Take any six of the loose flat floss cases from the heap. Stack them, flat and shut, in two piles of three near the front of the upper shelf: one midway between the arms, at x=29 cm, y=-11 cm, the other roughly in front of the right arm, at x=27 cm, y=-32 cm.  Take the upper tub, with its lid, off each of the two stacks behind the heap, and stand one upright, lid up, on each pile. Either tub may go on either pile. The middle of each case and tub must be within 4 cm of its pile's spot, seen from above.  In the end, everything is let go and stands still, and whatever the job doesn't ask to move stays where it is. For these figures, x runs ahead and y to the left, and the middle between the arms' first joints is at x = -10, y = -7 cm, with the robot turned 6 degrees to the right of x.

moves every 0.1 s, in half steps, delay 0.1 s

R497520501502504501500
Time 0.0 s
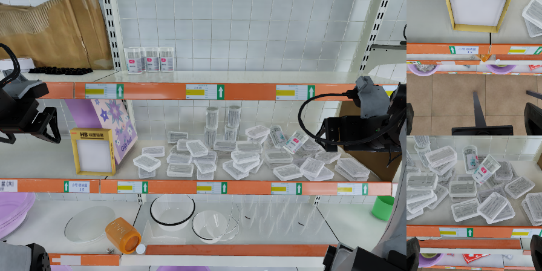C526 R580553359497554584600500504098 L410555354502588548600498501098

R494540504504506501500
R496562511506514502500
R502574520508522502500
R508566513504524506500
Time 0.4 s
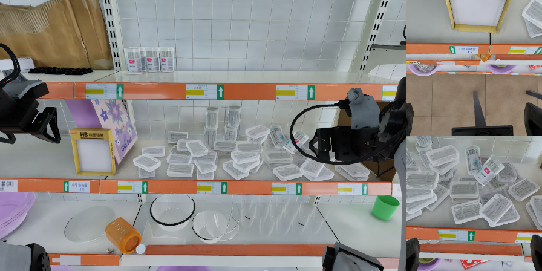C526 R578560361497549587600497506098 L410555354502588548600498501098

R520568517504532506500
R524568524510536503500
R522554518505530504500
R531554521503538503500
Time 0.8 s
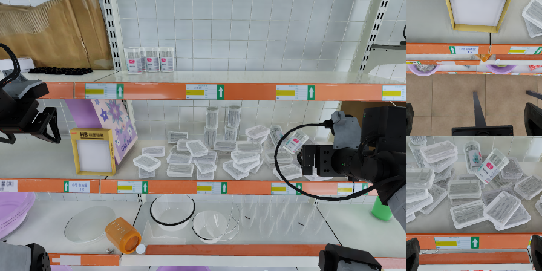C526 R576572365501545589600498500098 L410555354502588548600498501098

R534550532508542501500
R531566540505546497495
R541570541501556498495
R542548526499548497500
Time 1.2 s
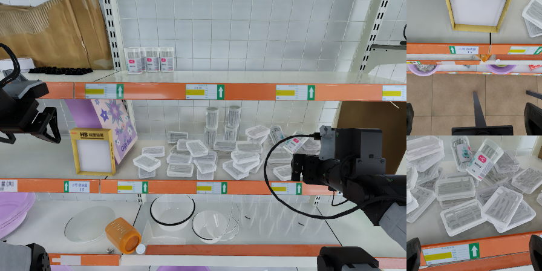C526 R576580372512540591599499487095 L410555354502588548600498501098

R545544523497550497494
R541530530503552497495
R539534536501556496494
R540540532499558496500
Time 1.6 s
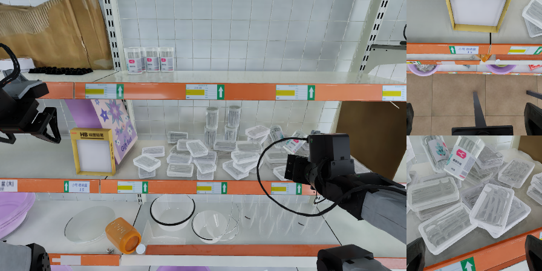C526 R579587379530541586595499468088 L410555354502588548600498501098

R537520516503546497500
R532498512507540498500
R525478519513534500500
R519464527516532501500
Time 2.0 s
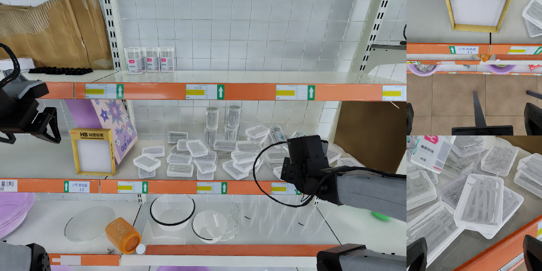C526 R583594382547543577586495450085 L410555354502588548600498501098

R514460530516528501500
R508456526518522502500
R510464522515522500495
R510466522515522500495
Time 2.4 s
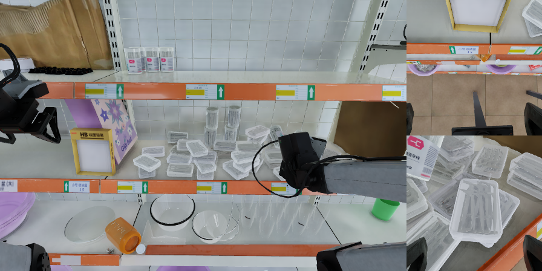C526 R584594385555542572580495441084 L410555354502588548600498501098

R508470520513518500500
R506476513511514499500
R504478508509510499500
R504476508509506499500
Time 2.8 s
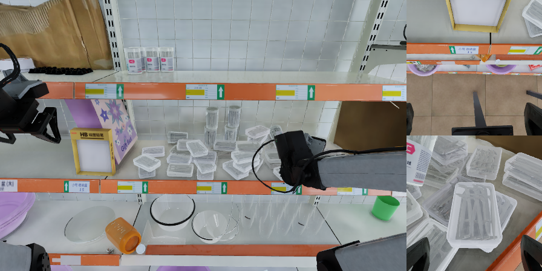C526 R585594386560542569577496436080 L410555354502588548600498501098

R503476509509506499500
R501476509509506499500
R501476509509506499500
R501476509509506499500
R501476509507504498500
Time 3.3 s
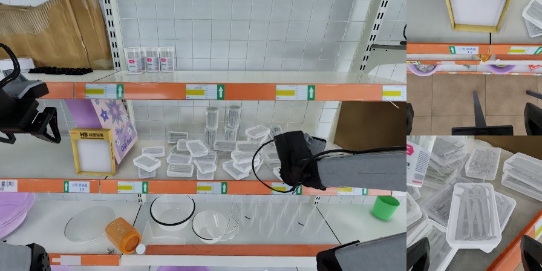C526 R585594386560541568576496435080 L410555354502588548600498501098

R501476509507504498500
R501476509507504498500
R501478509509504499500
R501476509509504499500
R501478509507504498500
R502480507505504497500
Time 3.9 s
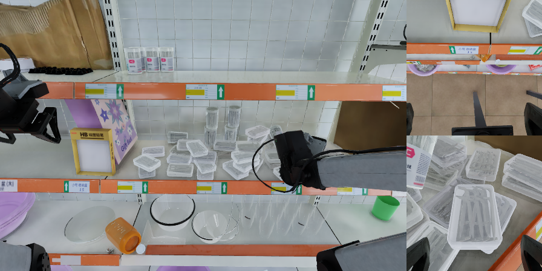C526 R585594386560541569576497435080 L410555354502588548600498501098

R502480507505504497500
R502480507507504498500
R502480507505504497500
R502480507505504497500
R502480507505504497500
R502480507505504497500
R502480507505504497500
R502480507505504497500
R502480507504504499500
R500484506
R499490504
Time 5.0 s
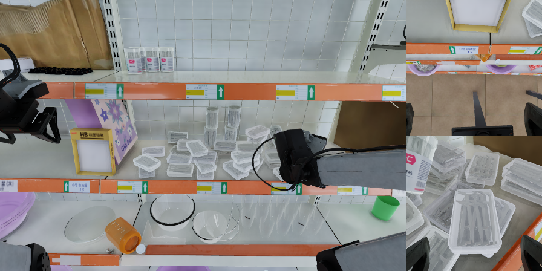C526 R585592387561539569575498434080 L410555354502588548600498501098

hold
hold
R499496502
hold
hold
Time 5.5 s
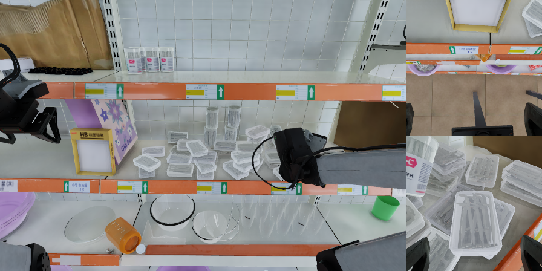C526 R585592387562539568575497434080 L410555354502588548600498501098

hold
R509524505496496501500
R518550510487494500500
R527560519485492500500
R533572521482490498500
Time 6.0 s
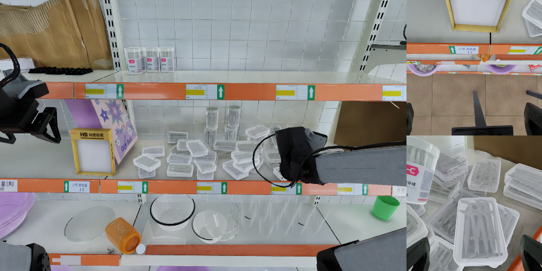C526 R587592390562538569575500433080 L410555354502588548600498501098

R531564521484488499500
R524560518484488499500
R514552509484488499500
R508546502485488500500
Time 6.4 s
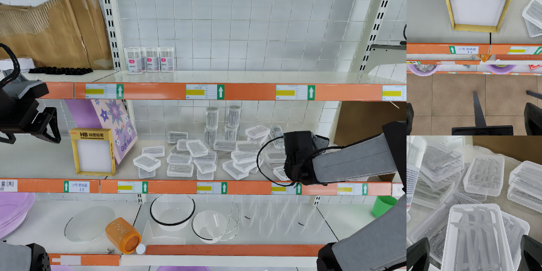C526 R592597395562539568575498434080 L410555354502588548600498501098

R503536497489490501500
R501532492489492501500
R501514496498498499500
R501494503504502499500
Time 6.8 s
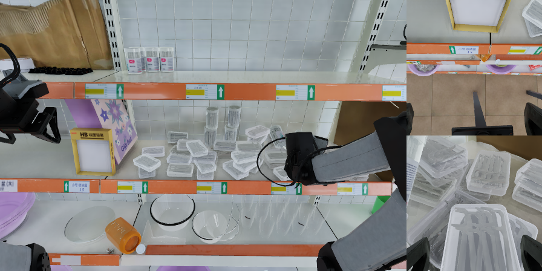C526 R593598397560540569576497436080 L410555354502588548600498501098

R502496501504502499495
R504498499502502501495
R504498499502502501492
R504498499502502501492
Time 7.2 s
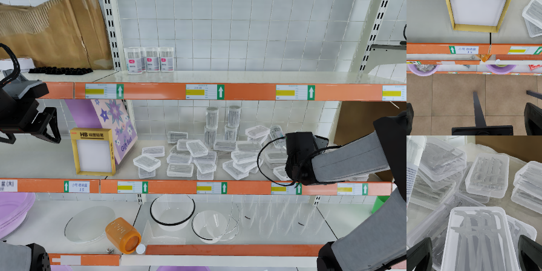C526 R593598397561539569576497435074 L410555354502588548600498501098

R503498499502502501492
R503500499502500501492
R502500501502500501492
R502500501502500501492
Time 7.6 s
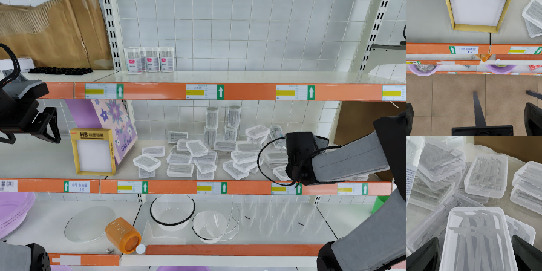C526 R594598397561539569575497434062 L410555354502588548600498501098

R502500501502500501492
R502500501502500501492
R502500501500500500492
R502500501500500500492
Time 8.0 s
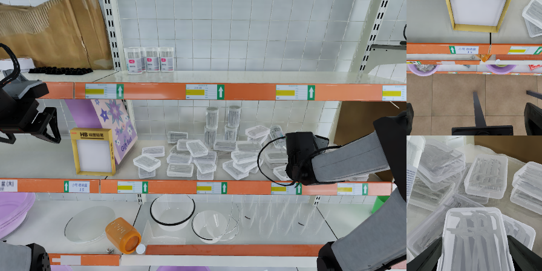C526 R594598397561539569575498434053 L410555354502588548600498501098

R500500500500500500495
R500500500500500500495
R500482494500500500506
R501466490
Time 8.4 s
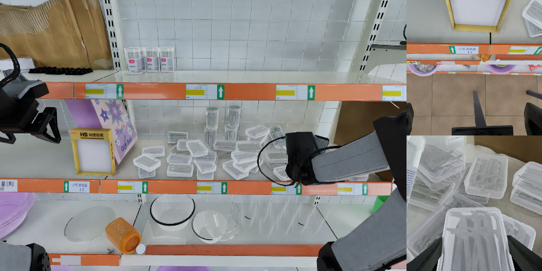C526 R594598397561539569575497434053 L410555354502588548600498501098

R488470465496490501500
R476478444496480501500
R468488443495476503500
R468508431491472501500
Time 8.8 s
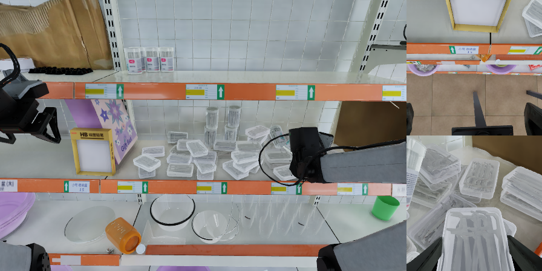C526 R592592391559540570577496437053 L410555354502588548600498501098

R466518424490472499500
R470514438494476500500
R468504441496474501500
R466502435496470501500
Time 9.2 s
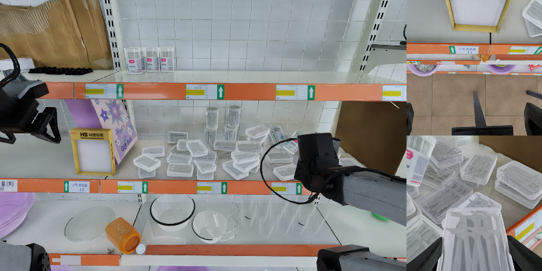C526 R589590379551541575584496446053 L410555354502588548600498501098

R471510447494474500500
R463468450504468501500
R455442444502462501500
R446394447510454503500
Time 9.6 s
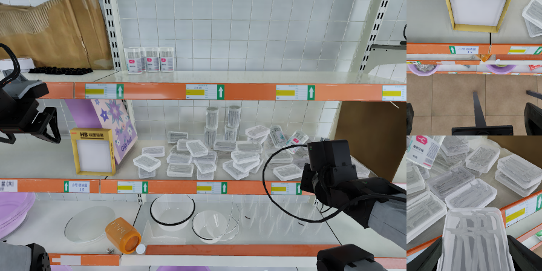C526 R585588368541543580590494457053 L410555354502588548600498501098

R440364458515452505500
R439368474506454502500
R439374489500456500500
R441372502498460499500
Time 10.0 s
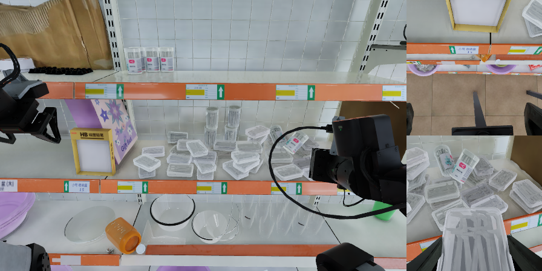C526 R577567361522539589597497478053 L410555354502588548600498501098

R438378503496460499500
R439376501496460499500
R439372499498460499500
R438374503500462500500
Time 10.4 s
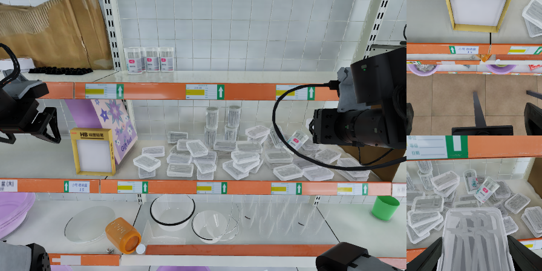C526 R570544361506540591600497495053 L410555354502588548600498501098

R436378504498462499500
R435394532498470499500
R435406559498476499500
R442450576498482499500
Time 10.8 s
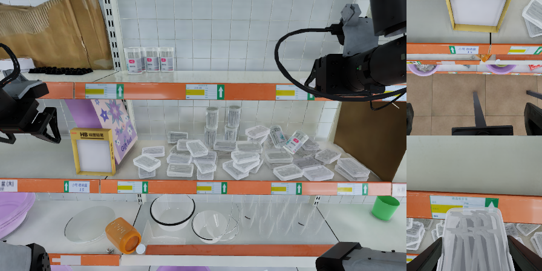C526 R562522364493539592600498508053 L410555354502588548600498501098

R449482580498486499500
R458496577500490500500
R470490553504490501500
R475496553504492501500
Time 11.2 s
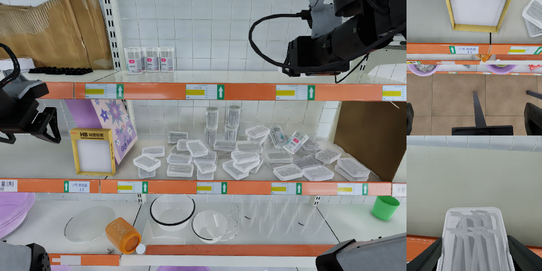C526 R554518378491540591599497511053 L410555354502588548600498501098

R474502561502492501500
R472510573500492500500
R477510551500492500500
R478508550500490500500
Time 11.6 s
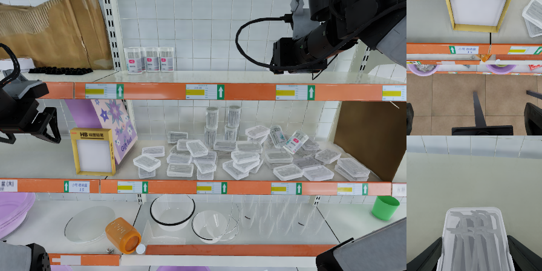C526 R551519391491540591599497511053 L410555354502588548600498501098

R480504544502490501500
R480504548500492500500
R482506536500492500500
R484498529502492501500
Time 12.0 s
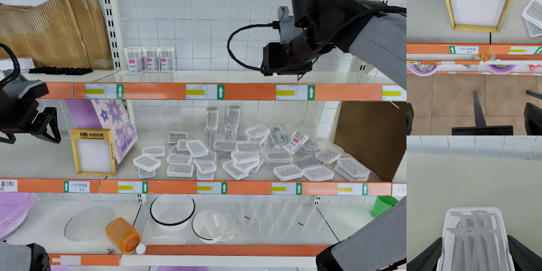C526 R548522399490541591599497512053 L410555354502588548600498501098

R489492522504492501500
R489494522504492501500
R489494520502492501500
R490496518502492501500
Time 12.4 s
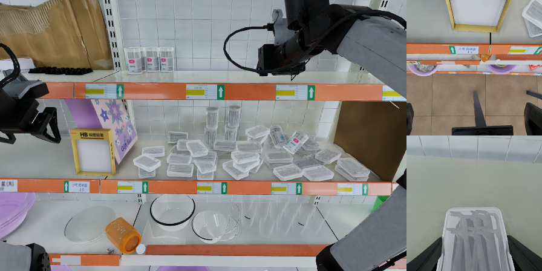C526 R546523404489540591599497513053 L410555354502588548600498501098

R493492510502492501500
R493492510504492501500
R492490512504494501500
R493492510502494501500
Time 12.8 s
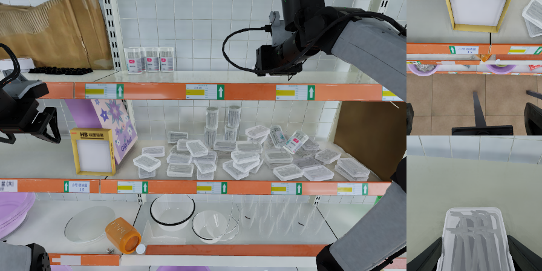C526 R546523406488540591599498514053 L410555354502588548600498501098

R496494507502498501500
R499490502503502503500
R501488498
R501488498
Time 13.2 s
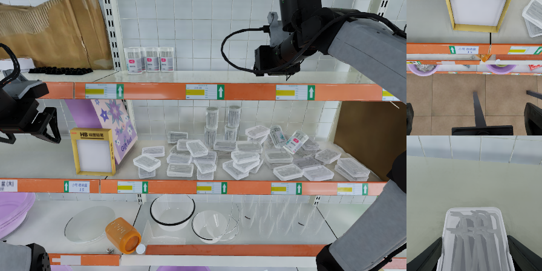C526 R545523407489541591599497514053 L410555354502588548600498501098

R501488498
R501488498
R501488498
R501490498
R501490498
R501490498
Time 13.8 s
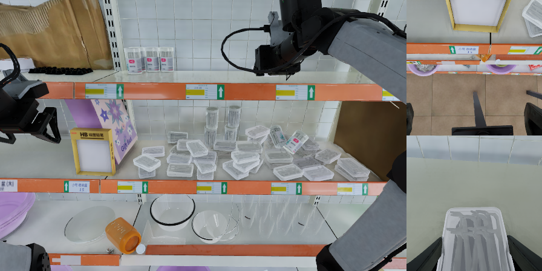C526 R546523407489540591599498513053 L410555354502588548600498501098

R501492498
R501492498
R501492498
R501492498
R501492498
R501492496
R501494496
R499494496
R499494496
R499494496
R498496506501496503500 L500496500
R494500517501492503500 L499492502504500501500
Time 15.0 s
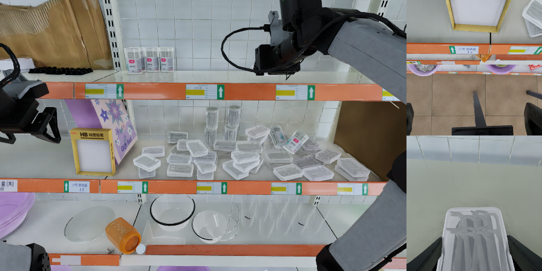C526 R546523408489540591599498513053 L410555354502588548600498501098

R489528526496490499500 L500494500502500501500
R489558534489490494500 L500500500
R492560518490492493500
R496556501492492493500
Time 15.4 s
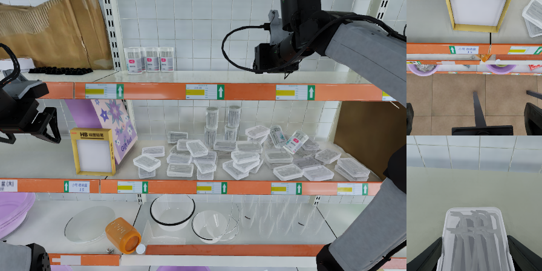C526 R545523411488537592599499513053 L410555354502588548600498501098

R498544493493494496500
R500532487495494496500
R500518487499494497500
R499516489499494497500
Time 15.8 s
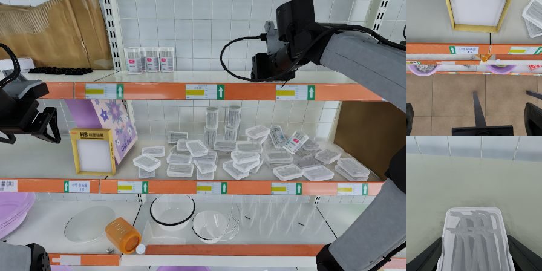C526 R545528412488540591599498514053 L410555354502588548600498501098

R499510496498500499500
R499502502497504501500
R499504502497504501522
R501502503500502500522
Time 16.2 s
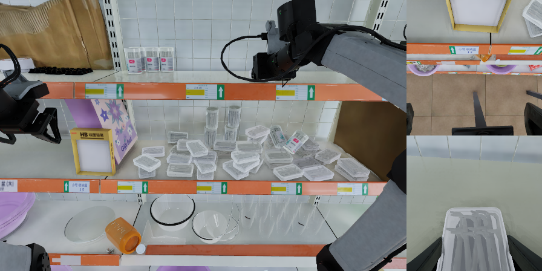C526 R545527411488538592599499514058 L410556354502588548600498501098

R499508502498502499512
R497510501
R497510501
R497510501
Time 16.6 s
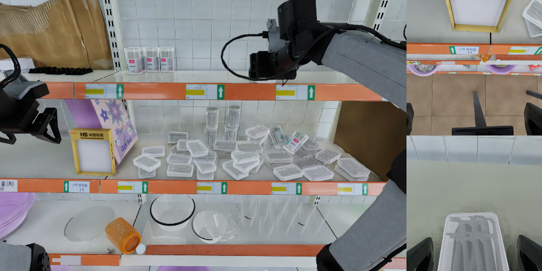C526 R546526412489538592599499512074 L410556354502588548600498501098

R498504493494498498511 L515512500503502497500
R499496485490498497511 L529526501508506496500
R503478465492498498518 L541532503514510494500
R504464449498498499513 L546530507519510493500
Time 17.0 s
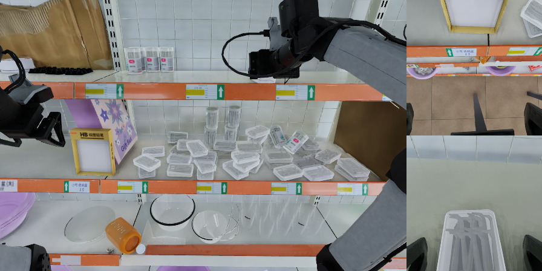C526 R547525410490540591599498512088 L412559355503586551600498498098

R506458437502500501506 L548530509519512493500
R506464447 L534522505511508493500
R510468436506500502500 L534524505511508491500
R510482423 L538530512515512492500
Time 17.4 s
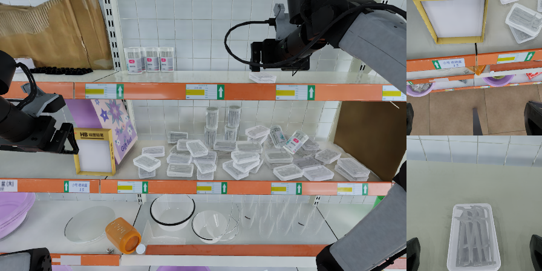C526 R547519402489539591599499513097 L418563357507580560600498490098

R509492415499496497500 L547534511518514491500
R509506413497494497500 L545534510519514493500
R507524414493492496500 L542536512519510493500
R502542421490490493500 L534538511516508495500
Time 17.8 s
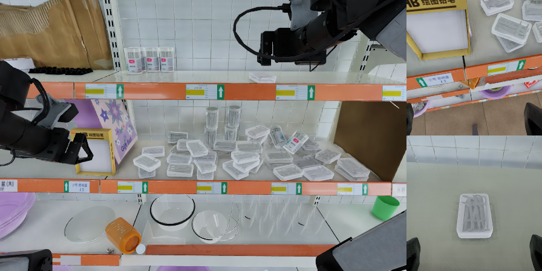C526 R548514388486536592599499516097 L424569361515571569598498481098

R499554424490488493500 L532540512516506495500
R499558426494488494500 L532540517518506495500
R501560427496488494500 L534540517518506495500
R499576443499490496500 L538544525516506495500
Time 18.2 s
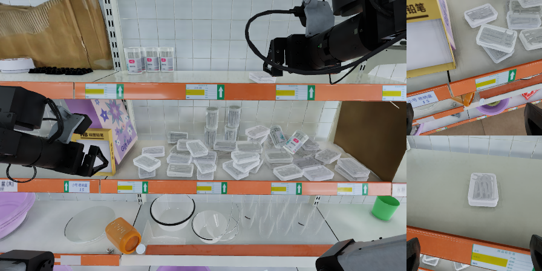C526 R548517373478535591597499524097 L431575365522561576596499472098

R496594461501492498500 L542548532519506493500
R495584482 L529538522511504493500
R493594496496498494500 L522540522506500496500
R494598500 L523534533508500496500
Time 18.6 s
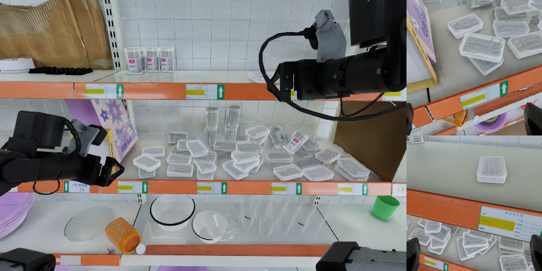C526 R548525366473530591596500529097 L438582370529552580594499466098

R494608498496498494500 L527542534503500497500
R494610498496500494500 L522550536499496497500
R494610498496498494500 L521540540501494498500
R494616498496500492500 L520536542501494498500
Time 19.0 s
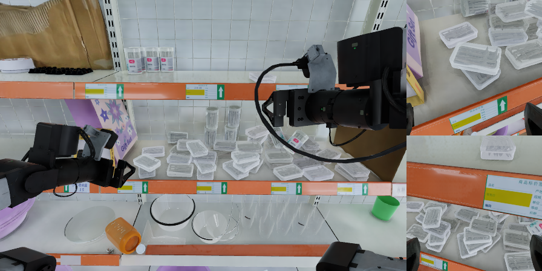C526 R547538365472528592596500529097 L444587377533545583593499464098

R498588499496500492500 L510530526498494499500
R496590499496500492500 L506528527496492499500
R496594501 L507522536498492499500
R496614499496500492500 L511520544501492498500
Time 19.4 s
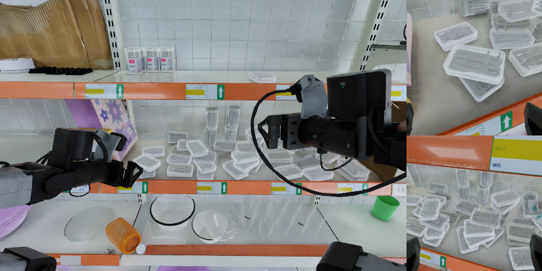C526 R546549365471526592595500530097 L447591383532544584594499465098

R497592501494500492500 L507520530498494499500
R498590508496502494500 L507502532501492498500
R494594517497506495500 L509480538507492498500
R496614520496508492500 L512472548508492496500
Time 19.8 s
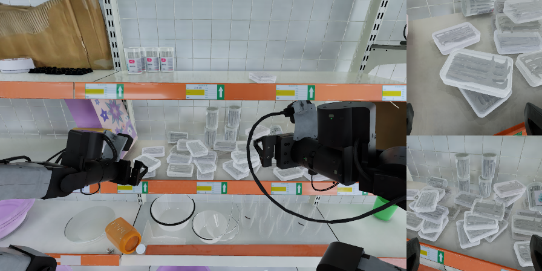C526 R545560366471524593596501529097 L448595388530545584594499467098

R500612534491514489500 L509464543508492496500
R504604545490518491500 L508464534508494496500
R506598554487520487500 L506470527508494496500
R507598563483524486500 L504472520507496498500
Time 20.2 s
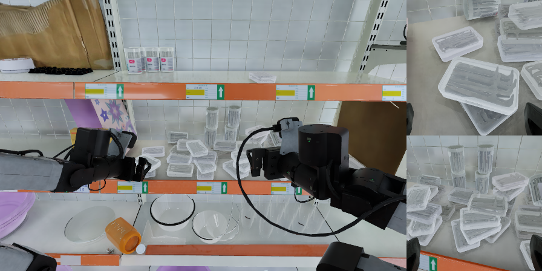C526 R543571373477522595597501523097 L449595393529544585595499469098

R506584571485526489500 L503472518505496497500
R509570557487522489500 L503470516507496498500
R510548554488518492500 L505476512505500497500
R509516551495516496500 L505482510504504499500
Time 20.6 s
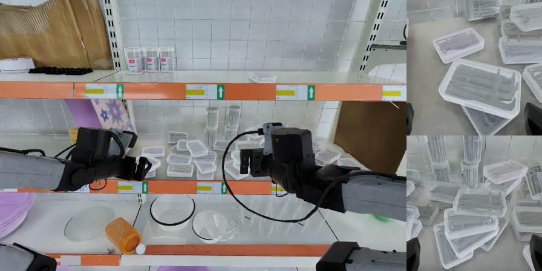C526 R542579384489527596599498512097 L449595393528544585595499469098

R504494554500516500500 L506486508503506499500
R501486542501512503500 L508486507502506501500
R503496535500510500500 L506486506
R507498532500510500500 L504486508
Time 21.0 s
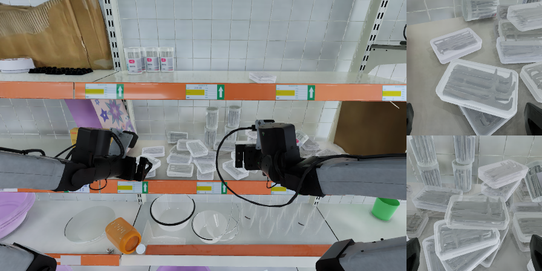C526 R542580392495528596600498505097 L450595393529544585595499468098

R505504529498508499500 L504486508
R505508525498508499500 L503486509
R505504516498506499500 L503486509
R506504514498506499500 L503486509
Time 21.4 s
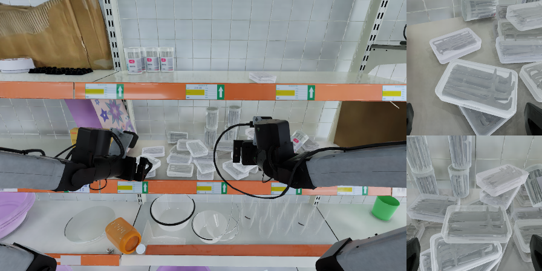C526 R541580397498528596600499502097 L450595393530544585595499467098

R507504517498506499500 L501484509
R506506514 L503484509
R500506506 L501484509
R496504501499500497500 L501484509
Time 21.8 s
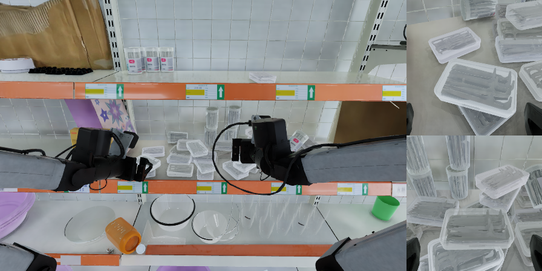C526 R541580399500529596600499501097 L450596393530544584594499467098

R496502499 L501484509
L501484509
L501484509
L501484509
L501484509
L501484509
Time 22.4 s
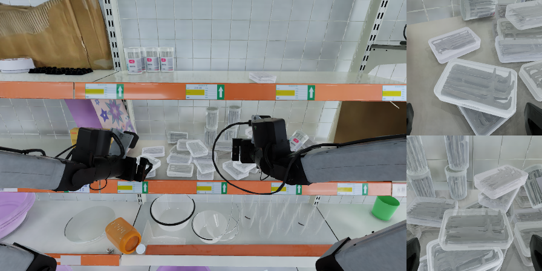C526 R542580399501528596600499500097 L450595393530544584594499467098

L500486506
L499494504
hold
hold
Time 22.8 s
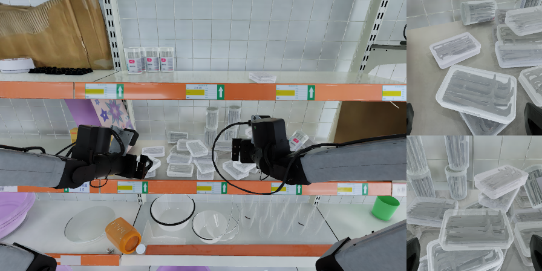C526 R541580399501529596600498500097 L451594394530543585594499467098

hold
R497508510497496501500 L507504511500504500500
R495516522495492503500 L514510521500508500500
R493524534493492502500 L524516535503516499500
R495524542493492502500 L531518541503520499500
R494524544494492500500 L532520538503522499500
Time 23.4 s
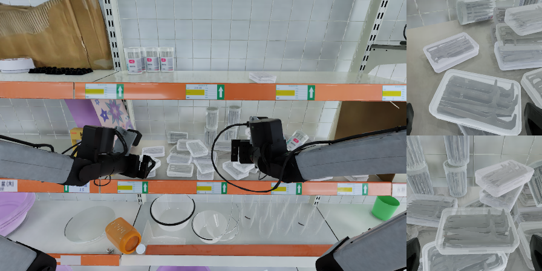C526 R541583402501532595600498500097 L452596398534544583593499463098

R497524543494492498500 L532516531502522501500
R497520537494492498500 L524508523503516499500
R496516530494492500500 L518502514503512499500
R497508522497492501500 L512498508503508499500
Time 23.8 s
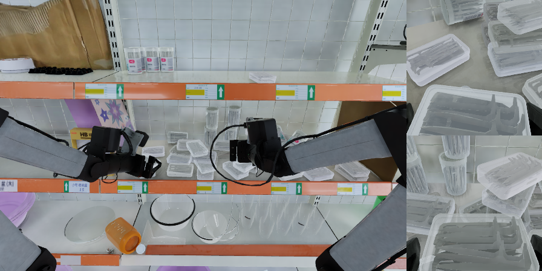C526 R541587409500535594600496501097 L456600403541544580589499455098

R497504516499492502500 L507496504
R497504510499494502500 L505494504
R498502508 L503494503
R501498504501500503500 L503492503
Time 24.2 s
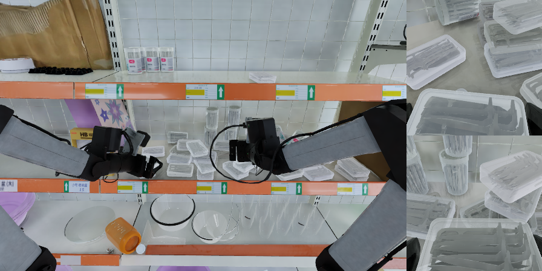C526 R541589411499537593600496503097 L457600404543544579588498453098

R504496501503506505500 L501494503
R504496501503504505495 L501494503503500499495
R503496503503504505495 L501494503503500499495
R503496503501502504492 L501494503503500499492
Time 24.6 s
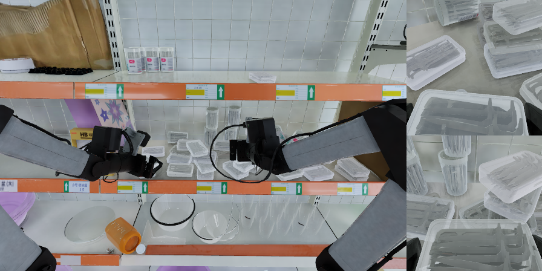C526 R541588411499536593600497502094 L457600404543544579588499453095

R503498503501502503492 L501494503503500499492
R503498503501502503492 L501494503503500499492
R504500501501502503492 L501496503503500499492
R504500501501502503492 L501496503503500499495
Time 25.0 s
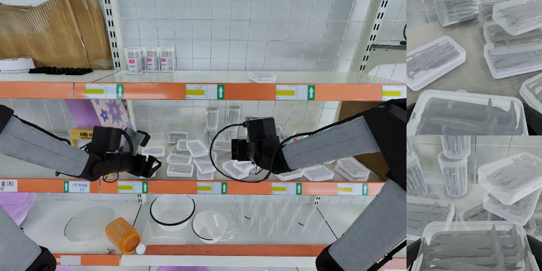C526 R541588411500536593600497502084 L457600404543544579588499453087

R504500501501502503495 L500498500500500500495
R504500501501502503495 L500500500500500500506
R505476497508500501506 L499480496
R506452496515500499500 L497462491
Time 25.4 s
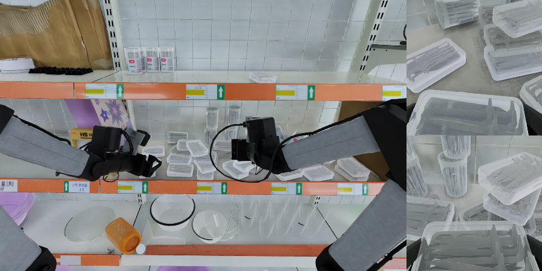C526 R541588411500536593600497502084 L457600404543544579588499453087

R511464466511496497500 L498462461498498499500
R514480437508494494500 L497466438500496500500
R519508416501492492500 L497480423498494499500
R513530408494486492500 L500506408493498502500
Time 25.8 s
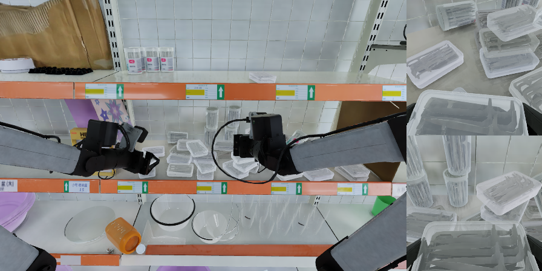C526 R542581406498530596600497503084 L457594399543545578588499452087

R507530408494480494500 L500516403493500502500
R498520407496476499500 L502512404496500501500
R494518435498478499500 L498508434
R492520439498480499500 L499504437497500501500
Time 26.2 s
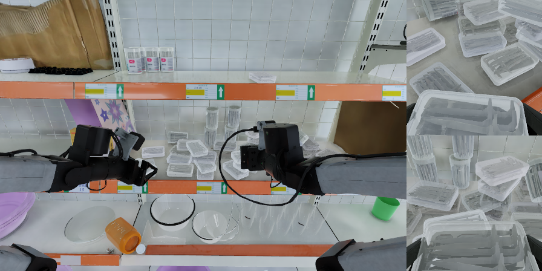C526 R544582393492530595599495510084 L459592384546546576586498449087

R496528434495480496500 L502506429495504503500
R501528420497478497500 L507498412497508501500
R499520445498484499500 L502500442
R497516451498484499500 L503484459500502500500
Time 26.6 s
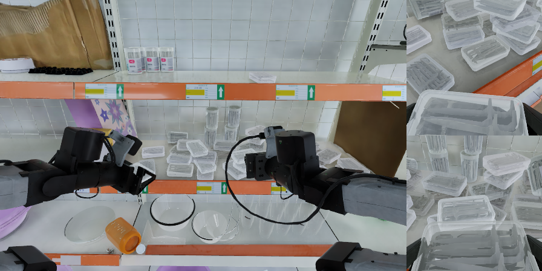C526 R545581383485529594598496517084 L461589373550545574583499444087

R496518446495482496500 L505472464498502499500
R497514438495480496500 L515446461503504499500
R495508450500482500500 L514428475509502492500
R496470446501480503500 L520400477509502492500
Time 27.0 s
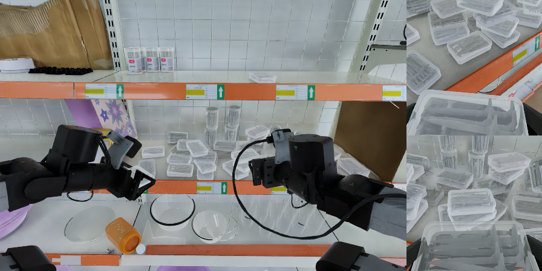C526 R545580374479529593597496523084 L463585366553547570580499440087

R500436435503476503500 L525386474506504496500
R499382437506476506500 L537362483503504497500
R498344449509480511500 L541358496503502499500
R498352472501488504500 L541364505
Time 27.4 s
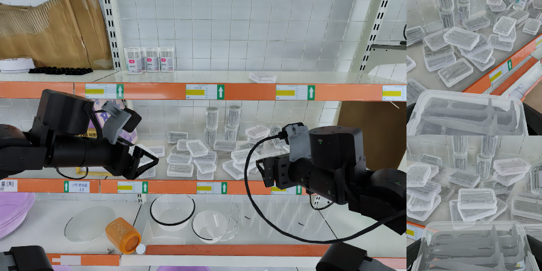C526 R547569365471530591595496532084 L469564361559543568576499435087

R498370493494494500500 L538368506
R494382504490496497500 L534368505503494497500
R497384503492496499500 L530366505504494495500
R498380499495496503500 L529378509503492497500
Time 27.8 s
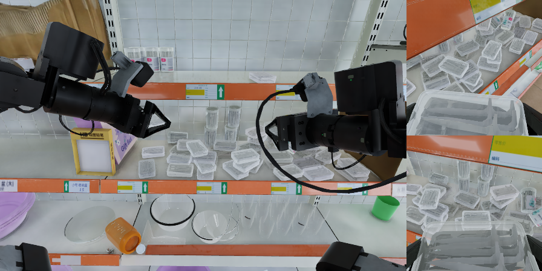C526 R548545363470533590594496533084 L477541362560544566574499433087

R498382499495496503500 L529386514503492497500
R495392515496500501500 L532408538501484498500
R491398533496504501500 L531416560501476498500
R491432554496506501500 L521454578500470500500
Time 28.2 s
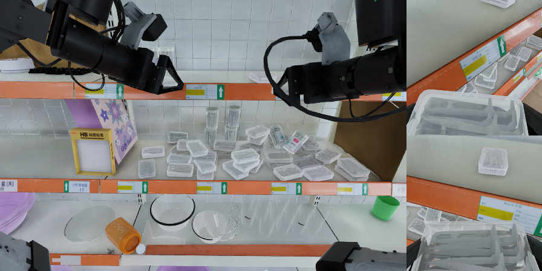C526 R550524364472535589595496531084 L484523366559544568576499435087

R489462566496508501500 L510486587500468500500
R490482570494506500500 L497506587499466502500
R489488553496502501500 L492502569500472500500
R488490557501502503500 L496498570503474497500
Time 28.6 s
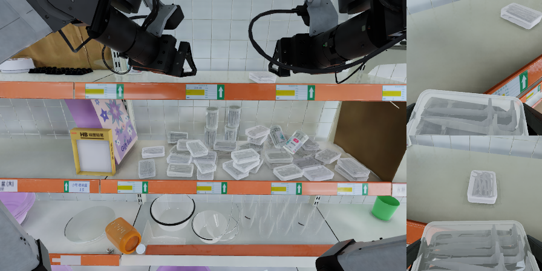C526 R549516375479538590597497524084 L488520379549545574583500445087

R488490563505502504500 L501494576506474496500
R491488573507504504500 L504496585506472496500
R492498552 L501502563503478497500
R492504552500500500500 L499508563501478498500
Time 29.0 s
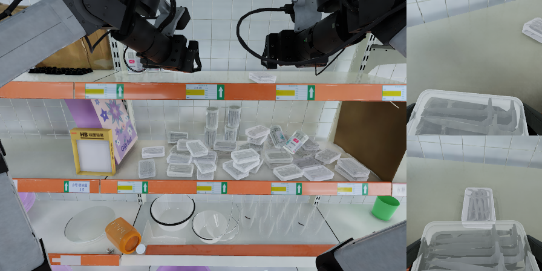C526 R547515387483536592598497519084 L491520392542543580589500454087

R492504552500500500500 L497502560501478498500
R496496551 L497502562501478498500
R494498544502500501500 L495514553497480501500
R495498536 L492520544496482505500
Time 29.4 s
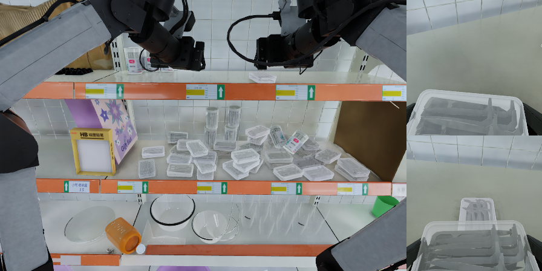C526 R546517397486537592599497516084 L493521401536542583592499460087

R496496530 L491518533496484505500
R500494521 L488512524497486503500
R497494516 L489508520497488501500
R496494513 L489506520500488500500
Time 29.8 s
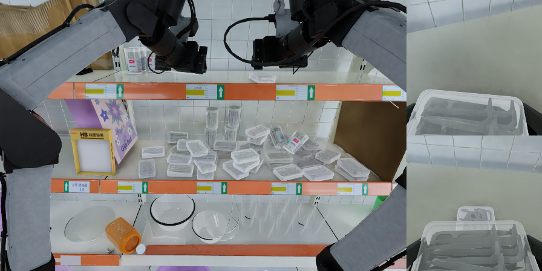C526 R546517402487537592599497515084 L493523406532544584593500464087

R496494511 L491506516500490500500
R500494506501500503500 L496504511500494500500
R501492503503502503500 L502498507502498501500
R504492499503504505500 L507494504503502499500
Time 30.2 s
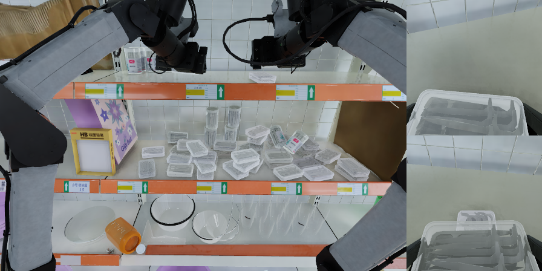C526 R545517404487537592599497515084 L493524408531544584594500466087

R504494499503504505500 L508496502503504499500
R504494499503504505500 L508498502
R504494499 L504502501
R504494499 L501504503
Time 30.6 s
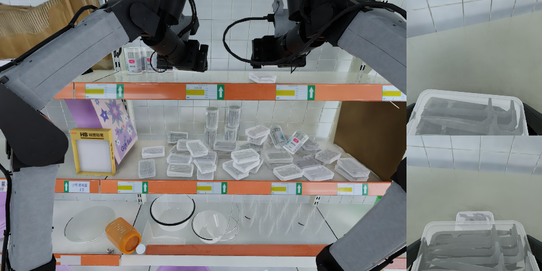C526 R546517404488537592599497514084 L494522408533543584593499464087

R503494499 L499504502
R503494499 L499504502
R503494499 L499504502
R503494499 L499504502
R503494499 L499504502
R503496499 L499504502
L499504502
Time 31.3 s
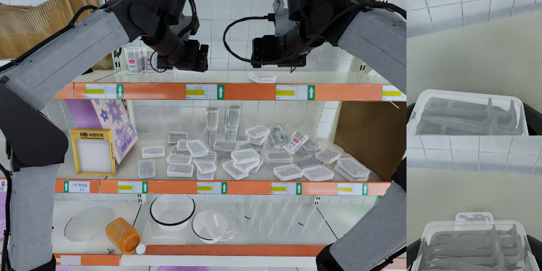C526 R546517404489536593599498513084 L494522408533543584593499464087

L499504502
L499504502
L499504502
L499504502
L499504502
L499504502
L499504502
L499504502
R498504499 L499504502
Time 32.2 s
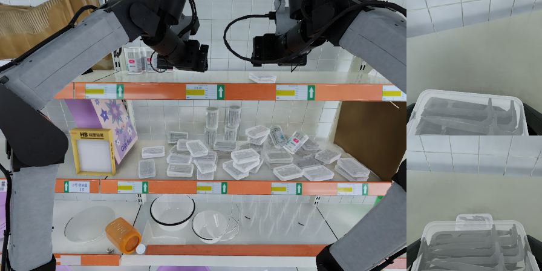C526 R546516404488535593599499513084 L494522408533543584593499464087

R497506501 L499504502
R499506502 L499504502
R499506502 L502504501
R495512515496496499500 L505510510
R490520530496492499500 L508514520
R487542548493492496500 L512540527496500505500
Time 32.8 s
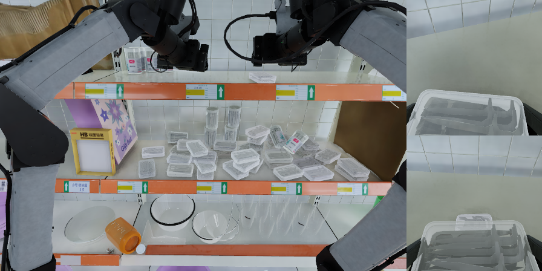C526 R546515404488534593599499513084 L494522409533542584593499464087

R485570565488492492500 L515564532491500508500
R485574554484492491500 L512560521491500508500
R490564532486494491500 L503542505494500504500
R494544513494494494500 L493516489500502500500
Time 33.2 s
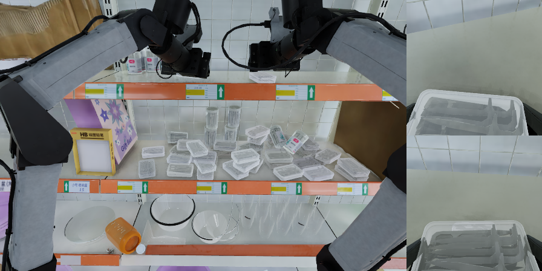C526 R545521411488537592599499514084 L496528413532544584594500465087

R497528501499494497500 L487506483
R501520492 L482502477
R503518490 L487502483
R501518498497496497500 L490502486
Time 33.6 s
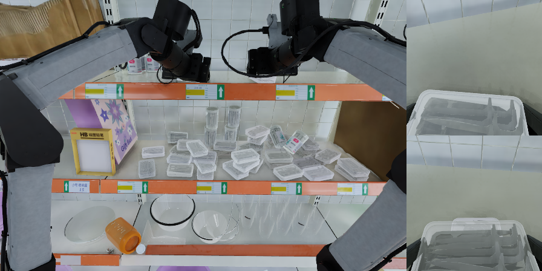C526 R545524411487536592599498515084 L496530413532543584593500464087

R499510508499502497500 L496500492
R498502512498506499500 L501500498
R498502512498506499514 L501500498499500502514
R500502513498506499514 L501498498500500500511
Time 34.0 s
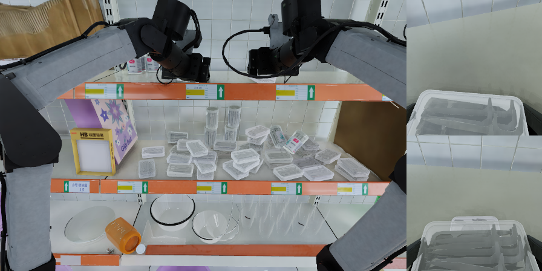C526 R545523410487535593599499514087 L496530413532543584593500464089

R498502512498502499508 L501500498499500502507
R496500511 L503502499
R496500511
R496500511
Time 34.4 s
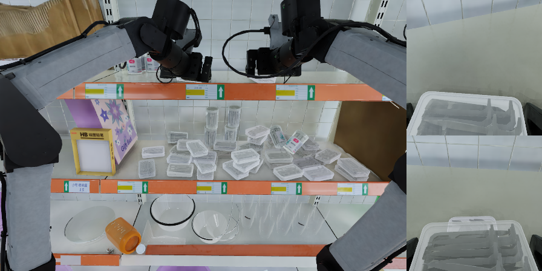C526 R546524411488535593599499513097 L496529413533542585593500464097

R497492503496502499500 L496496492499498504500
R499484496492502498500 L492486485498496508500
R505458458496502499500 L476456452502494501500
R512434424504502499500 L461426426506492494500
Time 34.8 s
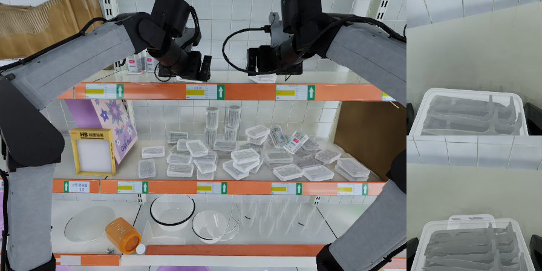C526 R546523409489538592599499513097 L494528412531544584594501465097

R517438409506500500500 L464440404506494494500
R525440403508500502500 L465442394507496492500
R525456409506500502500 L467466395504496495500
R513476445 L475494433
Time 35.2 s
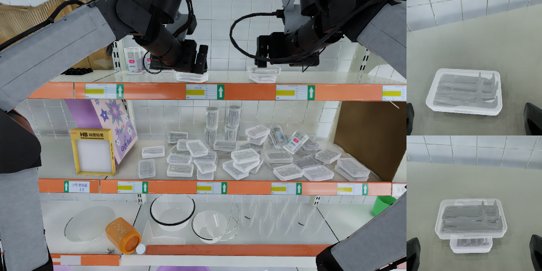C526 R549515394488537592599498514097 L492521398533542585593501464097

R510488449500496500500 L492508441499498502500
R510494442496490499500 L502510435499500502500
R510492423496486499500 L508500416502504501500
R503486438498486499500 L494488433
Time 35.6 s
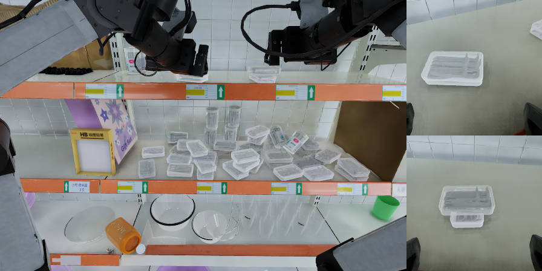C526 R552513384487538592599499515097 L493521388535542584592502461097

R509506446498488499500 L489488436506498496500
R512534451493490496500 L494496435506500496500
R517564449486492491500 L505500426506502494500
R514560463487494489500 L500498441506500494500
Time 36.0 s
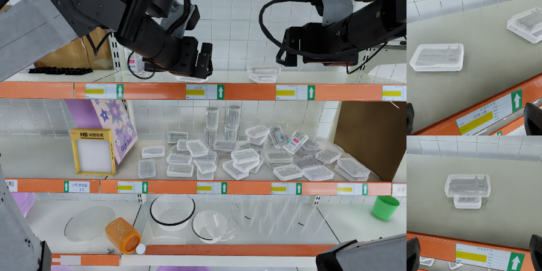C526 R555513373483537591598500519097 L496519376540539583590501456097

R514568477492496493500 L496520448506496494500
R511586491493498496500 L494546452506494494500
R508584494493498496500 L493554456505494497500
R506582496493498496500 L490562472504490499500
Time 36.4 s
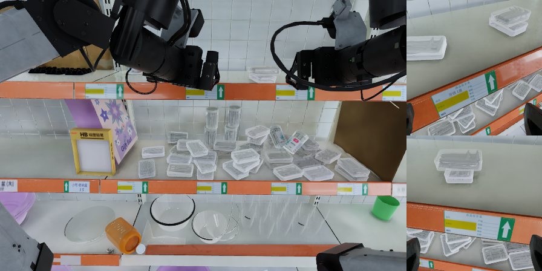C526 R559523367484538591599499517097 L499523367544534583588500453097

R504584501493498496500 L488564486505486497500
R507598504491500495500 L486576491504484499500
R503572505491498495500 L485556493503486499500
R503572503493498496500 L485558495503486499500
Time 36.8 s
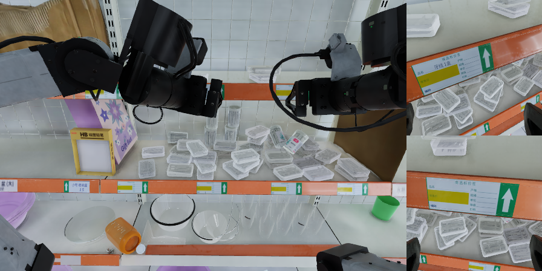C526 R561535366487539591599499515097 L501534365541532585590501456097

R504576506495498496500 L485562495506484496500
R508598502490500497500 L485582495505484497500
R504576501490498497500 L485568495504486501500
R502576501492498498500 L484568497503486503500
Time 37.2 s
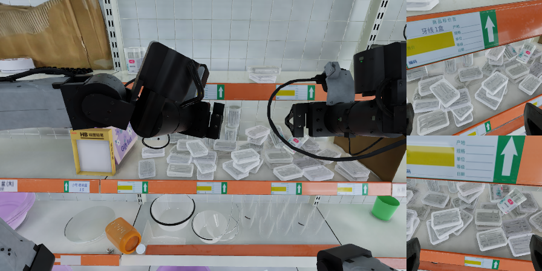C526 R563547367489540591599499512097 L501545365537530588592500461097

R503578503495500496500 L489568496504484499500
R508594501492500498500 L490588497504484501500
R508578502492500498500 L490576497501486503500
R507576504492500498500 L491584503503482505500
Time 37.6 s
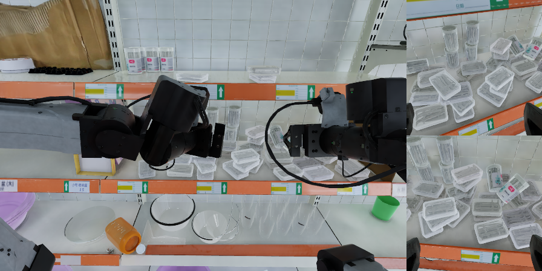C526 R565559367491540591600499510097 L502555365533527590594500466097

R504580508492498498500 L493588508503478503500
R508594507490500497500 L491602510504476506500
R504576506492498498500 L487586506502480507500
R503572516492498498500 L479570519503476505500
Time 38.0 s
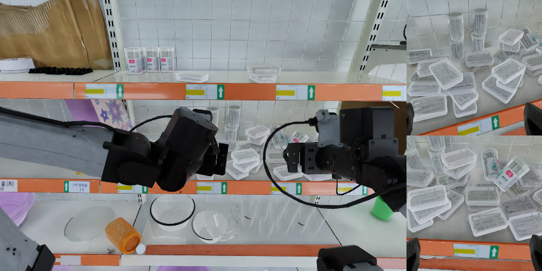C526 R567570368494541591600499507097 L503567367525526593596501474097

R503574528495498496500 L475558532504470501500
R503588535490498497500 L471562543504464501500
R502592545486498498500 L470550553504460501495
R501588555484496497500 L477524558506460496495
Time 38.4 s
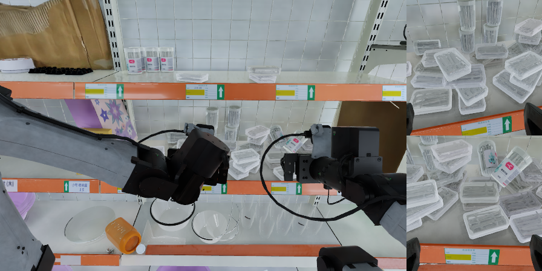C526 R569579373496538592600499505097 L502577372513526596599503485097

R499586554480496498500 L484496556507464490495
R498578558482494498500 L482488563507460492494
R496566566486492498500 L473498571506456496495
R496554545486494498500 L476502553506466496500
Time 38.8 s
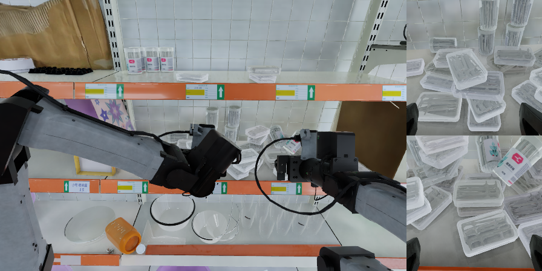C526 R569587385497540591600499504097 L500579383496526597600504503089

R494548532486492498500 L477498551506466494500
R496528530492494498500 L480492550506468496500
R496516532496494499500 L483490553509468492500
R497506528496494499500 L481494546509472492495
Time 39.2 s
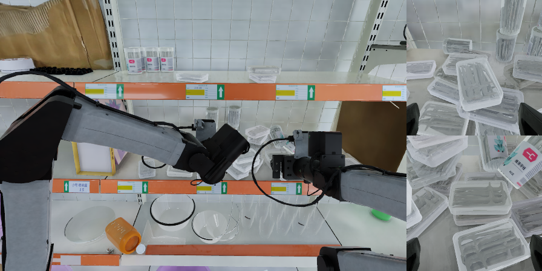C526 R569592391496543590600499505097 L498581392480527594598505519088

R498490527501494498500 L484494537508476494495
R497474528505494497500 L486492531508480494500
R495466528507494498500 L486492523508482496500
R496476520504496499500 L486494517507484498500
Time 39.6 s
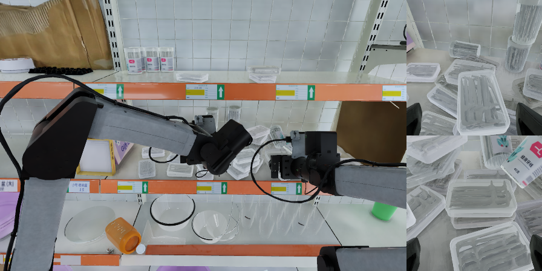C526 R569594394495545589600499506097 L497581399472527592596503529083

R498484514 L488496517507486498500
R496488511 L490496511507488498500
R498488512500500500500 L495498509504494499500
R501488511500502500500 L501500504503498499500
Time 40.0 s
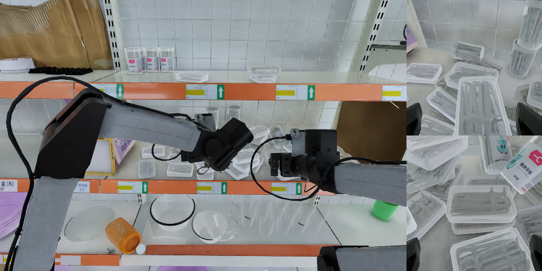C526 R569593395495544590600499506097 L496581401468527591595502533083

R503488511500504500500 L507504504499502497500
R503490511 L503506503
R505490512 L501504503
R503490511
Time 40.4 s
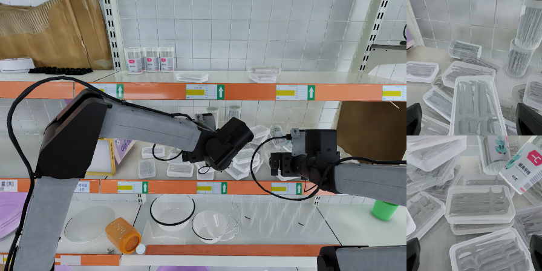C526 R569593395496544590600499505097 L497581402470528591595500532083

R503490511
R503488511
R503490511
R501488511
R501490511
R503490511
R503490511
R501490511
R501490511
R503488511
R502494520 L496510505497496501500
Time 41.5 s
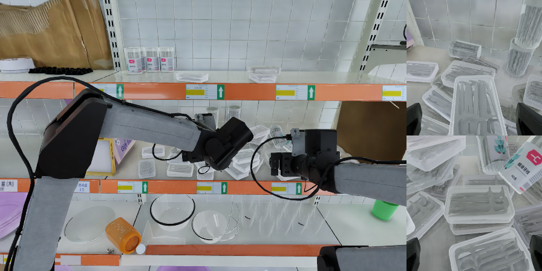C526 R569593395496544590600499505097 L497581402470528591595500532083

R503498530 L492520512494494498500
R503506543 L493530523491494495500
R504508552 L494536532489494490500
R502512553500498500500 L499534529487496489500
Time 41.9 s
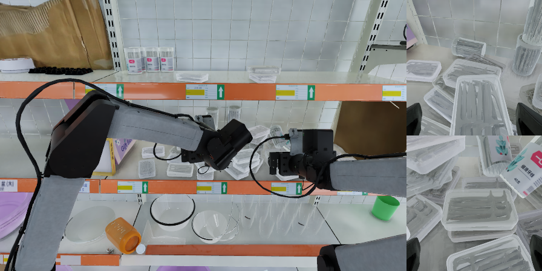C526 R569594399496544590600499505097 L496584405466530589594503535083

R500512552 L503532524487496489500
R500510546499496502500 L506524514491498489500
R499508542 L508518509493500489500
R498502533500494500500 L506512502494502492500
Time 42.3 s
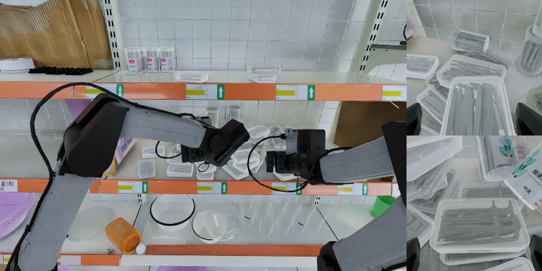C526 R570597406496544590600499505097 L495588409464535586593503538083

R498500527 L506508500496502492500
R498496520 L508504501497502495500
R497494516 L511502504497504495500
R500494515501500498500 L510502503497504495500
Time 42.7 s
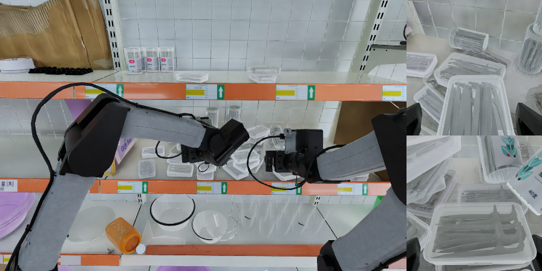C526 R570598408495544590600500505097 L495589409464536586593503537083

R501494515501504498500 L508502501497504495500
R501494515 L506504500
R504494514 L506502500
R502494513501502498495 L504504499497502497495
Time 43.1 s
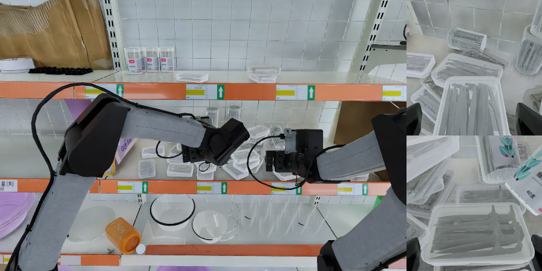C526 R570598408496544590600499504097 L496589410465536587593502537083

R501494515500502500495 L504504499497502497495
R500494515500500500492 L504504499497502497492
R500494515500500500492 L504504499497502497492
R500494513500500500492 L504504499497502497492
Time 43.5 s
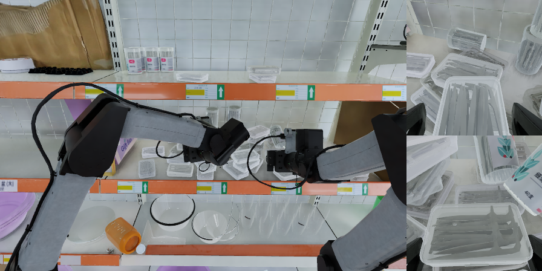C526 R570598408497544590600499504088 L496589410465536587593502537074

R500494513500500500492 L504502499499502497492
R500494513500500500492 L504502499499502497492
R500494513500500500495 L503500499498500499492
R500494513500500500495 L503500499500500500492
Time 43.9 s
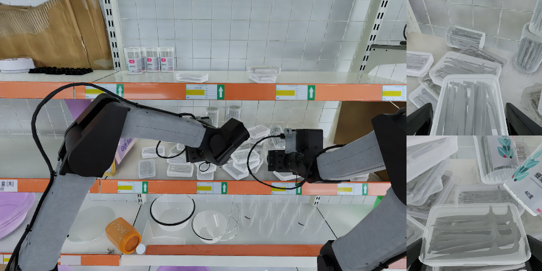C526 R570598408497544590600499504084 L496589410466537586593501536062

R498496512500500500506 L503500499501500498492
R499498508 L501502498501500498492
L501502498500500500492
L501502498500500500492
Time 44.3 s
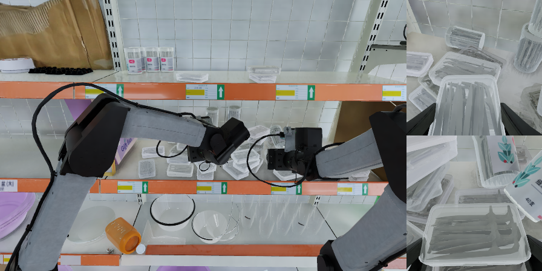C526 R570598409497543590600500504084 L496589410466537586593502536053

L501502498501500498495
L501502498501500498495
R500514481494500498500 L495476488509500505506
R501528458490500499500 L488450477520498509500
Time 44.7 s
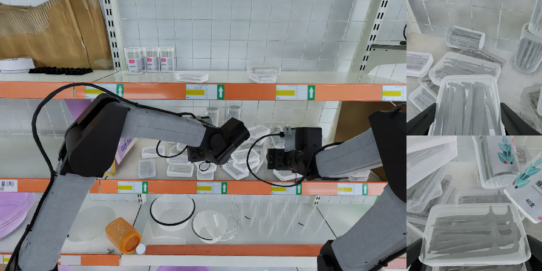C526 R570598410497544590600500504084 L496589410466537586593501536053

R501524452492500499500 L488442452524506512500
R500524448492498499500 L487436429523514514500
R501522452494498500500 L500444408513530511500
R498522453494498500500 L506460403506538508500
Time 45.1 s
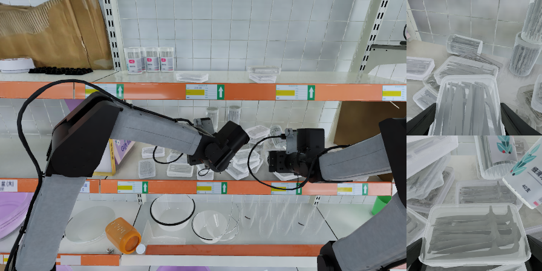C526 R570598405497546589600500504084 L497585405470528591595498531053

R497524463 L501478427501530511500
R497522463 L503490425498534512500
R498522460494496500500 L506496418499538510500
R498520461 L504492422498534508500
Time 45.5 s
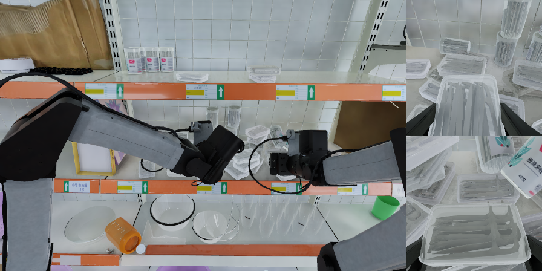C526 R570598402497546589600500504084 L498583393485525596599499515053

R500492466500498500500 L507486427500534506500
R502466467503502499500 L506486430501532503500
R505446470507502498500 L502492429501532504500
R503462457507502498500 L504488430501532504500
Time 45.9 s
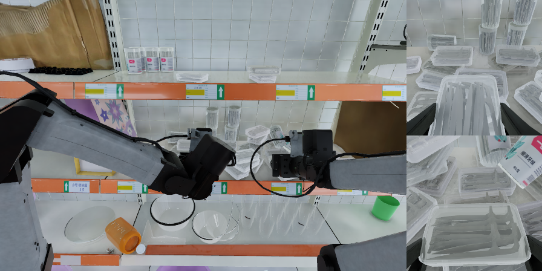C526 R570596397497548588600500504084 L500583382501525597600501499053

R502482442503502499500 L503486434501532503500
R502508423498504499500 L503484432500534500500
R503526440 L500488449500526500500
R503530434494504498500 L498478447500528500500
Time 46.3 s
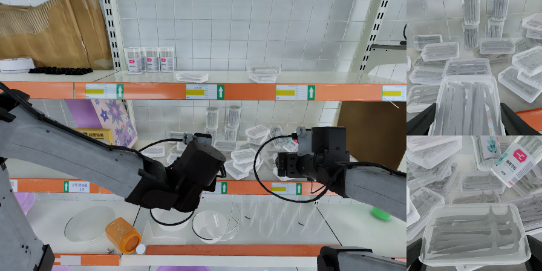C526 R571589388498545589600499502084 L501581373515524596599502484053

R504520423494504498500 L499470439499532502500
R502520427494502498500 L498468441500532500500
R501476431504502499500 L493432443498536499500
R499454424506502500500 L489404444495538503500
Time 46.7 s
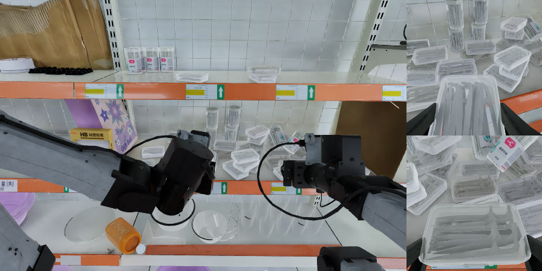C526 R571589376499546589600499501084 L501576366528525593596502471053

R494410422511498499500 L480370458494536498500
R490372432516496501500 L480338477495530490500
R486370453511492499500 L475336488493526489500
R481374473506492500500 L471346493492522491500
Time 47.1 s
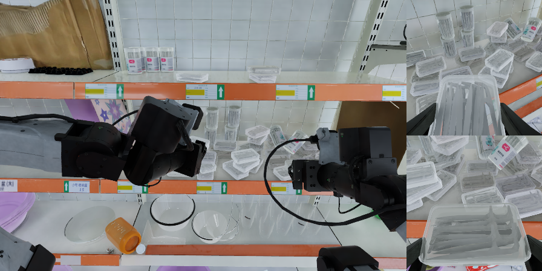C526 R569576363496546589600499504084 L497558361539531586590505457053

R480376491503492499500 L479360493491522495500
R481380500498492499500 L483368493492522498500
R482380503498494499500 L486376498492520498500
R480376502501492498500 L488388505492518499500
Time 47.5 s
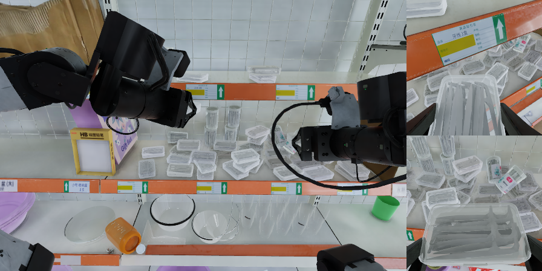C526 R565553360490544589599499512084 L491535362545536582587504451053

R478378503503492499500 L488402530494512498500
R482380505503492499500 L487410553495506496500
R486402506 L491446566496502499500
R485418508501496498500 L501476570497502497500
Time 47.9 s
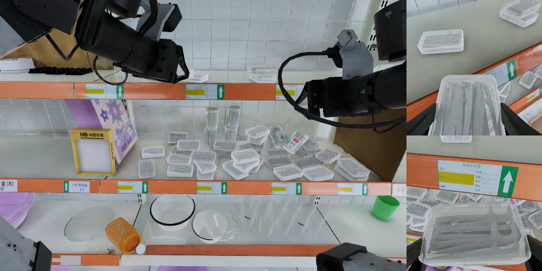C526 R561531359484543589598499519084 L487519370544539581587502451053

R487436508499496497500 L504496566498502499500
R484436522 L507494563501504498500
R479438533 L509484562504504493500
R479450538 L507480549505504491500
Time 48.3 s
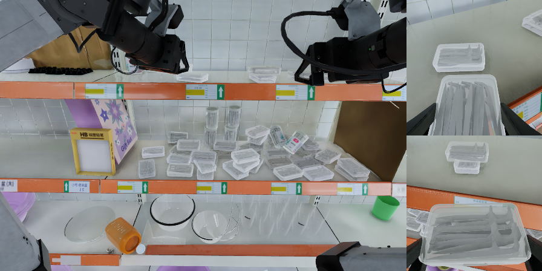C526 R558517360481543588598499522084 L487519384539541582590502456053

R480472555496506499500 L507484536504504493500
R478484567498508499500 L506486527504506495500
R477492572497510497500 L505486525504506495500
R479494577501510498500 L505486518503504497500
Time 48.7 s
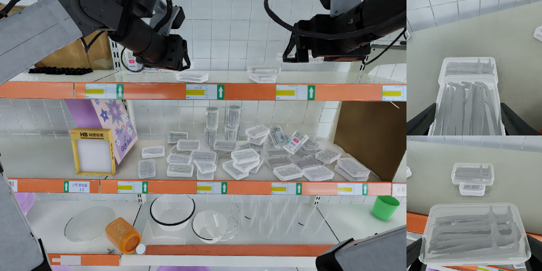C526 R554511369482544588598499521084 L487519393539540583590501457053

R485496571504512501500 L505486510503506497500
R490496558504510501500 L505486504503506497500
R496500539502508501500 L503486499504506495500
R505496529504510501500 L504484495504504495500
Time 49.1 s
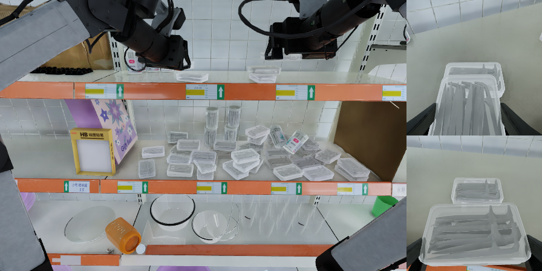C526 R548511382485545588598498518084 L487519396539540583590501457053

R508494526504510501500 L504486493504504495500
R508498528502510501500 L502488492503504497500
R506502527500508500500 L502488492503504497500
R508502521503508499500 L502488492503504497500
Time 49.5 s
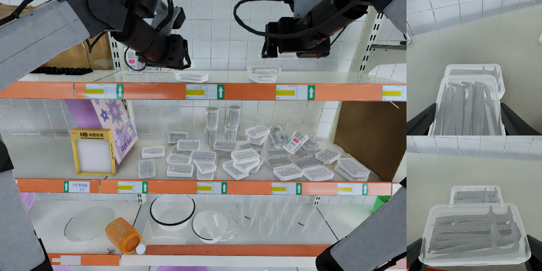C526 R548511386487545589599499515084 L487519396539540583590501457053

R507498517503506499500 L502488492503504497500
R507500517503506499500 L502488492503504497500
R508504515 L502490492
R501504509 L501492492
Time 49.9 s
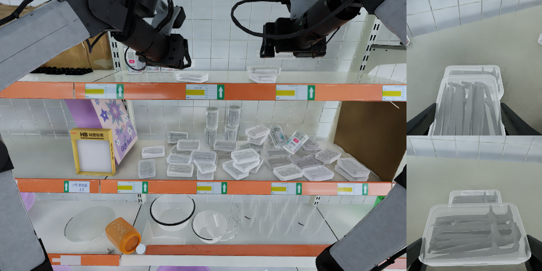C526 R548511389488544589599499514084 L487518396540539583590500457053

R497504503501502498500 L500494494
R499504504 L498494493
R499504504 L498494493
R499504504 L498494493
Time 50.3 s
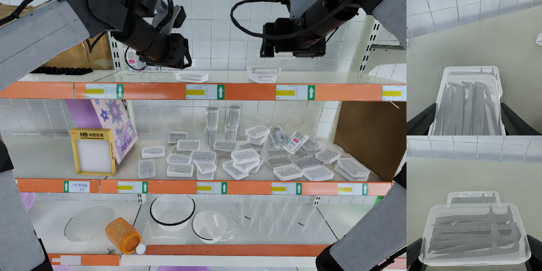C526 R548511389489543589599499513084 L488518396541539583590500456053

R499504504 L498494493
R499504504 L498494493
R499504504 L498494493
R499504504 L498494493
R499504504 L497494495
R499504504 L497496497
R499506502
R499508502
R499506502
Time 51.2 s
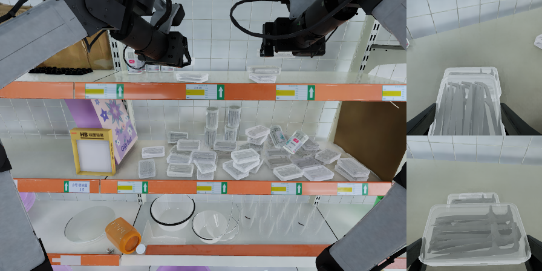C526 R548510389490543590599499512084 L487517396541538583590500456053

R499508502
R494510513496496499500 L505504510
R490514524496492499500 L510504520
R486516544496490499500 L519508538
R487516555497490497500 L528512557
R485518558497492497500 L534524570497498503500
R485514560499492497500 L535532572494500506500
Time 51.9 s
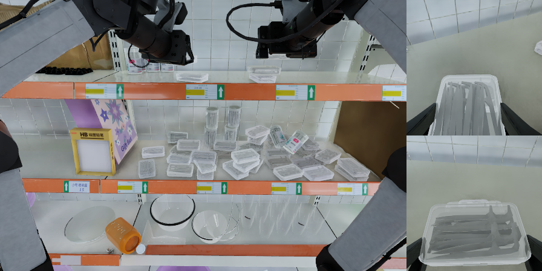C526 R547513397489544589599498513084 L490517400542537583590499455053

R489526553496492499500 L534526565497500503500
R492540546492492498500 L530520558
R496534518496492499500 L514524534
R501534498496492499500 L502530513
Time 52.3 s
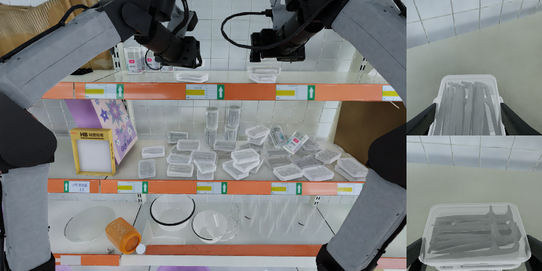C526 R545516406489545589599498514084 L495520409541538583589500455053

R502528488498494499500 L494536504
R506520481499494497500 L490530499
R504520487495494496500 L490508499
R502522492495496496500 L490504499
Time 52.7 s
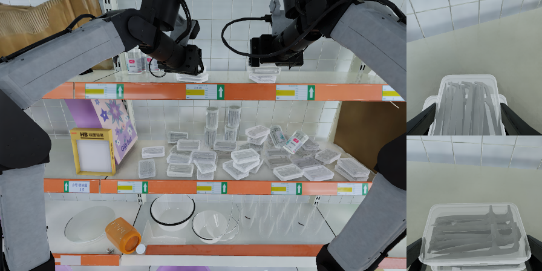C526 R545518406488543589599499514084 L495524410541539582589500455053

R503512499496500499500 L498502508
R503506503498504499500 L502502513
R501506503498504499514 L502500513500498500522
R503506503498504499514 L502502513500498500522
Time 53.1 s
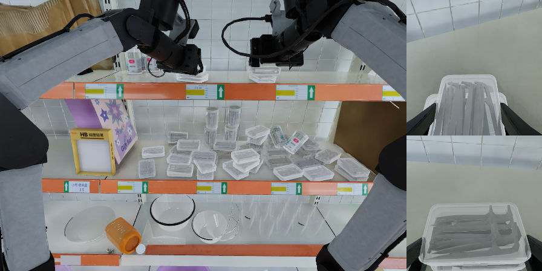C526 R545518406488543590599499514087 L495523409542538583589500455057

R503506503498502499508 L503512516497498501512
R501506503 L503512516
R499506502 L504512514
R499506502 L504512514
R502496494494500498500 L499504508495498503511
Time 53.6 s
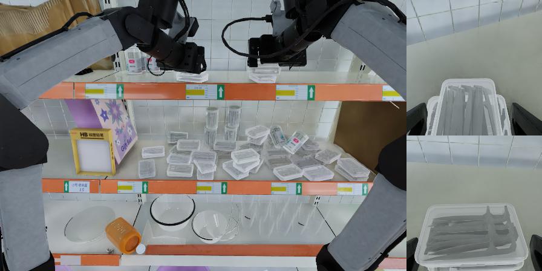C526 R546518406489543590599499513097 L495523409542537583589500455074

R505488485494500498500 L495498503494496506511
R511460447500500500500 L477466474497494501519
R516436411506500502500 L464442448501490496514
R521438397508496501500 L457462438499494497507
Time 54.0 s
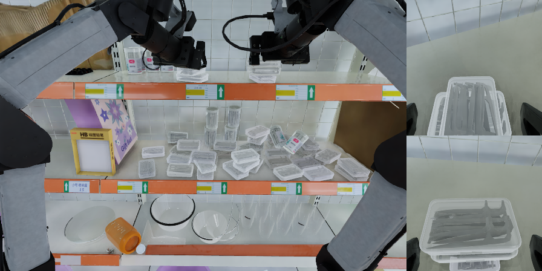C526 R546517402489546588599498513097 L493520406541540582589501455094

R528442393512494502500 L456472429501500496500
R529458398511490499500 L454494428498502499500
R528486406506486500500 L453508443500508500500
R526512414501484498500 L455512458502512501500
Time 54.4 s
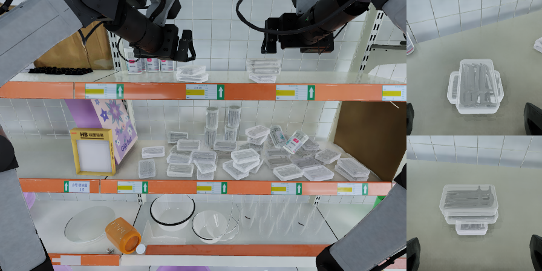C526 R550507386487541590599498515097 L484514394542537583589500455098

R521534421495480496500 L455514464502514501500
R518548437499482497500 L447512462503514499500
R515554448503484499500 L445512455503516499500
R509550459504484499500 L453512457502514501500
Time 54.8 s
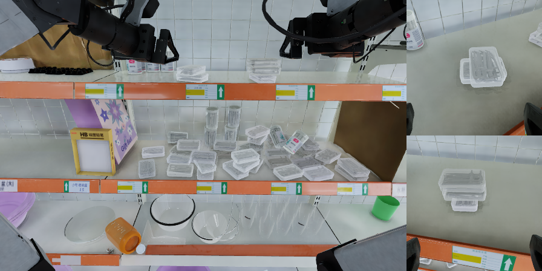C526 R557509373483537591598498519097 L474513387547534582587499450098

R508560469504488499500 L455512456503514499500
R505572478503488499500 L453514456501512498500
R502582488497490497500 L457518463498510499500
R501586492499490497500 L462520462497508501500
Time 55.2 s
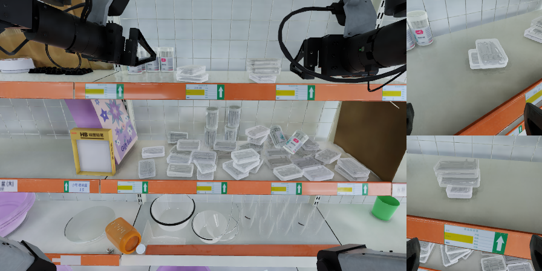C526 R561517368482531593598498519097 L464512379551529581585499447098

R502590494503492499500 L465530464492508504500
R502588492500492500500 L469536471491506503500
R502590494498492499500 L477528480491504501500
R501592496500492500500 L482524484491504501500
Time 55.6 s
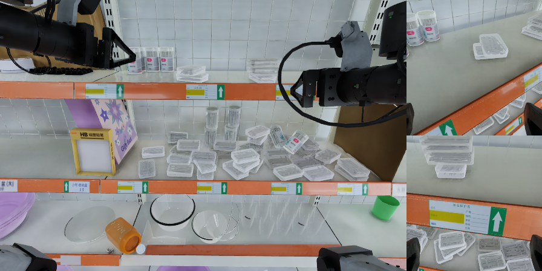C526 R563529368483528595598498518097 L456512371552527581584499446098

R502598494500492500500 L485524489493502502500
R504600495502492501500 L489524494493502502500
R504598495503492499500 L494524498491502501500
R502602494503492499500 L496522501491502501500
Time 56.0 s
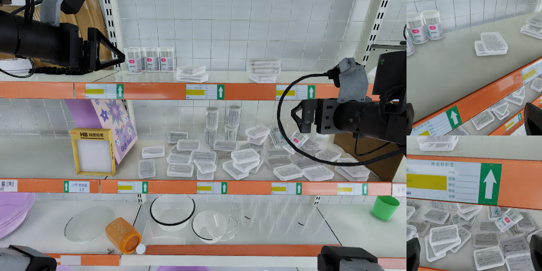C526 R567542368486524596599498515097 L452512367552525582584499446098

R496578494500490500500 L500524506491502501500
R496578494500492500500 L503526509491502503500
R499582497502492501500 L503524509491500503500
R505600497502494501500 L503522511491500503500
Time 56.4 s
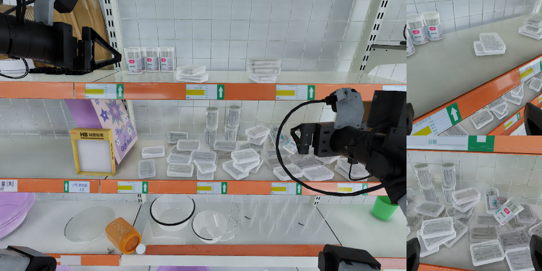C526 R569554368486521597599498515097 L451512366553524581584499445098

R501580498500494500500 L501522511491500503500
R493578508500486500500 L502508513496500501500
R491578520504482501500 L503494516500500500500
R493588521499482502500 L505488516501500498500
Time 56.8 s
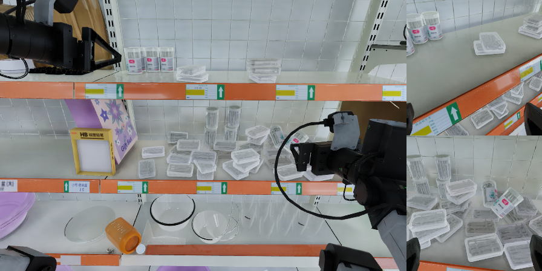C526 R571565370487517598599497514097 L451512366553524581584499445098

R481584534495474503500 L503490516
R475570551495466503500 L503494516
R476566543488470505500 L503498516
R465566543484464505500 L503498516
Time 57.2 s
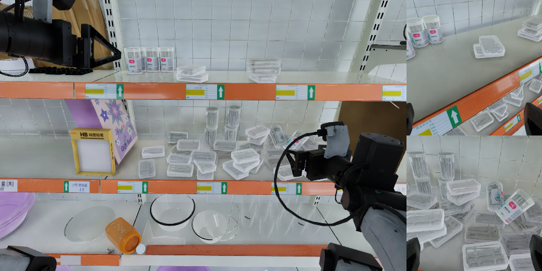C526 R571573377478514597597496522097 L451510366554523581584499445098

R454540550491460501500 L503498516
R455522561494458500500 L502502513
R456498564498458499500 L501502509
R465464556509464497500 L500500506
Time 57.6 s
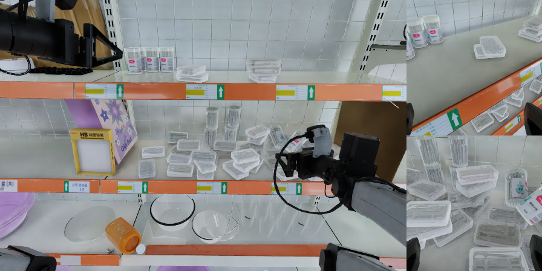C526 R568580388464520591593500537097 L452510367554523581584499445098

R465468558509466497500 L502500507
R465488564503466497500 L502500507
R466492560501468496500 L502500507
R470494560501474496500 L500500506
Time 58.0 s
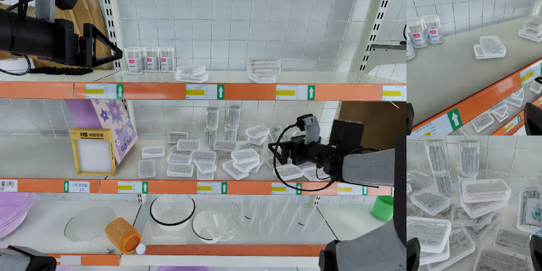C526 R564578401452519585587500549097 L452510367554523581584499445098

R471490556504478495500 L502500507
R476492553501482496500 L500500506
R482492530503486497500 L500500506
R490494524501492496500 L500500506
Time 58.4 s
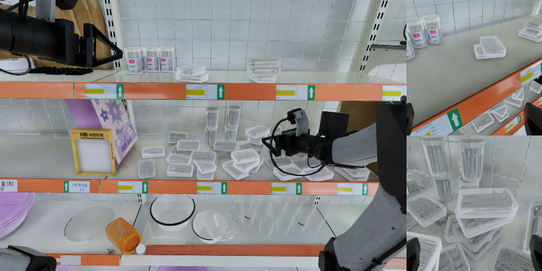C526 R562578411446521581583500556097 L452510368553523581584499445098

R493496523501496496500 L501500504
R495496528502498494500 L501500504
R500502525499500496500 L501500504
R503500522499502496500
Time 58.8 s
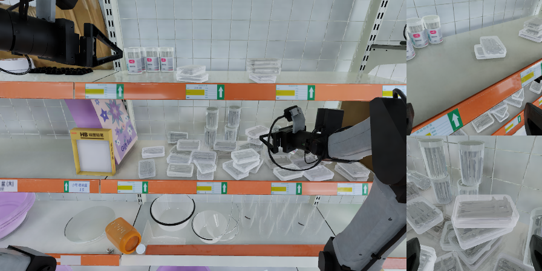C526 R561578415445521580582499557097 L452510368553523581584499445098

R503500518
R499504516497500497500
R497508516495500496500
R496508511
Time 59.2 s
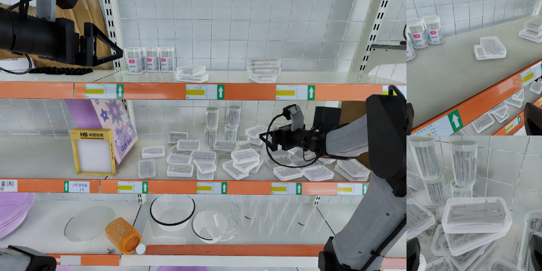C526 R561578418446523581583499555097 L452510368553523581584499445098

R498500508498500499500
R498494506499500502500
R498494506
R499496504
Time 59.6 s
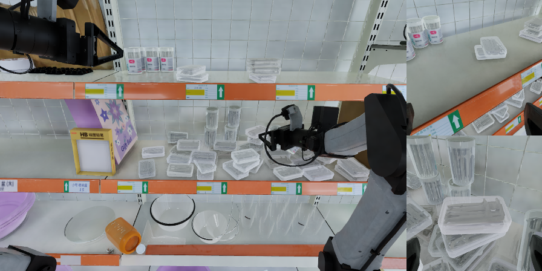C526 R561578419448524582584499554097 L452510368553523581584499445098

R497496503
R497496503
R497496503
R497496503
R497496503
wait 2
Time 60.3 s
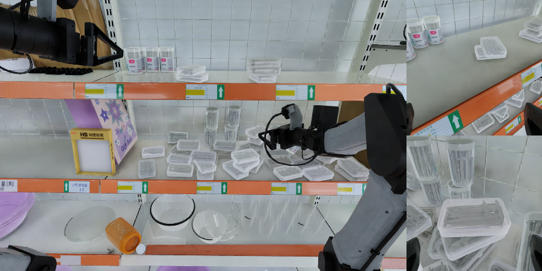C526 R561578419447524582584499554097 L452510368553523581584499445098

hold
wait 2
R491512508495496496500
R482522515492494493500
R474526529490496491500
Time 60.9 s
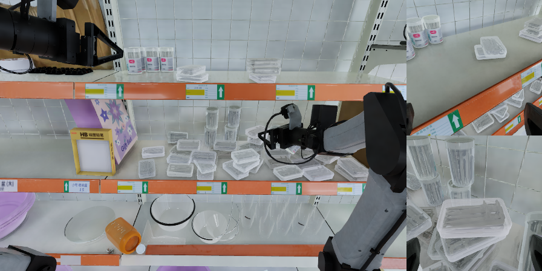C526 R560579420447526581583501555097 L452510368553524581584499445098

R471524539492498487500
R476518541494500487500
R485516539495502488500
R493514527497504489500
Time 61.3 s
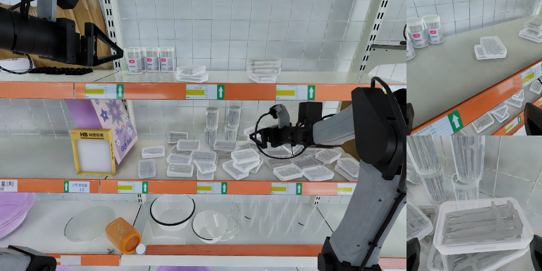C526 R554582426444533576581502558097 L452510368553524581584499445098

R498512520499504491500
R503506511501504492500
R506504506502502494500
R506498506503504497500
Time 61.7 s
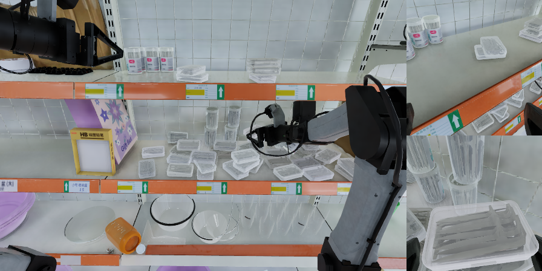C526 R553584428446535576582501558097 L452510368553524581584499445098

R506492506504504501500
R506494506504504501495
R506496506502504501495
R505500504501504498492
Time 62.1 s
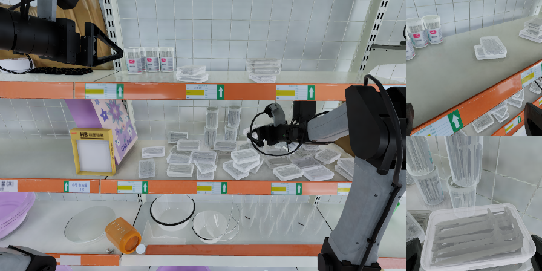C526 R553583429446534577582501557094 L452510368553524581584499445098

R505500504501502498492
R505500504501502498492
R505500504501502498492
R504502501501502498492
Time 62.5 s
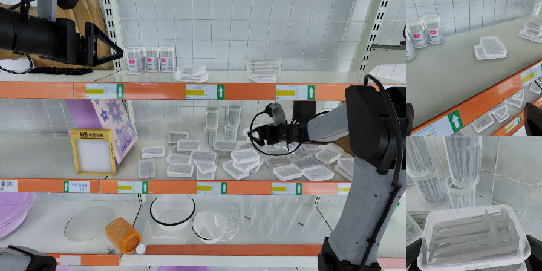C526 R553583429446534577582500557085 L452510368553524581584499445098

R504502501501502498495
R504502501501502498495
R506490487508500507506
R507478471515496513500
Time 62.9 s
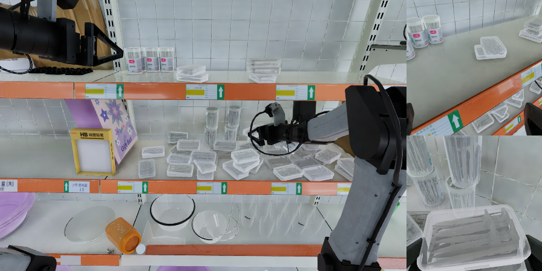C526 R553582430446533578582500557085 L452510368553524581584499445098

R512486437510498514500
R517496407502502513500
R519486416505504510500
R524484419506510506500
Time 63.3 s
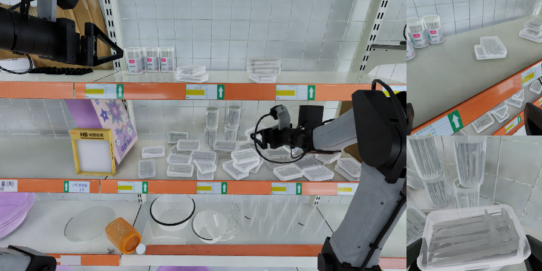C526 R555580422445526580583501556085 L452510368553524581584499445098

R531500416501516503500
R536508413500520500500
R530512413498520499500
R523520411494516500500
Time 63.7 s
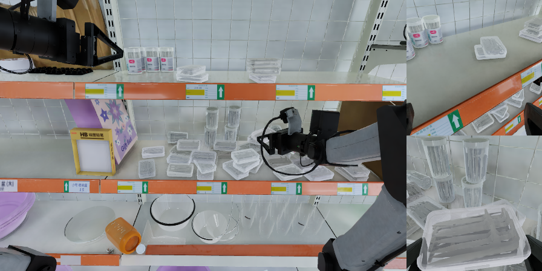C526 R558578409449523583585501552085 L452510368553524581584499445098

R516528406491514501500
R515522433496512501500
R513518435498512499500
R511522426496512501500
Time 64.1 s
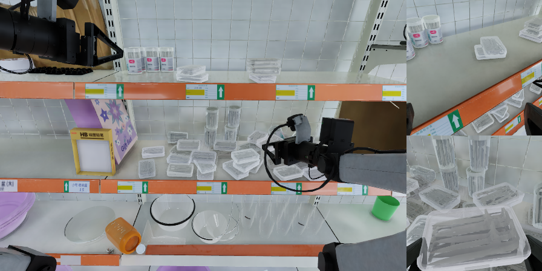C526 R558578397453524585588502548085 L452510368553524581584499445098

R511520421497512501500
R510514423500512500500
R511518420498514499500
R510522436498512499500
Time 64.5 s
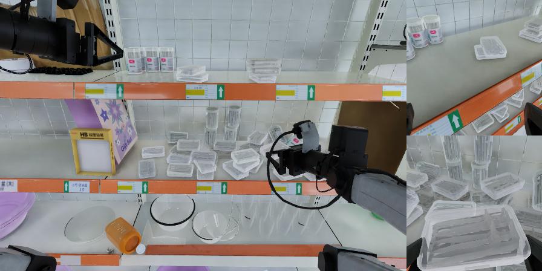C526 R558579384456525586590503544085 L452510368553524581584499445098

R510512438501512498500
R508512431496512499500
R508508444500510500500
R497464444507504498500
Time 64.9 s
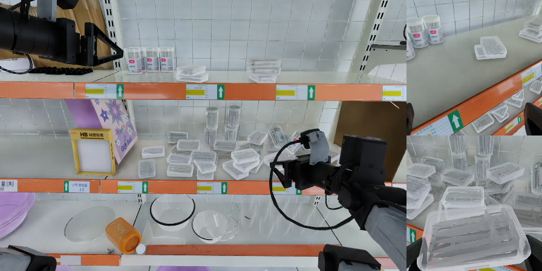C526 R558578371460526588591502541085 L452510368553524581584499445098

R484432434507500498500
R468382437510488495500
R457354450511478491500
R452360474505474491500
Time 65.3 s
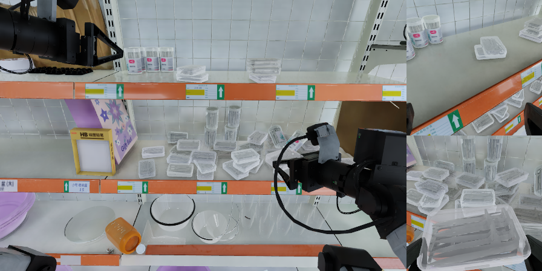C526 R554567360457526586590502545085 L452510368553524581584499445098

R449376494499470489500
R455382504497474489500
R456380507499476489500
R456378507501476492500
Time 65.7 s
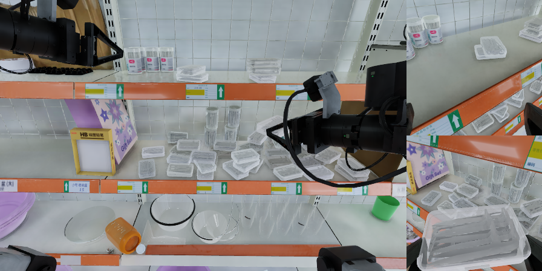C526 R544543357441530575579501562085 L452510368553524581584499445098

R456380505502478492500
R455388511502480492500
R451394514502480492500
R443410540502484494500
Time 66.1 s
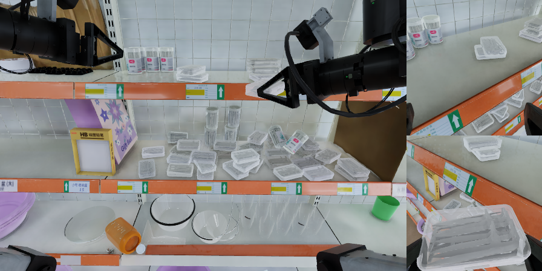C526 R535522358431533564568500573085 L452510368553524581584499445098

R435424563502486494500
R440458575499492496500
R450482576
R458490571504502501500
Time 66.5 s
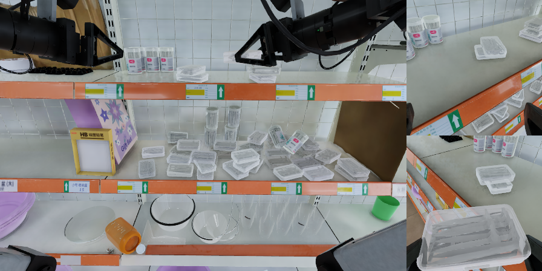C526 R524511368426536557561500579085 L452510368553524581584499445098

R473484552505502504500
R476484547507502504500
R470488553505502504500
R461496567
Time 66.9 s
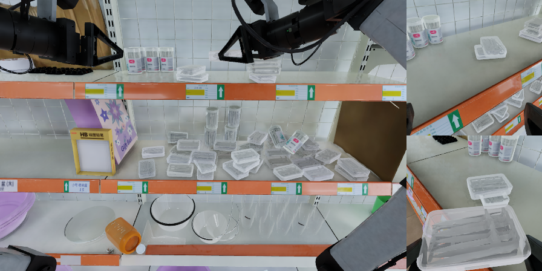C526 R517510380426535557561500579085 L452510368553524581584499445098

R470504553
R474502548
R478492541
R478486541506504502500
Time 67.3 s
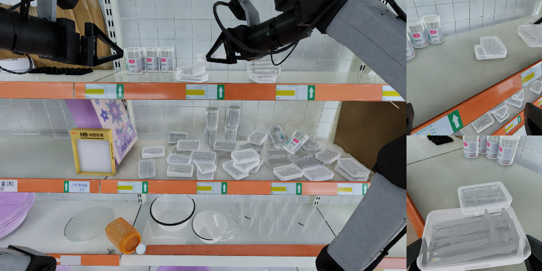C526 R511512389426536556561501580085 L452510368553524581584499445098

R482494536
R486496531
R489494526
R491490522505502504500
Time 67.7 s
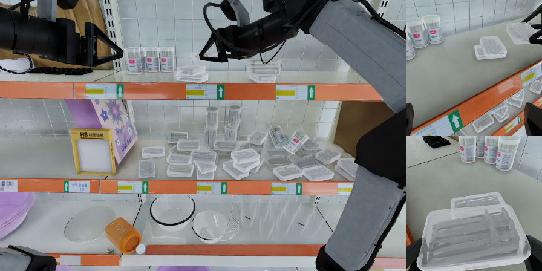C526 R507513395426536556561501579085 L452510368553524581584499445098

R492490518
R494492517
R496492513
R495492515
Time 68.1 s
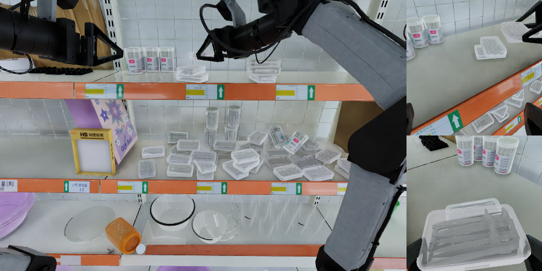C526 R505513398426535557561500579085 L452510368553524581584499445098

R495492515
R496492513
R499494510
R501492504
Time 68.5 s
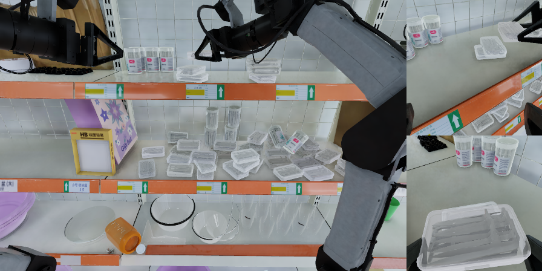C526 R504513400426535557561501579085 L452510368553524581584499445098

R501490503
R503490503
R501490503
R501492503
R501492503
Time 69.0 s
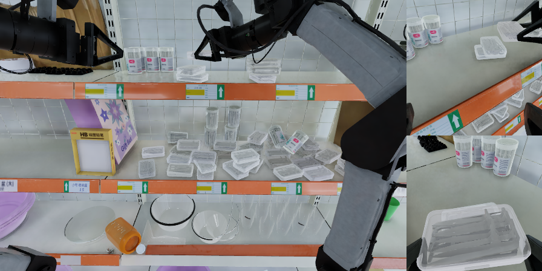C526 R504513400426535557561500579085 L452510368553524581584499445098

R503492503
R503492503
R503492503
R503492503
R503492503
R501494503
R501496503
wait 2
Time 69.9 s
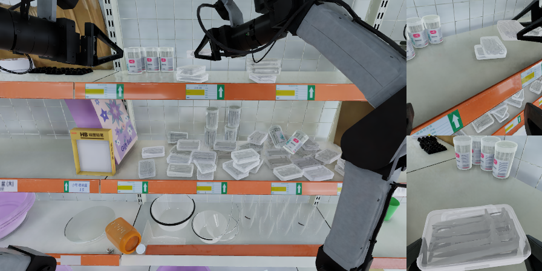C526 R504512400426534558561500579085 L452510368553524581584499445098

hold
R494500506
R486504512
R470508522
R459516531
R458528533497502497500
R465540529495502496500
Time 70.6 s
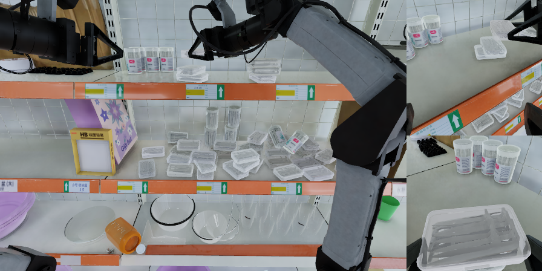C526 R499513404425533557561500579085 L452510368553524581584499445098

R486534510
R504528493
R511534487495502496500
R512518483
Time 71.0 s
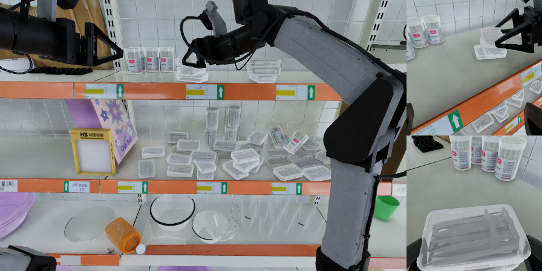C526 R496518407426535558561500579085 L452510368553524581584499445098

R512510483
R508510488
R504506495
R500504500500500500500
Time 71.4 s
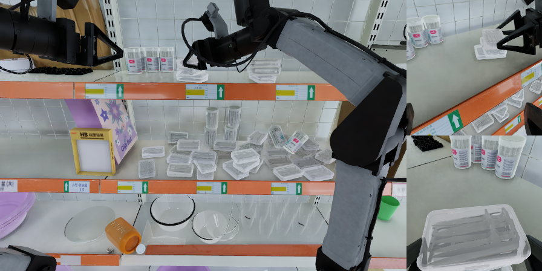C526 R496518406426534558562500579085 L452510368553524581584499445098

R500502500500500500514
R500504500500500500513
R501506498498500499508
R501508498
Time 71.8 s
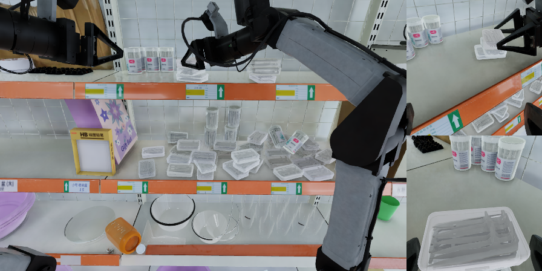C526 R496518406426533558562499579097 L452510368553524581584499445098

R501508498
R501508498
R507500492495498496500
R513490485493496496500
R538460460499494497500
R560438437506492500500
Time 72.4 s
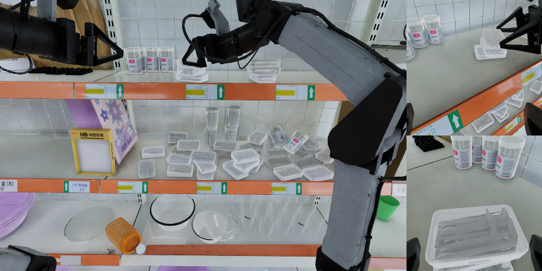C526 R497516404426536557562501579097 L452510368553524581584499445098

R565452422506492502500
R564462407506492502500
R555484400502492501500
R541506404496496499500
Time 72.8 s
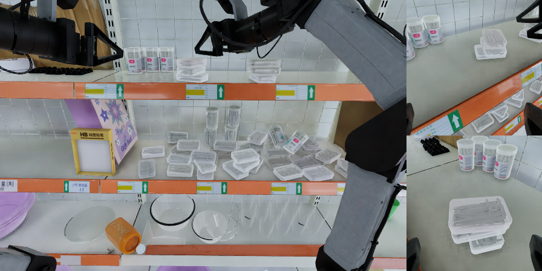C526 R507508394425533558561499579097 L452510368553524581584499445098

R530520415494500498500
R525524418492502499500
R525524416497502503500
R528526414501504504500
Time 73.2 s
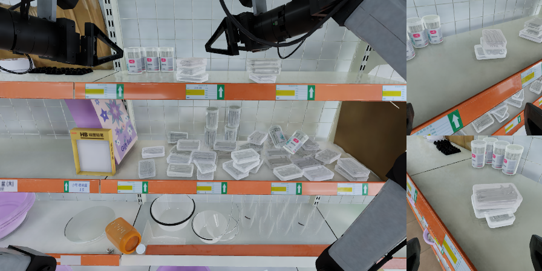C526 R512507379424531557560500580097 L452510368553524581584499445098

R526524426503504505500
R524548445501504504500
R523576461499506502500
R516582476494506498500
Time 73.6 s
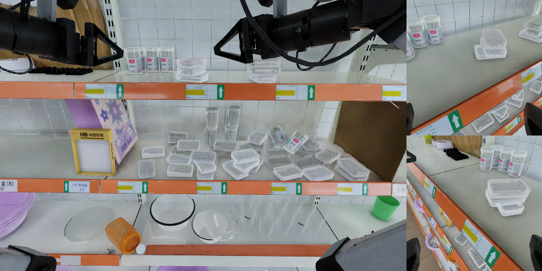C526 R516508366422523559560498580097 L452510368553524581584499445098

R513588485494508498500
R512594495496510499500
R513598498494508498500
R515602500494510498495
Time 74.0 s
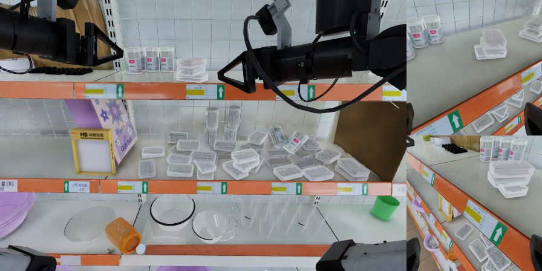C526 R518519363423521561562499578097 L452510368553524581584499445098

R515602500496510499495
R515610500496510499500
R514612502496510499495
R514616502497510497495
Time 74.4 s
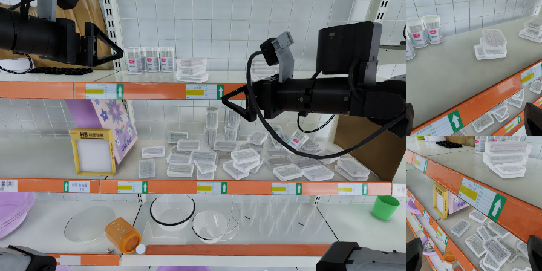C526 R520531362425516565565499576091 L452510368553524581584499445098

R515616500497510497500
R513590500497508497500
R513590500497508497500
R512596502498508499500
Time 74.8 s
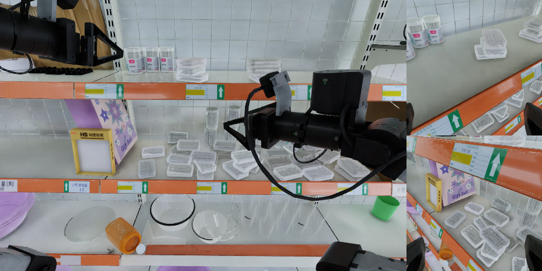C526 R522544362428514568568499573088 L452510368553524581584499445098

R515614500496508499500
R513600500495508496500
R513596506497510497495
R513598513498512499495
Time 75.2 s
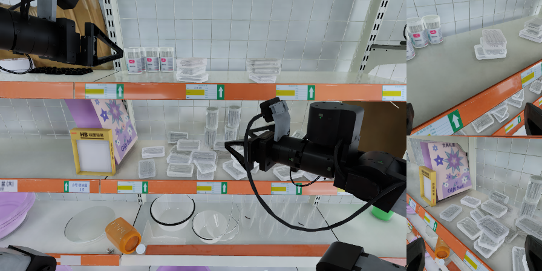C526 R523556362430512570571499571087 L452510368553524581584499445098

R516616516496514499500
R513594511495510496500
R514582530493516496500
R513572550497522497500
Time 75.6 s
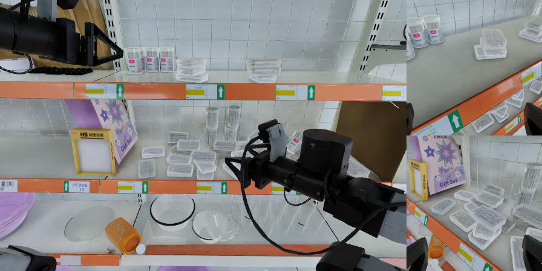C526 R524567364433509574574499567084 L452510368553524581584499445098

R513586559492524493500
R515592572485526489500
R514570580489528490500
R513554571490524493500
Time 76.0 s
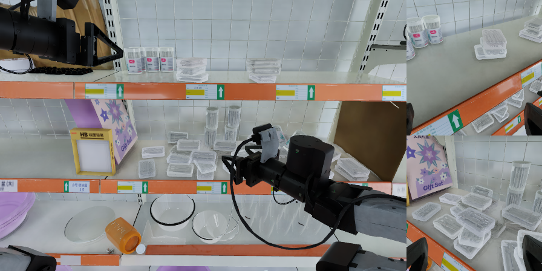C526 R524572374441507580580499559084 L452510368553524581584499445098

R510532568494522494500
R506498573502522501500
R503472583507522504500
R506478567505518504500
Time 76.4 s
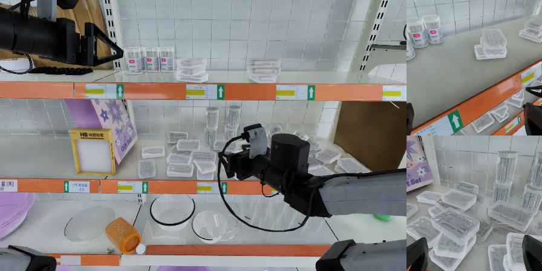C526 R523577386449510586586499551084 L452510368553524581584499445098

R508492568502518501500
R507496576502520501500
R505502588500522500500
R510506568500518500500
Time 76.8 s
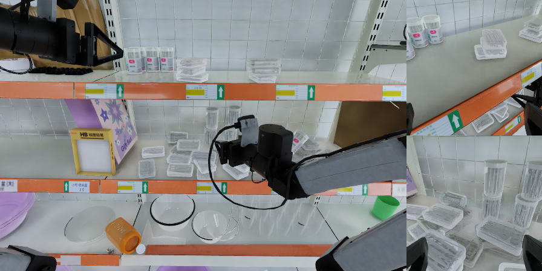C526 R522575398457507590590499543084 L452510368553524581584499445098

R508504568500516500500
R507502576500518500500
R503504587500518500500
R507506563500514500500
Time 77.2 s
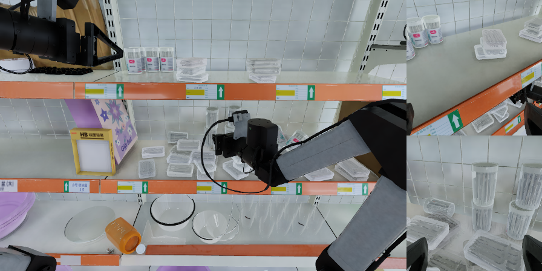C526 R520575411464507593593499537084 L452510368553524581584499445098

R504506558500512500500
R502504558500510500500
R499504561500508500500
R505506544498506499500
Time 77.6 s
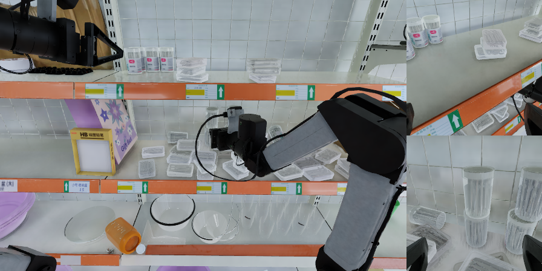C526 R518576421468506594595499532084 L452510368553524581584499445098

R501504536
R498504531499500497500
R497510528
R498516525497498497500
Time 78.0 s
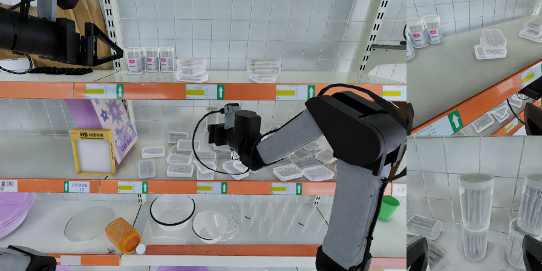C526 R517575426469505595595499531084 L452510368553524581584499445098

R495516522497496497500
R498514514497496497500
R496512513497494497500
R493512515497494497500
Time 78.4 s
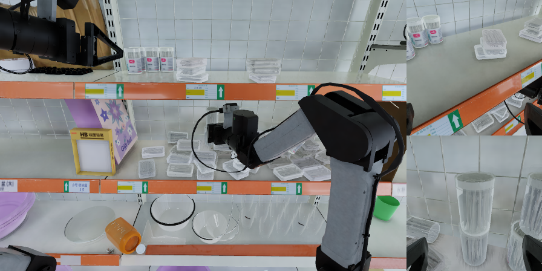C526 R516576429469505595595499531084 L452510368553524581584499445098

R493514515495494496500
R498516508495498496500
R501512504497504497500
R503510503
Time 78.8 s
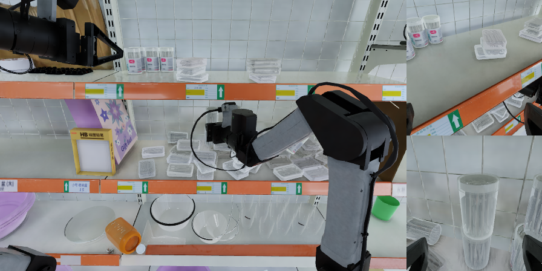C526 R515576430468506594595499532084 L452510368553524581584499445098

R503510503
R505510504
R503510503
R503510503
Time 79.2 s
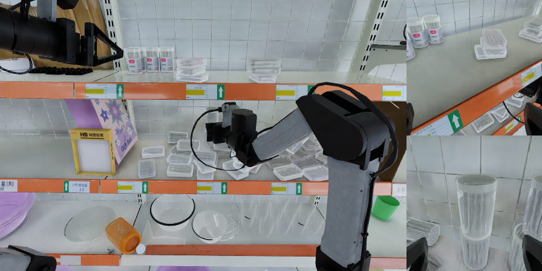C526 R516575431469506595595499531084 L452510368553524581584499445098

R503510503
R501512503
R501512503
R501510503
R502506501
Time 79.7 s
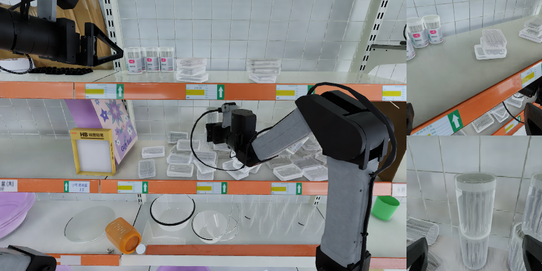C526 R516576431469506595595499531084 L452510368553524581584499445098

R502506501
R502506501
R502506501
R502506501
R502506501
R502504501
R502504501
hold
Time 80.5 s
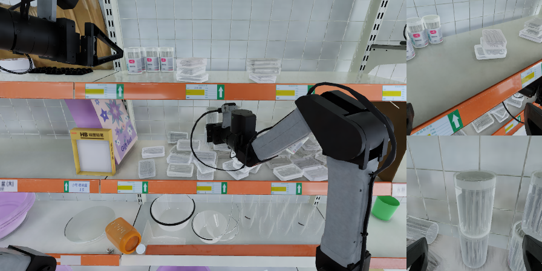C526 R516577431469507595595499531084 L452510368553524581584499445098

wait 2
R497508516496496499500
R493516529495494496500
R483512545496492499500
R482506555498492499500
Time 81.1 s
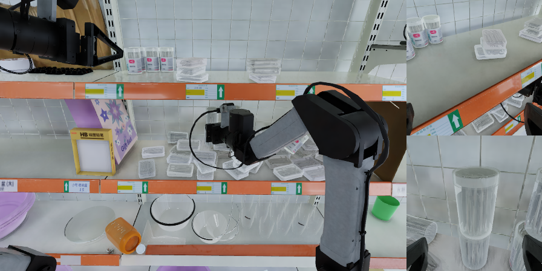C526 R515578434470509595595499531084 L452510368553524581584499445098

R478500560500492500500
R478498560500492500500
R479498552501494498500
R483498545
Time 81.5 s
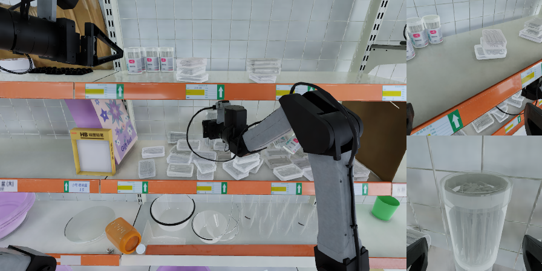C526 R512579444469510594595499532084 L452510368553524581584499445098

R488498530
R493500521
R496502511
R498502508
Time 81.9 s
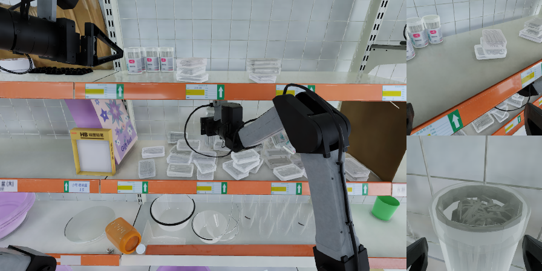C526 R510579449469510594595498532084 L452510368553524581584499445098

R497496503502498501500
R497488501505502504500
R497490501505502504495
R497492501503500503495
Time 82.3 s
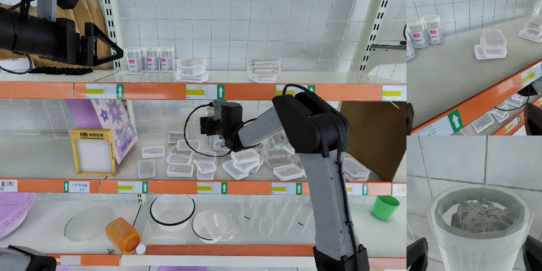C526 R510578450469509595595498532082 L452510368553524581584499445098

R499496502501500503492
R499496502501500503492
R499496502501500503492
R499496502501500503492
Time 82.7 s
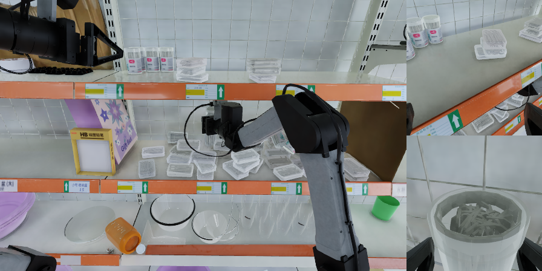C526 R510578450469508595595498531071 L452510368553524581584499445098

R499496502501500503492
R498498499502500501492
R498498499502500501492
R500500500502500501492
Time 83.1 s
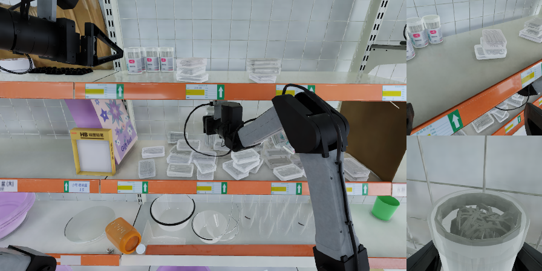C526 R510577450469508595595498531059 L452510368553524581584499445098

R502500501500500500492
R500502500500500500492
R500502500500500500492
R500502500500500500492
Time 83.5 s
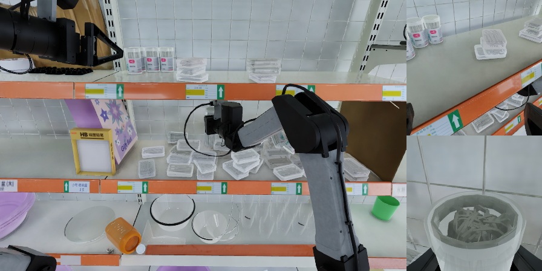C526 R510577450469507595595498531049 L452510368553524581584499445098

R500502500500500500495
R500502500500500500495
R502476494500500500506
R506452489
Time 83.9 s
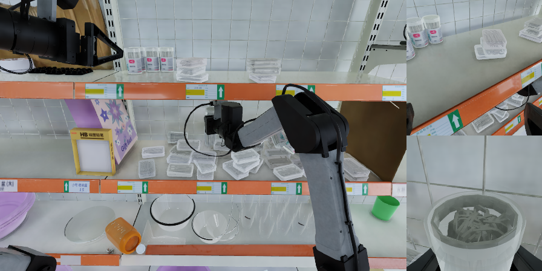C526 R510577450469507595595498531049 L452510368553524581584499445098

R514458463
R524466432
R525476428
R526482420
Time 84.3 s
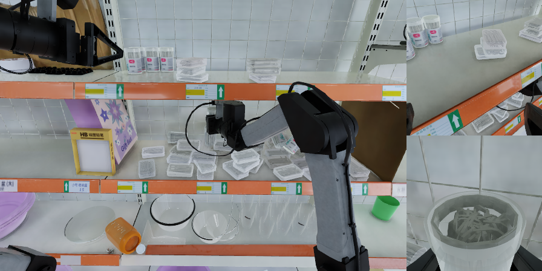C526 R512576446469509595595498531049 L452510368553524581584499445098

R526486412
R530486400500500500500
R523480423
R523478423
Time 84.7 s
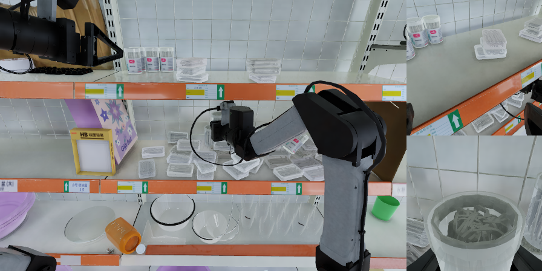C526 R516576434469510595595498531049 L452510368553524581584499445098

R525490416501498503500
R528496402501496503500
R521490423
R519490422503494503500
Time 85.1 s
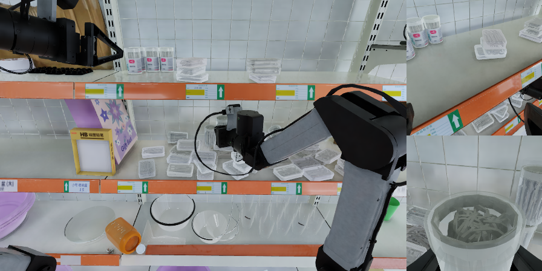C526 R519576422468510594595498532049 L452510368553524581584499445098

R519498414501492503500
R521502402500490500500
R513496422501490503500
R509506421498488499500
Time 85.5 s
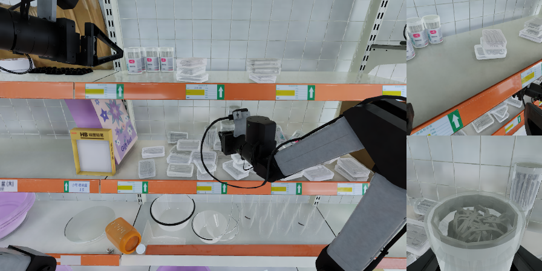C526 R522575411466508594594498534049 L452510368553524581584499445098

R507524414494484498500
R507530399492480498500
R504520417496482499500
R504516417498480499500
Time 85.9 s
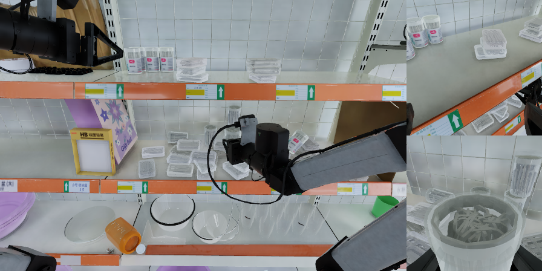C526 R525576399462510592592498539049 L452510368553524581584499445098

R508520410496480499500
R511522401496480499500
R509514400500480500500
R511514401500478500500
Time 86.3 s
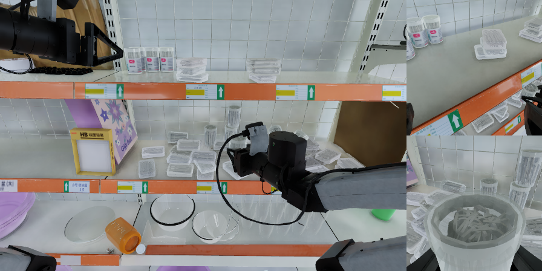C526 R527577386455511589589498545049 L452510368553524581584499445098

R509516421500482500500
R502498423502480501500
R497484417501476498500
R489440429502476501500
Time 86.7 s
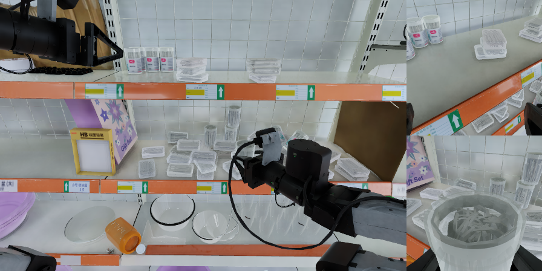C526 R529576373449512585585498552049 L452510368553524581584499445098

R482382450512478508500
R469340471514478509500
R464336480511478506500
R459350485504478501500
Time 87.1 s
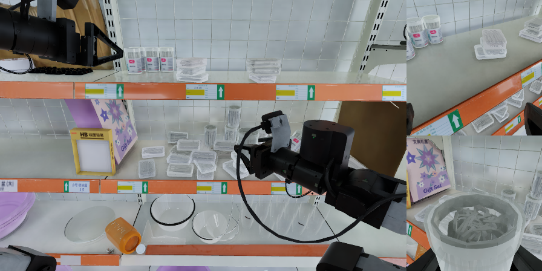C526 R527559367441509580581498559049 L452510368553524581584499445098

R456360486503480499500
R459358485504480499500
R461354483506480502500
R462354488506482502500
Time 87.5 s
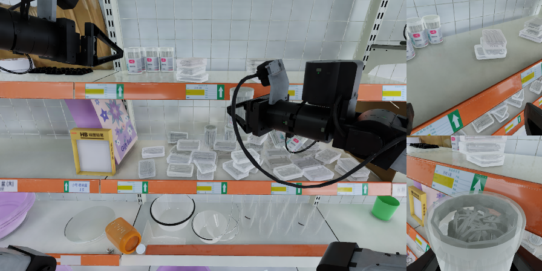C526 R521535367436510576576498565049 L452510368553524581584499445098

R459356489506482500500
R456366513506486500500
R455376536504492501500
R456416551
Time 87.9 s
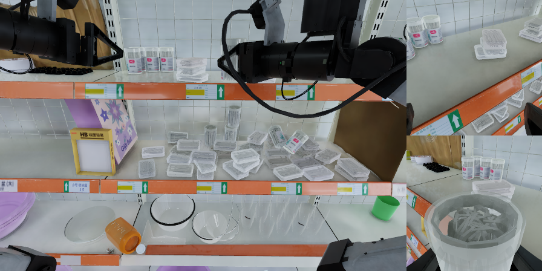C526 R514511370432509573573497569049 L452510368553524581584499445098

R461448557502498501500
R464474560501500498500
R481476534
R485474535506498502500
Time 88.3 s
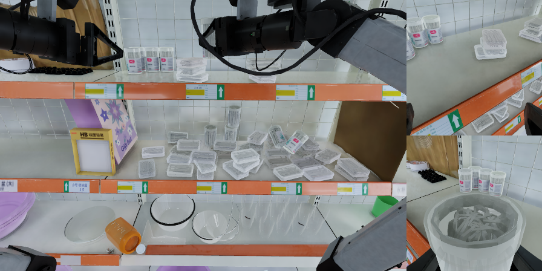C526 R505504383433511573574497568049 L452510368553524581584499445098

R481474544507498504500
R472474560507500504500
R478488541
R479492538
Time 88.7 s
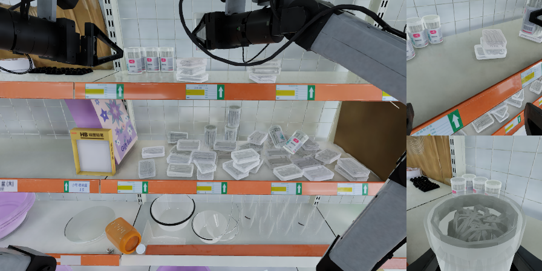C526 R500501393435509575575498566049 L452510368553524581584499445098

R486482531506498502500
R487478534508498502500
R488486525506498502500
R491488520
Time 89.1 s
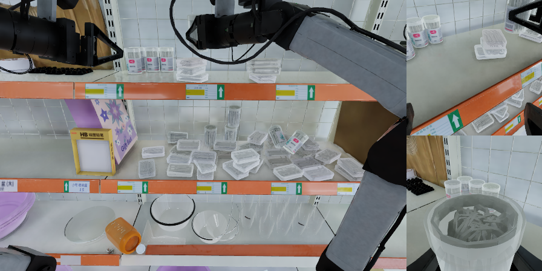C526 R496502400436509576576497565049 L452510368553524581584499445098

R493486515504496501500
R496482511506496502500
R498484508504496501500
R498486508504496501500
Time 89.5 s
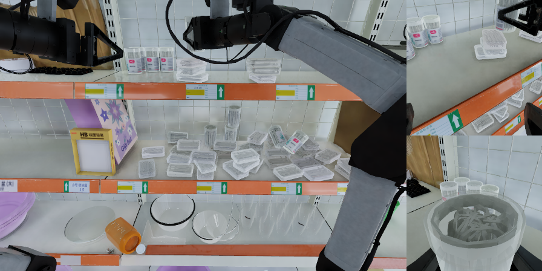C526 R494502405436509577577498564049 L452510368553524581584499445098

R499488504
R499490504
R499488504
R499488502
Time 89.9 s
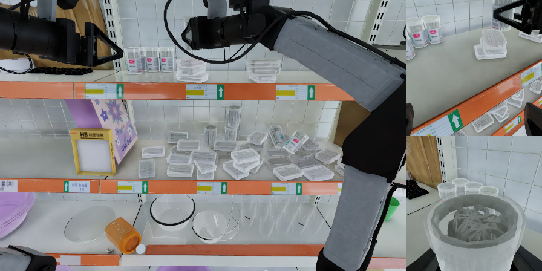C526 R493502407436508577577498564049 L452510368553524581584499445098

R503488499501500503500
R504488495501504504500
R504488493
R506488494
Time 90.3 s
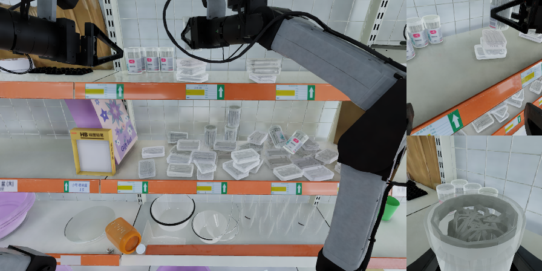C526 R493502408437508577577498563049 L452510368553524581584499445098

R506488494
R505488491
R503488490
R503488490
R503490490
R503488490
R503490490
R503488490
R503490490
R503490490
R503490490
R494508498497498501500
R487526506494498498500
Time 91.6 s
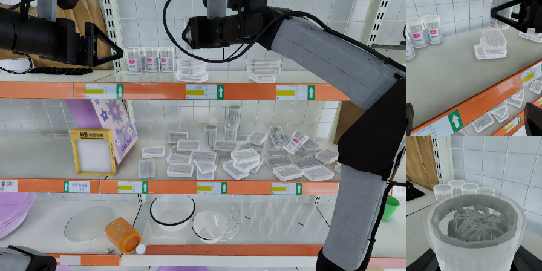C526 R494502409438508578578498562049 L452510368553524581584499445098

R484540510494498498500
R482550511495498496500
R492546499495498496500
R502528486498498499500
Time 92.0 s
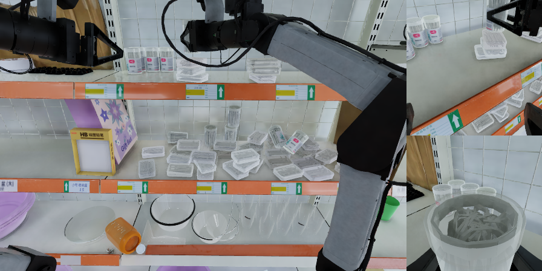C526 R492504410438508578578499562049 L452510368553524581584499445098

R508512482
R511508478
R508508482
R506510483
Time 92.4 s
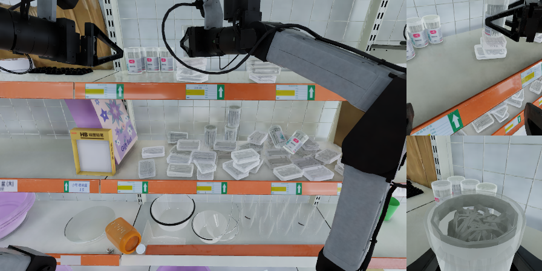C526 R492507411438507578578499562049 L452510368553524581584499445098

R501504490
R497500495
R497500495500498500535
R497500495500498500535
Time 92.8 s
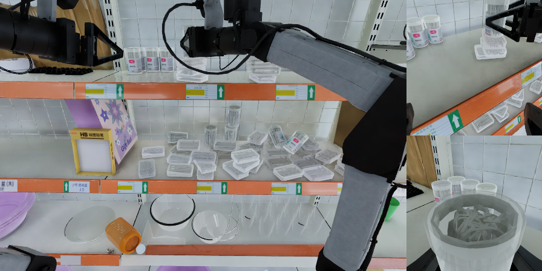C526 R492506410438507578578499562057 L452510368553524581584499445098

R497502495500498500518
R497504495
R497504495
R497504495
R511510478496498499500
R523516461495498496500
R541518438493498496513
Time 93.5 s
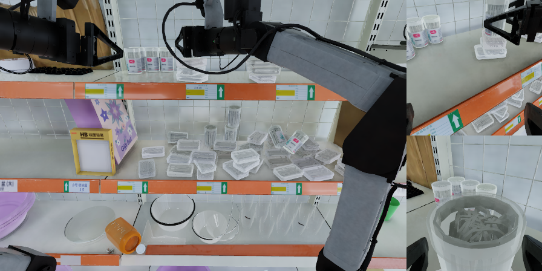C526 R492507410438507578578499562083 L452510368553524581584499445098

R555506421495498496513
R557496420496498499507
R552500418
R543516417
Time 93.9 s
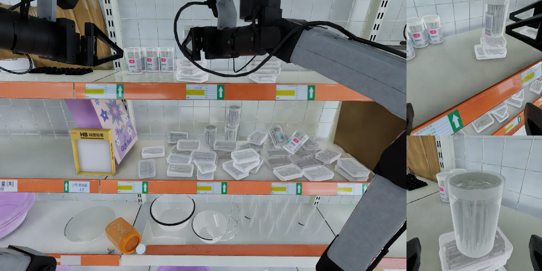C526 R500507400438509578578499563096 L452510368553524581584499445098

R540528416495498496500
R529524442496498494500
R531522443
R534528435496498494500
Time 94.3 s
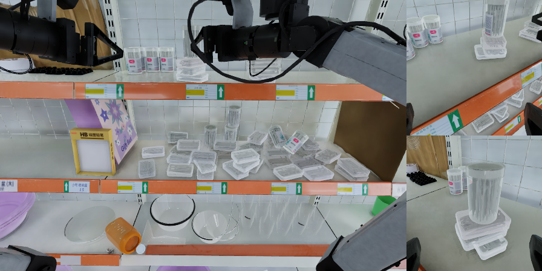C526 R506507388436509577577499564096 L452510368553524581584499445098

R538536422494496494500
R532522441
R534530446
R536554448495502496500
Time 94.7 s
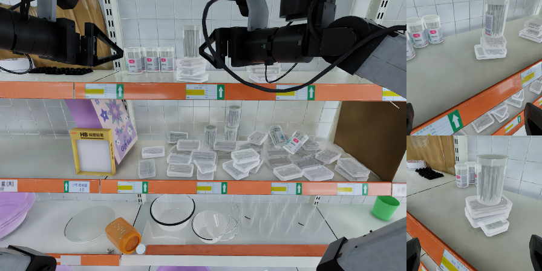C526 R511508377435509575575499566096 L452510368553524581584499445098

R540568441494500494500
R535550457
R538556468499504497500
R537576476498508499500
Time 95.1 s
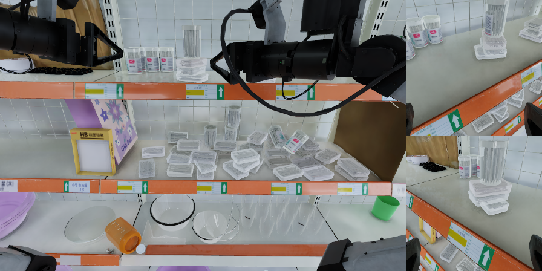C526 R516514368434510575575499566096 L452510368553524581584499445098

R534590479498508499500
R538590487498510499495
R537590495497512497495
R538596500497514497500
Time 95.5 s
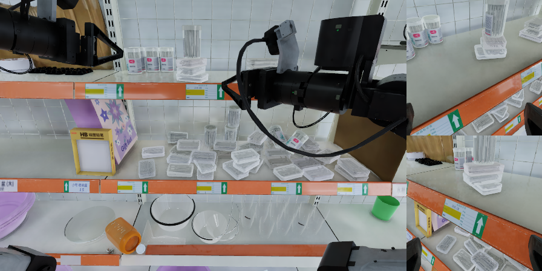C526 R522524364437507577577499564093 L452510368553524581584499445098

R528582505495512496500
R532582504495514496500
R537582503497516497500
R543596503497516497500
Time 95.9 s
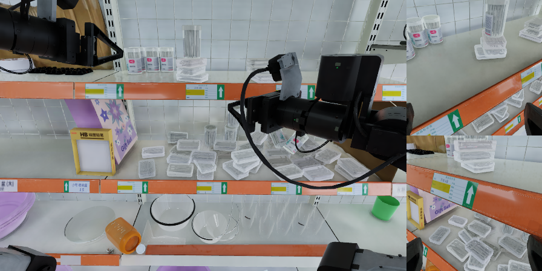C526 R526536364440508580580499560092 L452510368553524581584499445098

R536576505497514497500
R534578505497514497495
R533584502498514499495
R537600502496516499500
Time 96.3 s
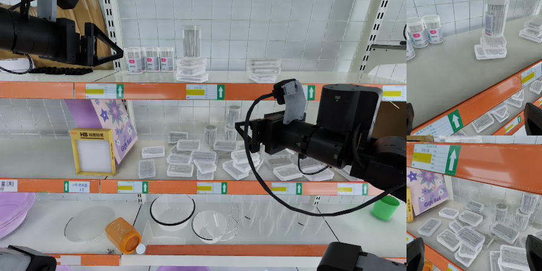C526 R531547364446508583584498555089 L452510368553524581584499445098

R530578504497514497500
R531576508497514497500
R534582513498518499500
R537600514497520497500
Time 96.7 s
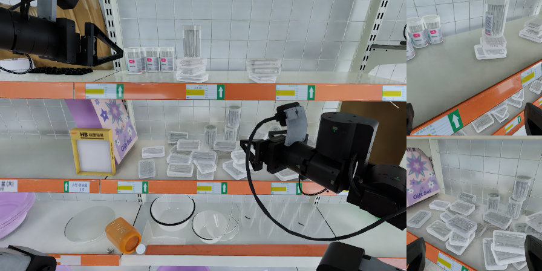C526 R535558364451508587587499549088 L452510368553524581584499445098

R529580509495516496500
R524570529495518496495
R522564549497524497495
R518578554492524493500
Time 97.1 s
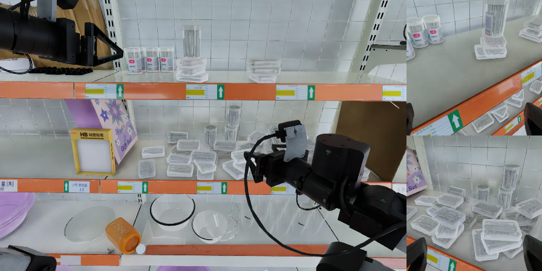C526 R539566368459506591591499542084 L452510368553524581584499445098

R511580564487524489500
R510560575492526493500
R509548556491520495500
R510536554491518495500
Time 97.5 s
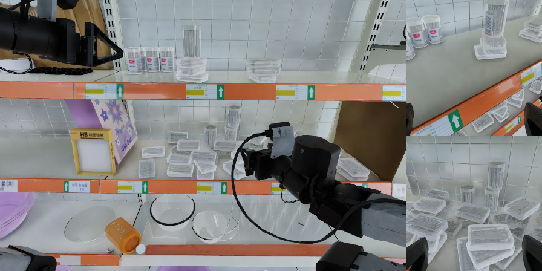C526 R539572379470508595595499530083 L452510368553524581584499445098

R508500559500518500500
R504486566503518503500
R501482574503518503500
R502484578503520503500
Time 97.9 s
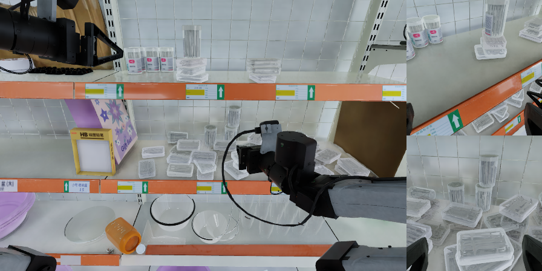C526 R538574389478509597597498522083 L452510368553524581584499445098

R503492577504518501500
R505498577502518501500
R505494582502518501500
R504494585502518501500
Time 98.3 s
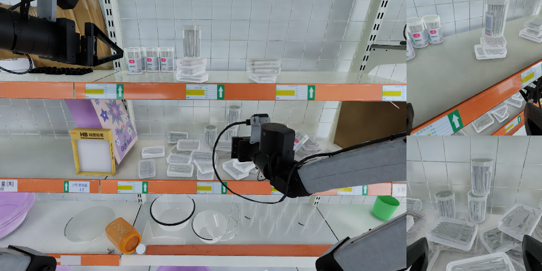C526 R536575403486509599599498514083 L452510368553524581584499445098

R506492561504514501500
R506494561502514501500
R507494570503514499500
R506494584504514499500
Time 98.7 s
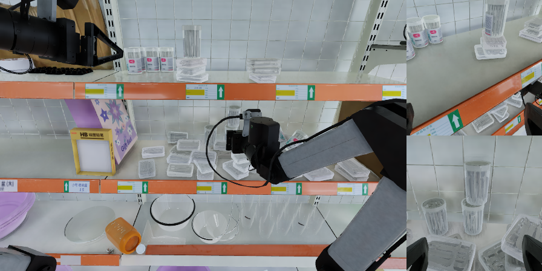C526 R535575414493508599600498508083 L452510368553524581584499445098

R501498580503508499500
R496498570501502498500
R494494559501496498500
R493494542501494498500
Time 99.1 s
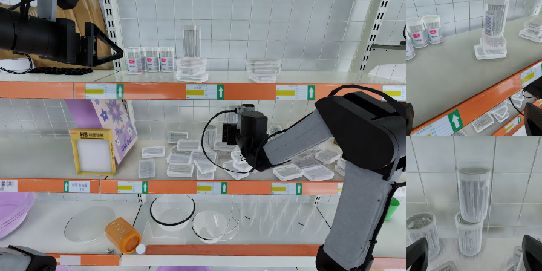C526 R534575427498507600600498502083 L452510368553524581584499445098

R493500534499494496500
R494504532499494496500
R498504531497494495500
R500504527499496496500
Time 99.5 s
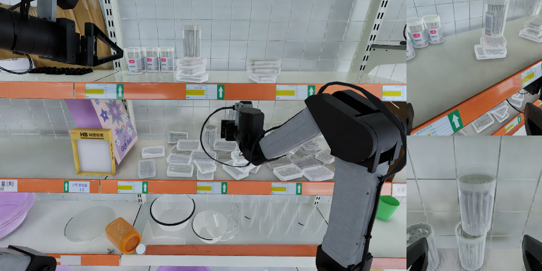C526 R533575433497507600600499503083 L452510368553524581584499445098

R499500523499496496500
R498504520497496495500
R500502521497496495500
R501504517497496495500
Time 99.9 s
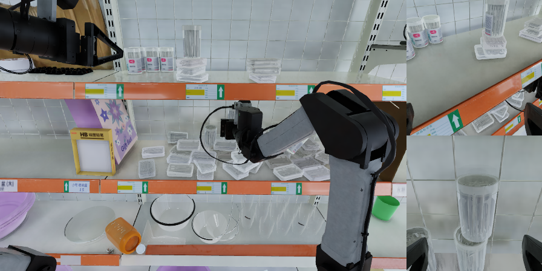C526 R533575436497507600600498503083 L452510368553524581584499445098

R501504509499500497500
R501502503499504502500
hold
hold
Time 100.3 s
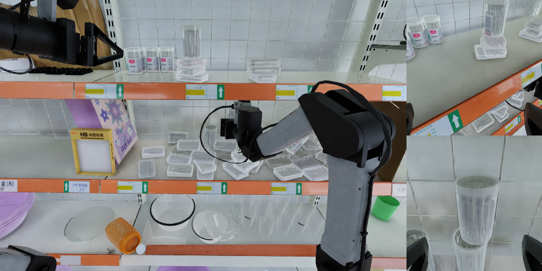C526 R534575437497507600600498503083 L452510368553524581584499445098

R503500503
hold
hold
hold
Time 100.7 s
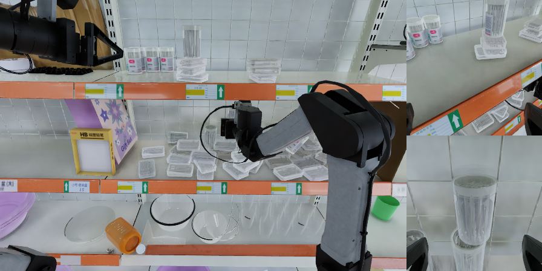C526 R534575438498507600600498502083 L452510368553524581584499445098

hold
R501506517496496499500
R499514529494492498500
R496514545494492498500
R499512556495494496500
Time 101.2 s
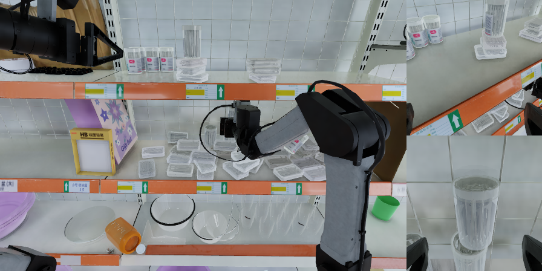C526 R534576441498508600600498502083 L452510368553524581584499445098

R497506560497494497500
R496502559499492497500
R497504549499492497500
R497506543499492496500
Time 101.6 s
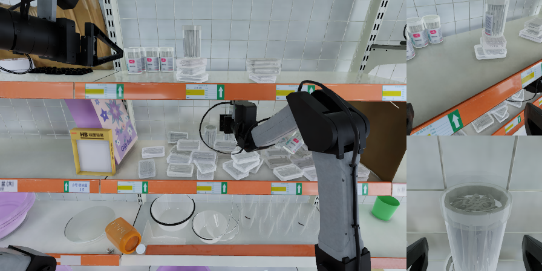C526 R534577451498509600600498502083 L452510368553524581584499445098

R497506528497494495500
R496506520497494495500
R496504511497494495500
R498504506499494496500
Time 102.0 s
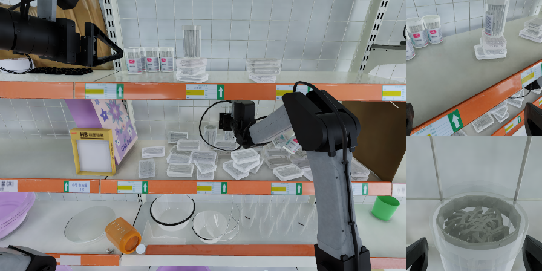C526 R533577455497509600600498503083 L452510368553524581584499445098

R499500502501498498500
R500494500504502501500
R500494500504502501495
R500496500502502501495
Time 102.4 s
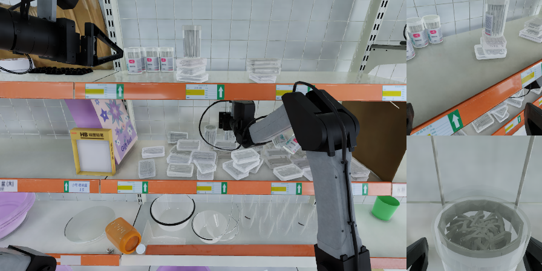C526 R533576456497508600600498503082 L452510368553524581584499445098

R500502500500502500492
R502500501500502500492
R502500501500500500492
R500500500500500500492
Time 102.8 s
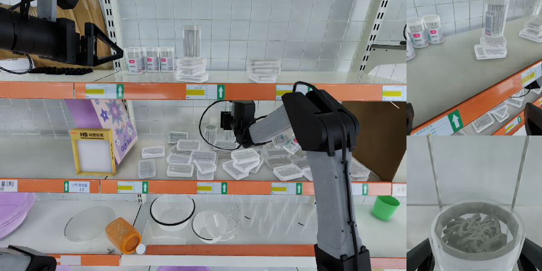C526 R534576456498508600600498502071 L452510368553524581584499445098

R499500502500500500492
R499500502500500500492
R500502500500500500492
R500504500500500500492
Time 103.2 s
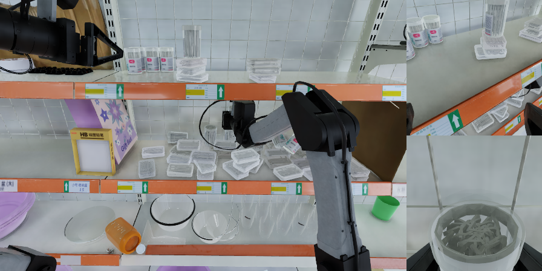C526 R534575456499507600600498502059 L452510368553524581584499445098

R500504500500500500492
R500504500500500500492
R500504500500500500492
R500504500500500500492
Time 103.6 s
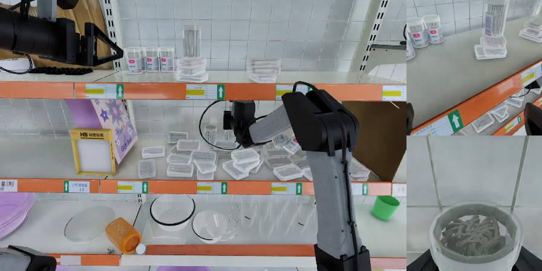C526 R534575456499507600600498501050 L452510368553524581584499445098

R500504500500500500495
R500504500500500500495
R502480494500500500506
R504454489
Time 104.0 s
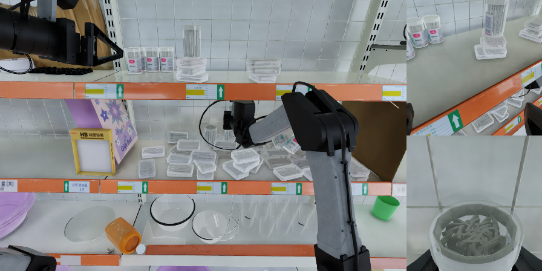C526 R534575456499507600600499501049 L452510368553524581584499445098

R504464461
R508474431500500500500
R507484427
R506482418
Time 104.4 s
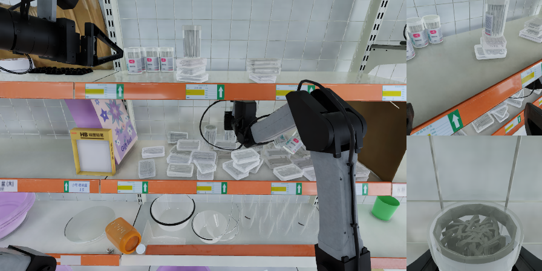C526 R534575451499509600600498501049 L452510368553524581584499445098

R505480411
R507478399
R506478422
R506482422504498501500
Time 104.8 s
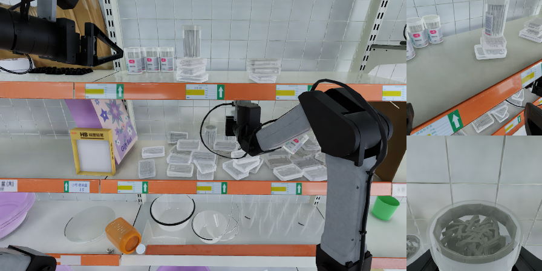C526 R534575439498510600600497502049 L452510368553524581584499445098

R508488416504496501500
R507494401502494501500
R504488423
R502490423504492501500
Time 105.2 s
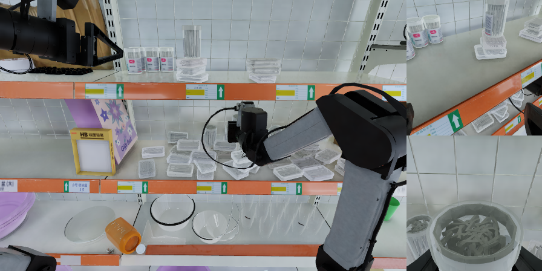C526 R534574427496509599600497504049 L452510368553524581584499445098

R502496416502488501500
R498502403500484500500
R497496425502486501500
R490506425498482499500
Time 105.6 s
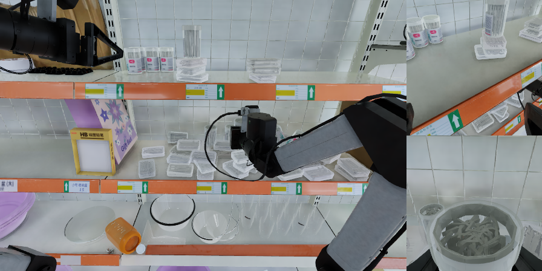C526 R534573415492508599600498509049 L452510368553524581584499445098

R489522417495478496500
R485526403493472496500
R486518420495474496500
R486514420497474497500
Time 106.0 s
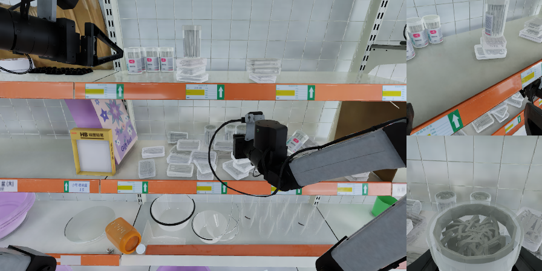C526 R534575404484510598599497517049 L452510368553524581584499445098

R486518413499474497500
R486520401499472496500
R490516427499478496500
R492516428499476496500
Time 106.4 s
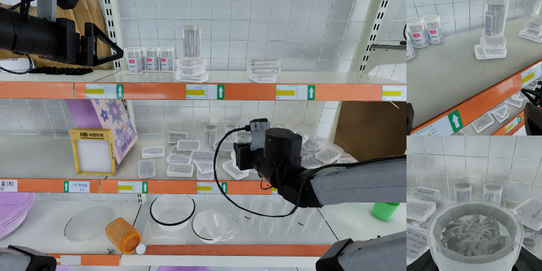C526 R532575391473510596596498527049 L452510368553524581584499445098

R490520419500474494500
R490522415500472494500
R490504413501470496500
R493500412500468494500
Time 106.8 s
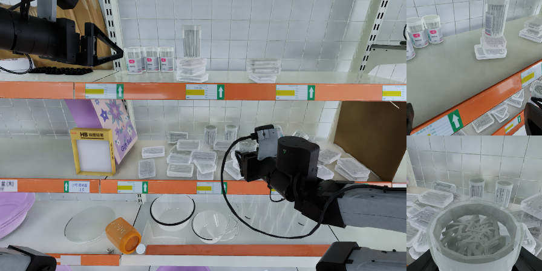C526 R532576380463511592593497537049 L452510368553524581584499445098

R493496430503474497500
R496452446508478502500
R502422454506482500500
R514366464511488506500
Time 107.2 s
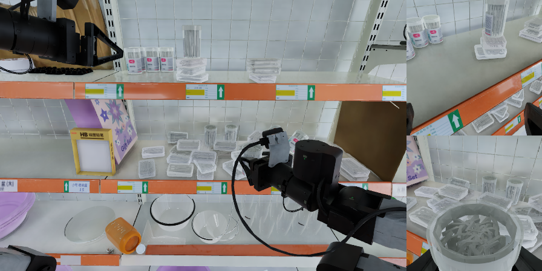C526 R533573370455513588589496546049 L452510368553524581584499445098

R521324475516494509500
R525332487509498505500
R523348499503500499500
R520360502501500498500
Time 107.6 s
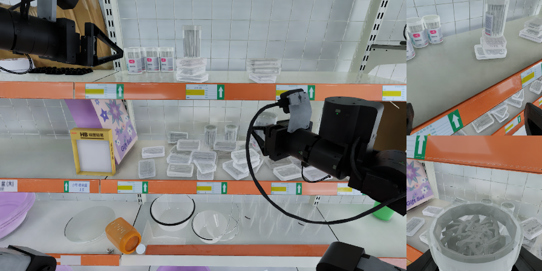C526 R537547367454509589589497546049 L452510368553524581584499445098

R518364497503498499500
R519364493504498499500
R521362494506500500500
R520366511506502500500
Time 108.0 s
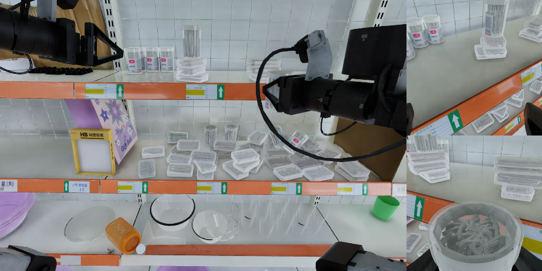C526 R542524368459510590591497542049 L452510368553524581584499445098

R519374527504506499500
R510408547503506499500
R502438558501504496500
R501462563499504496500
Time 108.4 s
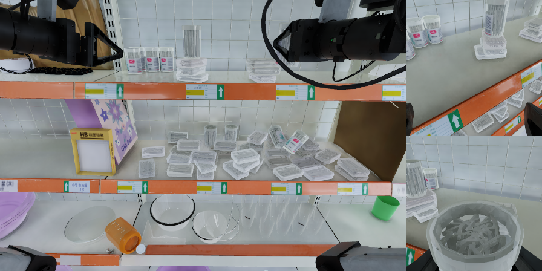C526 R546503375466507594594498535049 L452510368553524581584499445098

R498476539
R498480539503498497500
R499478548506498500500
R499470561510500501500
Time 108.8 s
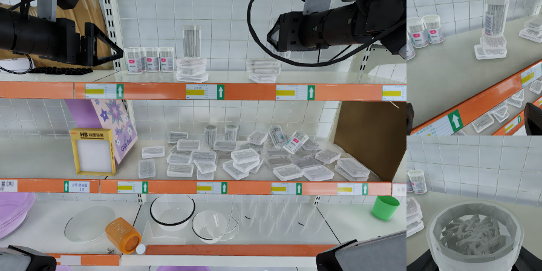C526 R545501387470510595595498531049 L452510368553524581584499445098

R497476537508498501500
R495488534505496497500
R498490533505496497500
R500482534507496498500
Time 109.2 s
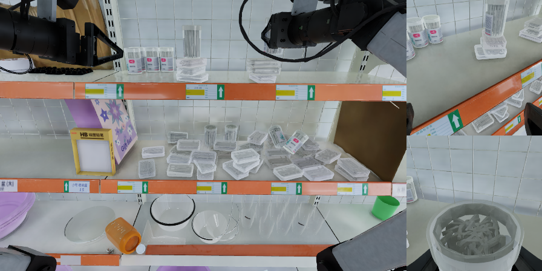C526 R545500398472509596596498528049 L452510368553524581584499445098

R497488522505496497500
R496488518505494497500
R498484512507496498500
R499480508507496498500
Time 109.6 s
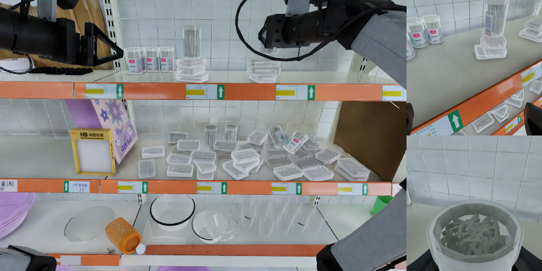C526 R545501405473509596596498528049 L452510368553524581584499445098

R500484506505496497500
R500484506505496497500
R499486504504494499500
R499486504506494500500
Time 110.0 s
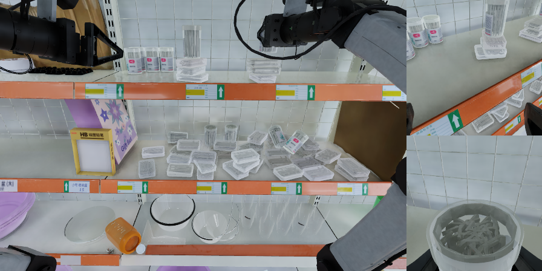C526 R545501409473509596596498527049 L452510368553524581584499445098

R498484499507494498500
R500486494504500501500
R502486492503504505500
R506484489
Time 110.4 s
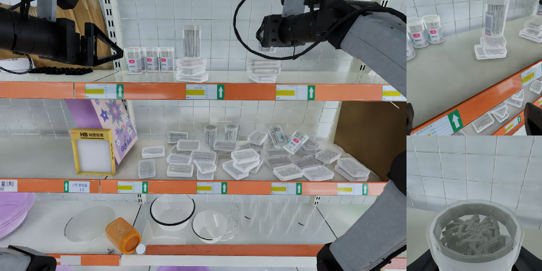C526 R545501410473509596596498527049 L452510368553524581584499445098

R506486489
R504486489
R502486488
R500486487
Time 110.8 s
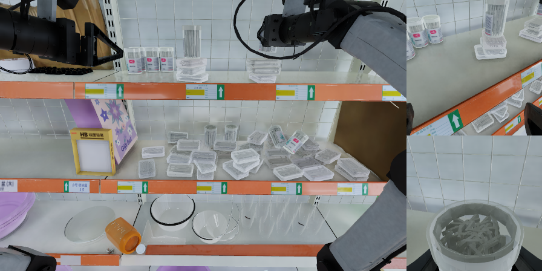C526 R545500411475509596597499526049 L452510368553524581584499445098

R500486487
R500486487
R500486487
R500486487
R500486487
R499486489
R501486490
R501486490
R503490490
R503490490
R503490490
R503490490
R503490490
R503490490
R503490490
R501490490
R503490490
R503490490
R498516506498498499500
R493540521494498498500
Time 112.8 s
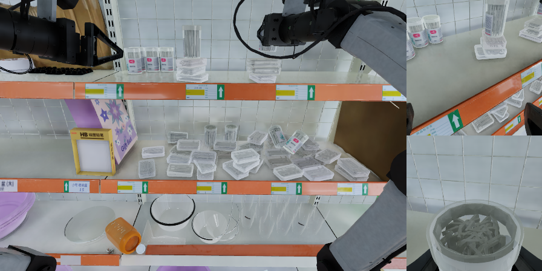C526 R545500410474508596597499526049 L452510368553524581584499445098

R495544515494498498500
R498554506494498498500
R500546500
R500536494
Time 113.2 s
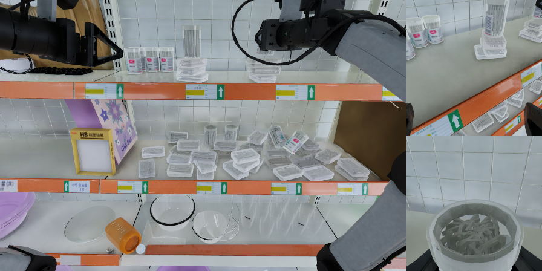C526 R545503412474507596597499526049 L452510368553524581584499445098

R500526494
R499524496
R499514502
R498506506498500499500
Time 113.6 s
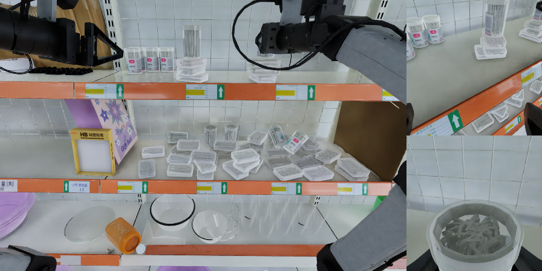C526 R545504412474506596597499526049 L452510368553524581584499445098

R498504506498500499535
R498506506498498499535
R498506506498498499518
R498510508
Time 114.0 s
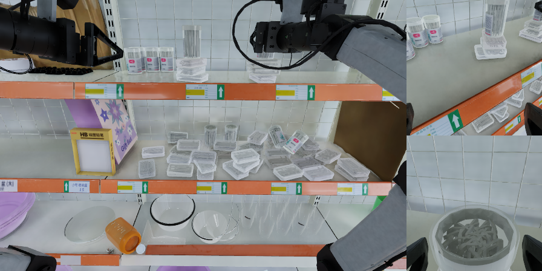C526 R545503412474506597597499526083 L452510368553524581584499445098

R496510507
R498510508
R502524492492500498500
R505540477487500496500
R513534447487498496507
R520524426490498497507
R515516440
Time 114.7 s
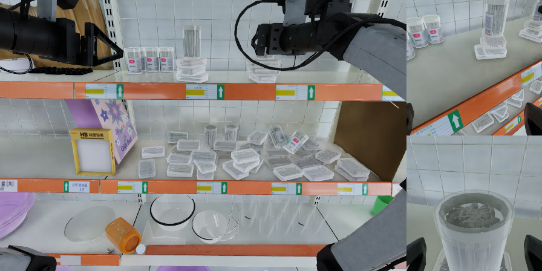C526 R546505406475509596597499526088 L452510368553524581584499445098

R513518445
R510532457490498497500
R508540469487500496500
R507534471489500496507
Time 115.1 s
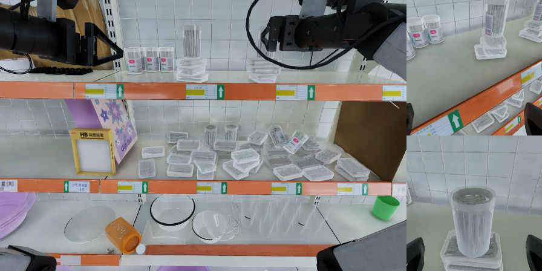C526 R549501395474507596597499526090 L452510368553524581584499445098

R506532475490498497507
R505530478490498497500
R502514486496498499500
R500500494500498500500
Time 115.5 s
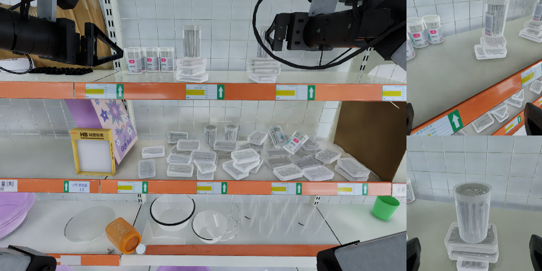C526 R551501390474506596597499526096 L452510368553524581584499445098

hold
R497504501
R497504501
R497504501
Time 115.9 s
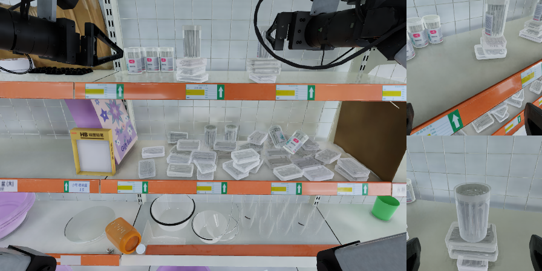C526 R551500389474506596597499526096 L452510368553524581584499445098

R499504502
R499504502
R497504501
R497504501
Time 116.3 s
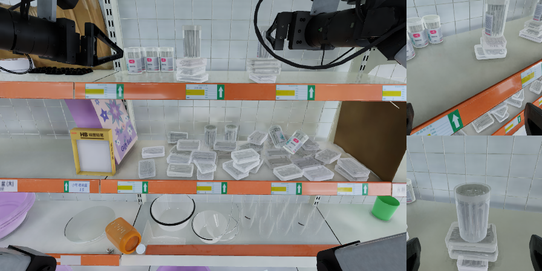C526 R551500389474506596597499526096 L452510368553524581584499445098

R497504501
R497506501
R497506503
R499506504
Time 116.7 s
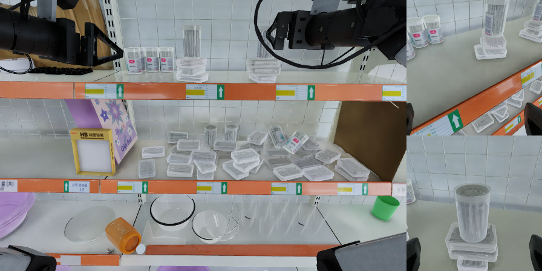C526 R551500389474506597597499526096 L452510368553524581584499445098

R499506504
R497506503
R497506503
R497506503
R497506503
R499506504
R497506503
R497506503
R497506503
R499506504
R499506504
done
